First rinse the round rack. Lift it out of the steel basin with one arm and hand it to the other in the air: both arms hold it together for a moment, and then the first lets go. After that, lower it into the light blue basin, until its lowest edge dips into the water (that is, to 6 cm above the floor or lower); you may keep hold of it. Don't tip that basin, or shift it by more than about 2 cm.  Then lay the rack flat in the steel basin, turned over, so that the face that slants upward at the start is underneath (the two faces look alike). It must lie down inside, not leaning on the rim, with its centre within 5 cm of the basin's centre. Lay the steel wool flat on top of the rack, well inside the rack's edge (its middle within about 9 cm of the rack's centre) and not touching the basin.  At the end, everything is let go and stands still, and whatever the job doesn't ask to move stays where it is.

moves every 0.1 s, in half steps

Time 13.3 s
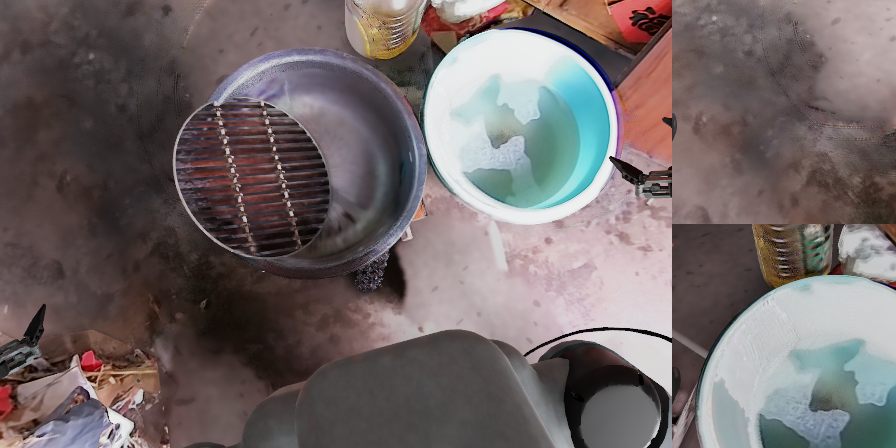C579 R611734330450559563580504560101e635699189 L387730269514561578599495486102e428698135

L503498503e499498501
L509494510502500496500e496494501
L523490522505502490500e489488502
L534486531505502487500e484482504
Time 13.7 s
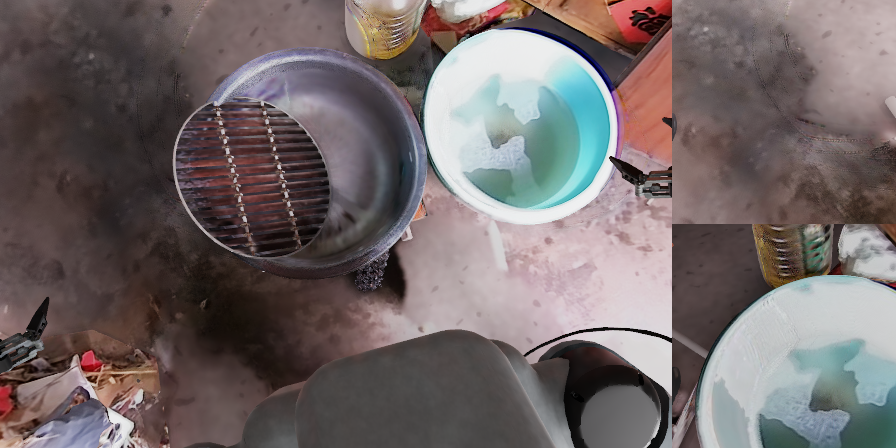C579 R611734330450559563580504560101e635699189 L390728272517558580599491485102e427697135

L544486539506502483500e480478505
L553484543506504480500e474474507
L560486545504502475500e471470510
L567488547503500470500e468468513
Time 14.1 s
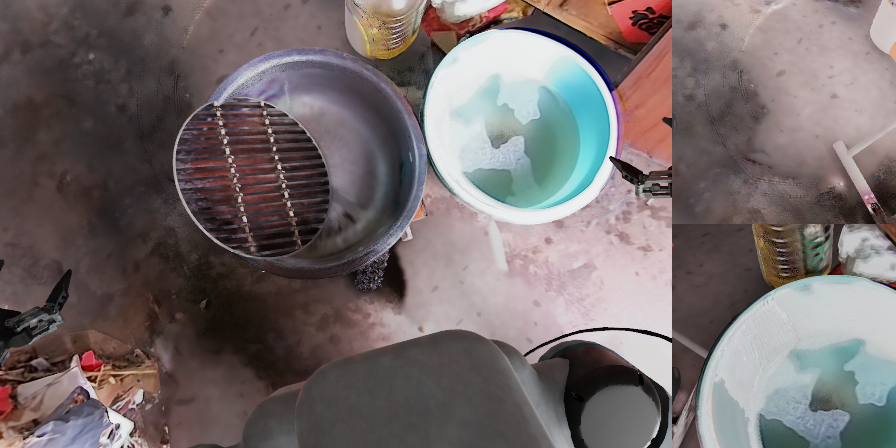C579 R611734330450559563580504560101e635699189 L401724281526550582596476484102e422692137

L572494542500500467500e467466514
L575498540496500466500e464464517
L576504536493500463500e464466520
L577512530489498461500e464468523
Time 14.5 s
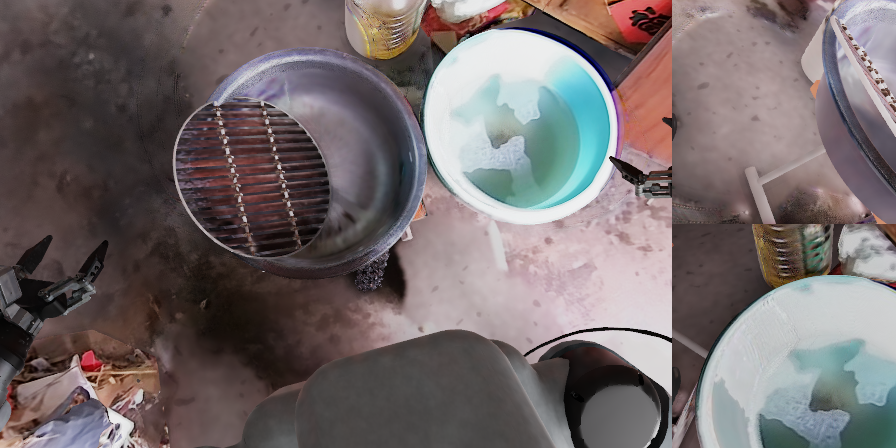C579 R611734330450559563580504560101e635699189 L414723289536544582588455485102e415686140

L576520523486496461500e467468523
L579524517482498462500e465470524
L577530510479498462500e466474526
L573532503479498465500e469476526
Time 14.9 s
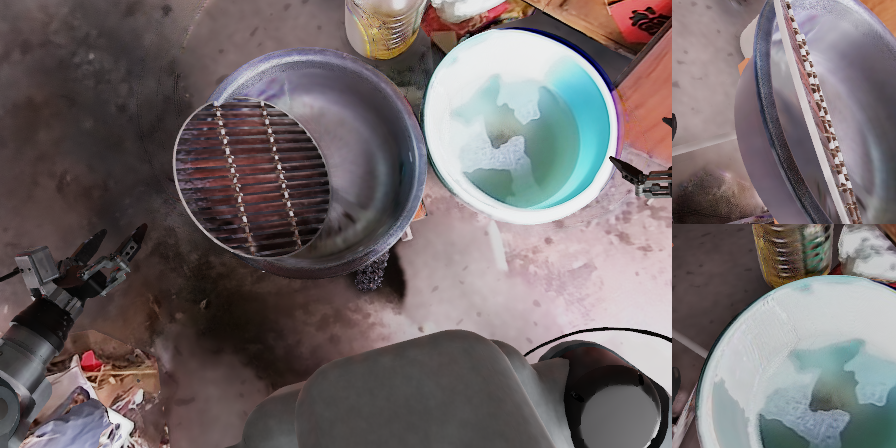C579 R611734330450559563580504560101e635699189 L429726293546542578572431494102e408680145

L570534496476498468500e474478524
L564532493477500472500e475482523
L558528490480500475500e478486520
L547524489481500479500e484490515
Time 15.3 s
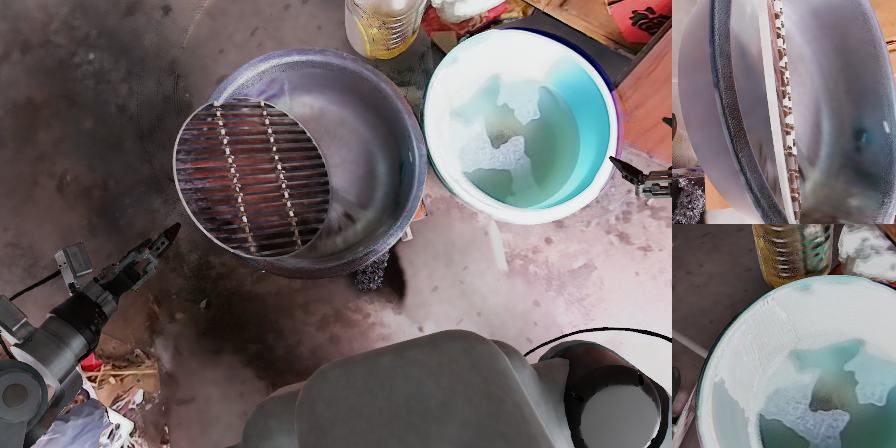C579 R611734330450559563580504560101e635699189 L443731292554543572555417508102e403676149

L536518492486500485500e487492512
L521510494493500493500e493496507
L510506496e497498503
L503502497
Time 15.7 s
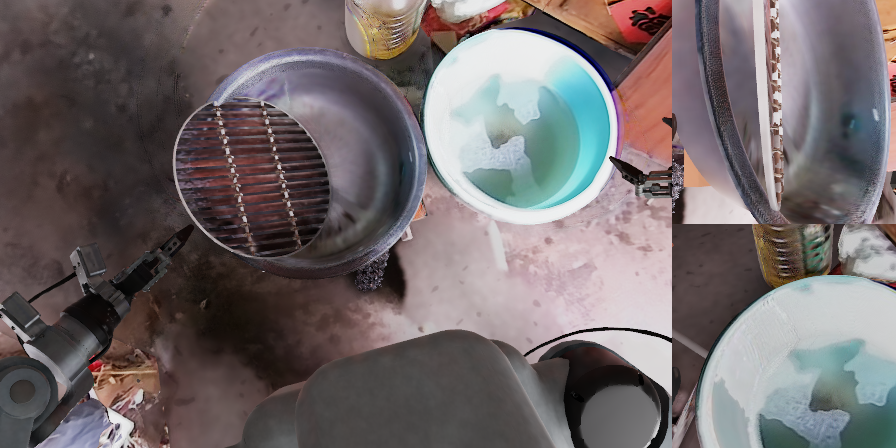C579 R611734330450559563580504560101e635699189 L447733291557543570551415512102e402676151

hold
hold
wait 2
L509524519499500499460
L514542536497498497460
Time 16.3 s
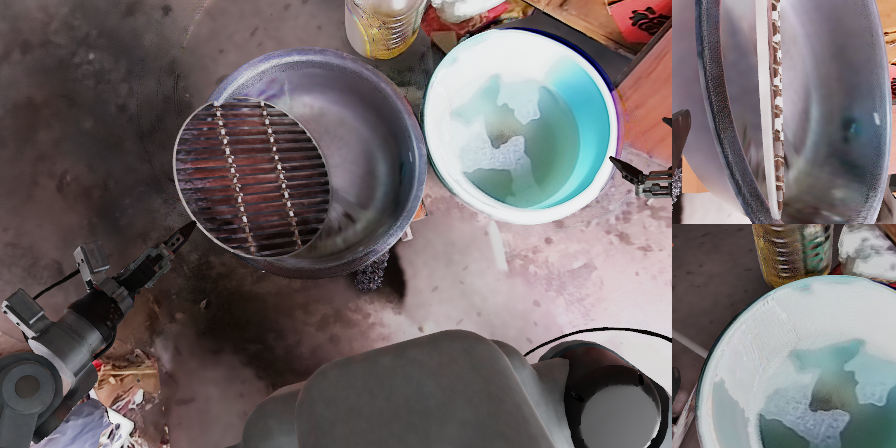C579 R611734330450559563580504560101e635699189 L447734292556543570550414512092e400676152

L514548536497498497460
L512536530499498499464
L513526526500500500476e475520534
L513520520500500500487e480522529
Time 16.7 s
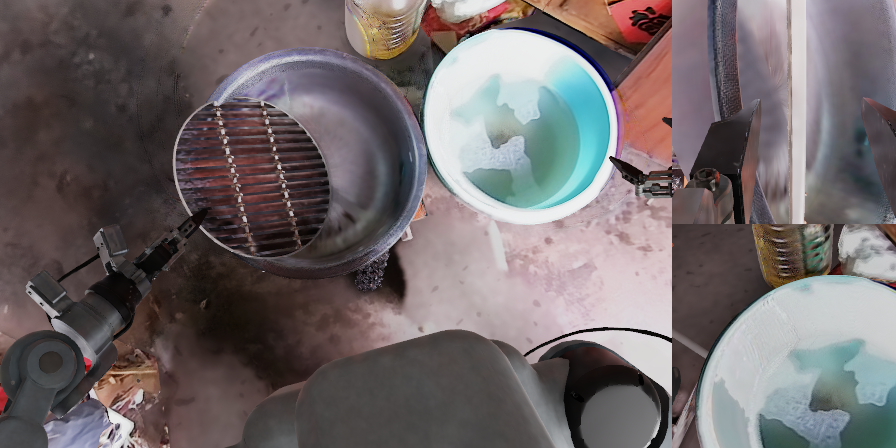C579 R611734330450559563580504560101e635699189 L451742299557543570549414514039e392678163

L506510516
L507508513
L505506514
L507506513
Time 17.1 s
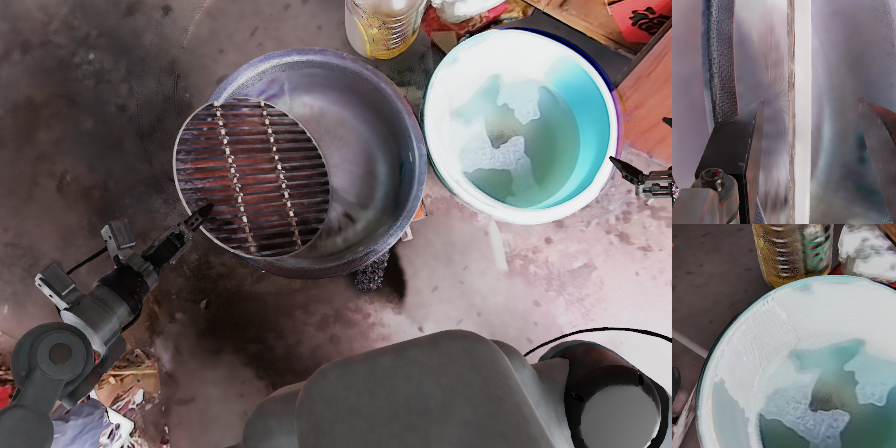C579 R611734330450559563580504560101e635699189 L453744301556543570549414514038e390679166

L502506511
L502506509
L502504509
L504504510
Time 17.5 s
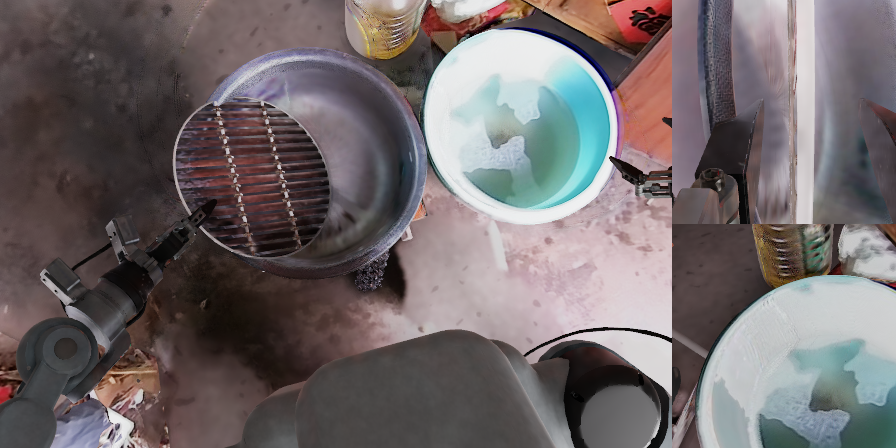C579 R611734330450559563580504560101e635699189 L454745303556543570549414514038e388679169

L504504510
L500504506500500500463
L497502503500500500463
L497500503500500500475
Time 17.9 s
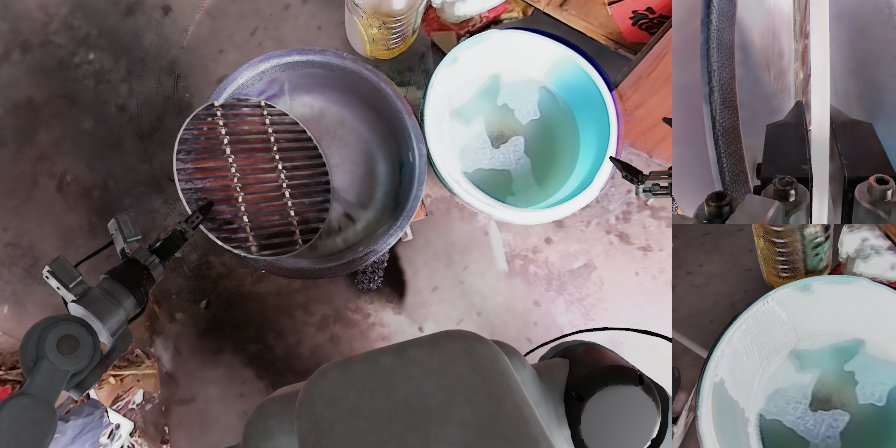C579 R611734330450559563580504560101e635699189 L454746304556543570549414514007e387679171

L500498503500500500494
L500496503500500500494
L500496503500500500494
L501494504
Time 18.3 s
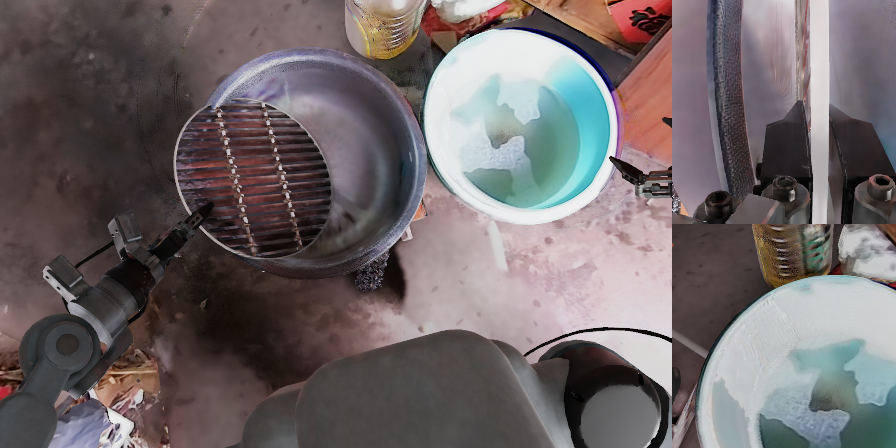C579 R611734330450559563580504560101e635699189 L454746304556544570549414515007e387679171

L500494506
L500494506
L498494504
L498494504
L498494504
L498494504
L498492504
L498494504
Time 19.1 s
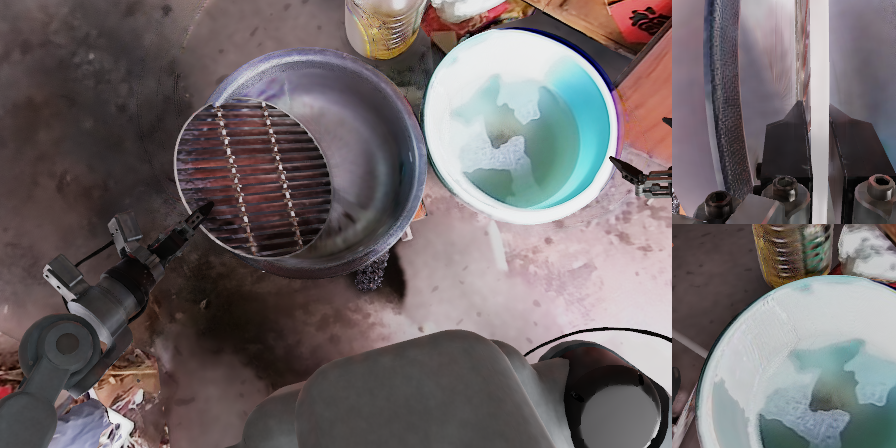C579 R611734330450559563580504560101e635700189 L454746304556544570549414515007e387679171

L500496503
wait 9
R480486499497496514494 L500476500
R460474498493492528494 L500452500
R455468501493492534490e522468521 L503438503504502499494
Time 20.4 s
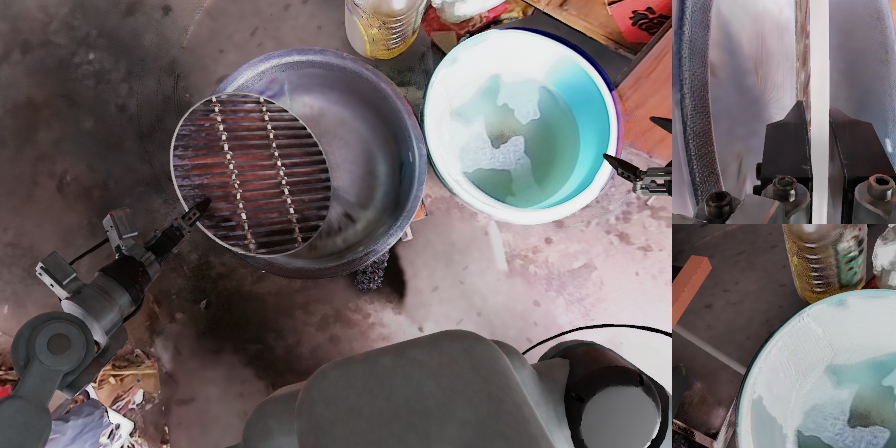C579 R606732330442555560577513562097e636700191 L454741304556544570548414515007e388679169

R457470501493492534493e525456518 L507438505506504500494
R456474497490492531490 L515438513510508496494
R450468499490492534493 L523436522514514492494
R442464499490490534490e520470525 L530438530519518488494
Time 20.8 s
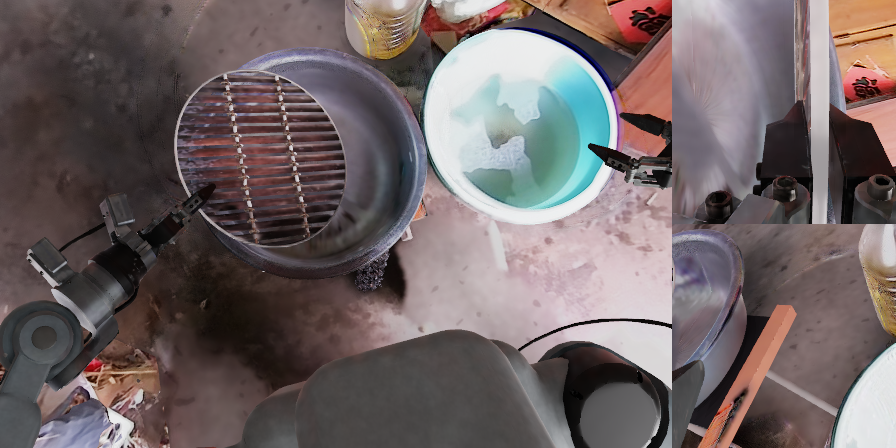C579 R595725329426542554567535565086e640695195 L458728306563537569546411506007e388681169

R439460499492490532493e522458524 L530440535520518487494
R441466498490490531490 L530444535520520487494
R438462498492492532493 L530446535520520487494
R435460497492492532490e517472528 L530446535520520487494
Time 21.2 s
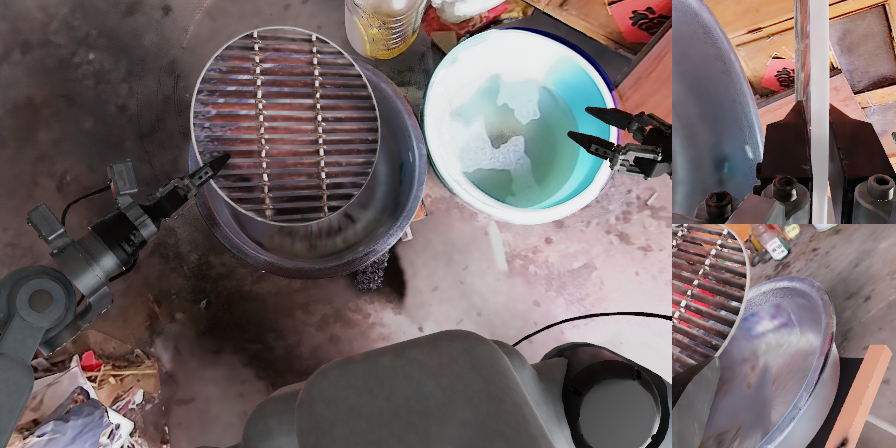C579 R581717329415525547552553567074e644691199 L465715313575519563535408485007e383680181

R432458497492490532493e520458531 L531446537520520487494
R432466494490488531490 L530446538520518487494
R434464496490490534493 L530446538520518487494
R434460496492490535490e518476540 L531446537522520488494
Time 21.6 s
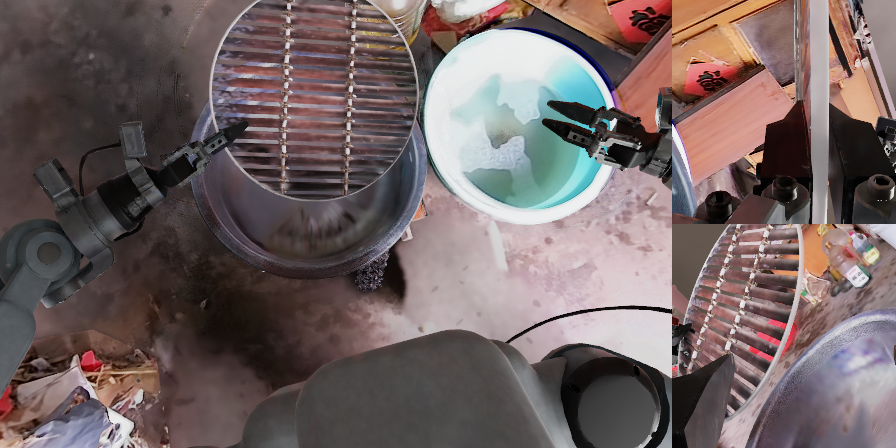C579 R565706329408502539530569566062e647686207 L473700321586498551520409464007e378678200

R432458494493488534493e519468547 L530446538522520488494
R431464493490488531490 L528444539520518487494
R431462493492490532493 L528444539520518487494
R431460493493490534490 L530444538520520487494
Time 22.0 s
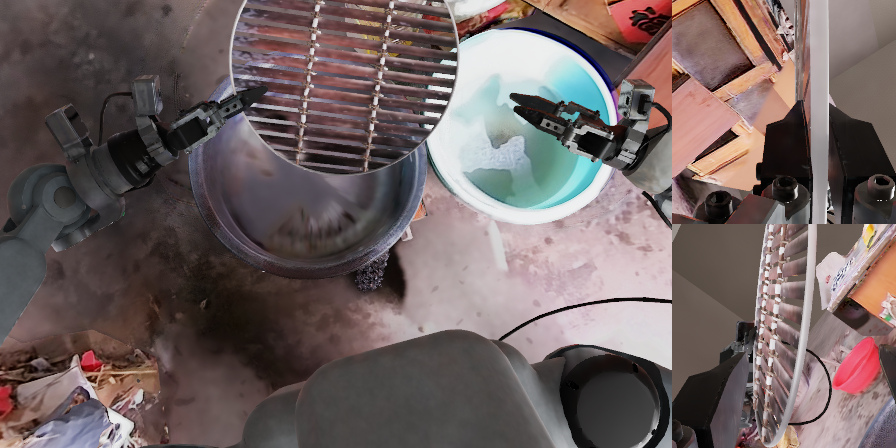C579 R551697328408482534508577563051e651683216 L480688328592482536504415448007e378676218

R431458493492488535493 L530444541522520488494
R456476494494492520495 L513470529513510493494
R483494494498496504500 L498496515
L493508504
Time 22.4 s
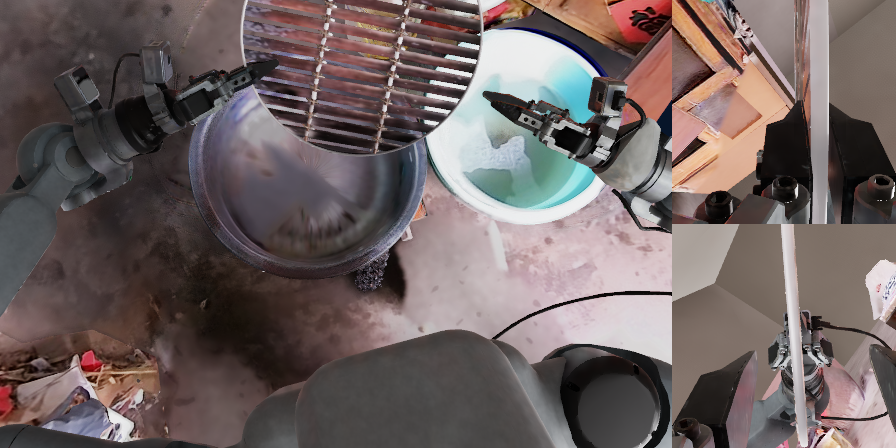C579 R544693327409472530496579561045e652683222 L483682332593476528496419441007e379675229

L499506501
L499506501
L499506501
L499506501
L499506501
L499504501
hold
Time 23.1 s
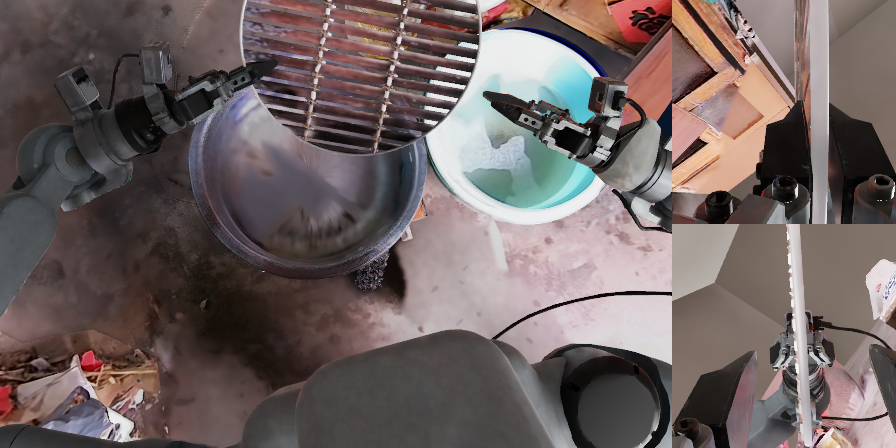C579 R544693327409472530496579561045e652683222 L483682332593476528497419441007e379675229

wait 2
R476492506
R457486512503498500500
R452484507
R461490508
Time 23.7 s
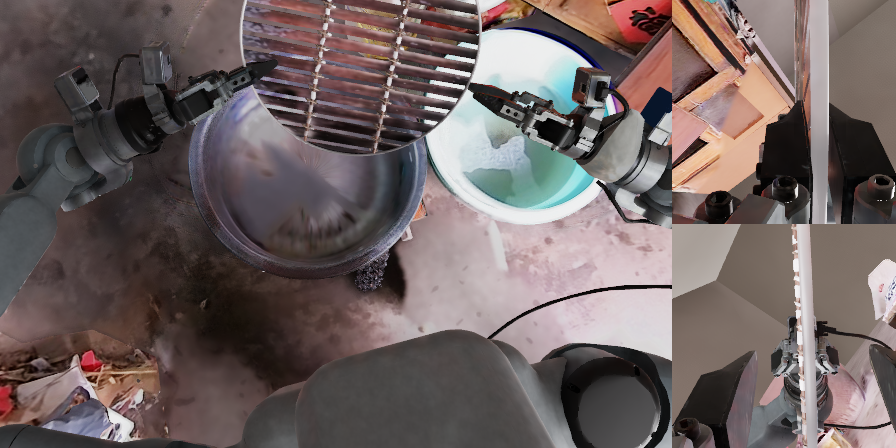C579 R537690329409472529496578562045e653683228 L483683332593476528497419441007e379675229

R467492509
R472492505
R482496501
R484498501
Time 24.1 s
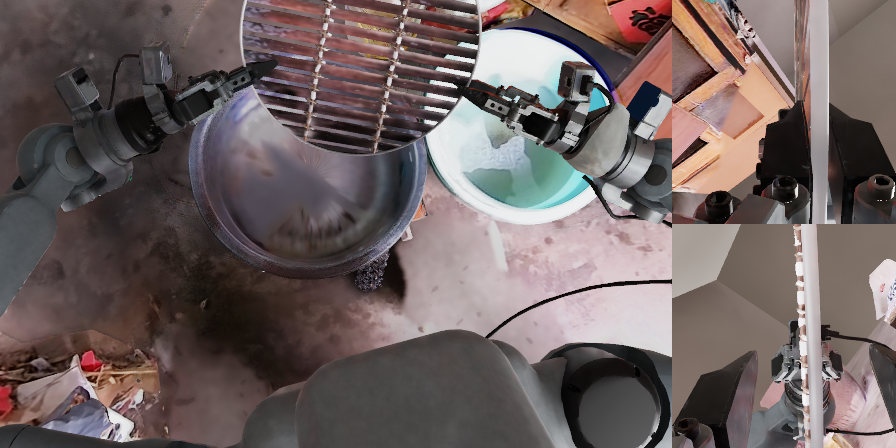C579 R533689330409472529496578562045e653683232 L483683332593476528497419441007e379675229

R484498504
R484496504
R487496504
R489498502
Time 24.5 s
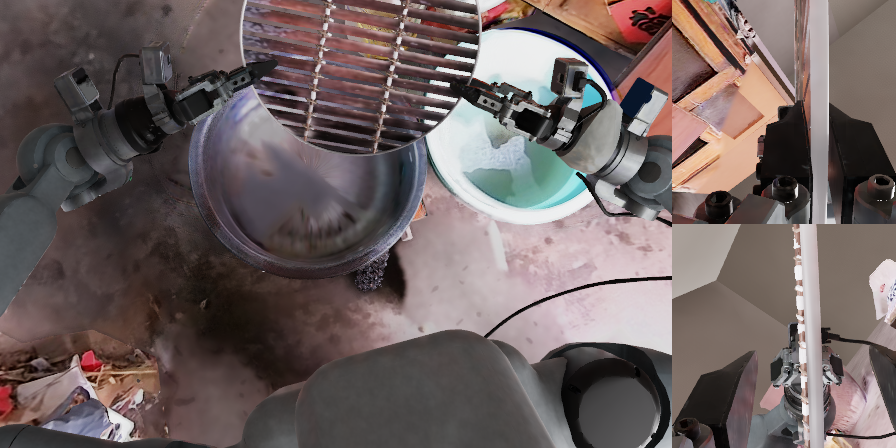C579 R531689331409472529496578562045e653682235 L483683332593476528497419441007e379675229

R487498501
R487498501
R490498501
R493500501500500500460
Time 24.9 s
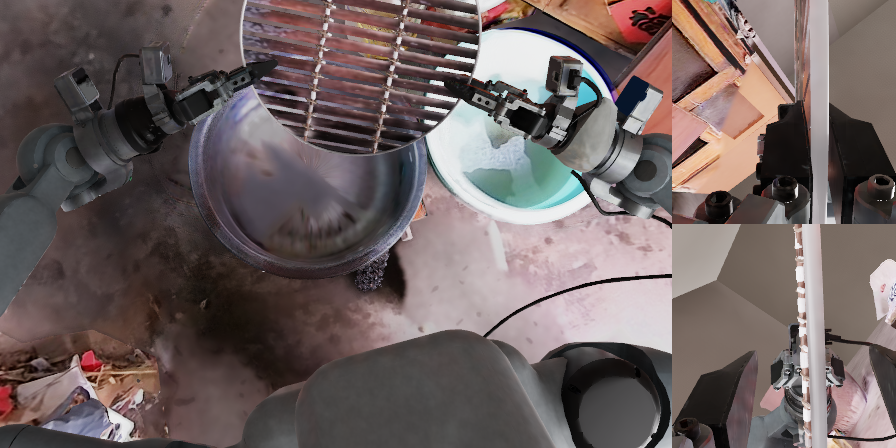C579 R529688332409472529496578562040e654682236 L483683332593476528497419441007e379675229

R496500501500500500460
R496500498500500500465
R497500500500500500485
R497500500500500500493
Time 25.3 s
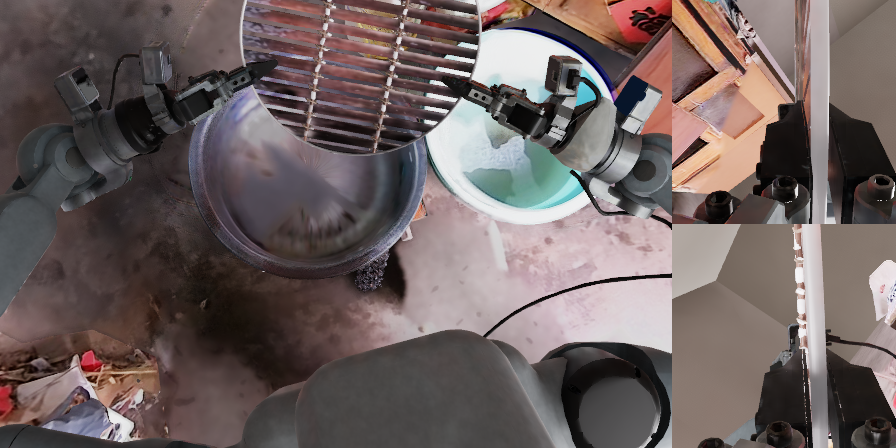C579 R529688332409472529496578562007e654682236 L483683332593476528497419441007e379675229

R497500500500500500493
R497500500500500500493
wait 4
L501500499500500500540
L501500499500500500540
L501500499500500500540
L499500501500500500540
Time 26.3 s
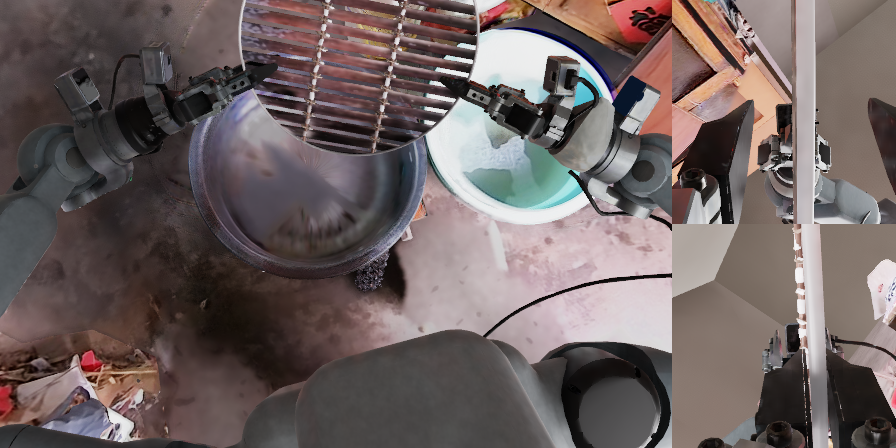C579 R529689332409472529496578562007e654682237 L483682332593476528496419441051e379675229

L499500501500500500540
L499500501500500500540
L500502500500500500529
L500502500500500500516
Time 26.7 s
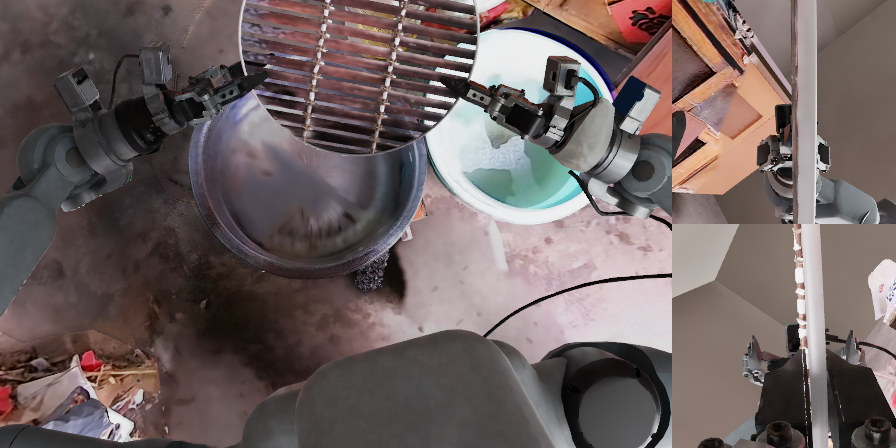C579 R529689332409472529496578562007e654682237 L483682332593475528496419441096e379675229

L500502500500500500506
hold
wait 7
L487510501500496503500e499500490
L453536500501488507500e493500466
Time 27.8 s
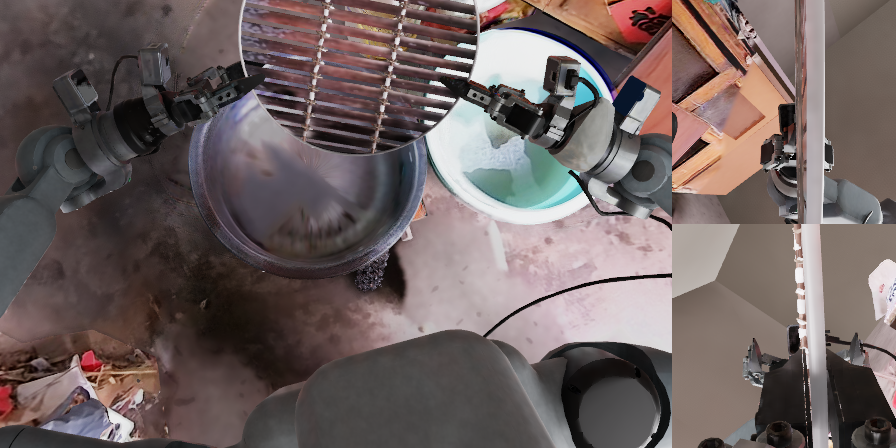C579 R529688332409472529496578562007e654682237 L481684332593476530498419441101e379676227

L404572493504478513500e490502433
L362604478505472517500e491506402
L335632454505466523500e495510377
L323654421502464526500e506512356
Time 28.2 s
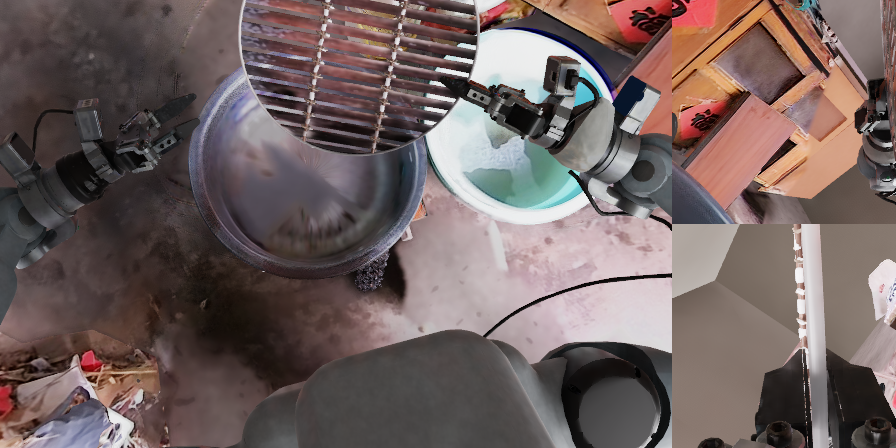C579 R529688332409472529496578562007e654682237 L453707325588488547522424439101e378677206

L331666381498466524500e520516345
L353672347495470521500e536520342
L390670319494474520500e550522345
L436660306491480514500e564530354
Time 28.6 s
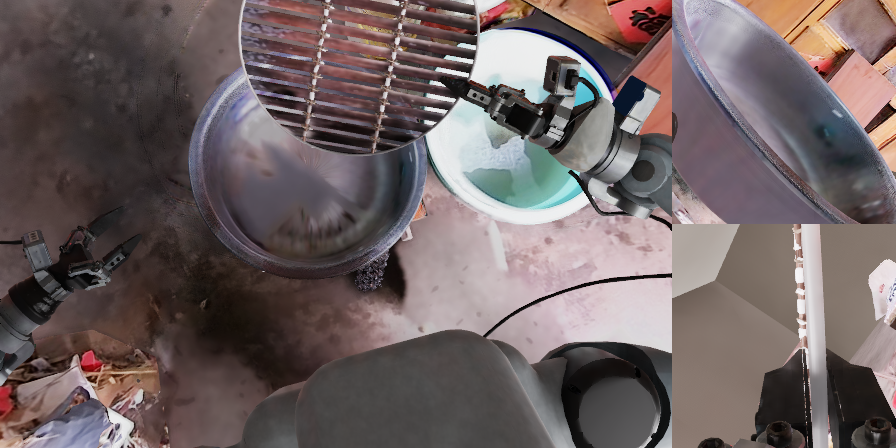C579 R529688332409472529496578562007e654682237 L427741292578503563545428447101e386681176

L478640308491486508500e572530371
L511616324493490504500e572528392
L533590353494494500500e567526414
L540564390494496497500e555520438
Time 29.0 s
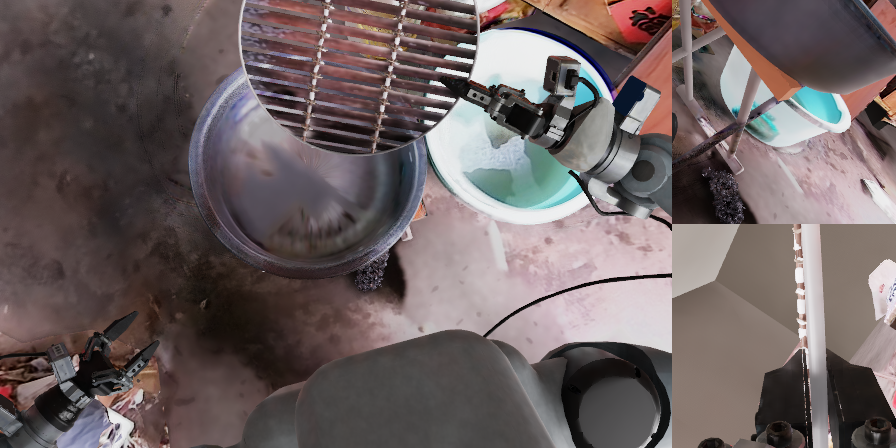C579 R529688332409472529496578562007e654682237 L429762260574509567551428453101e398686156

L528534439e534514466
L512512478e513506488
hold
hold
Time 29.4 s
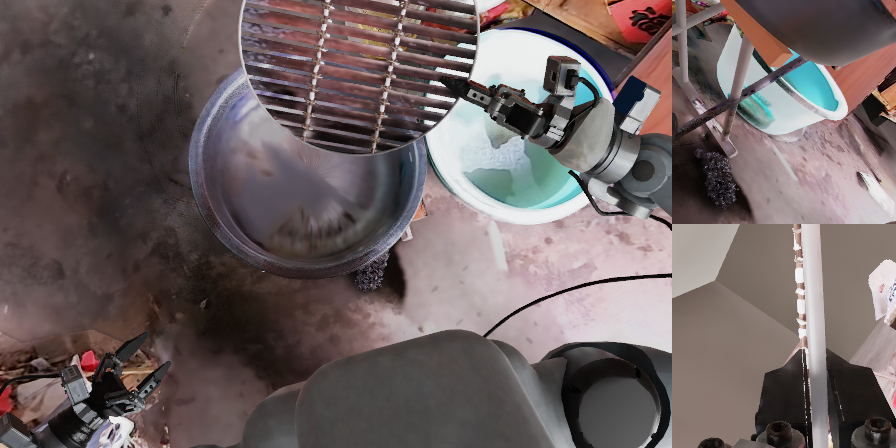C579 R529688332409472529496578562007e654682237 L432766253574509567550427454101e402687151

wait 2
R506504500503502497493e500500494
R524514508509506489493e500502476
R550528519519516477493e496504452
R579542533527526464493e494504429
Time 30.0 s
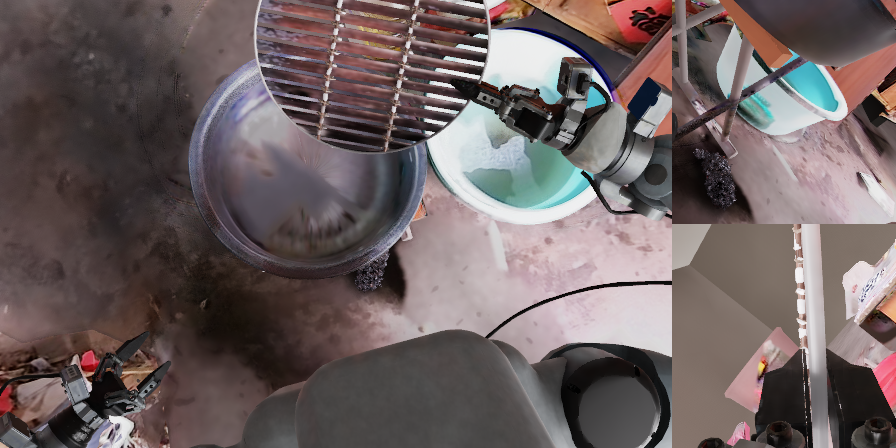C579 R535692334408480532509571570007e653682230 L432766253574509567550427454101e402687151

R609554544529532454493e488502413
R637562548530538447493e481500403
R664566550529542440493e476496397
R685562544525544436493e469490398
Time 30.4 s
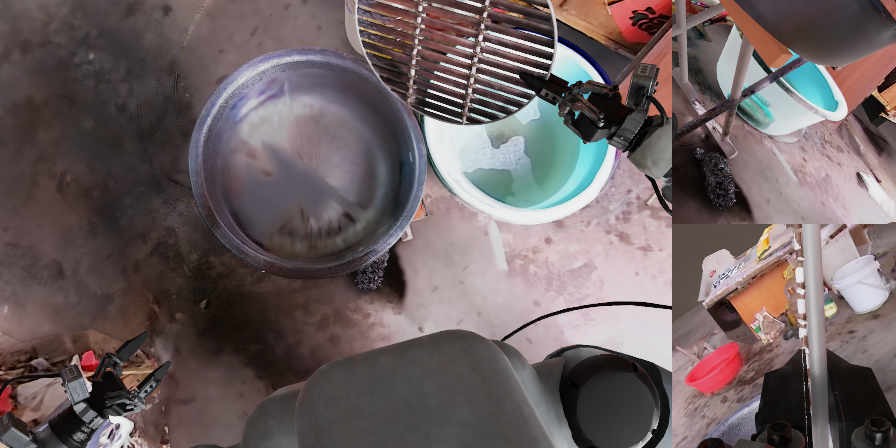C579 R565705343416507554551543575007e649682211 L432766253574509567550427454101e402687151

R698552535522544436493e463488404
R697540519517542438493e461486414
R680524506512536448493e463484428
R643512499509528459493e471486448
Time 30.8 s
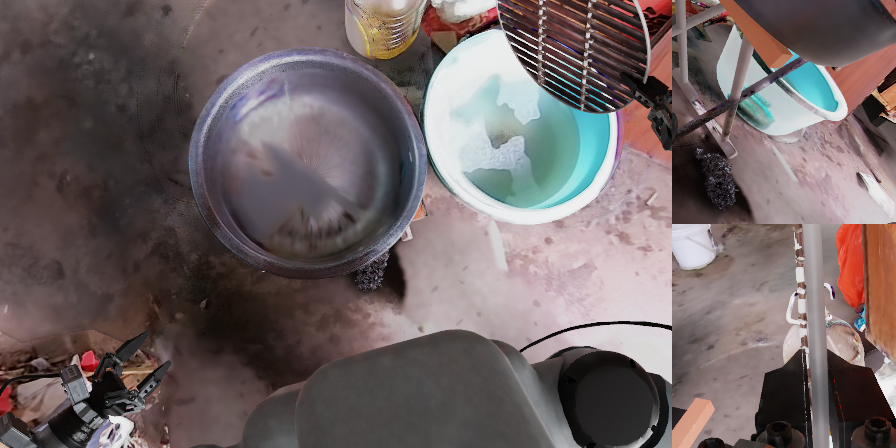C579 R602712345440530574579508560007e642680195 L432766253574509567550427454101e402687151

R591506498504518475493e481492468
R541500500502508490493e492496488
R514500501
R510500502
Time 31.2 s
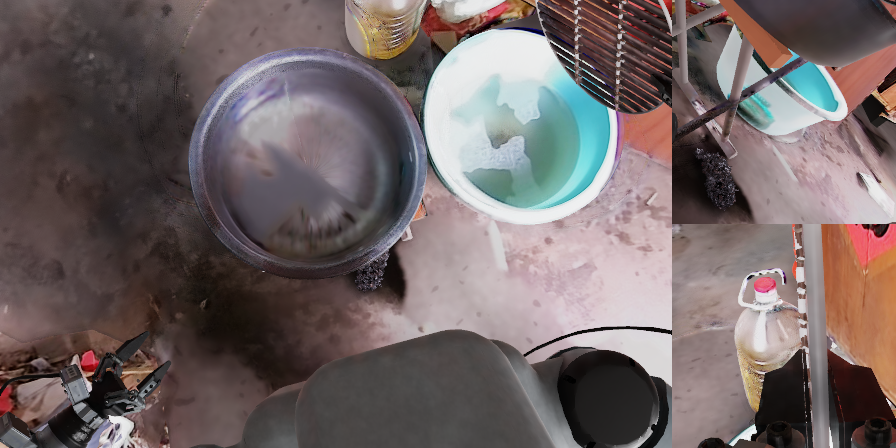C579 R610712345446533578582501557007e640679191 L432766253574509567550427454101e402687151

R507500502
R507500502
R507500502
R507500502
R507500502
R507500502
R504500502
R504500502
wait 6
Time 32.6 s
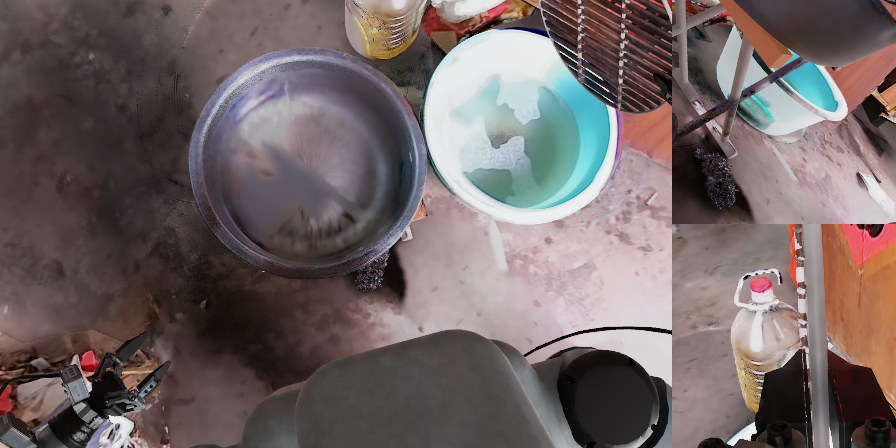C579 R611712345447533578583501556007e641679192 L432766253574509567550427454101e402687151

hold
R500512506e504500507
R498548521493502501493e516500526
R494600538486502502493e530500554
R487646545480502502493e541500579
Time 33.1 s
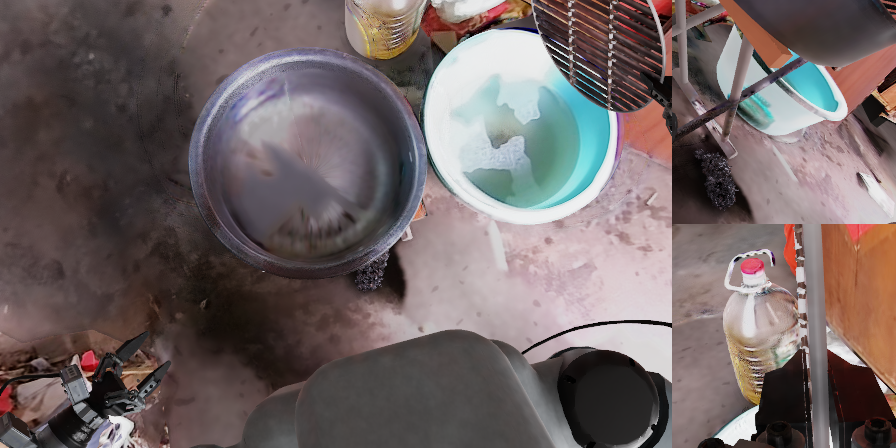C579 R611725351448537577584504555007e644679199 L432766253574509567550427454101e402687151

R484684542476502498493e543500599
R479712530472502493493e541500612
R478726509469500487493e536500622
R483722488470496482493e525498621
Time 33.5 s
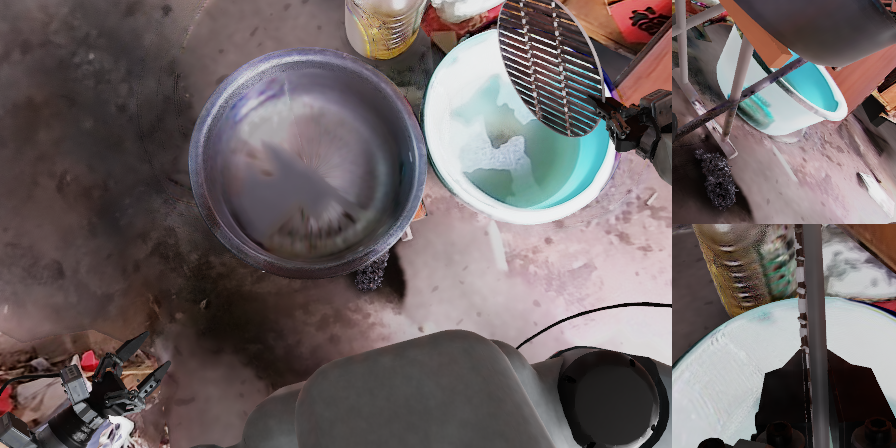C579 R607766355452554569585508553007e652678221 L432766253574509567550427454101e402687151

R493702471474494478493e517498615
R503668465480494478493e507498599
R508626465484496482493e503498577
R508574476491496487493e500500547
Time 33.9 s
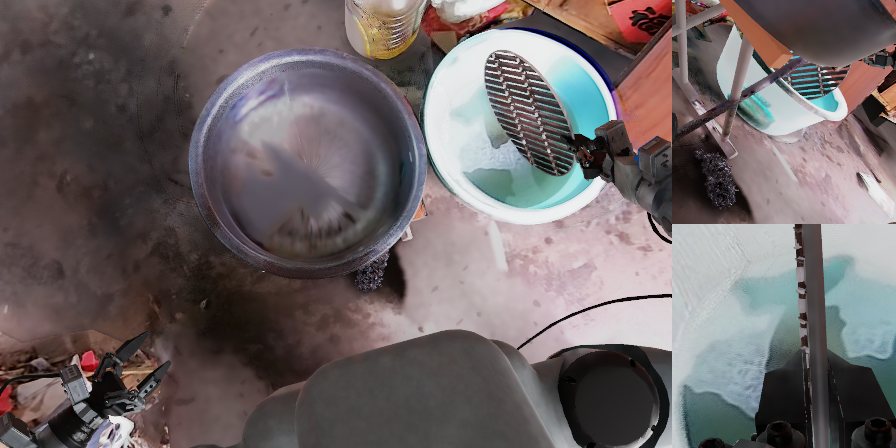C579 R608796349458569559584503555007e654678239 L432766253574509567550427454101e402687151

R503530489496498493493e501500518
R499506499
hold
R496500498
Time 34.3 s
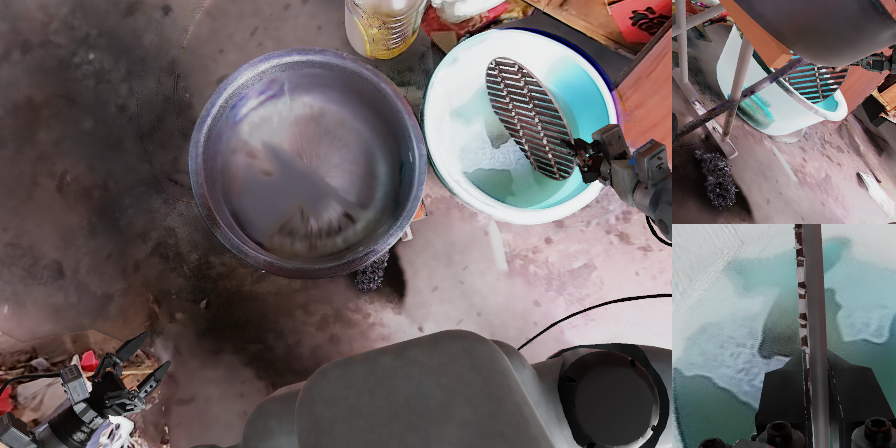C579 R609799348460570559583502555007e654678241 L432766253574509567550427454101e402687151

R496500498
R494500500
R496500501
R494500500
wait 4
R497454500
R500408500
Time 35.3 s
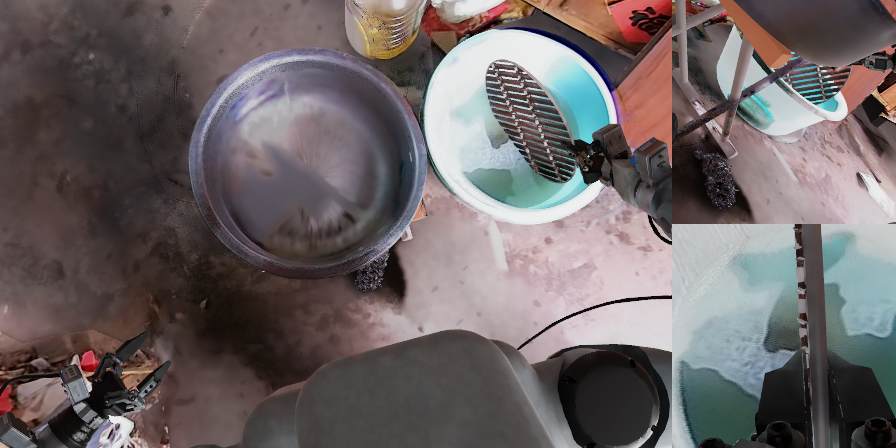C579 R609794347460572557583502555007e653678236 L432766253574509567550427454101e402687151

R498376510
R493376510
R493384504506496500493
R494392500509494498493
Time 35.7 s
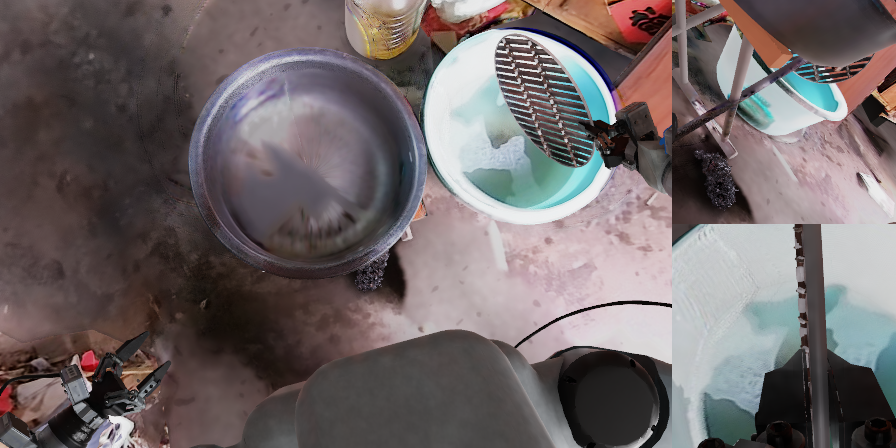C579 R608771348459570558583501556007e652679220 L432766253574509567550427454101e402687151

R492402497512492495493
R487408495514488492493
R483420491517484489493
R483428488522482488493
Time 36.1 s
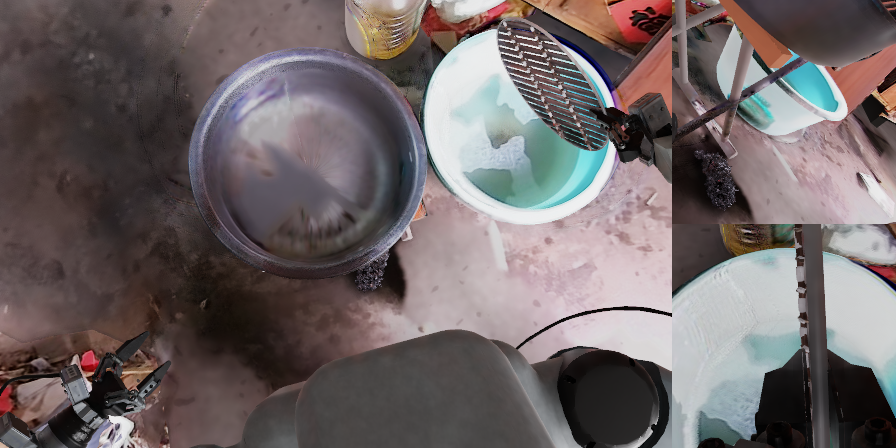C579 R606755348458567562578491562007e650678212 L432766253574509567550427454101e402687151

R479434486525480485493
R479436486526478484493
R478436485526476484493e483510458
R479436486526478484493e482514460
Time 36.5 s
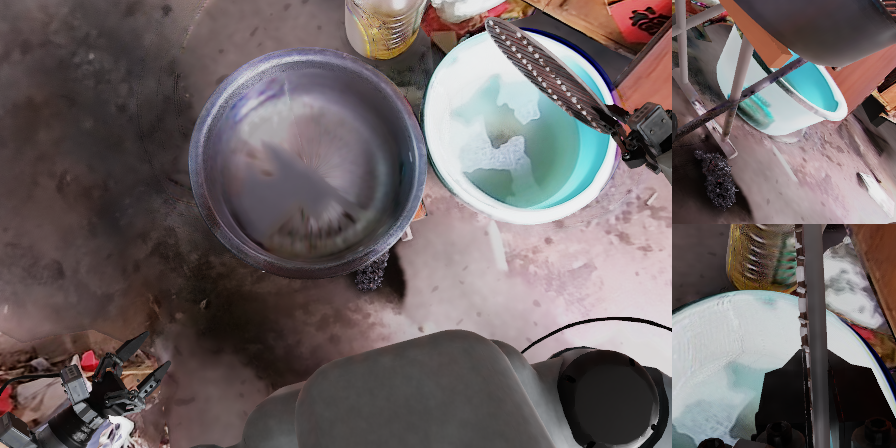C579 R601740346454559566563469571007e646678202 L432766253574509567550427454101e402687151

R479434489527478486493
R478434488527478486493
R482436487526478484493
R481434488526478484493
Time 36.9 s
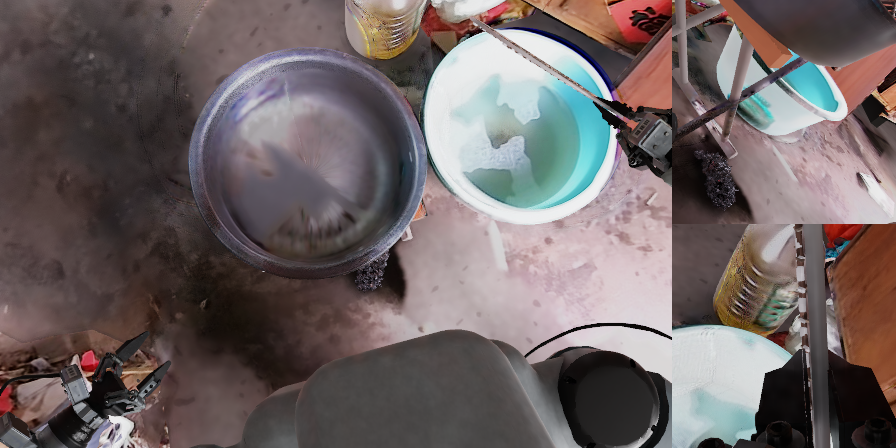C579 R596726344449552569546449573007e643680196 L432766253574509567550427454101e402687151

R481434488526478484493
R481434488526480484493
R482436487526480484493
R481436488527478486493
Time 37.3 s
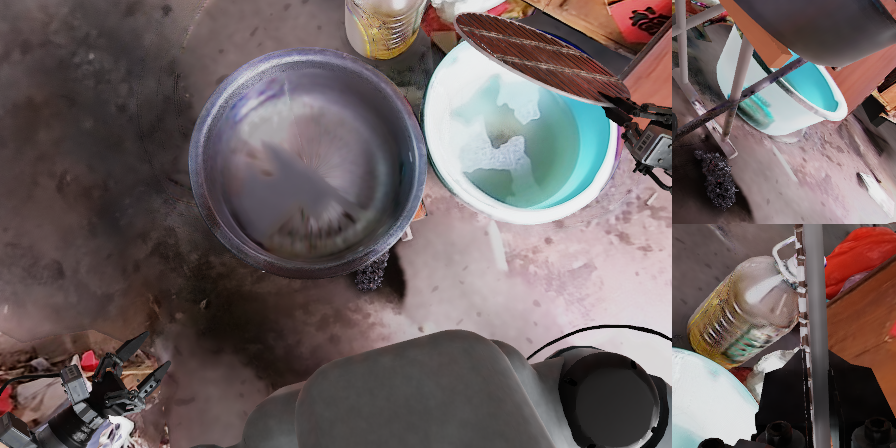C579 R591714341444546569530434568007e641682193 L432766253574509567550427454101e402687151

R482436489527478486493
R485436489526480484493
R495460494516490491493
R503484500506498497493
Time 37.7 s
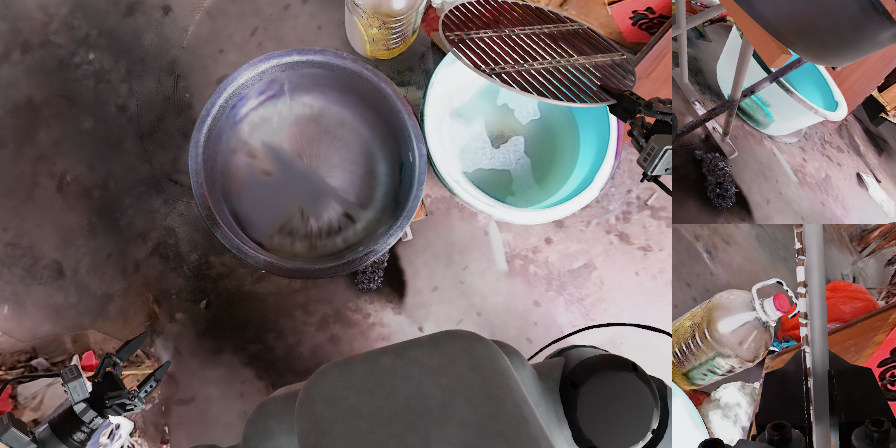C579 R587703339439540568515421560007e640684192 L432766253574509567550427454101e402687151

R506498500
R506498500
R504498502
R506498503
R506498503
R506498503
R507498502
R507498502
R504498502
R504498502
R504498502
R504498502
R504498502
R504498502
hold
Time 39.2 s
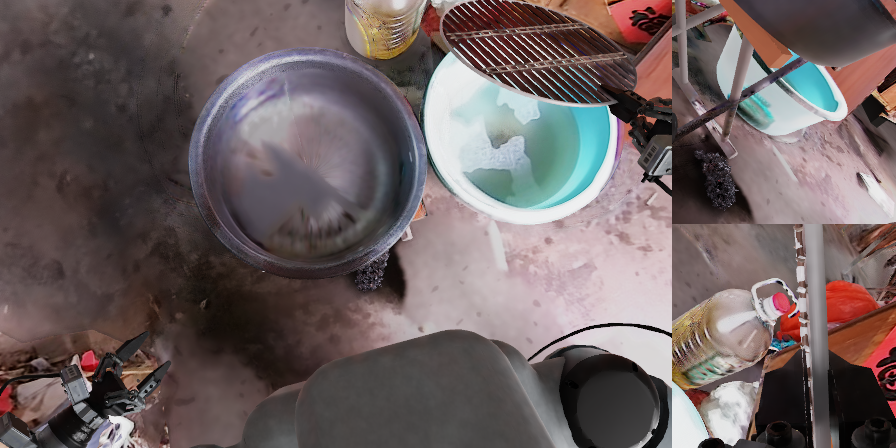C579 R587702339439540568515421560007e640685192 L432766253574509567550427454101e402687151

hold
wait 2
R487502504500496500493e507502510
R454506512504486499493e520510536
R406514522509472495493e538520574
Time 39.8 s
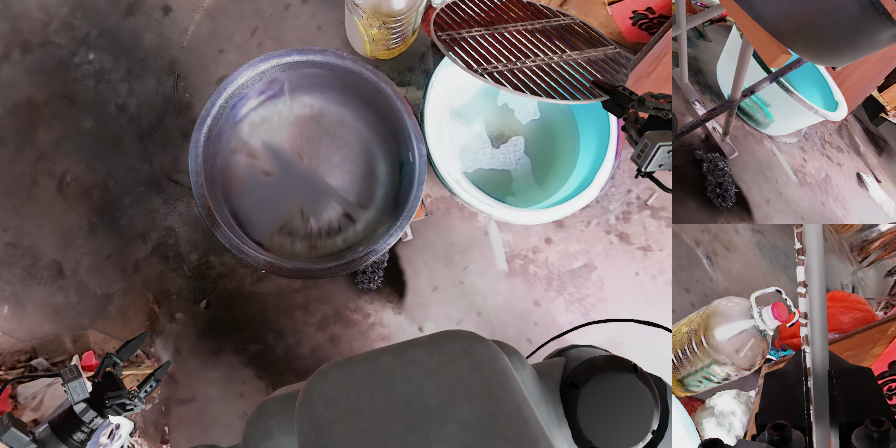C579 R582703341436539566510419558007e643686198 L432766253574509567550427454101e402687151

R360518523513460493493e548524608
R325516511516450491493e550518636
R302518492519442485493e543506659
R297520472523436481493e531490673
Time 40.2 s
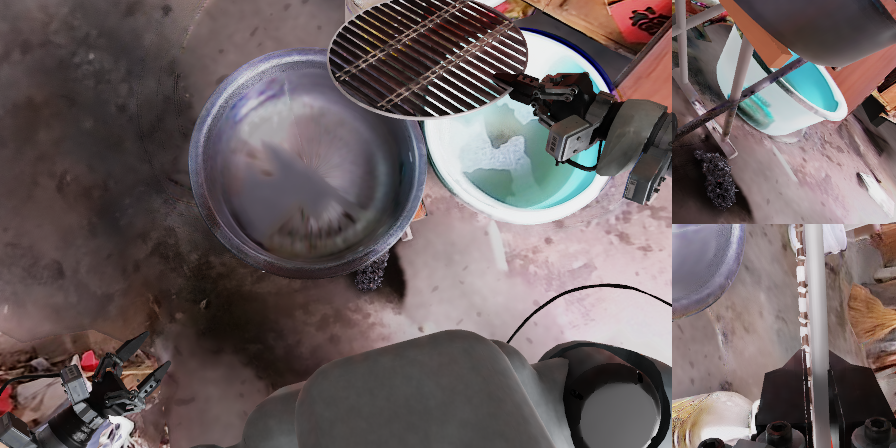C579 R546706343420539545483413546007e651688225 L432766253574509567550427454101e402687151

R308526451524436478493e517472672
R333534437524440475493e501456660
R364538429522444474493e489446641
R398540431519452477493e481442615
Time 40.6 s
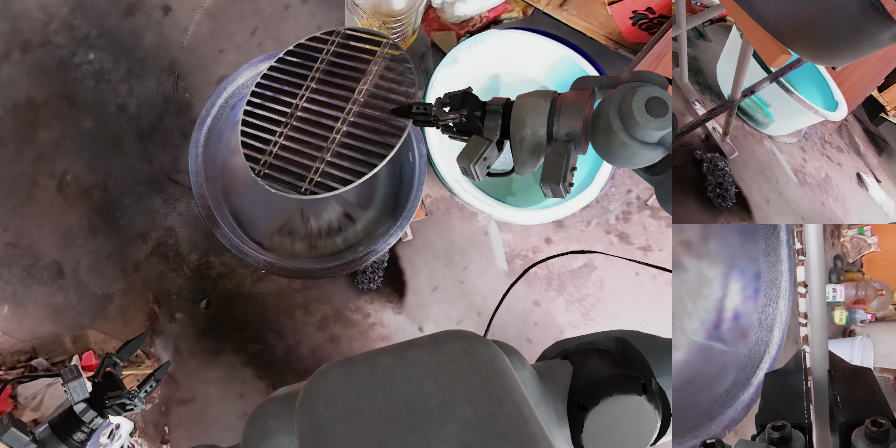C579 R514712331414548519455413518007e652680254 L432766253574509567550427454101e402687151

R433536445515464481493e481452583
R463526463508478488493e487470548
R485512481503490494493e494482520
R496504493
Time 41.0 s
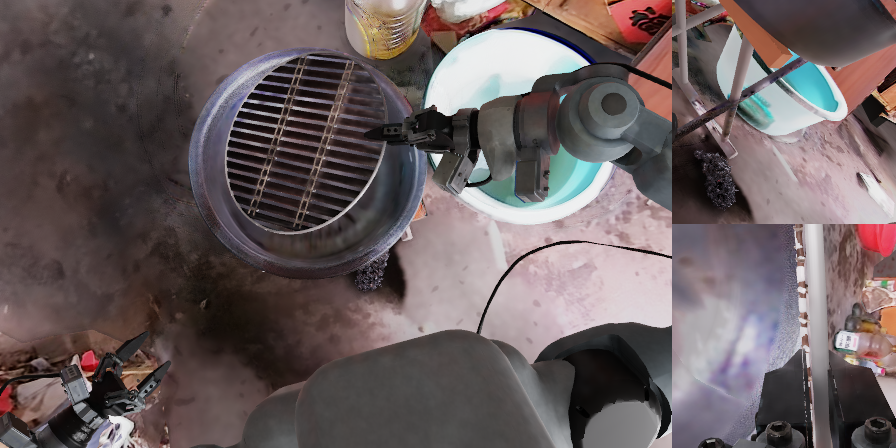C579 R507716325416553511447415506007e650674264 L432766253574509567550427454101e402687151

R499504496
R497504494
R497504494
R499504496
R499504496
R499502496
R499502496
R499504496
R499504496
R497504494
R497504494
R499504496
R499504496
R499504496
R499504496
R499504496
R499504496
R500502497
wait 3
R499516501e500498503
R498552510499502499493e495494513
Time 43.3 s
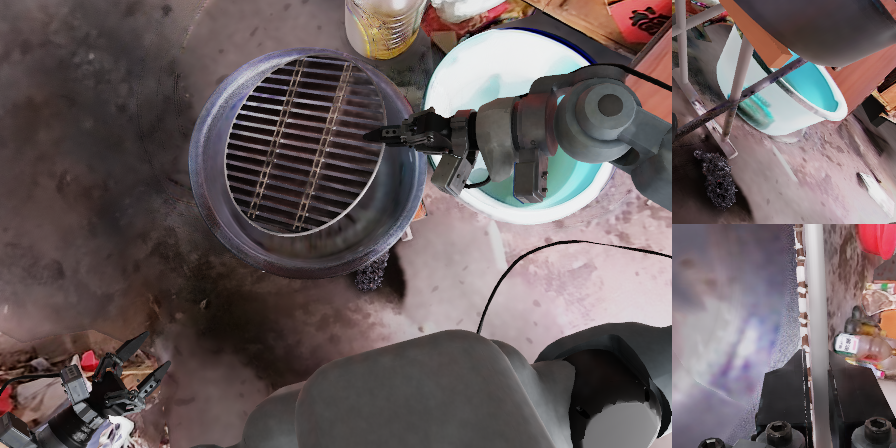C579 R506718325416553510447415505007e649673265 L432766253574509567550427454101e402687151

R500596511e491490525
R504622504e489490532
R503616489e487494531
R503580486497500500493e491498522
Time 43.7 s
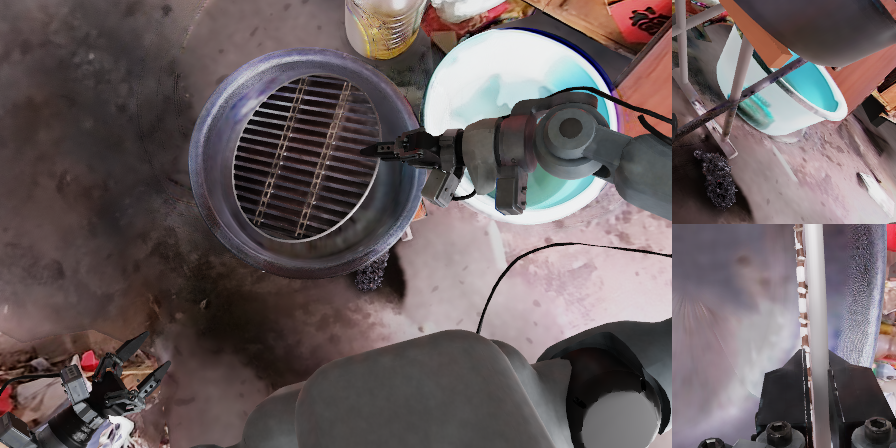C579 R506738325416554511447416506007e647672270 L432766253574509567550427454101e402687151

R503536492e495500510
R503510500
hold
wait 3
R500516503
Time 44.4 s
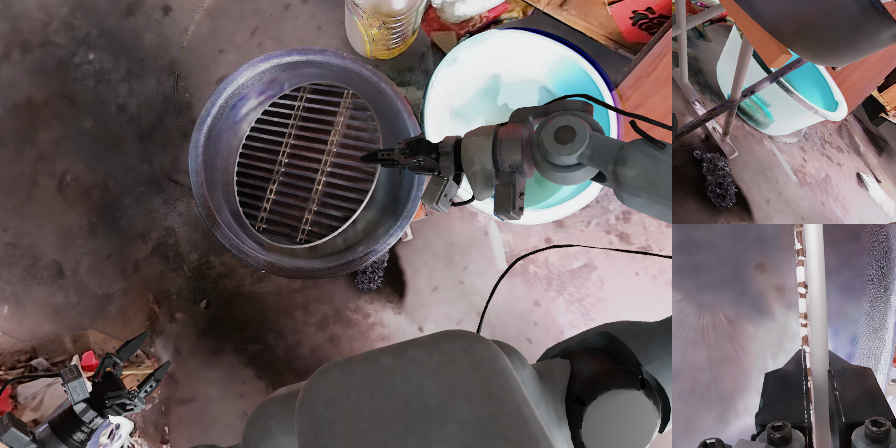C579 R506741324416554510447416506007e647672271 L432766253574509567550427454101e402687151

R500532503
R501532499498500486514
R501520499495500472513
R497512497497498465526
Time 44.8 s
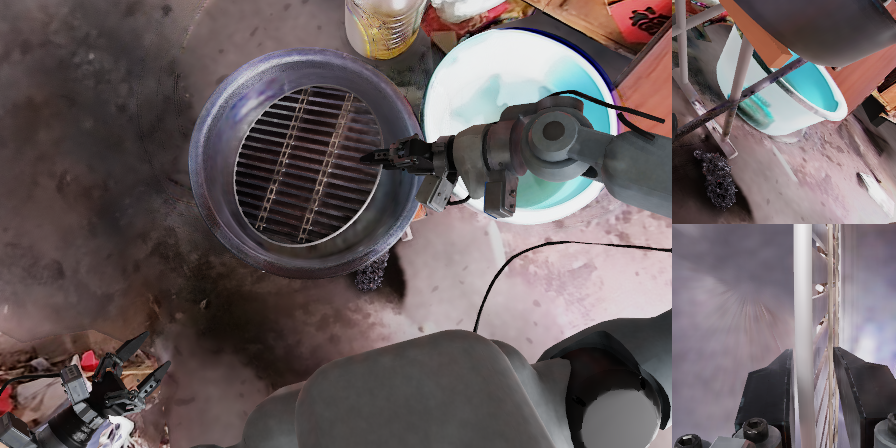C579 R507747325424564510436423509020e644669277 L432766253574509567550427454101e402687151

R496508496499498463519
R496516496497498462528
R493520495496496463519
R493530498496496463528
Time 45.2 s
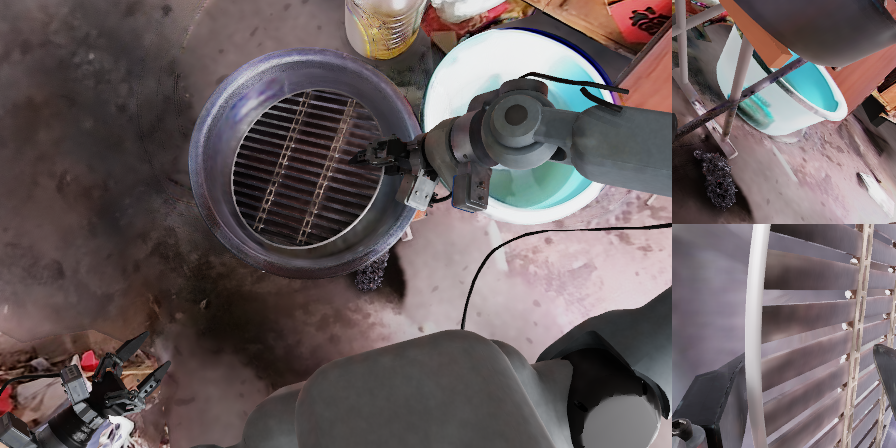C579 R505753324444583506418444510051e633659290 L432766253574509567550427454101e402687151

R494536505497500462519
R493542507496500460528
R490544504496498460519
R491548505497498465526
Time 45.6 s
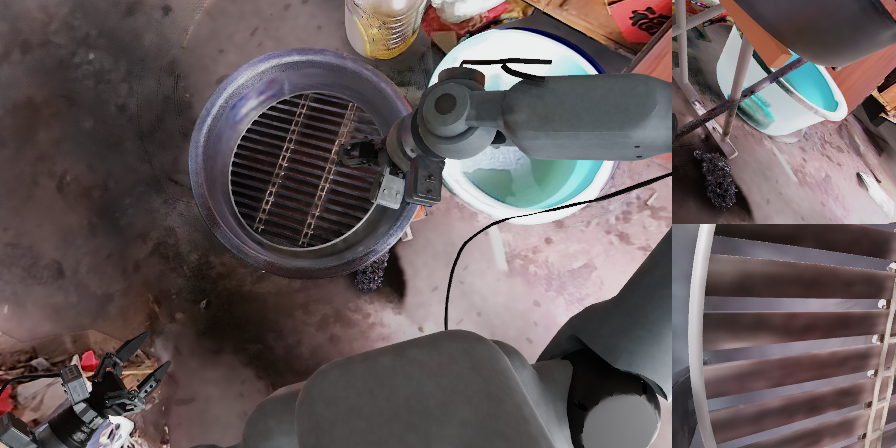C579 R504761324466594504407466512080e616651305 L432766253574509567550427454101e402687151

R493544504497500470517
R498534504497500479511
R501526504498500480500
R506522503499500482500
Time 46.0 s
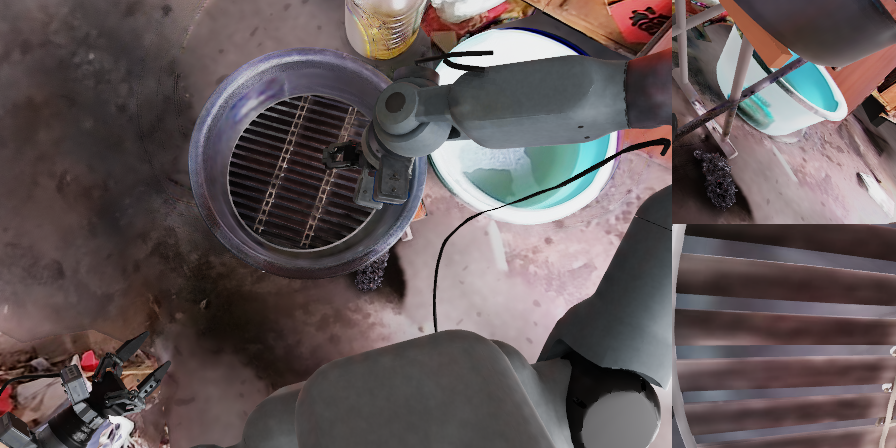C579 R504770325485599502402485512097e600648313 L432766253574509567550427454101e402687151

R503518500499500484500
R501510501498500491500
R504508502498500491500
R507508502498500489500
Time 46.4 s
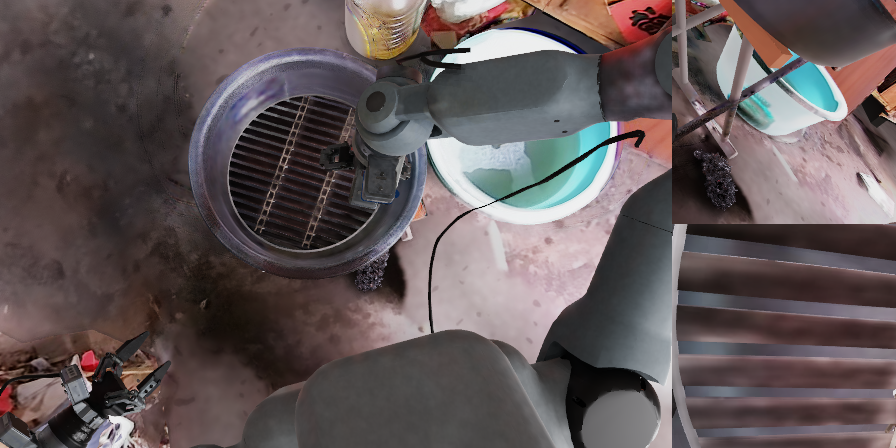C579 R505773325492600501401492512097e594648315 L432766253574509567550427454101e402687151

R507508499498500486500
R507506499499500487500
R507508499499500487500
R510510499498500489500
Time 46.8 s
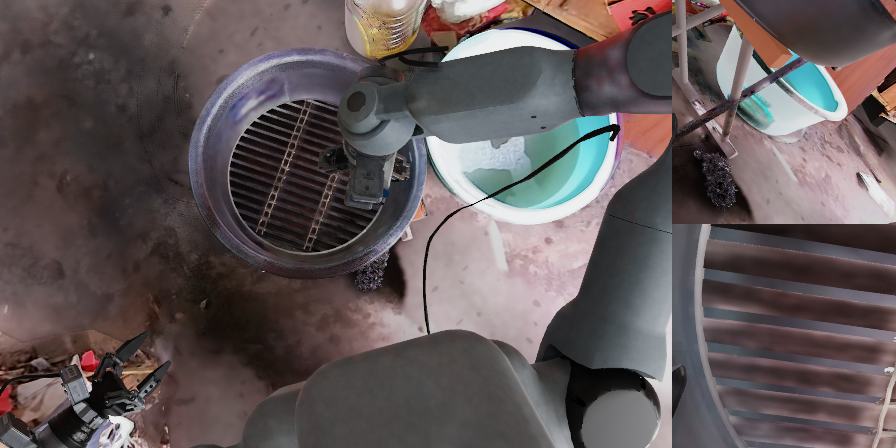C579 R506774325500600500401501512097e588647317 L432766253574509567550427454101e402687151

R507506499498500491500
R504504499
R503502497
R503502497
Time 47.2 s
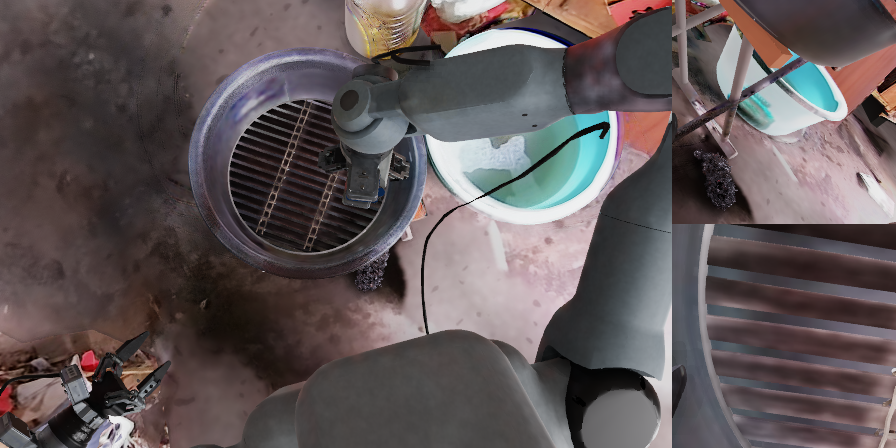C579 R507775325504600499401504512097e585647318 L432766253574509567550427454101e402687151

R503502497
R503502497
R503502497
hold
R499458499
R497414500
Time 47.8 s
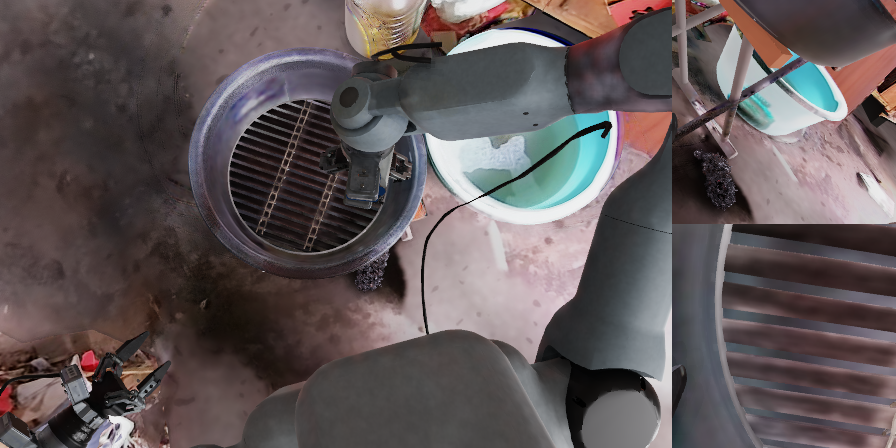C579 R508771324505600498401505512097e587645316 L432766253574509567550427454101e402687151

R490386507
R494388505503500503500
R510400507504502510500
R524408511506504516500
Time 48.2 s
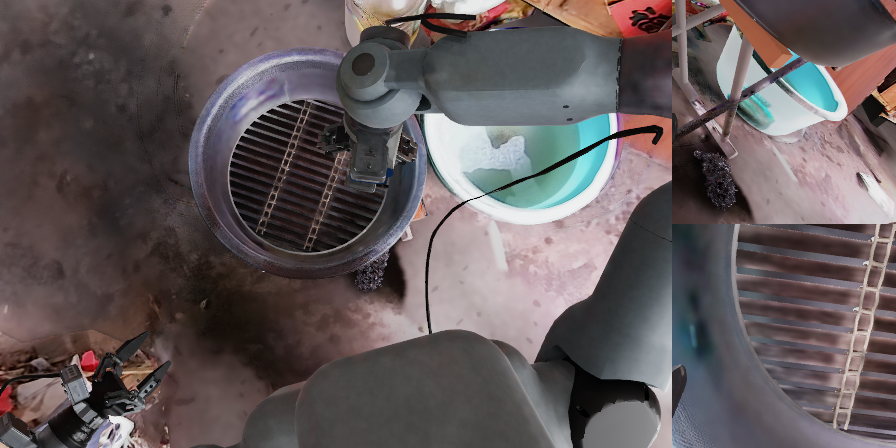C579 R508749326500600499401501514097e597637308 L432766253574509567550427454101e402687151

R549420512506506524500
R562428514507506531500
R573436514509508533500
R575438510509508533500
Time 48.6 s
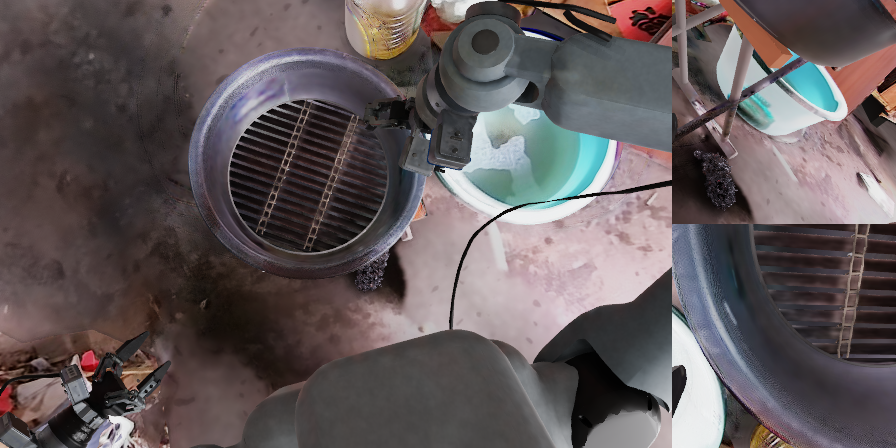C579 R521734330479598505404479518097e625643291 L432766253574509567550427454101e402687151

R573436511507508534500
R573436514507508534500
R573436517508508536500
R573436517508510536500
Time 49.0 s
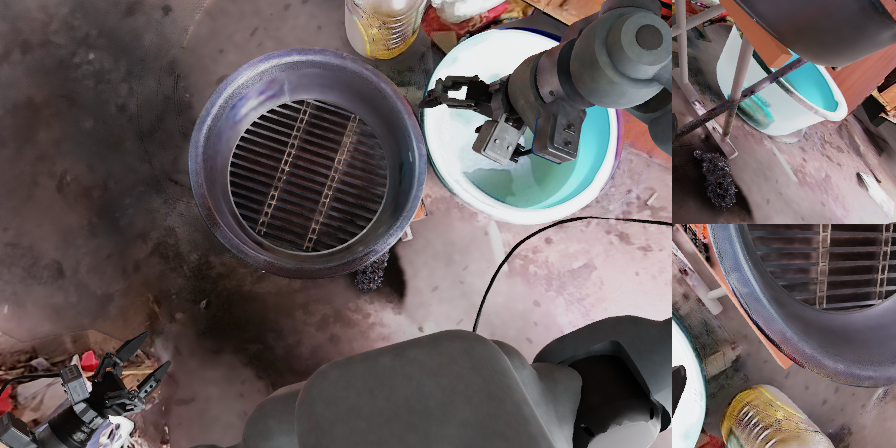C579 R536720333457589511413455521097e646665269 L432766253574509567550427454101e402687151

R573434520508510536500
R573430523510510537500
R545456519506508521500
R514484509503504506500
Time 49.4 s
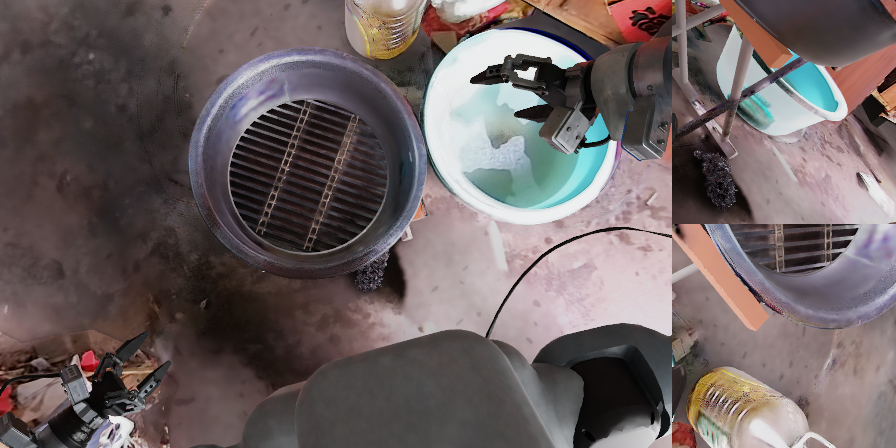C579 R547710336442579518424439524097e652684255 L432766253574509567550427454101e402687151

R499496501
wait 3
L499502501e500502500
L500512506497498500500e501506499
L501526510494492500500e506514497
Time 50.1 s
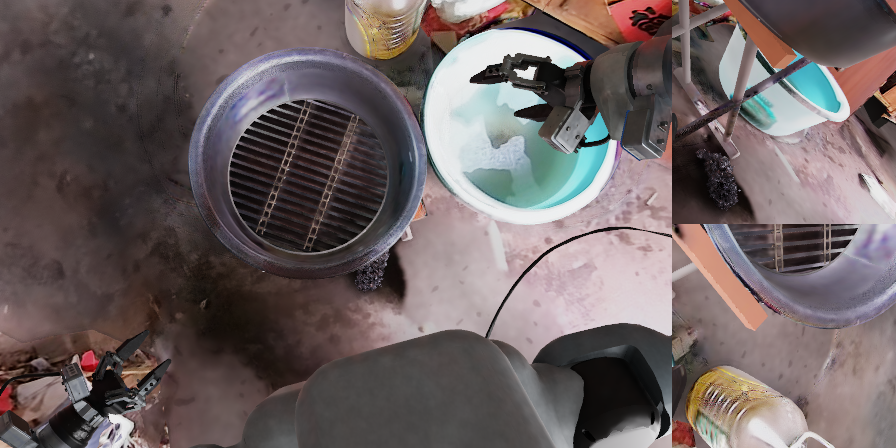C579 R547709336442580518424439523097e652684255 L432768254573509568551426456101e403689151

L505540514492488500500e509520495
L511552517490486498500e512530495
L515564525487484498500e513538496
L520576528486482497500e516546496
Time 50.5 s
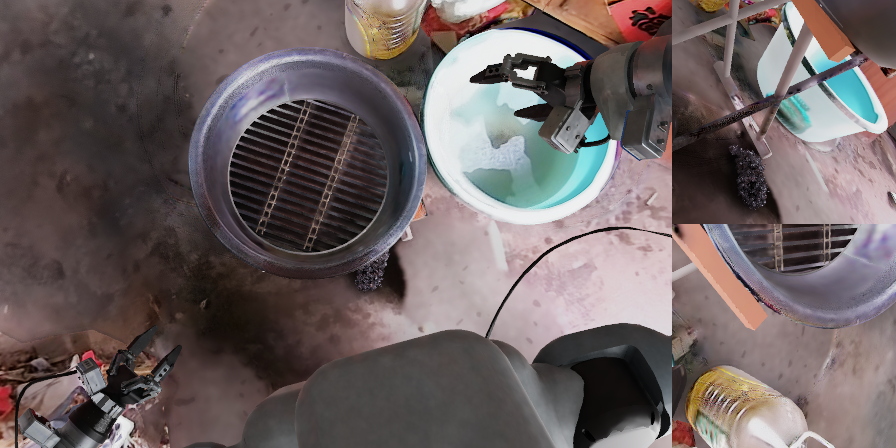C579 R547709336442580518424439523097e652684255 L434780258564515575555423468101e405695150

L530584530483482496500e518554499
L538594533480482496500e518560502
L551598537479484495500e519566509
L569602540478486493500e519574515
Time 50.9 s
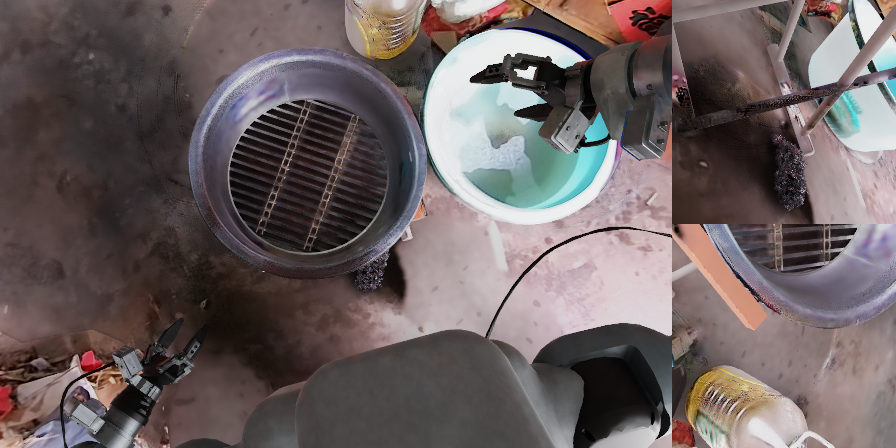C579 R547709336442580518424439523097e652684255 L440797264556524579557419485101e408704150

L586604543478488493500e522578521
L603602544478492493500e521582529
L618598546476498495500e520584539
L633594546476502498500e519584547
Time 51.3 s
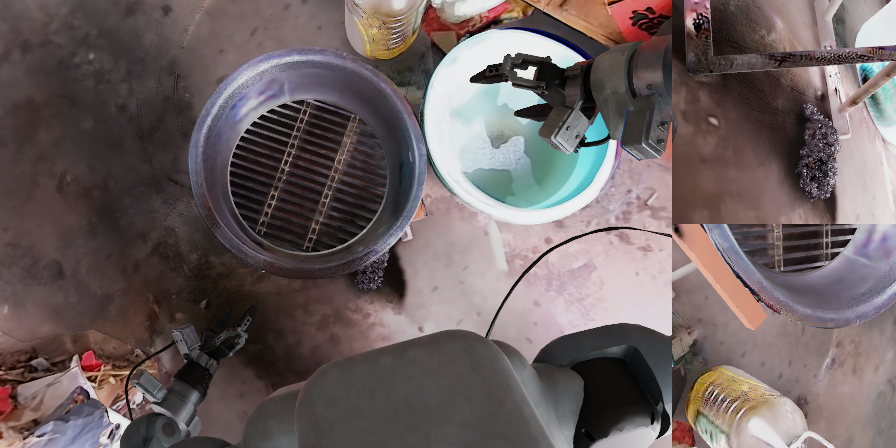C579 R547709336442580518424439523097e652684255 L462821273551539577555417506101e413722157

L645584545477506499500e520584557
L657572540477510502500e519582567
L658560536479516506500e517578577
L662546531484522509500e516574586
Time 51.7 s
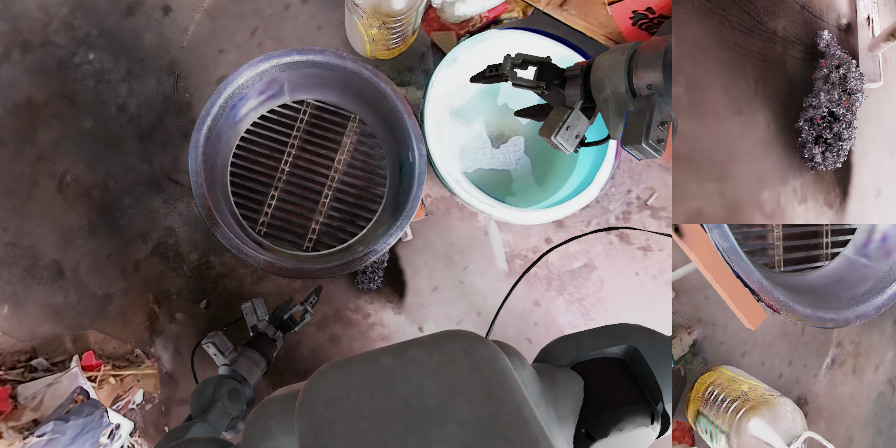C579 R547709336442580518424439523097e652684255 L491836280554553565559421516101e417738171

L655536526487524512500e516568594
L645532516488526519500e513560600
L627524511492530524500e511550607
L612516506496532525500e510542608
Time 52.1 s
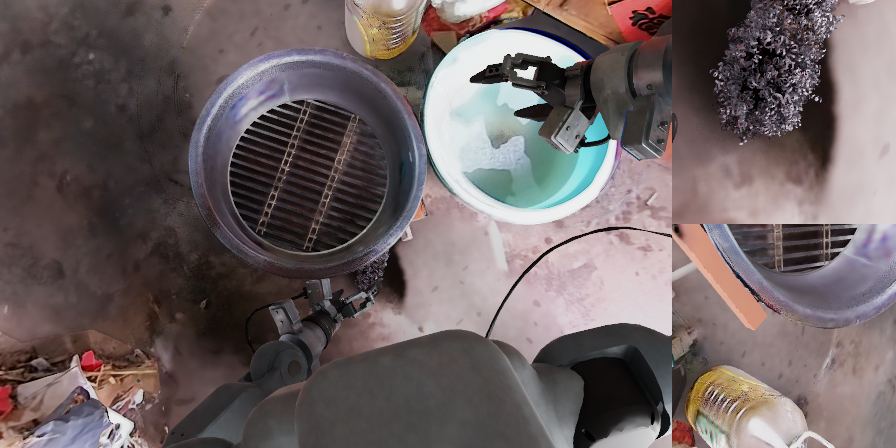C579 R547709336442580518424439523097e652684255 L517843283556567550572432510101e419749191

L586512505500530530500e508532609
L566510501504530534500e508524609
L545508505507530537500e510514608
L528504510510530537500e510506605
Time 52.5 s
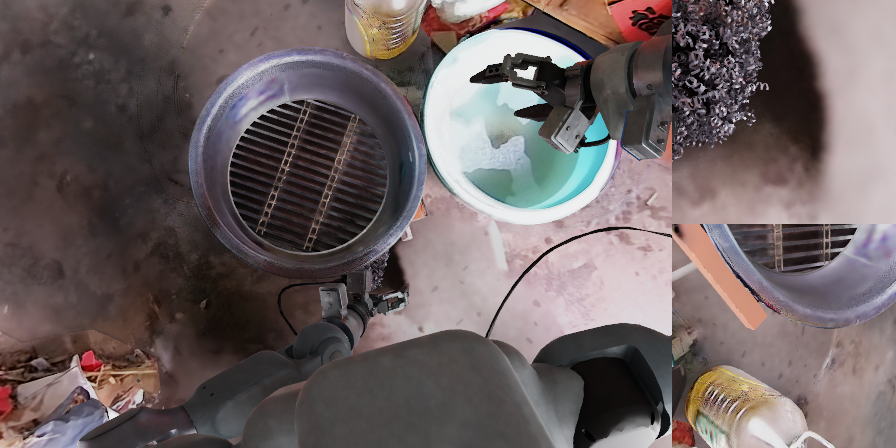C579 R547709336442580518424439523097e652684255 L528846283546579541588453493101e421754212

L511500515513526537500e507500599
L495500518515524537500e508494594
L489496521516522535500e508490585
L479494525516520532500e505486577
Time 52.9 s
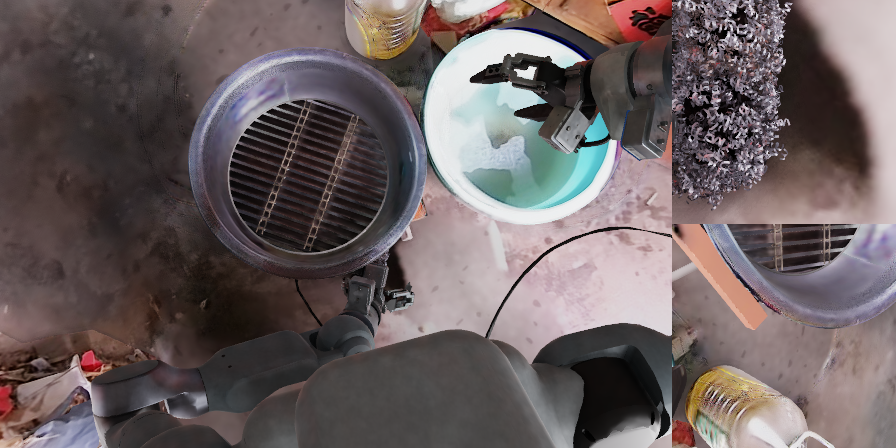C579 R547709336442580518424439523097e652684255 L526846286533584543594475477101e423753228

L476492525516516529500e506484565
L476490525515512525500e505486555
L484490521512512519500e505488544
L484492518511508515500e502490531
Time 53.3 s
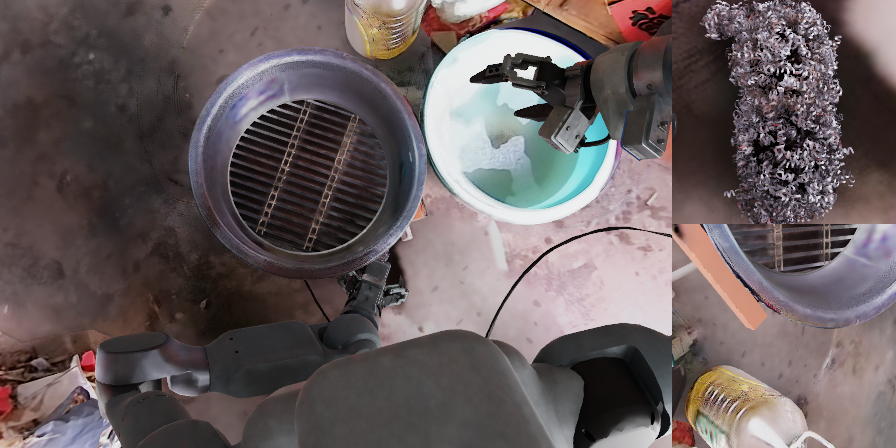C579 R547709336442580518424439523097e652684255 L520845292521585549594496467101e423750239

L491494511505504509500e504494519
Le502498509
hold
hold
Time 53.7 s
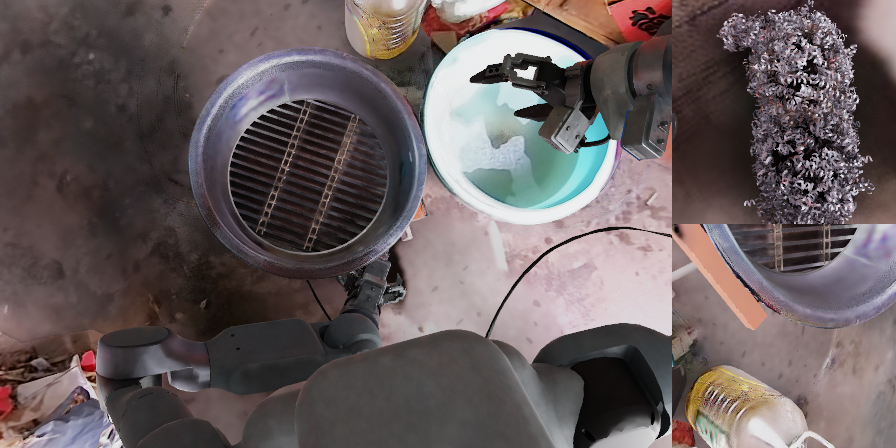C579 R547709336442580518424439523097e652684255 L520844293519584550594499465101e424750241

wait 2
L503522506500498500492
L502540511501496501492
L497546511501496501494
L497538508
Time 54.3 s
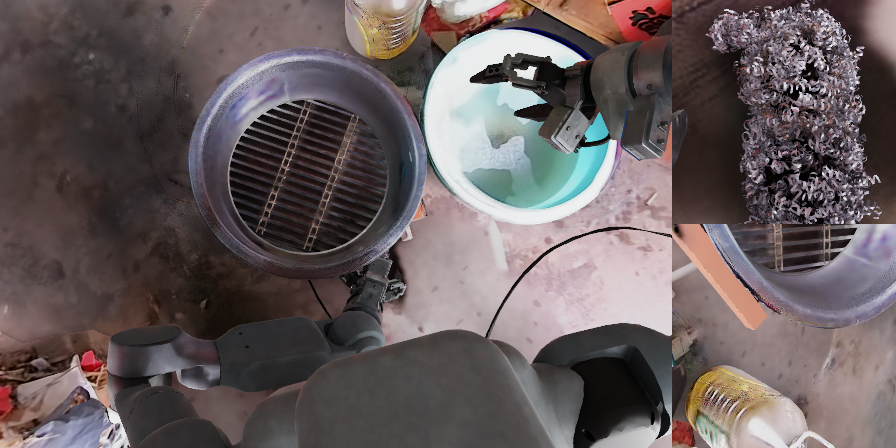C579 R547709336442580518424439523097e652684255 L520850295518584551594499467094e427751242

L496522504
L499518501500498500482
L501518499500498500482
L500520497500500500487
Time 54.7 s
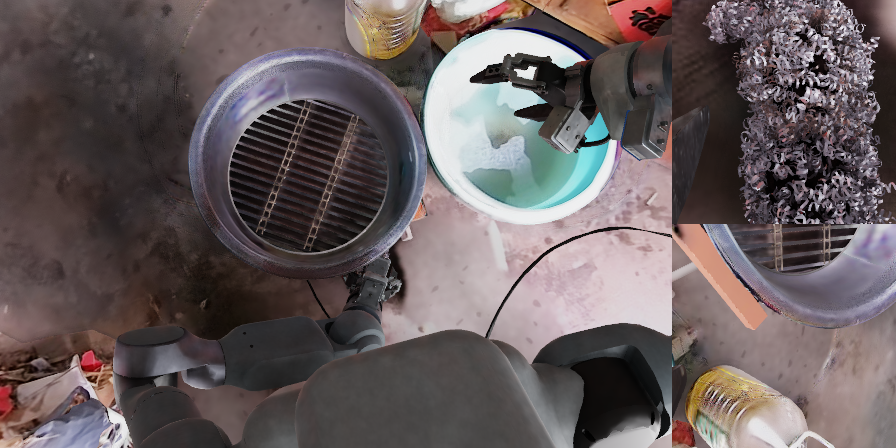C579 R547709336442580518424439523097e652684255 L520854295518584551595499468078e429752241

L499516499
L497514497
L501512499
L501512499
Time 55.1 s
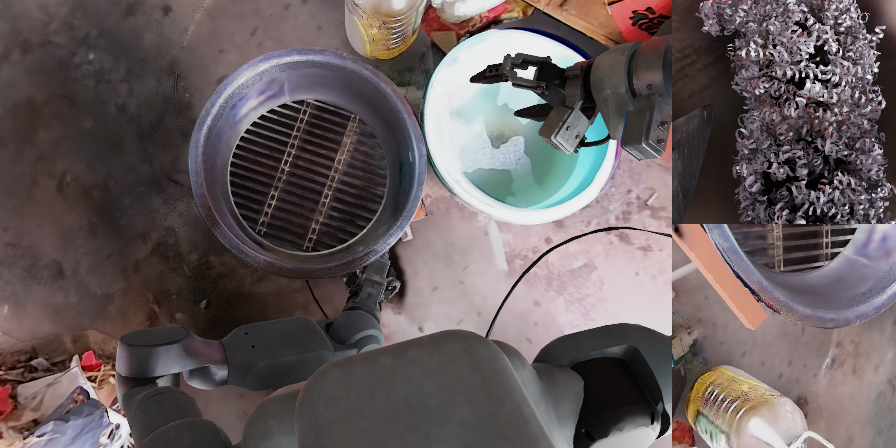C579 R547709336442580518424439523097e652684255 L520856296518584551595499468077e430753241

L499512499
L499512499
L501508499500500500460
L501504499500500500460
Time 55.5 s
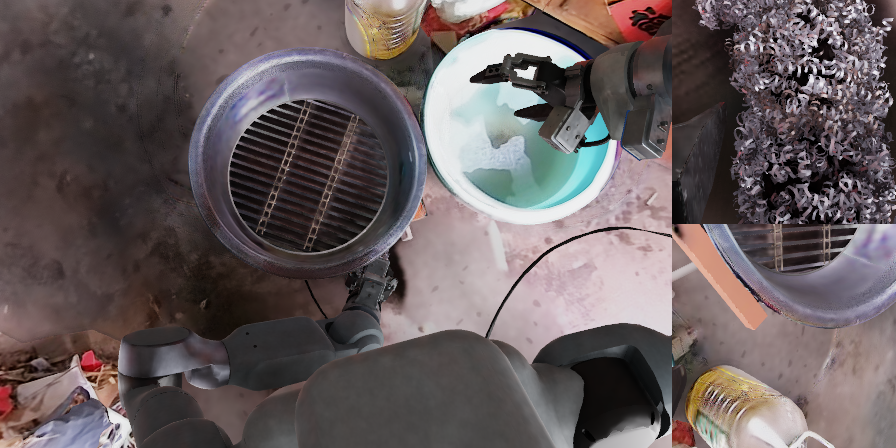C579 R547709336442580518424439523097e652684255 L520858296518584551595499468067e430753241

L500500497500500500460
L500500497500500500460
L500500497500500500463
L500502497500500500467
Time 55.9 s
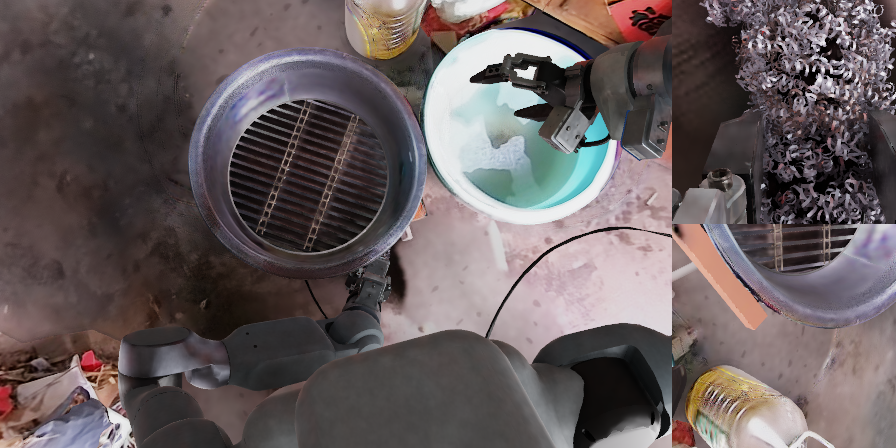C579 R547709336442580518424439523097e652684255 L520858296518584551595500468034e430753241

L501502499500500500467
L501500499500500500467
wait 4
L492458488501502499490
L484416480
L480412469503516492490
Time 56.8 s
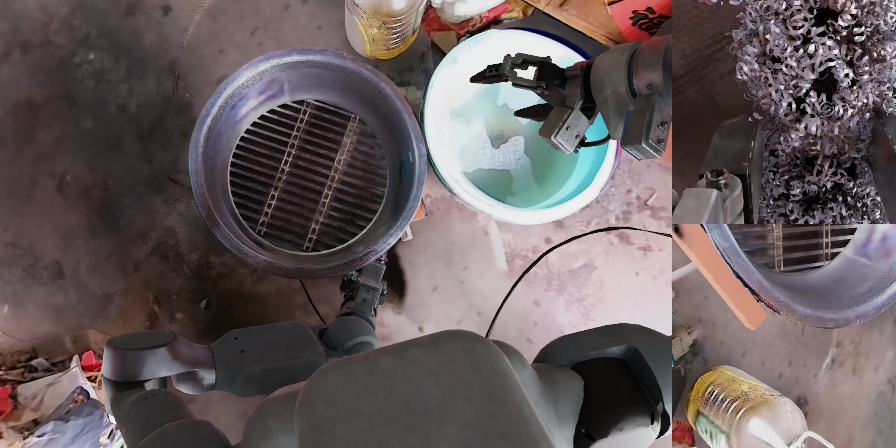C579 R547709336442580518424439523097e652684255 L518849292520584551594499465032e423749240

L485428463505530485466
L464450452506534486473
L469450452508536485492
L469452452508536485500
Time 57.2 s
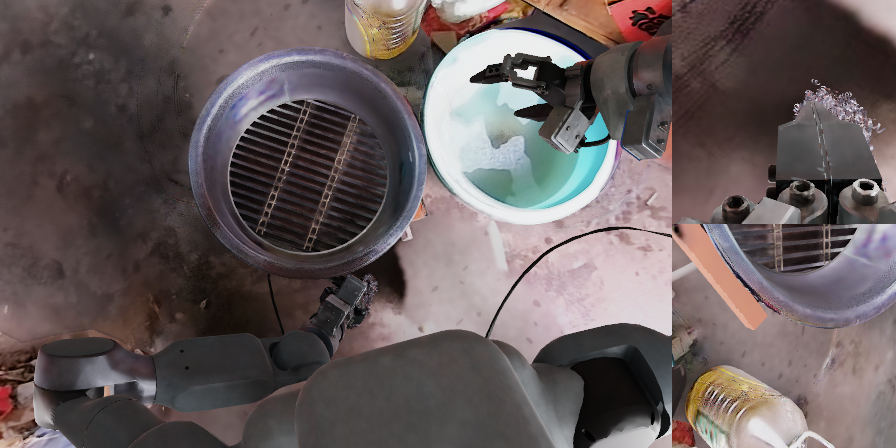C579 R547709336442580518424439523097e652684255 L512838283541578548582492443000e406738237

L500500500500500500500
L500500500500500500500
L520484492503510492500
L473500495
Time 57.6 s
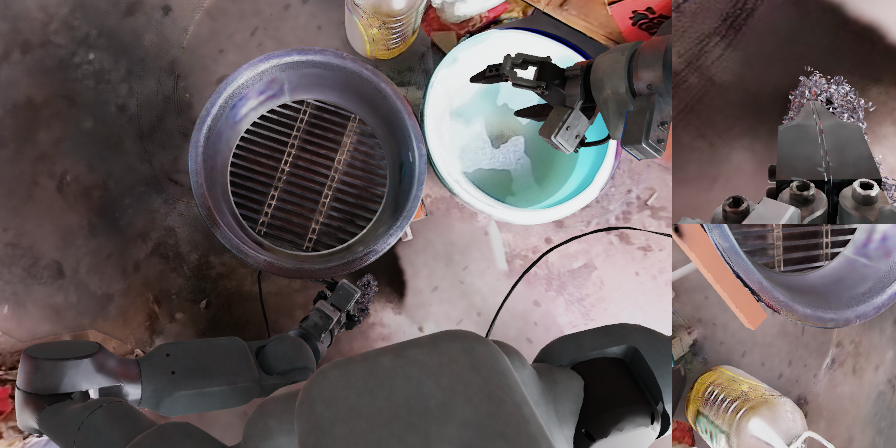C579 R547709336442580518424439523097e652684255 L511837282543577547580491441000e402734237

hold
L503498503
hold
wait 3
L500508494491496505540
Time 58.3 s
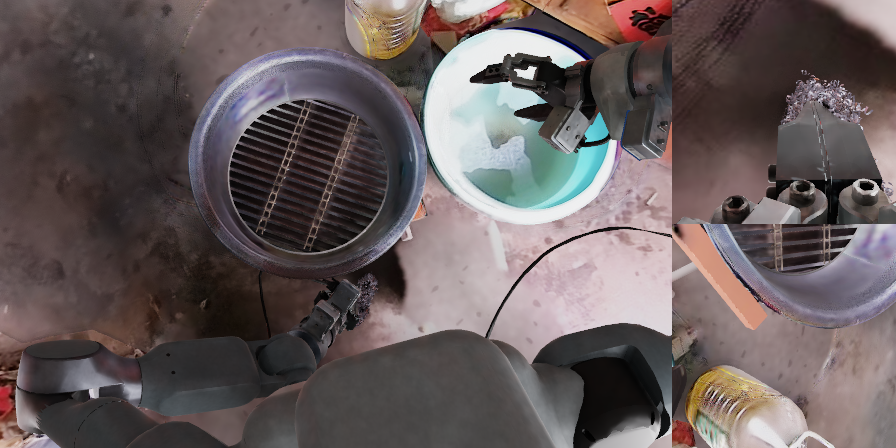C579 R547709336442580518424439523097e652684255 L511838281543578546580491441004e403734237

L503516486483492511540
L509506495488494505540
L510504493490496504540
L500512489487494507540
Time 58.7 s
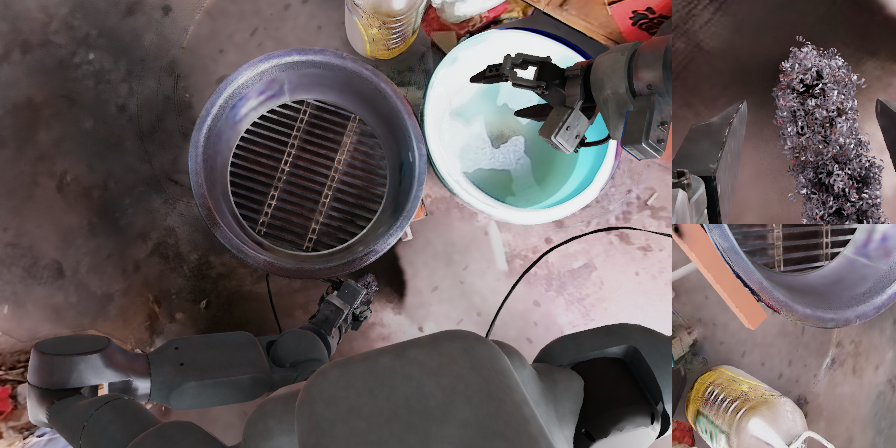C579 R547709336442580518424439523097e652684255 L511840279536584540583490445059e405736238

L507510490488494505540
L503504494494496503535
L503504494494496503521
L500508494493496504510
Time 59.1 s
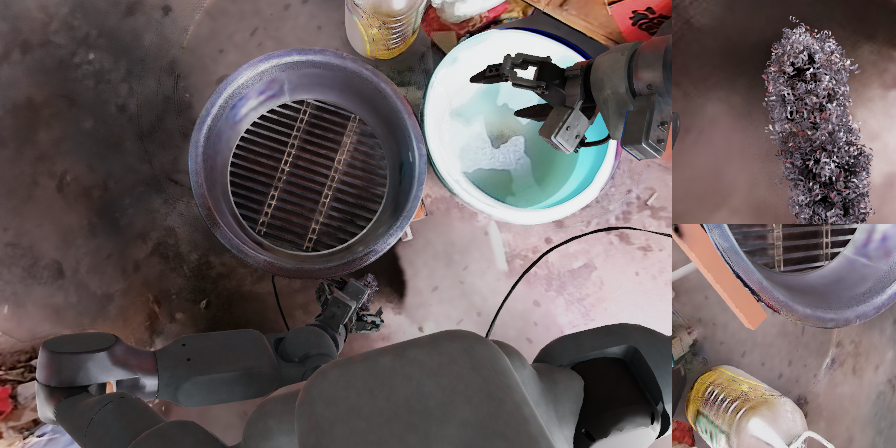C579 R547709336442580518424439523097e652684255 L512841277533587536585489448100e407738239

L506506495491496502500
L500508494491496505500
L502508496491496505500
L503504497494496503500
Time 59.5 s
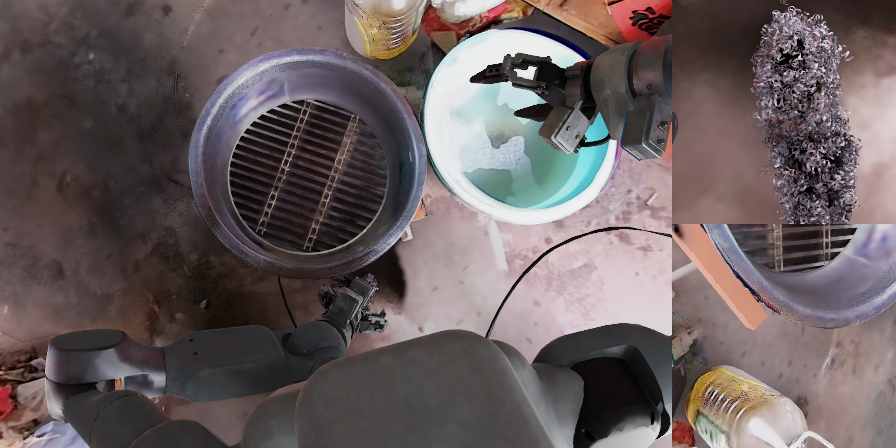C579 R547709336442580518424439523097e652684255 L513842276530590532586489450101e410740240

hold
hold
hold
hold
L504522496496498501478
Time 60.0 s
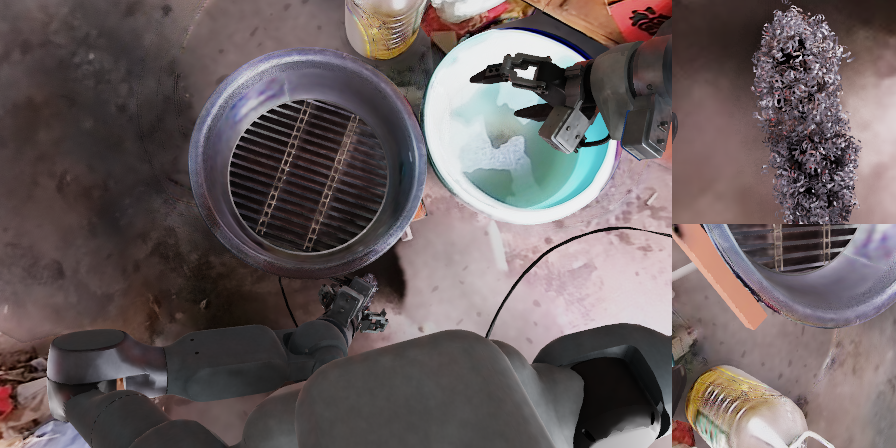C579 R547709336442580518424439523097e652684255 L513843276529591531587489452099e411741240

L510544493493496504478
L514552492491496505484
L514548492491496505500
L516528494496498504500
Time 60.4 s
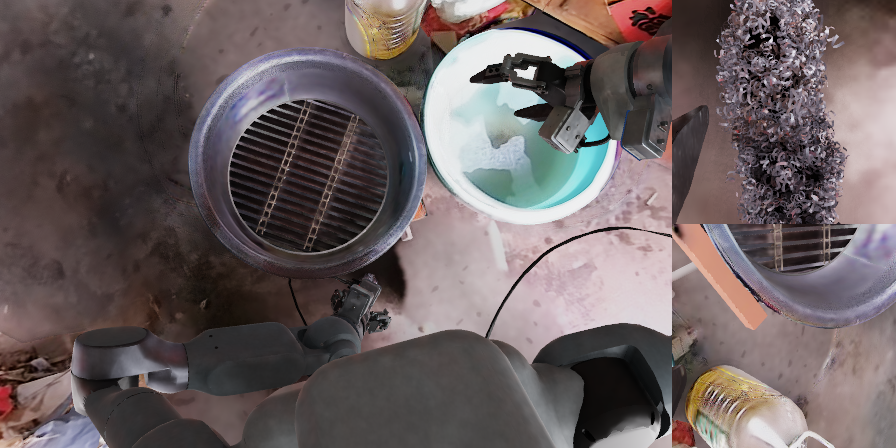C579 R547709336442580518424439523097e652684255 L516851274526593527588489454080e417745241

L519512494
L522496491494500500500
L520488489492500500500
L521480497493500501500
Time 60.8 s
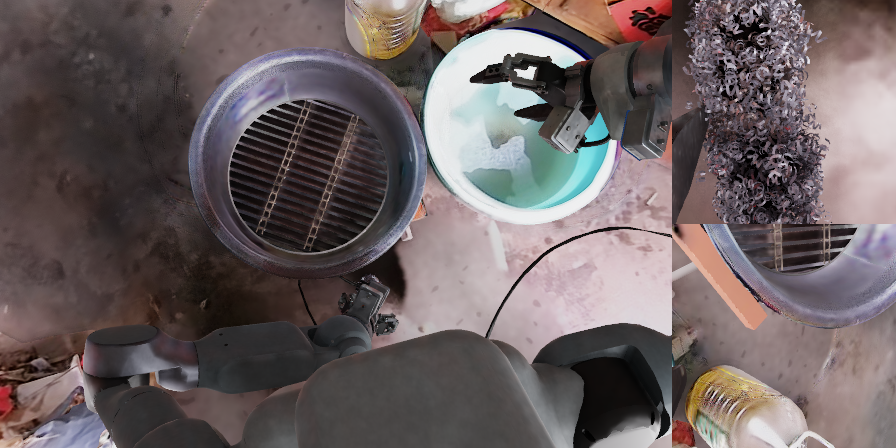C579 R547709336442580518424439523097e652684255 L520851272525594522588488455080e420747242

L523478495493500501500
L524478497494500500500
L521478497493502498500
L514486501
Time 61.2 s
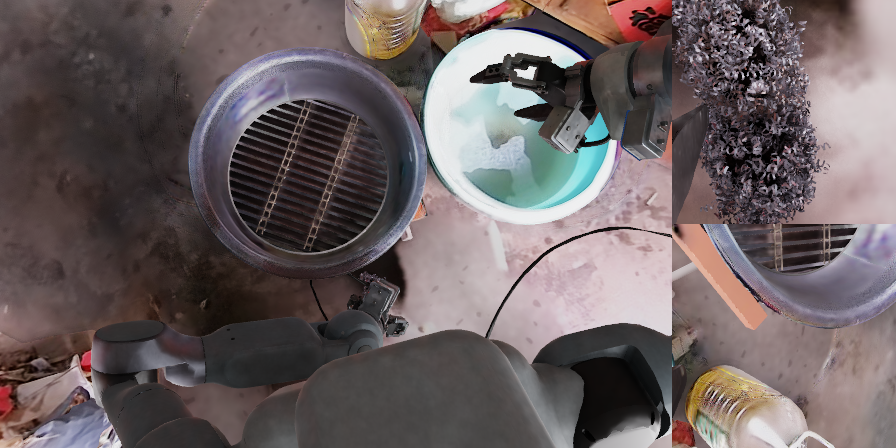C579 R547709336442580518424439523097e652684255 L524848270525595517588485455080e422748243

L504492507
hold
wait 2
L483506508498488510500
L466514513495476518500
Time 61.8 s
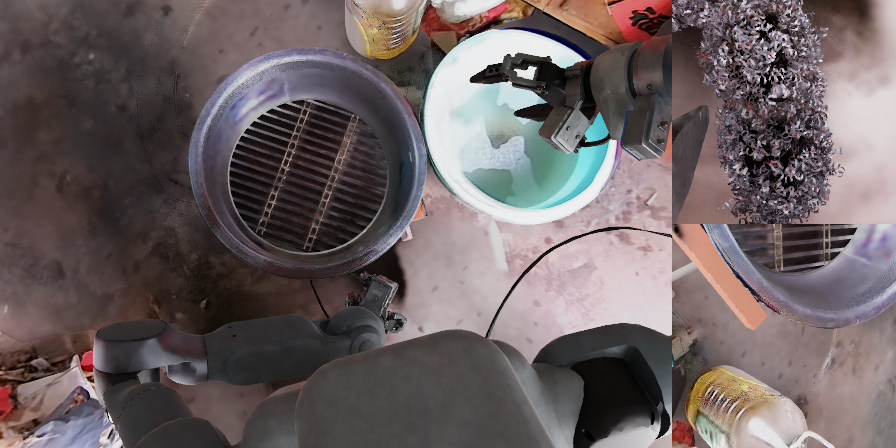C579 R547709336442580518424439523097e652684255 L522847271521596517590488458080e423748244

L476524509497480514500
L484530506498488507500
L486526502497492506500
L494520503e510502507
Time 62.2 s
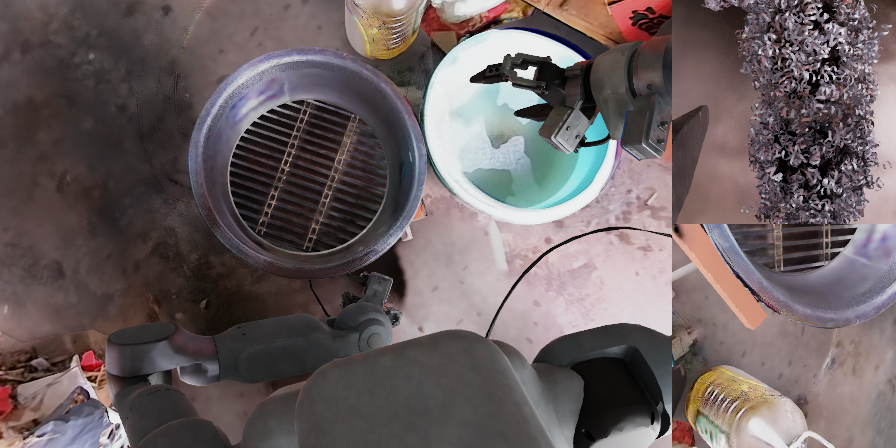C579 R547709336442580518424439523097e652684255 L519852273513598517594493468080e427751243

L501518501e508500509
L499518499
L497516500
L500514500
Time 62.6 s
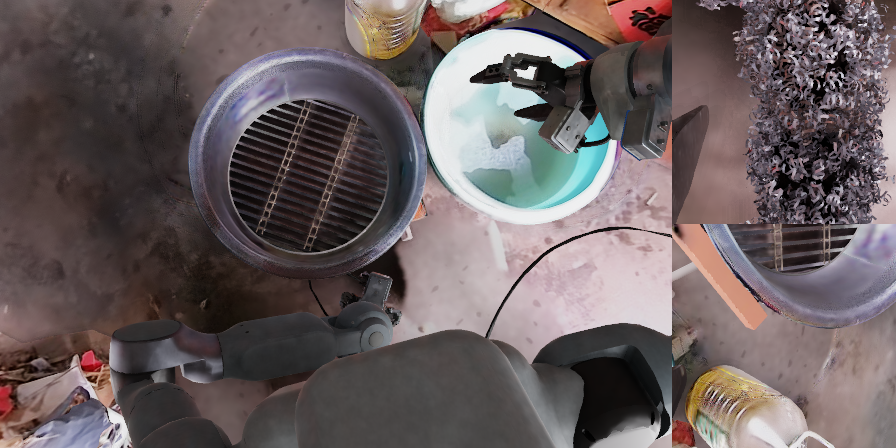C579 R547709336442580518424439523097e652684255 L519855273512598517595494469080e428751244

L500512500
L500512497
L500512497
L502508496
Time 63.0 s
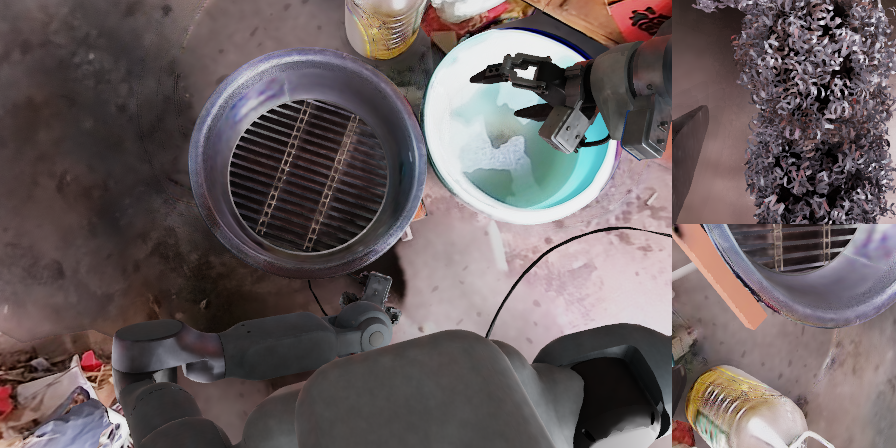C579 R547709336442580518424439523097e652684255 L519857273512598517595494469080e429751244

L500504497501500501495
L502502496500500500495
L502502496500502500492
L500502497500502500492
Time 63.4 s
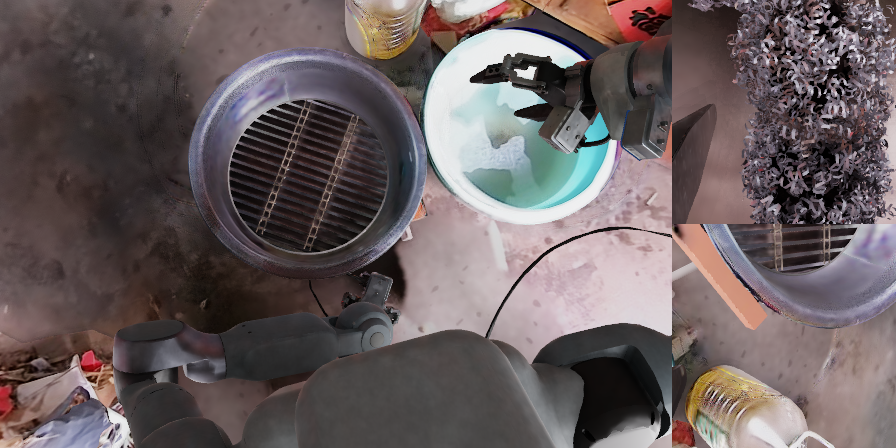C579 R547709336442580518424439523097e652684255 L519857273512598517595494469073e429751244

L499502496500500500492
L499502499500500500492
L497502500500500500492
L499502499500500500492
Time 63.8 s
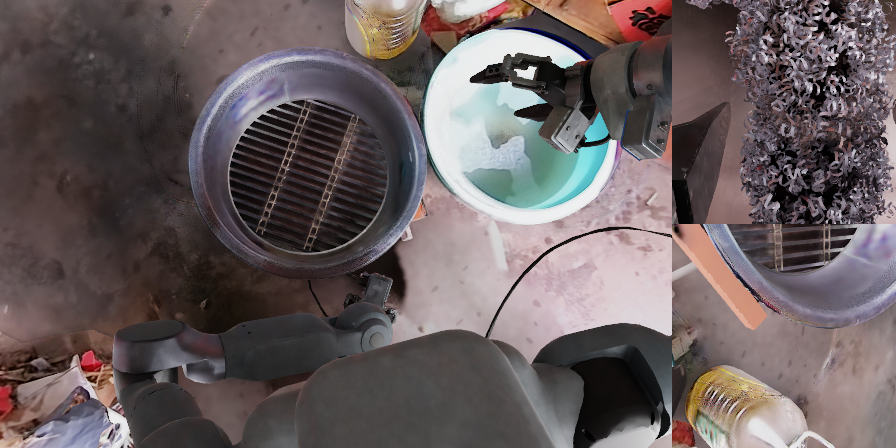C579 R547709336442580518424439523097e652684255 L519857273512598517595494469064e429751243

L499502499500500500492
L500502500500500500492
L500502500501500501492
L499502499501500501492
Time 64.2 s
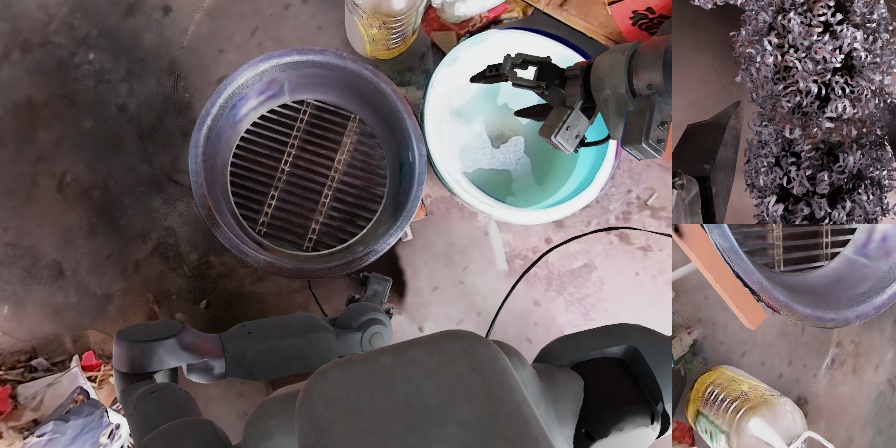C579 R547709336442580518424439523097e652684255 L519857273512598517595494469053e429751243

L501500499500500500492
L500500497500500500492
L500500497500500500492
L500502497500502500492
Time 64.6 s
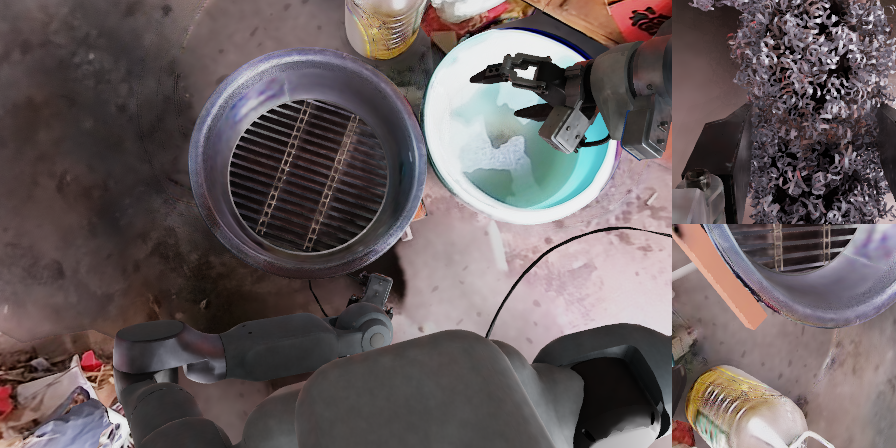C579 R547709336442580518424439523097e652684255 L519857273512598517595494469043e429751243

L500502497500502500492
L500502497500500500492
L499502499500500500492
L499500499500500500492
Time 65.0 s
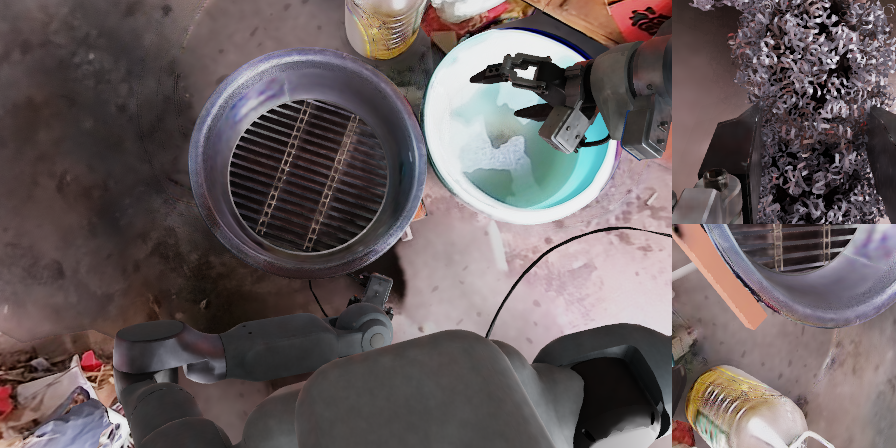C579 R547709336442580518424439523097e652684255 L519857273512598517595494469036e429751243

L499500499500500500492
L499502499500500500492
L499502499500500500495
L499502499500500500495
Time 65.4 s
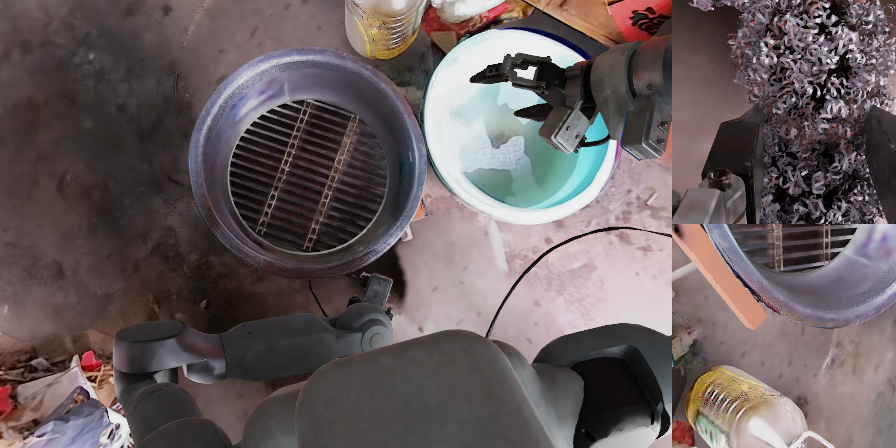C579 R547709336442580518424439523097e652684255 L519857273512598517595494469034e429751243

L499502499500500500506
hold
hold
hold
L489458497505510490500
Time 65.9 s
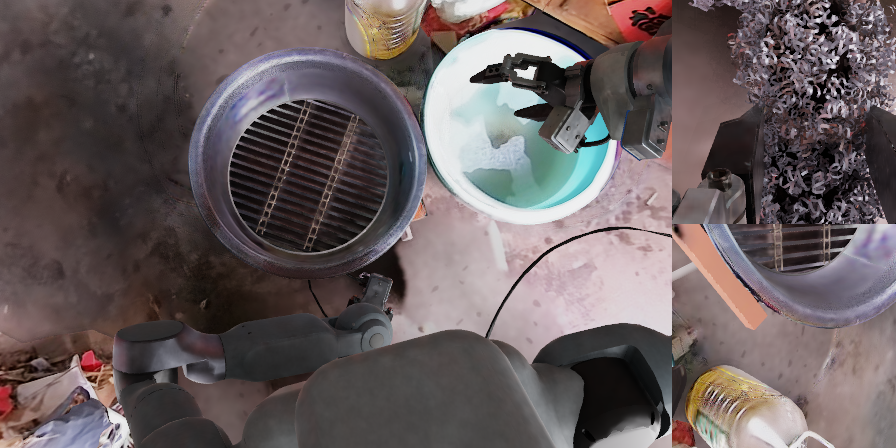C579 R547709336442580518424439523097e652684255 L519857273512598517595494469035e429751243

L478416493512520481500
L468408489515526475500
L478420479512528472500
L468436478514528474500
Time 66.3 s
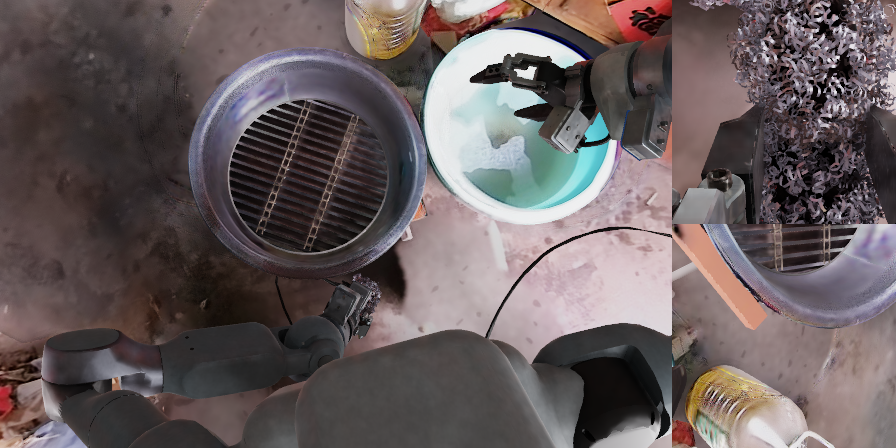C579 R547709336442580518424439523097e652684255 L512843271531593522586483452035e409739240

L465438480515526475500
L461438476514526476500
L464432479514524476500
L458426481514522479500
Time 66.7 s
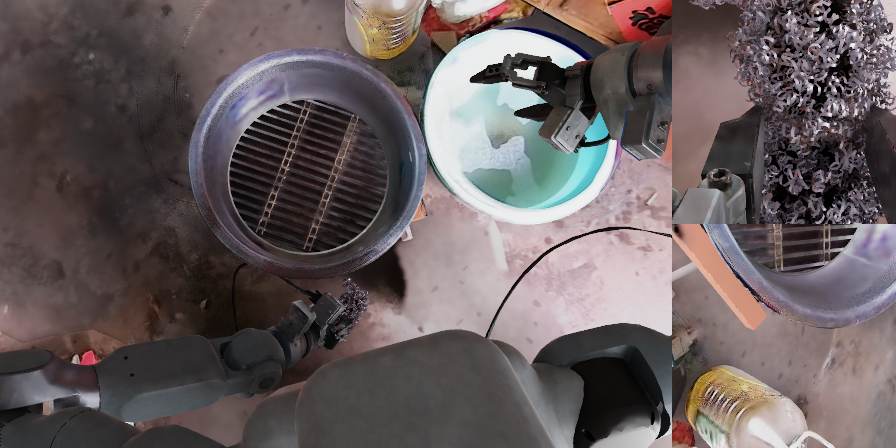C579 R547709336442580518424439523097e652684255 L503829266553581524570474433035e391720231

L457420483513520482500
L455412484515516486500
L457404486515514486500
L460396483515514486500
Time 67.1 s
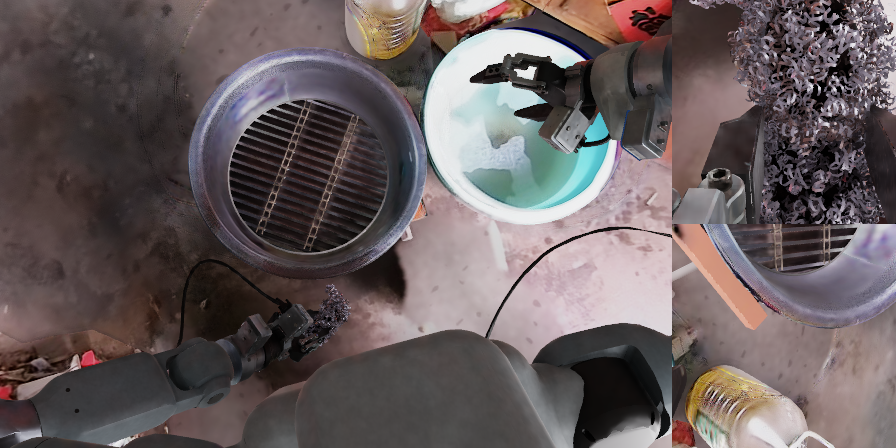C579 R547709336442580518424439523097e652684255 L494812263564573524558475423035e381701217

L455394487516512491500
L455390487516512491500
L457388488515512489500
L454390491516510491500
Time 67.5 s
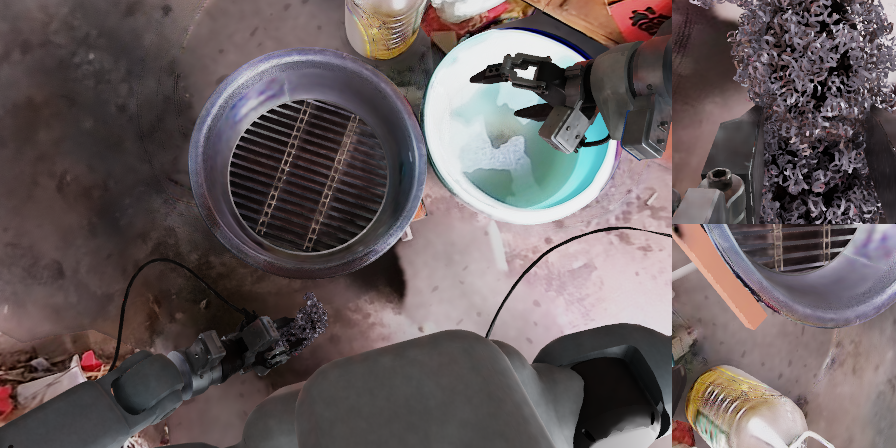C579 R547709336442580518424439523097e652684255 L484791259571566525549479416035e379682195

L454390494519510491500
L454392494519512491500
L451392494517512492500
L453394500517510492500
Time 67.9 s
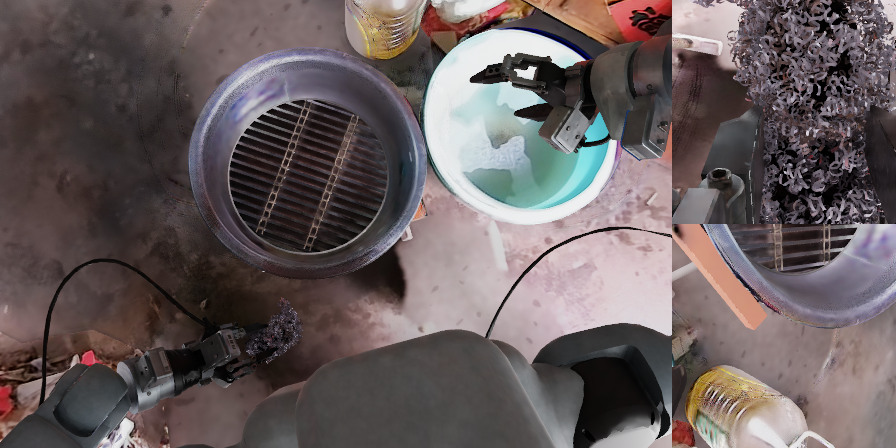C579 R547709336442580518424439523097e652684255 L475773256577559525541484410035e386670175

L459396505516510494500
L468400519513510496500
L475402532513508499500
L487406548510508502500
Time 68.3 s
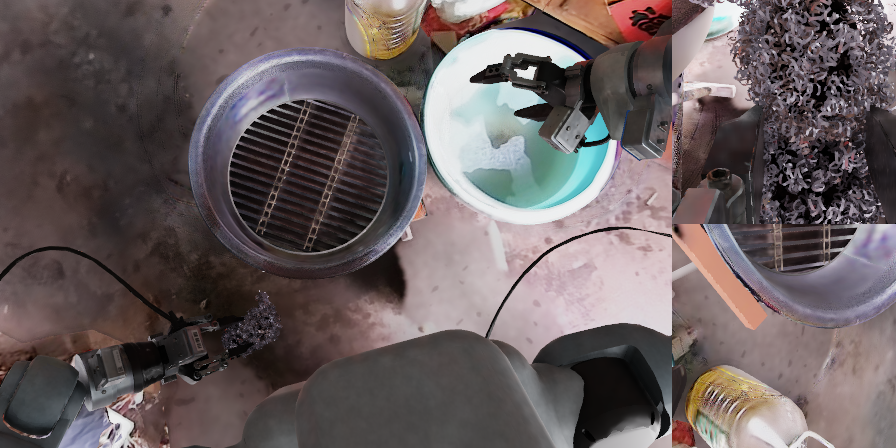C579 R547709336442580518424439523097e652684255 L468751259581553524534490406035e393666164

L493412558507508505500
L508414571507508507500
L515416581505506509500
L522414586504508510500
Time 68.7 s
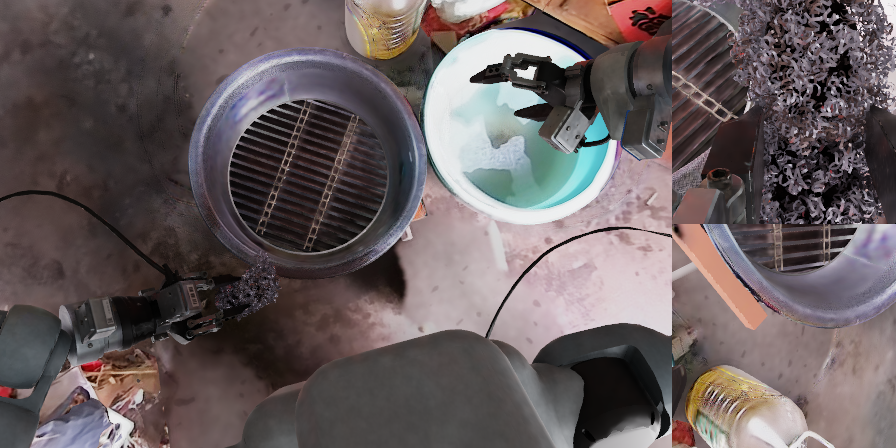C579 R547709336442580518424439523097e652684255 L469735273579557521531493405035e388672171

L519416589504506510500
L518414590504506510500
L516414588504506510500
L509444557505504506500
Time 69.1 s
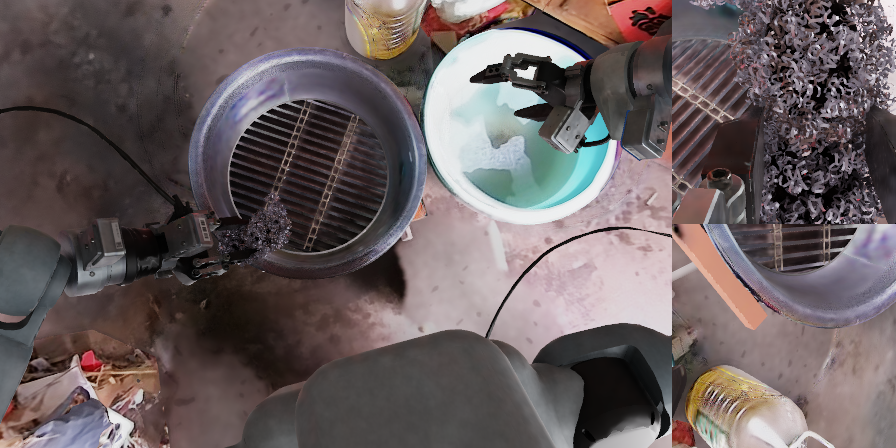C579 R547709336442580518424439523097e652684255 L473719290576562518527496404035e380679190

L502476523
hold
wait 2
L504500504e498502510
L515508516497502497500e494504532
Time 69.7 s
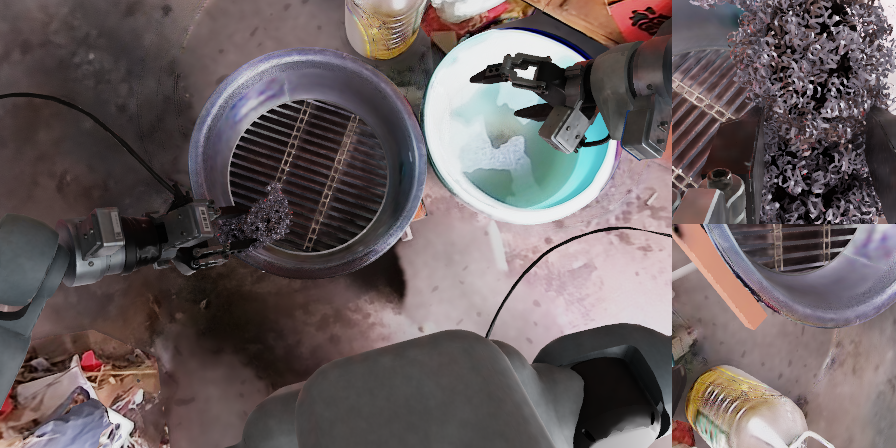C579 R547709336442580518424439523097e652684255 L474718292576562519526497404035e379679195

L528522531493504495500e489508565
L542538543490508498500e488508599
L553554552489510502500e492502624
L563574556486512508500e501492646
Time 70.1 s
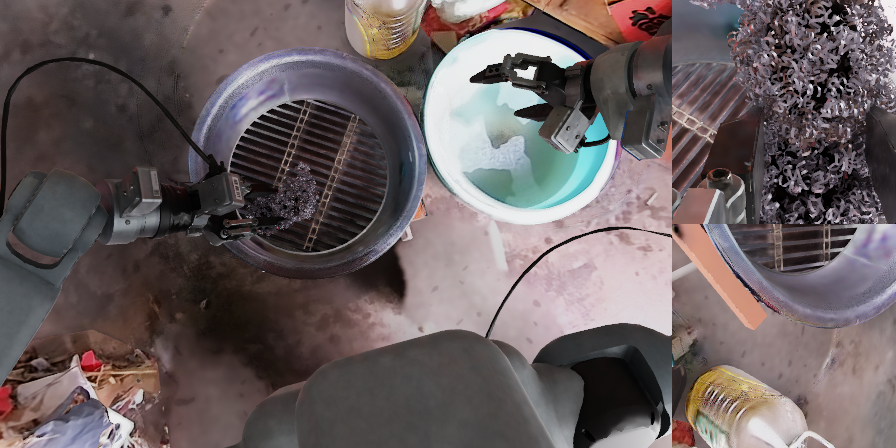C579 R547709336442580518424439523097e652684255 L483726301577563510521490403035e378680215

L564594555485514516500e516480659
L559610552485514525500e532466664
L545622551487514533500e550452661
L525630548491512541500e566440651
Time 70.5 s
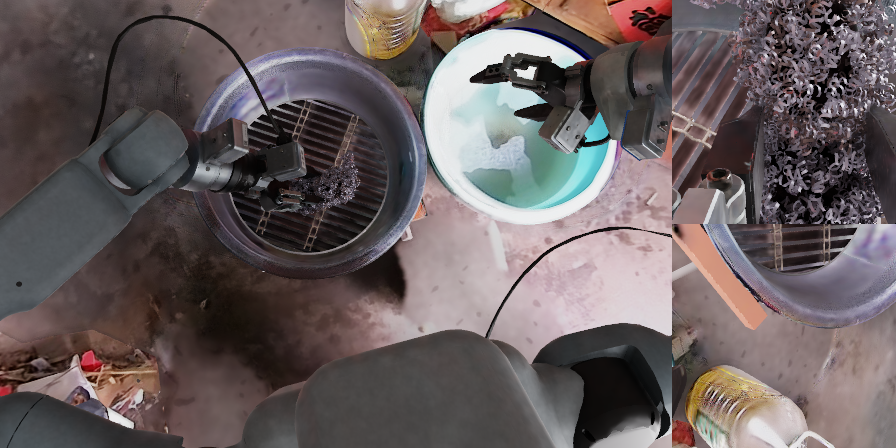C579 R547709336442580518424439523097e652684255 L495748311564576496513484402035e385673247

L499628550498510545500e577434633
L477616549501510548500e583432614
L460598551505508547500e584436594
L453574552508506541500e576442571
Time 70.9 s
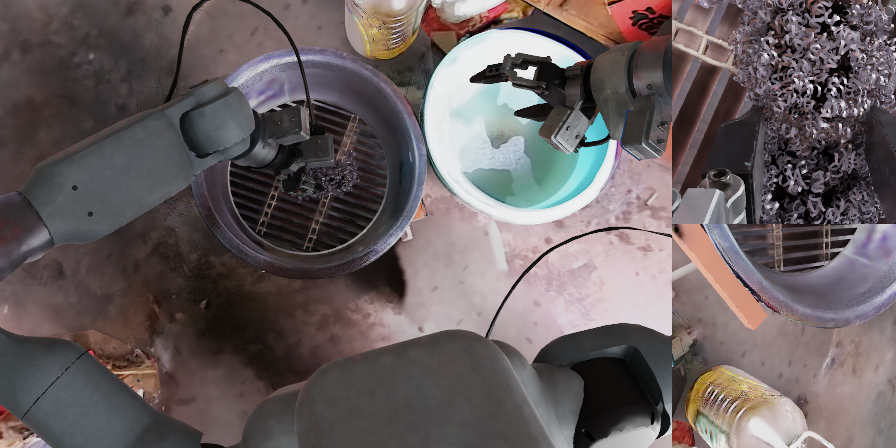C579 R547709336442580518424439523097e652684255 L493767319540591493510488401035e400661268

L453550543507504531500e560456548
L469528528505504520500e539474527
L482512513502502509500e515490511
L493504504
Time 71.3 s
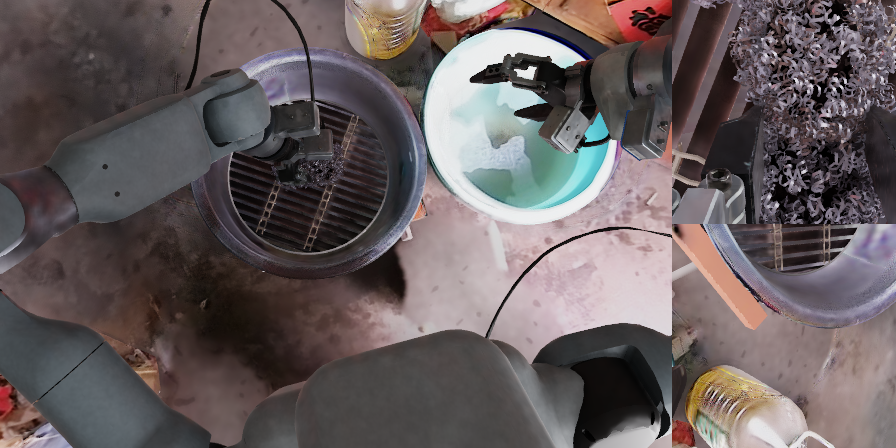C579 R547709336442580518424439523097e652684255 L487773325526597496509493401035e408655275

L496502501
hold
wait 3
L500500500500500500537
L500500500500500500537
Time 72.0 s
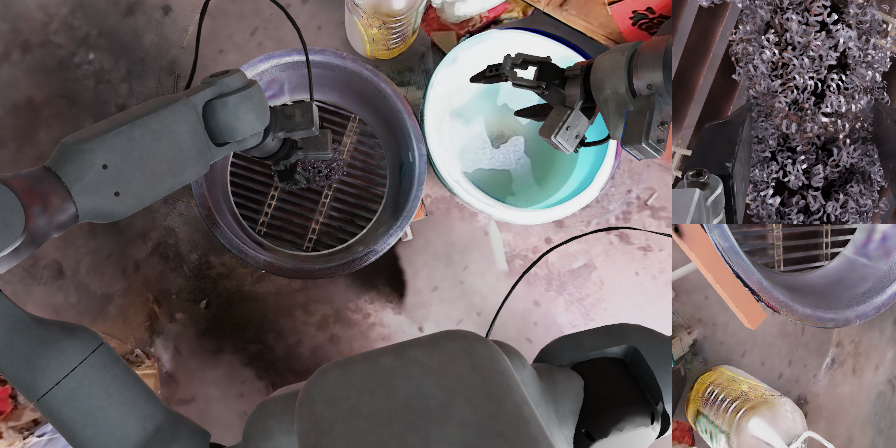C579 R547709336442580518424439523097e652684255 L487774325526597496509494401053e408655275

L500500500500500500527
L500500500500500500509
hold
hold
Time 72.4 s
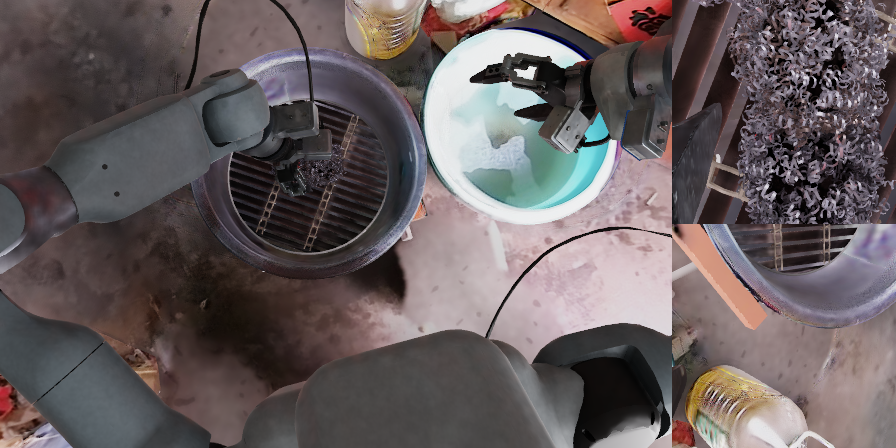C579 R547709336442580518424439523097e652684255 L487774325526597496509494401071e408654274

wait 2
L499454499
L496406498
L482384492505498490500
L467390482508496485500e457432412
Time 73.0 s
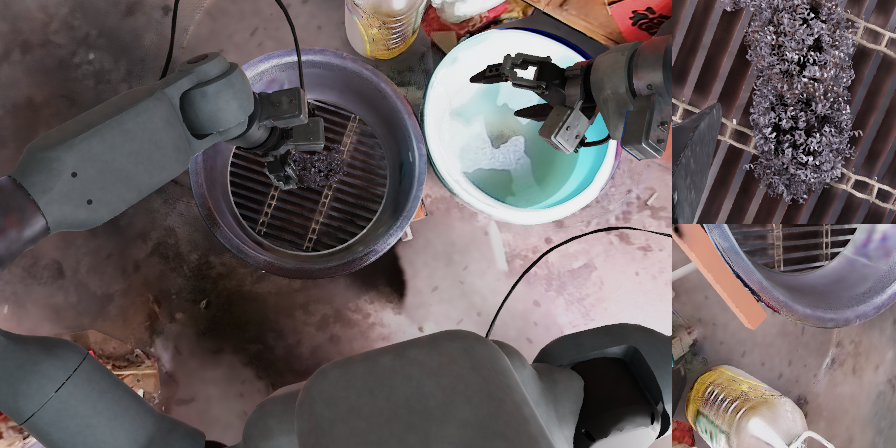C579 R547709336442580518424439523097e652684255 L483757324529596498510495401071e403647265

L449402468506494480500e445444390
L442406461508494479500
L435410459507492478500
L439410458508494476500
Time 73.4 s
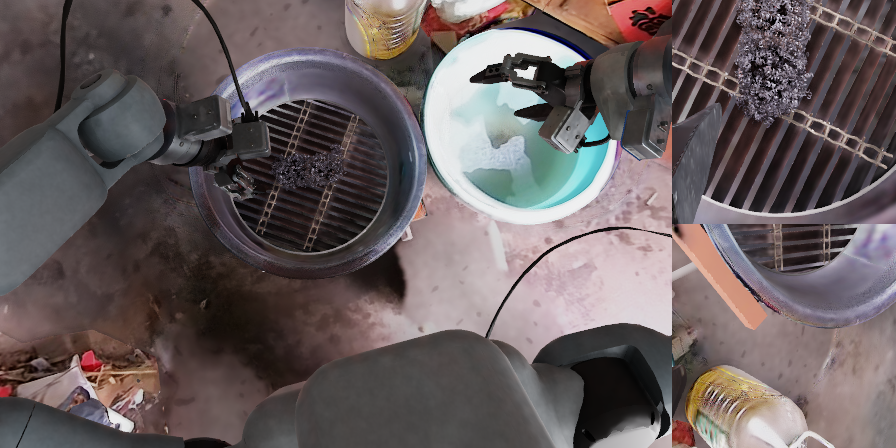C579 R547709336442580518424439523097e652684255 L471738317544590504514498401071e391643241

L441408462509494478500
L441408462509494478500
L467444479506498486500
L490482495
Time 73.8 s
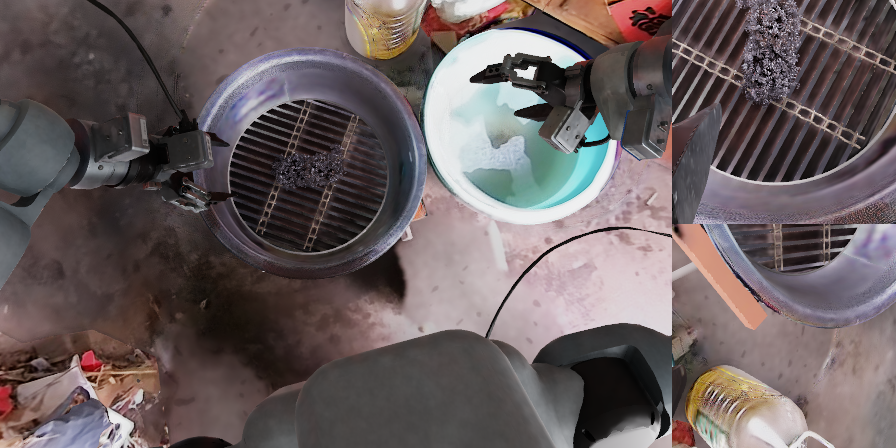C579 R547709336442580518424439523097e652684255 L462724312554583510517501401071e383648221

L502502496
L502502496
hold
hold
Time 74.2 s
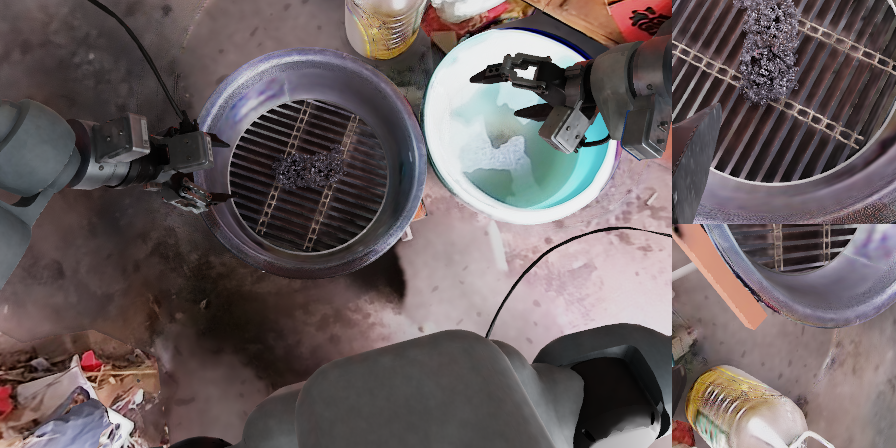C579 R547709336442580518424439523097e652684255 L462724312554583510517501401071e383648221

hold
hold
hold
hold
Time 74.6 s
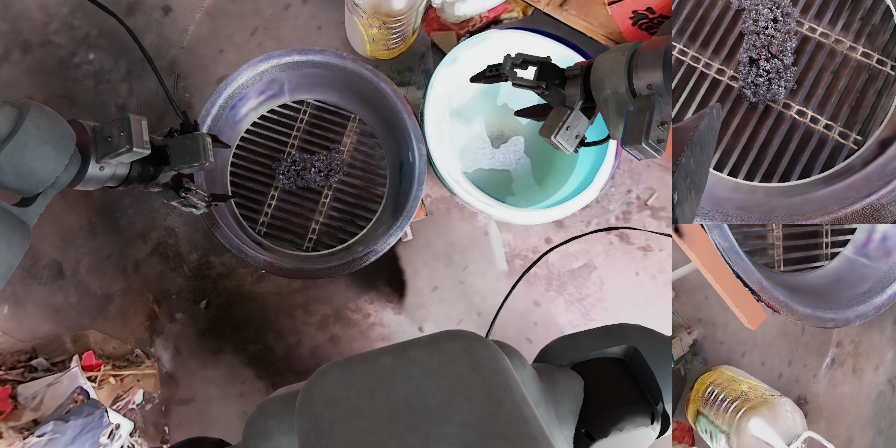C579 R547709336442580518424439523097e652684255 L462724311554583510516501401071e383648221

hold
hold
hold
hold
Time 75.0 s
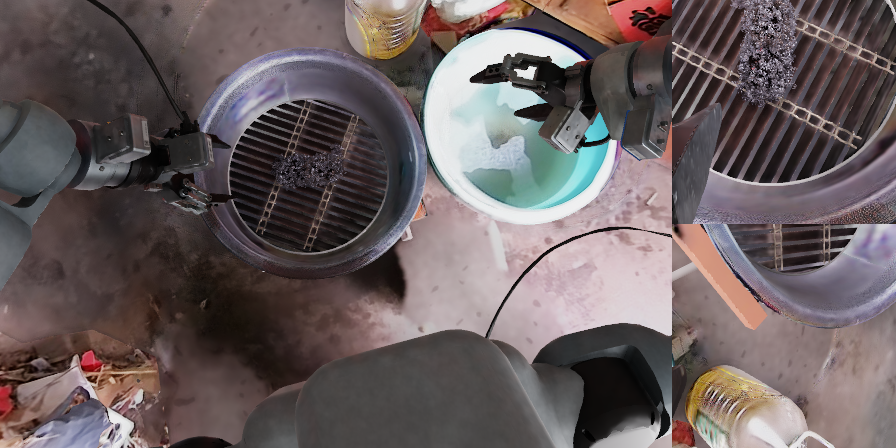C579 R547709336442580518424439523097e652684255 L462724311554583510516501401071e383648221

done
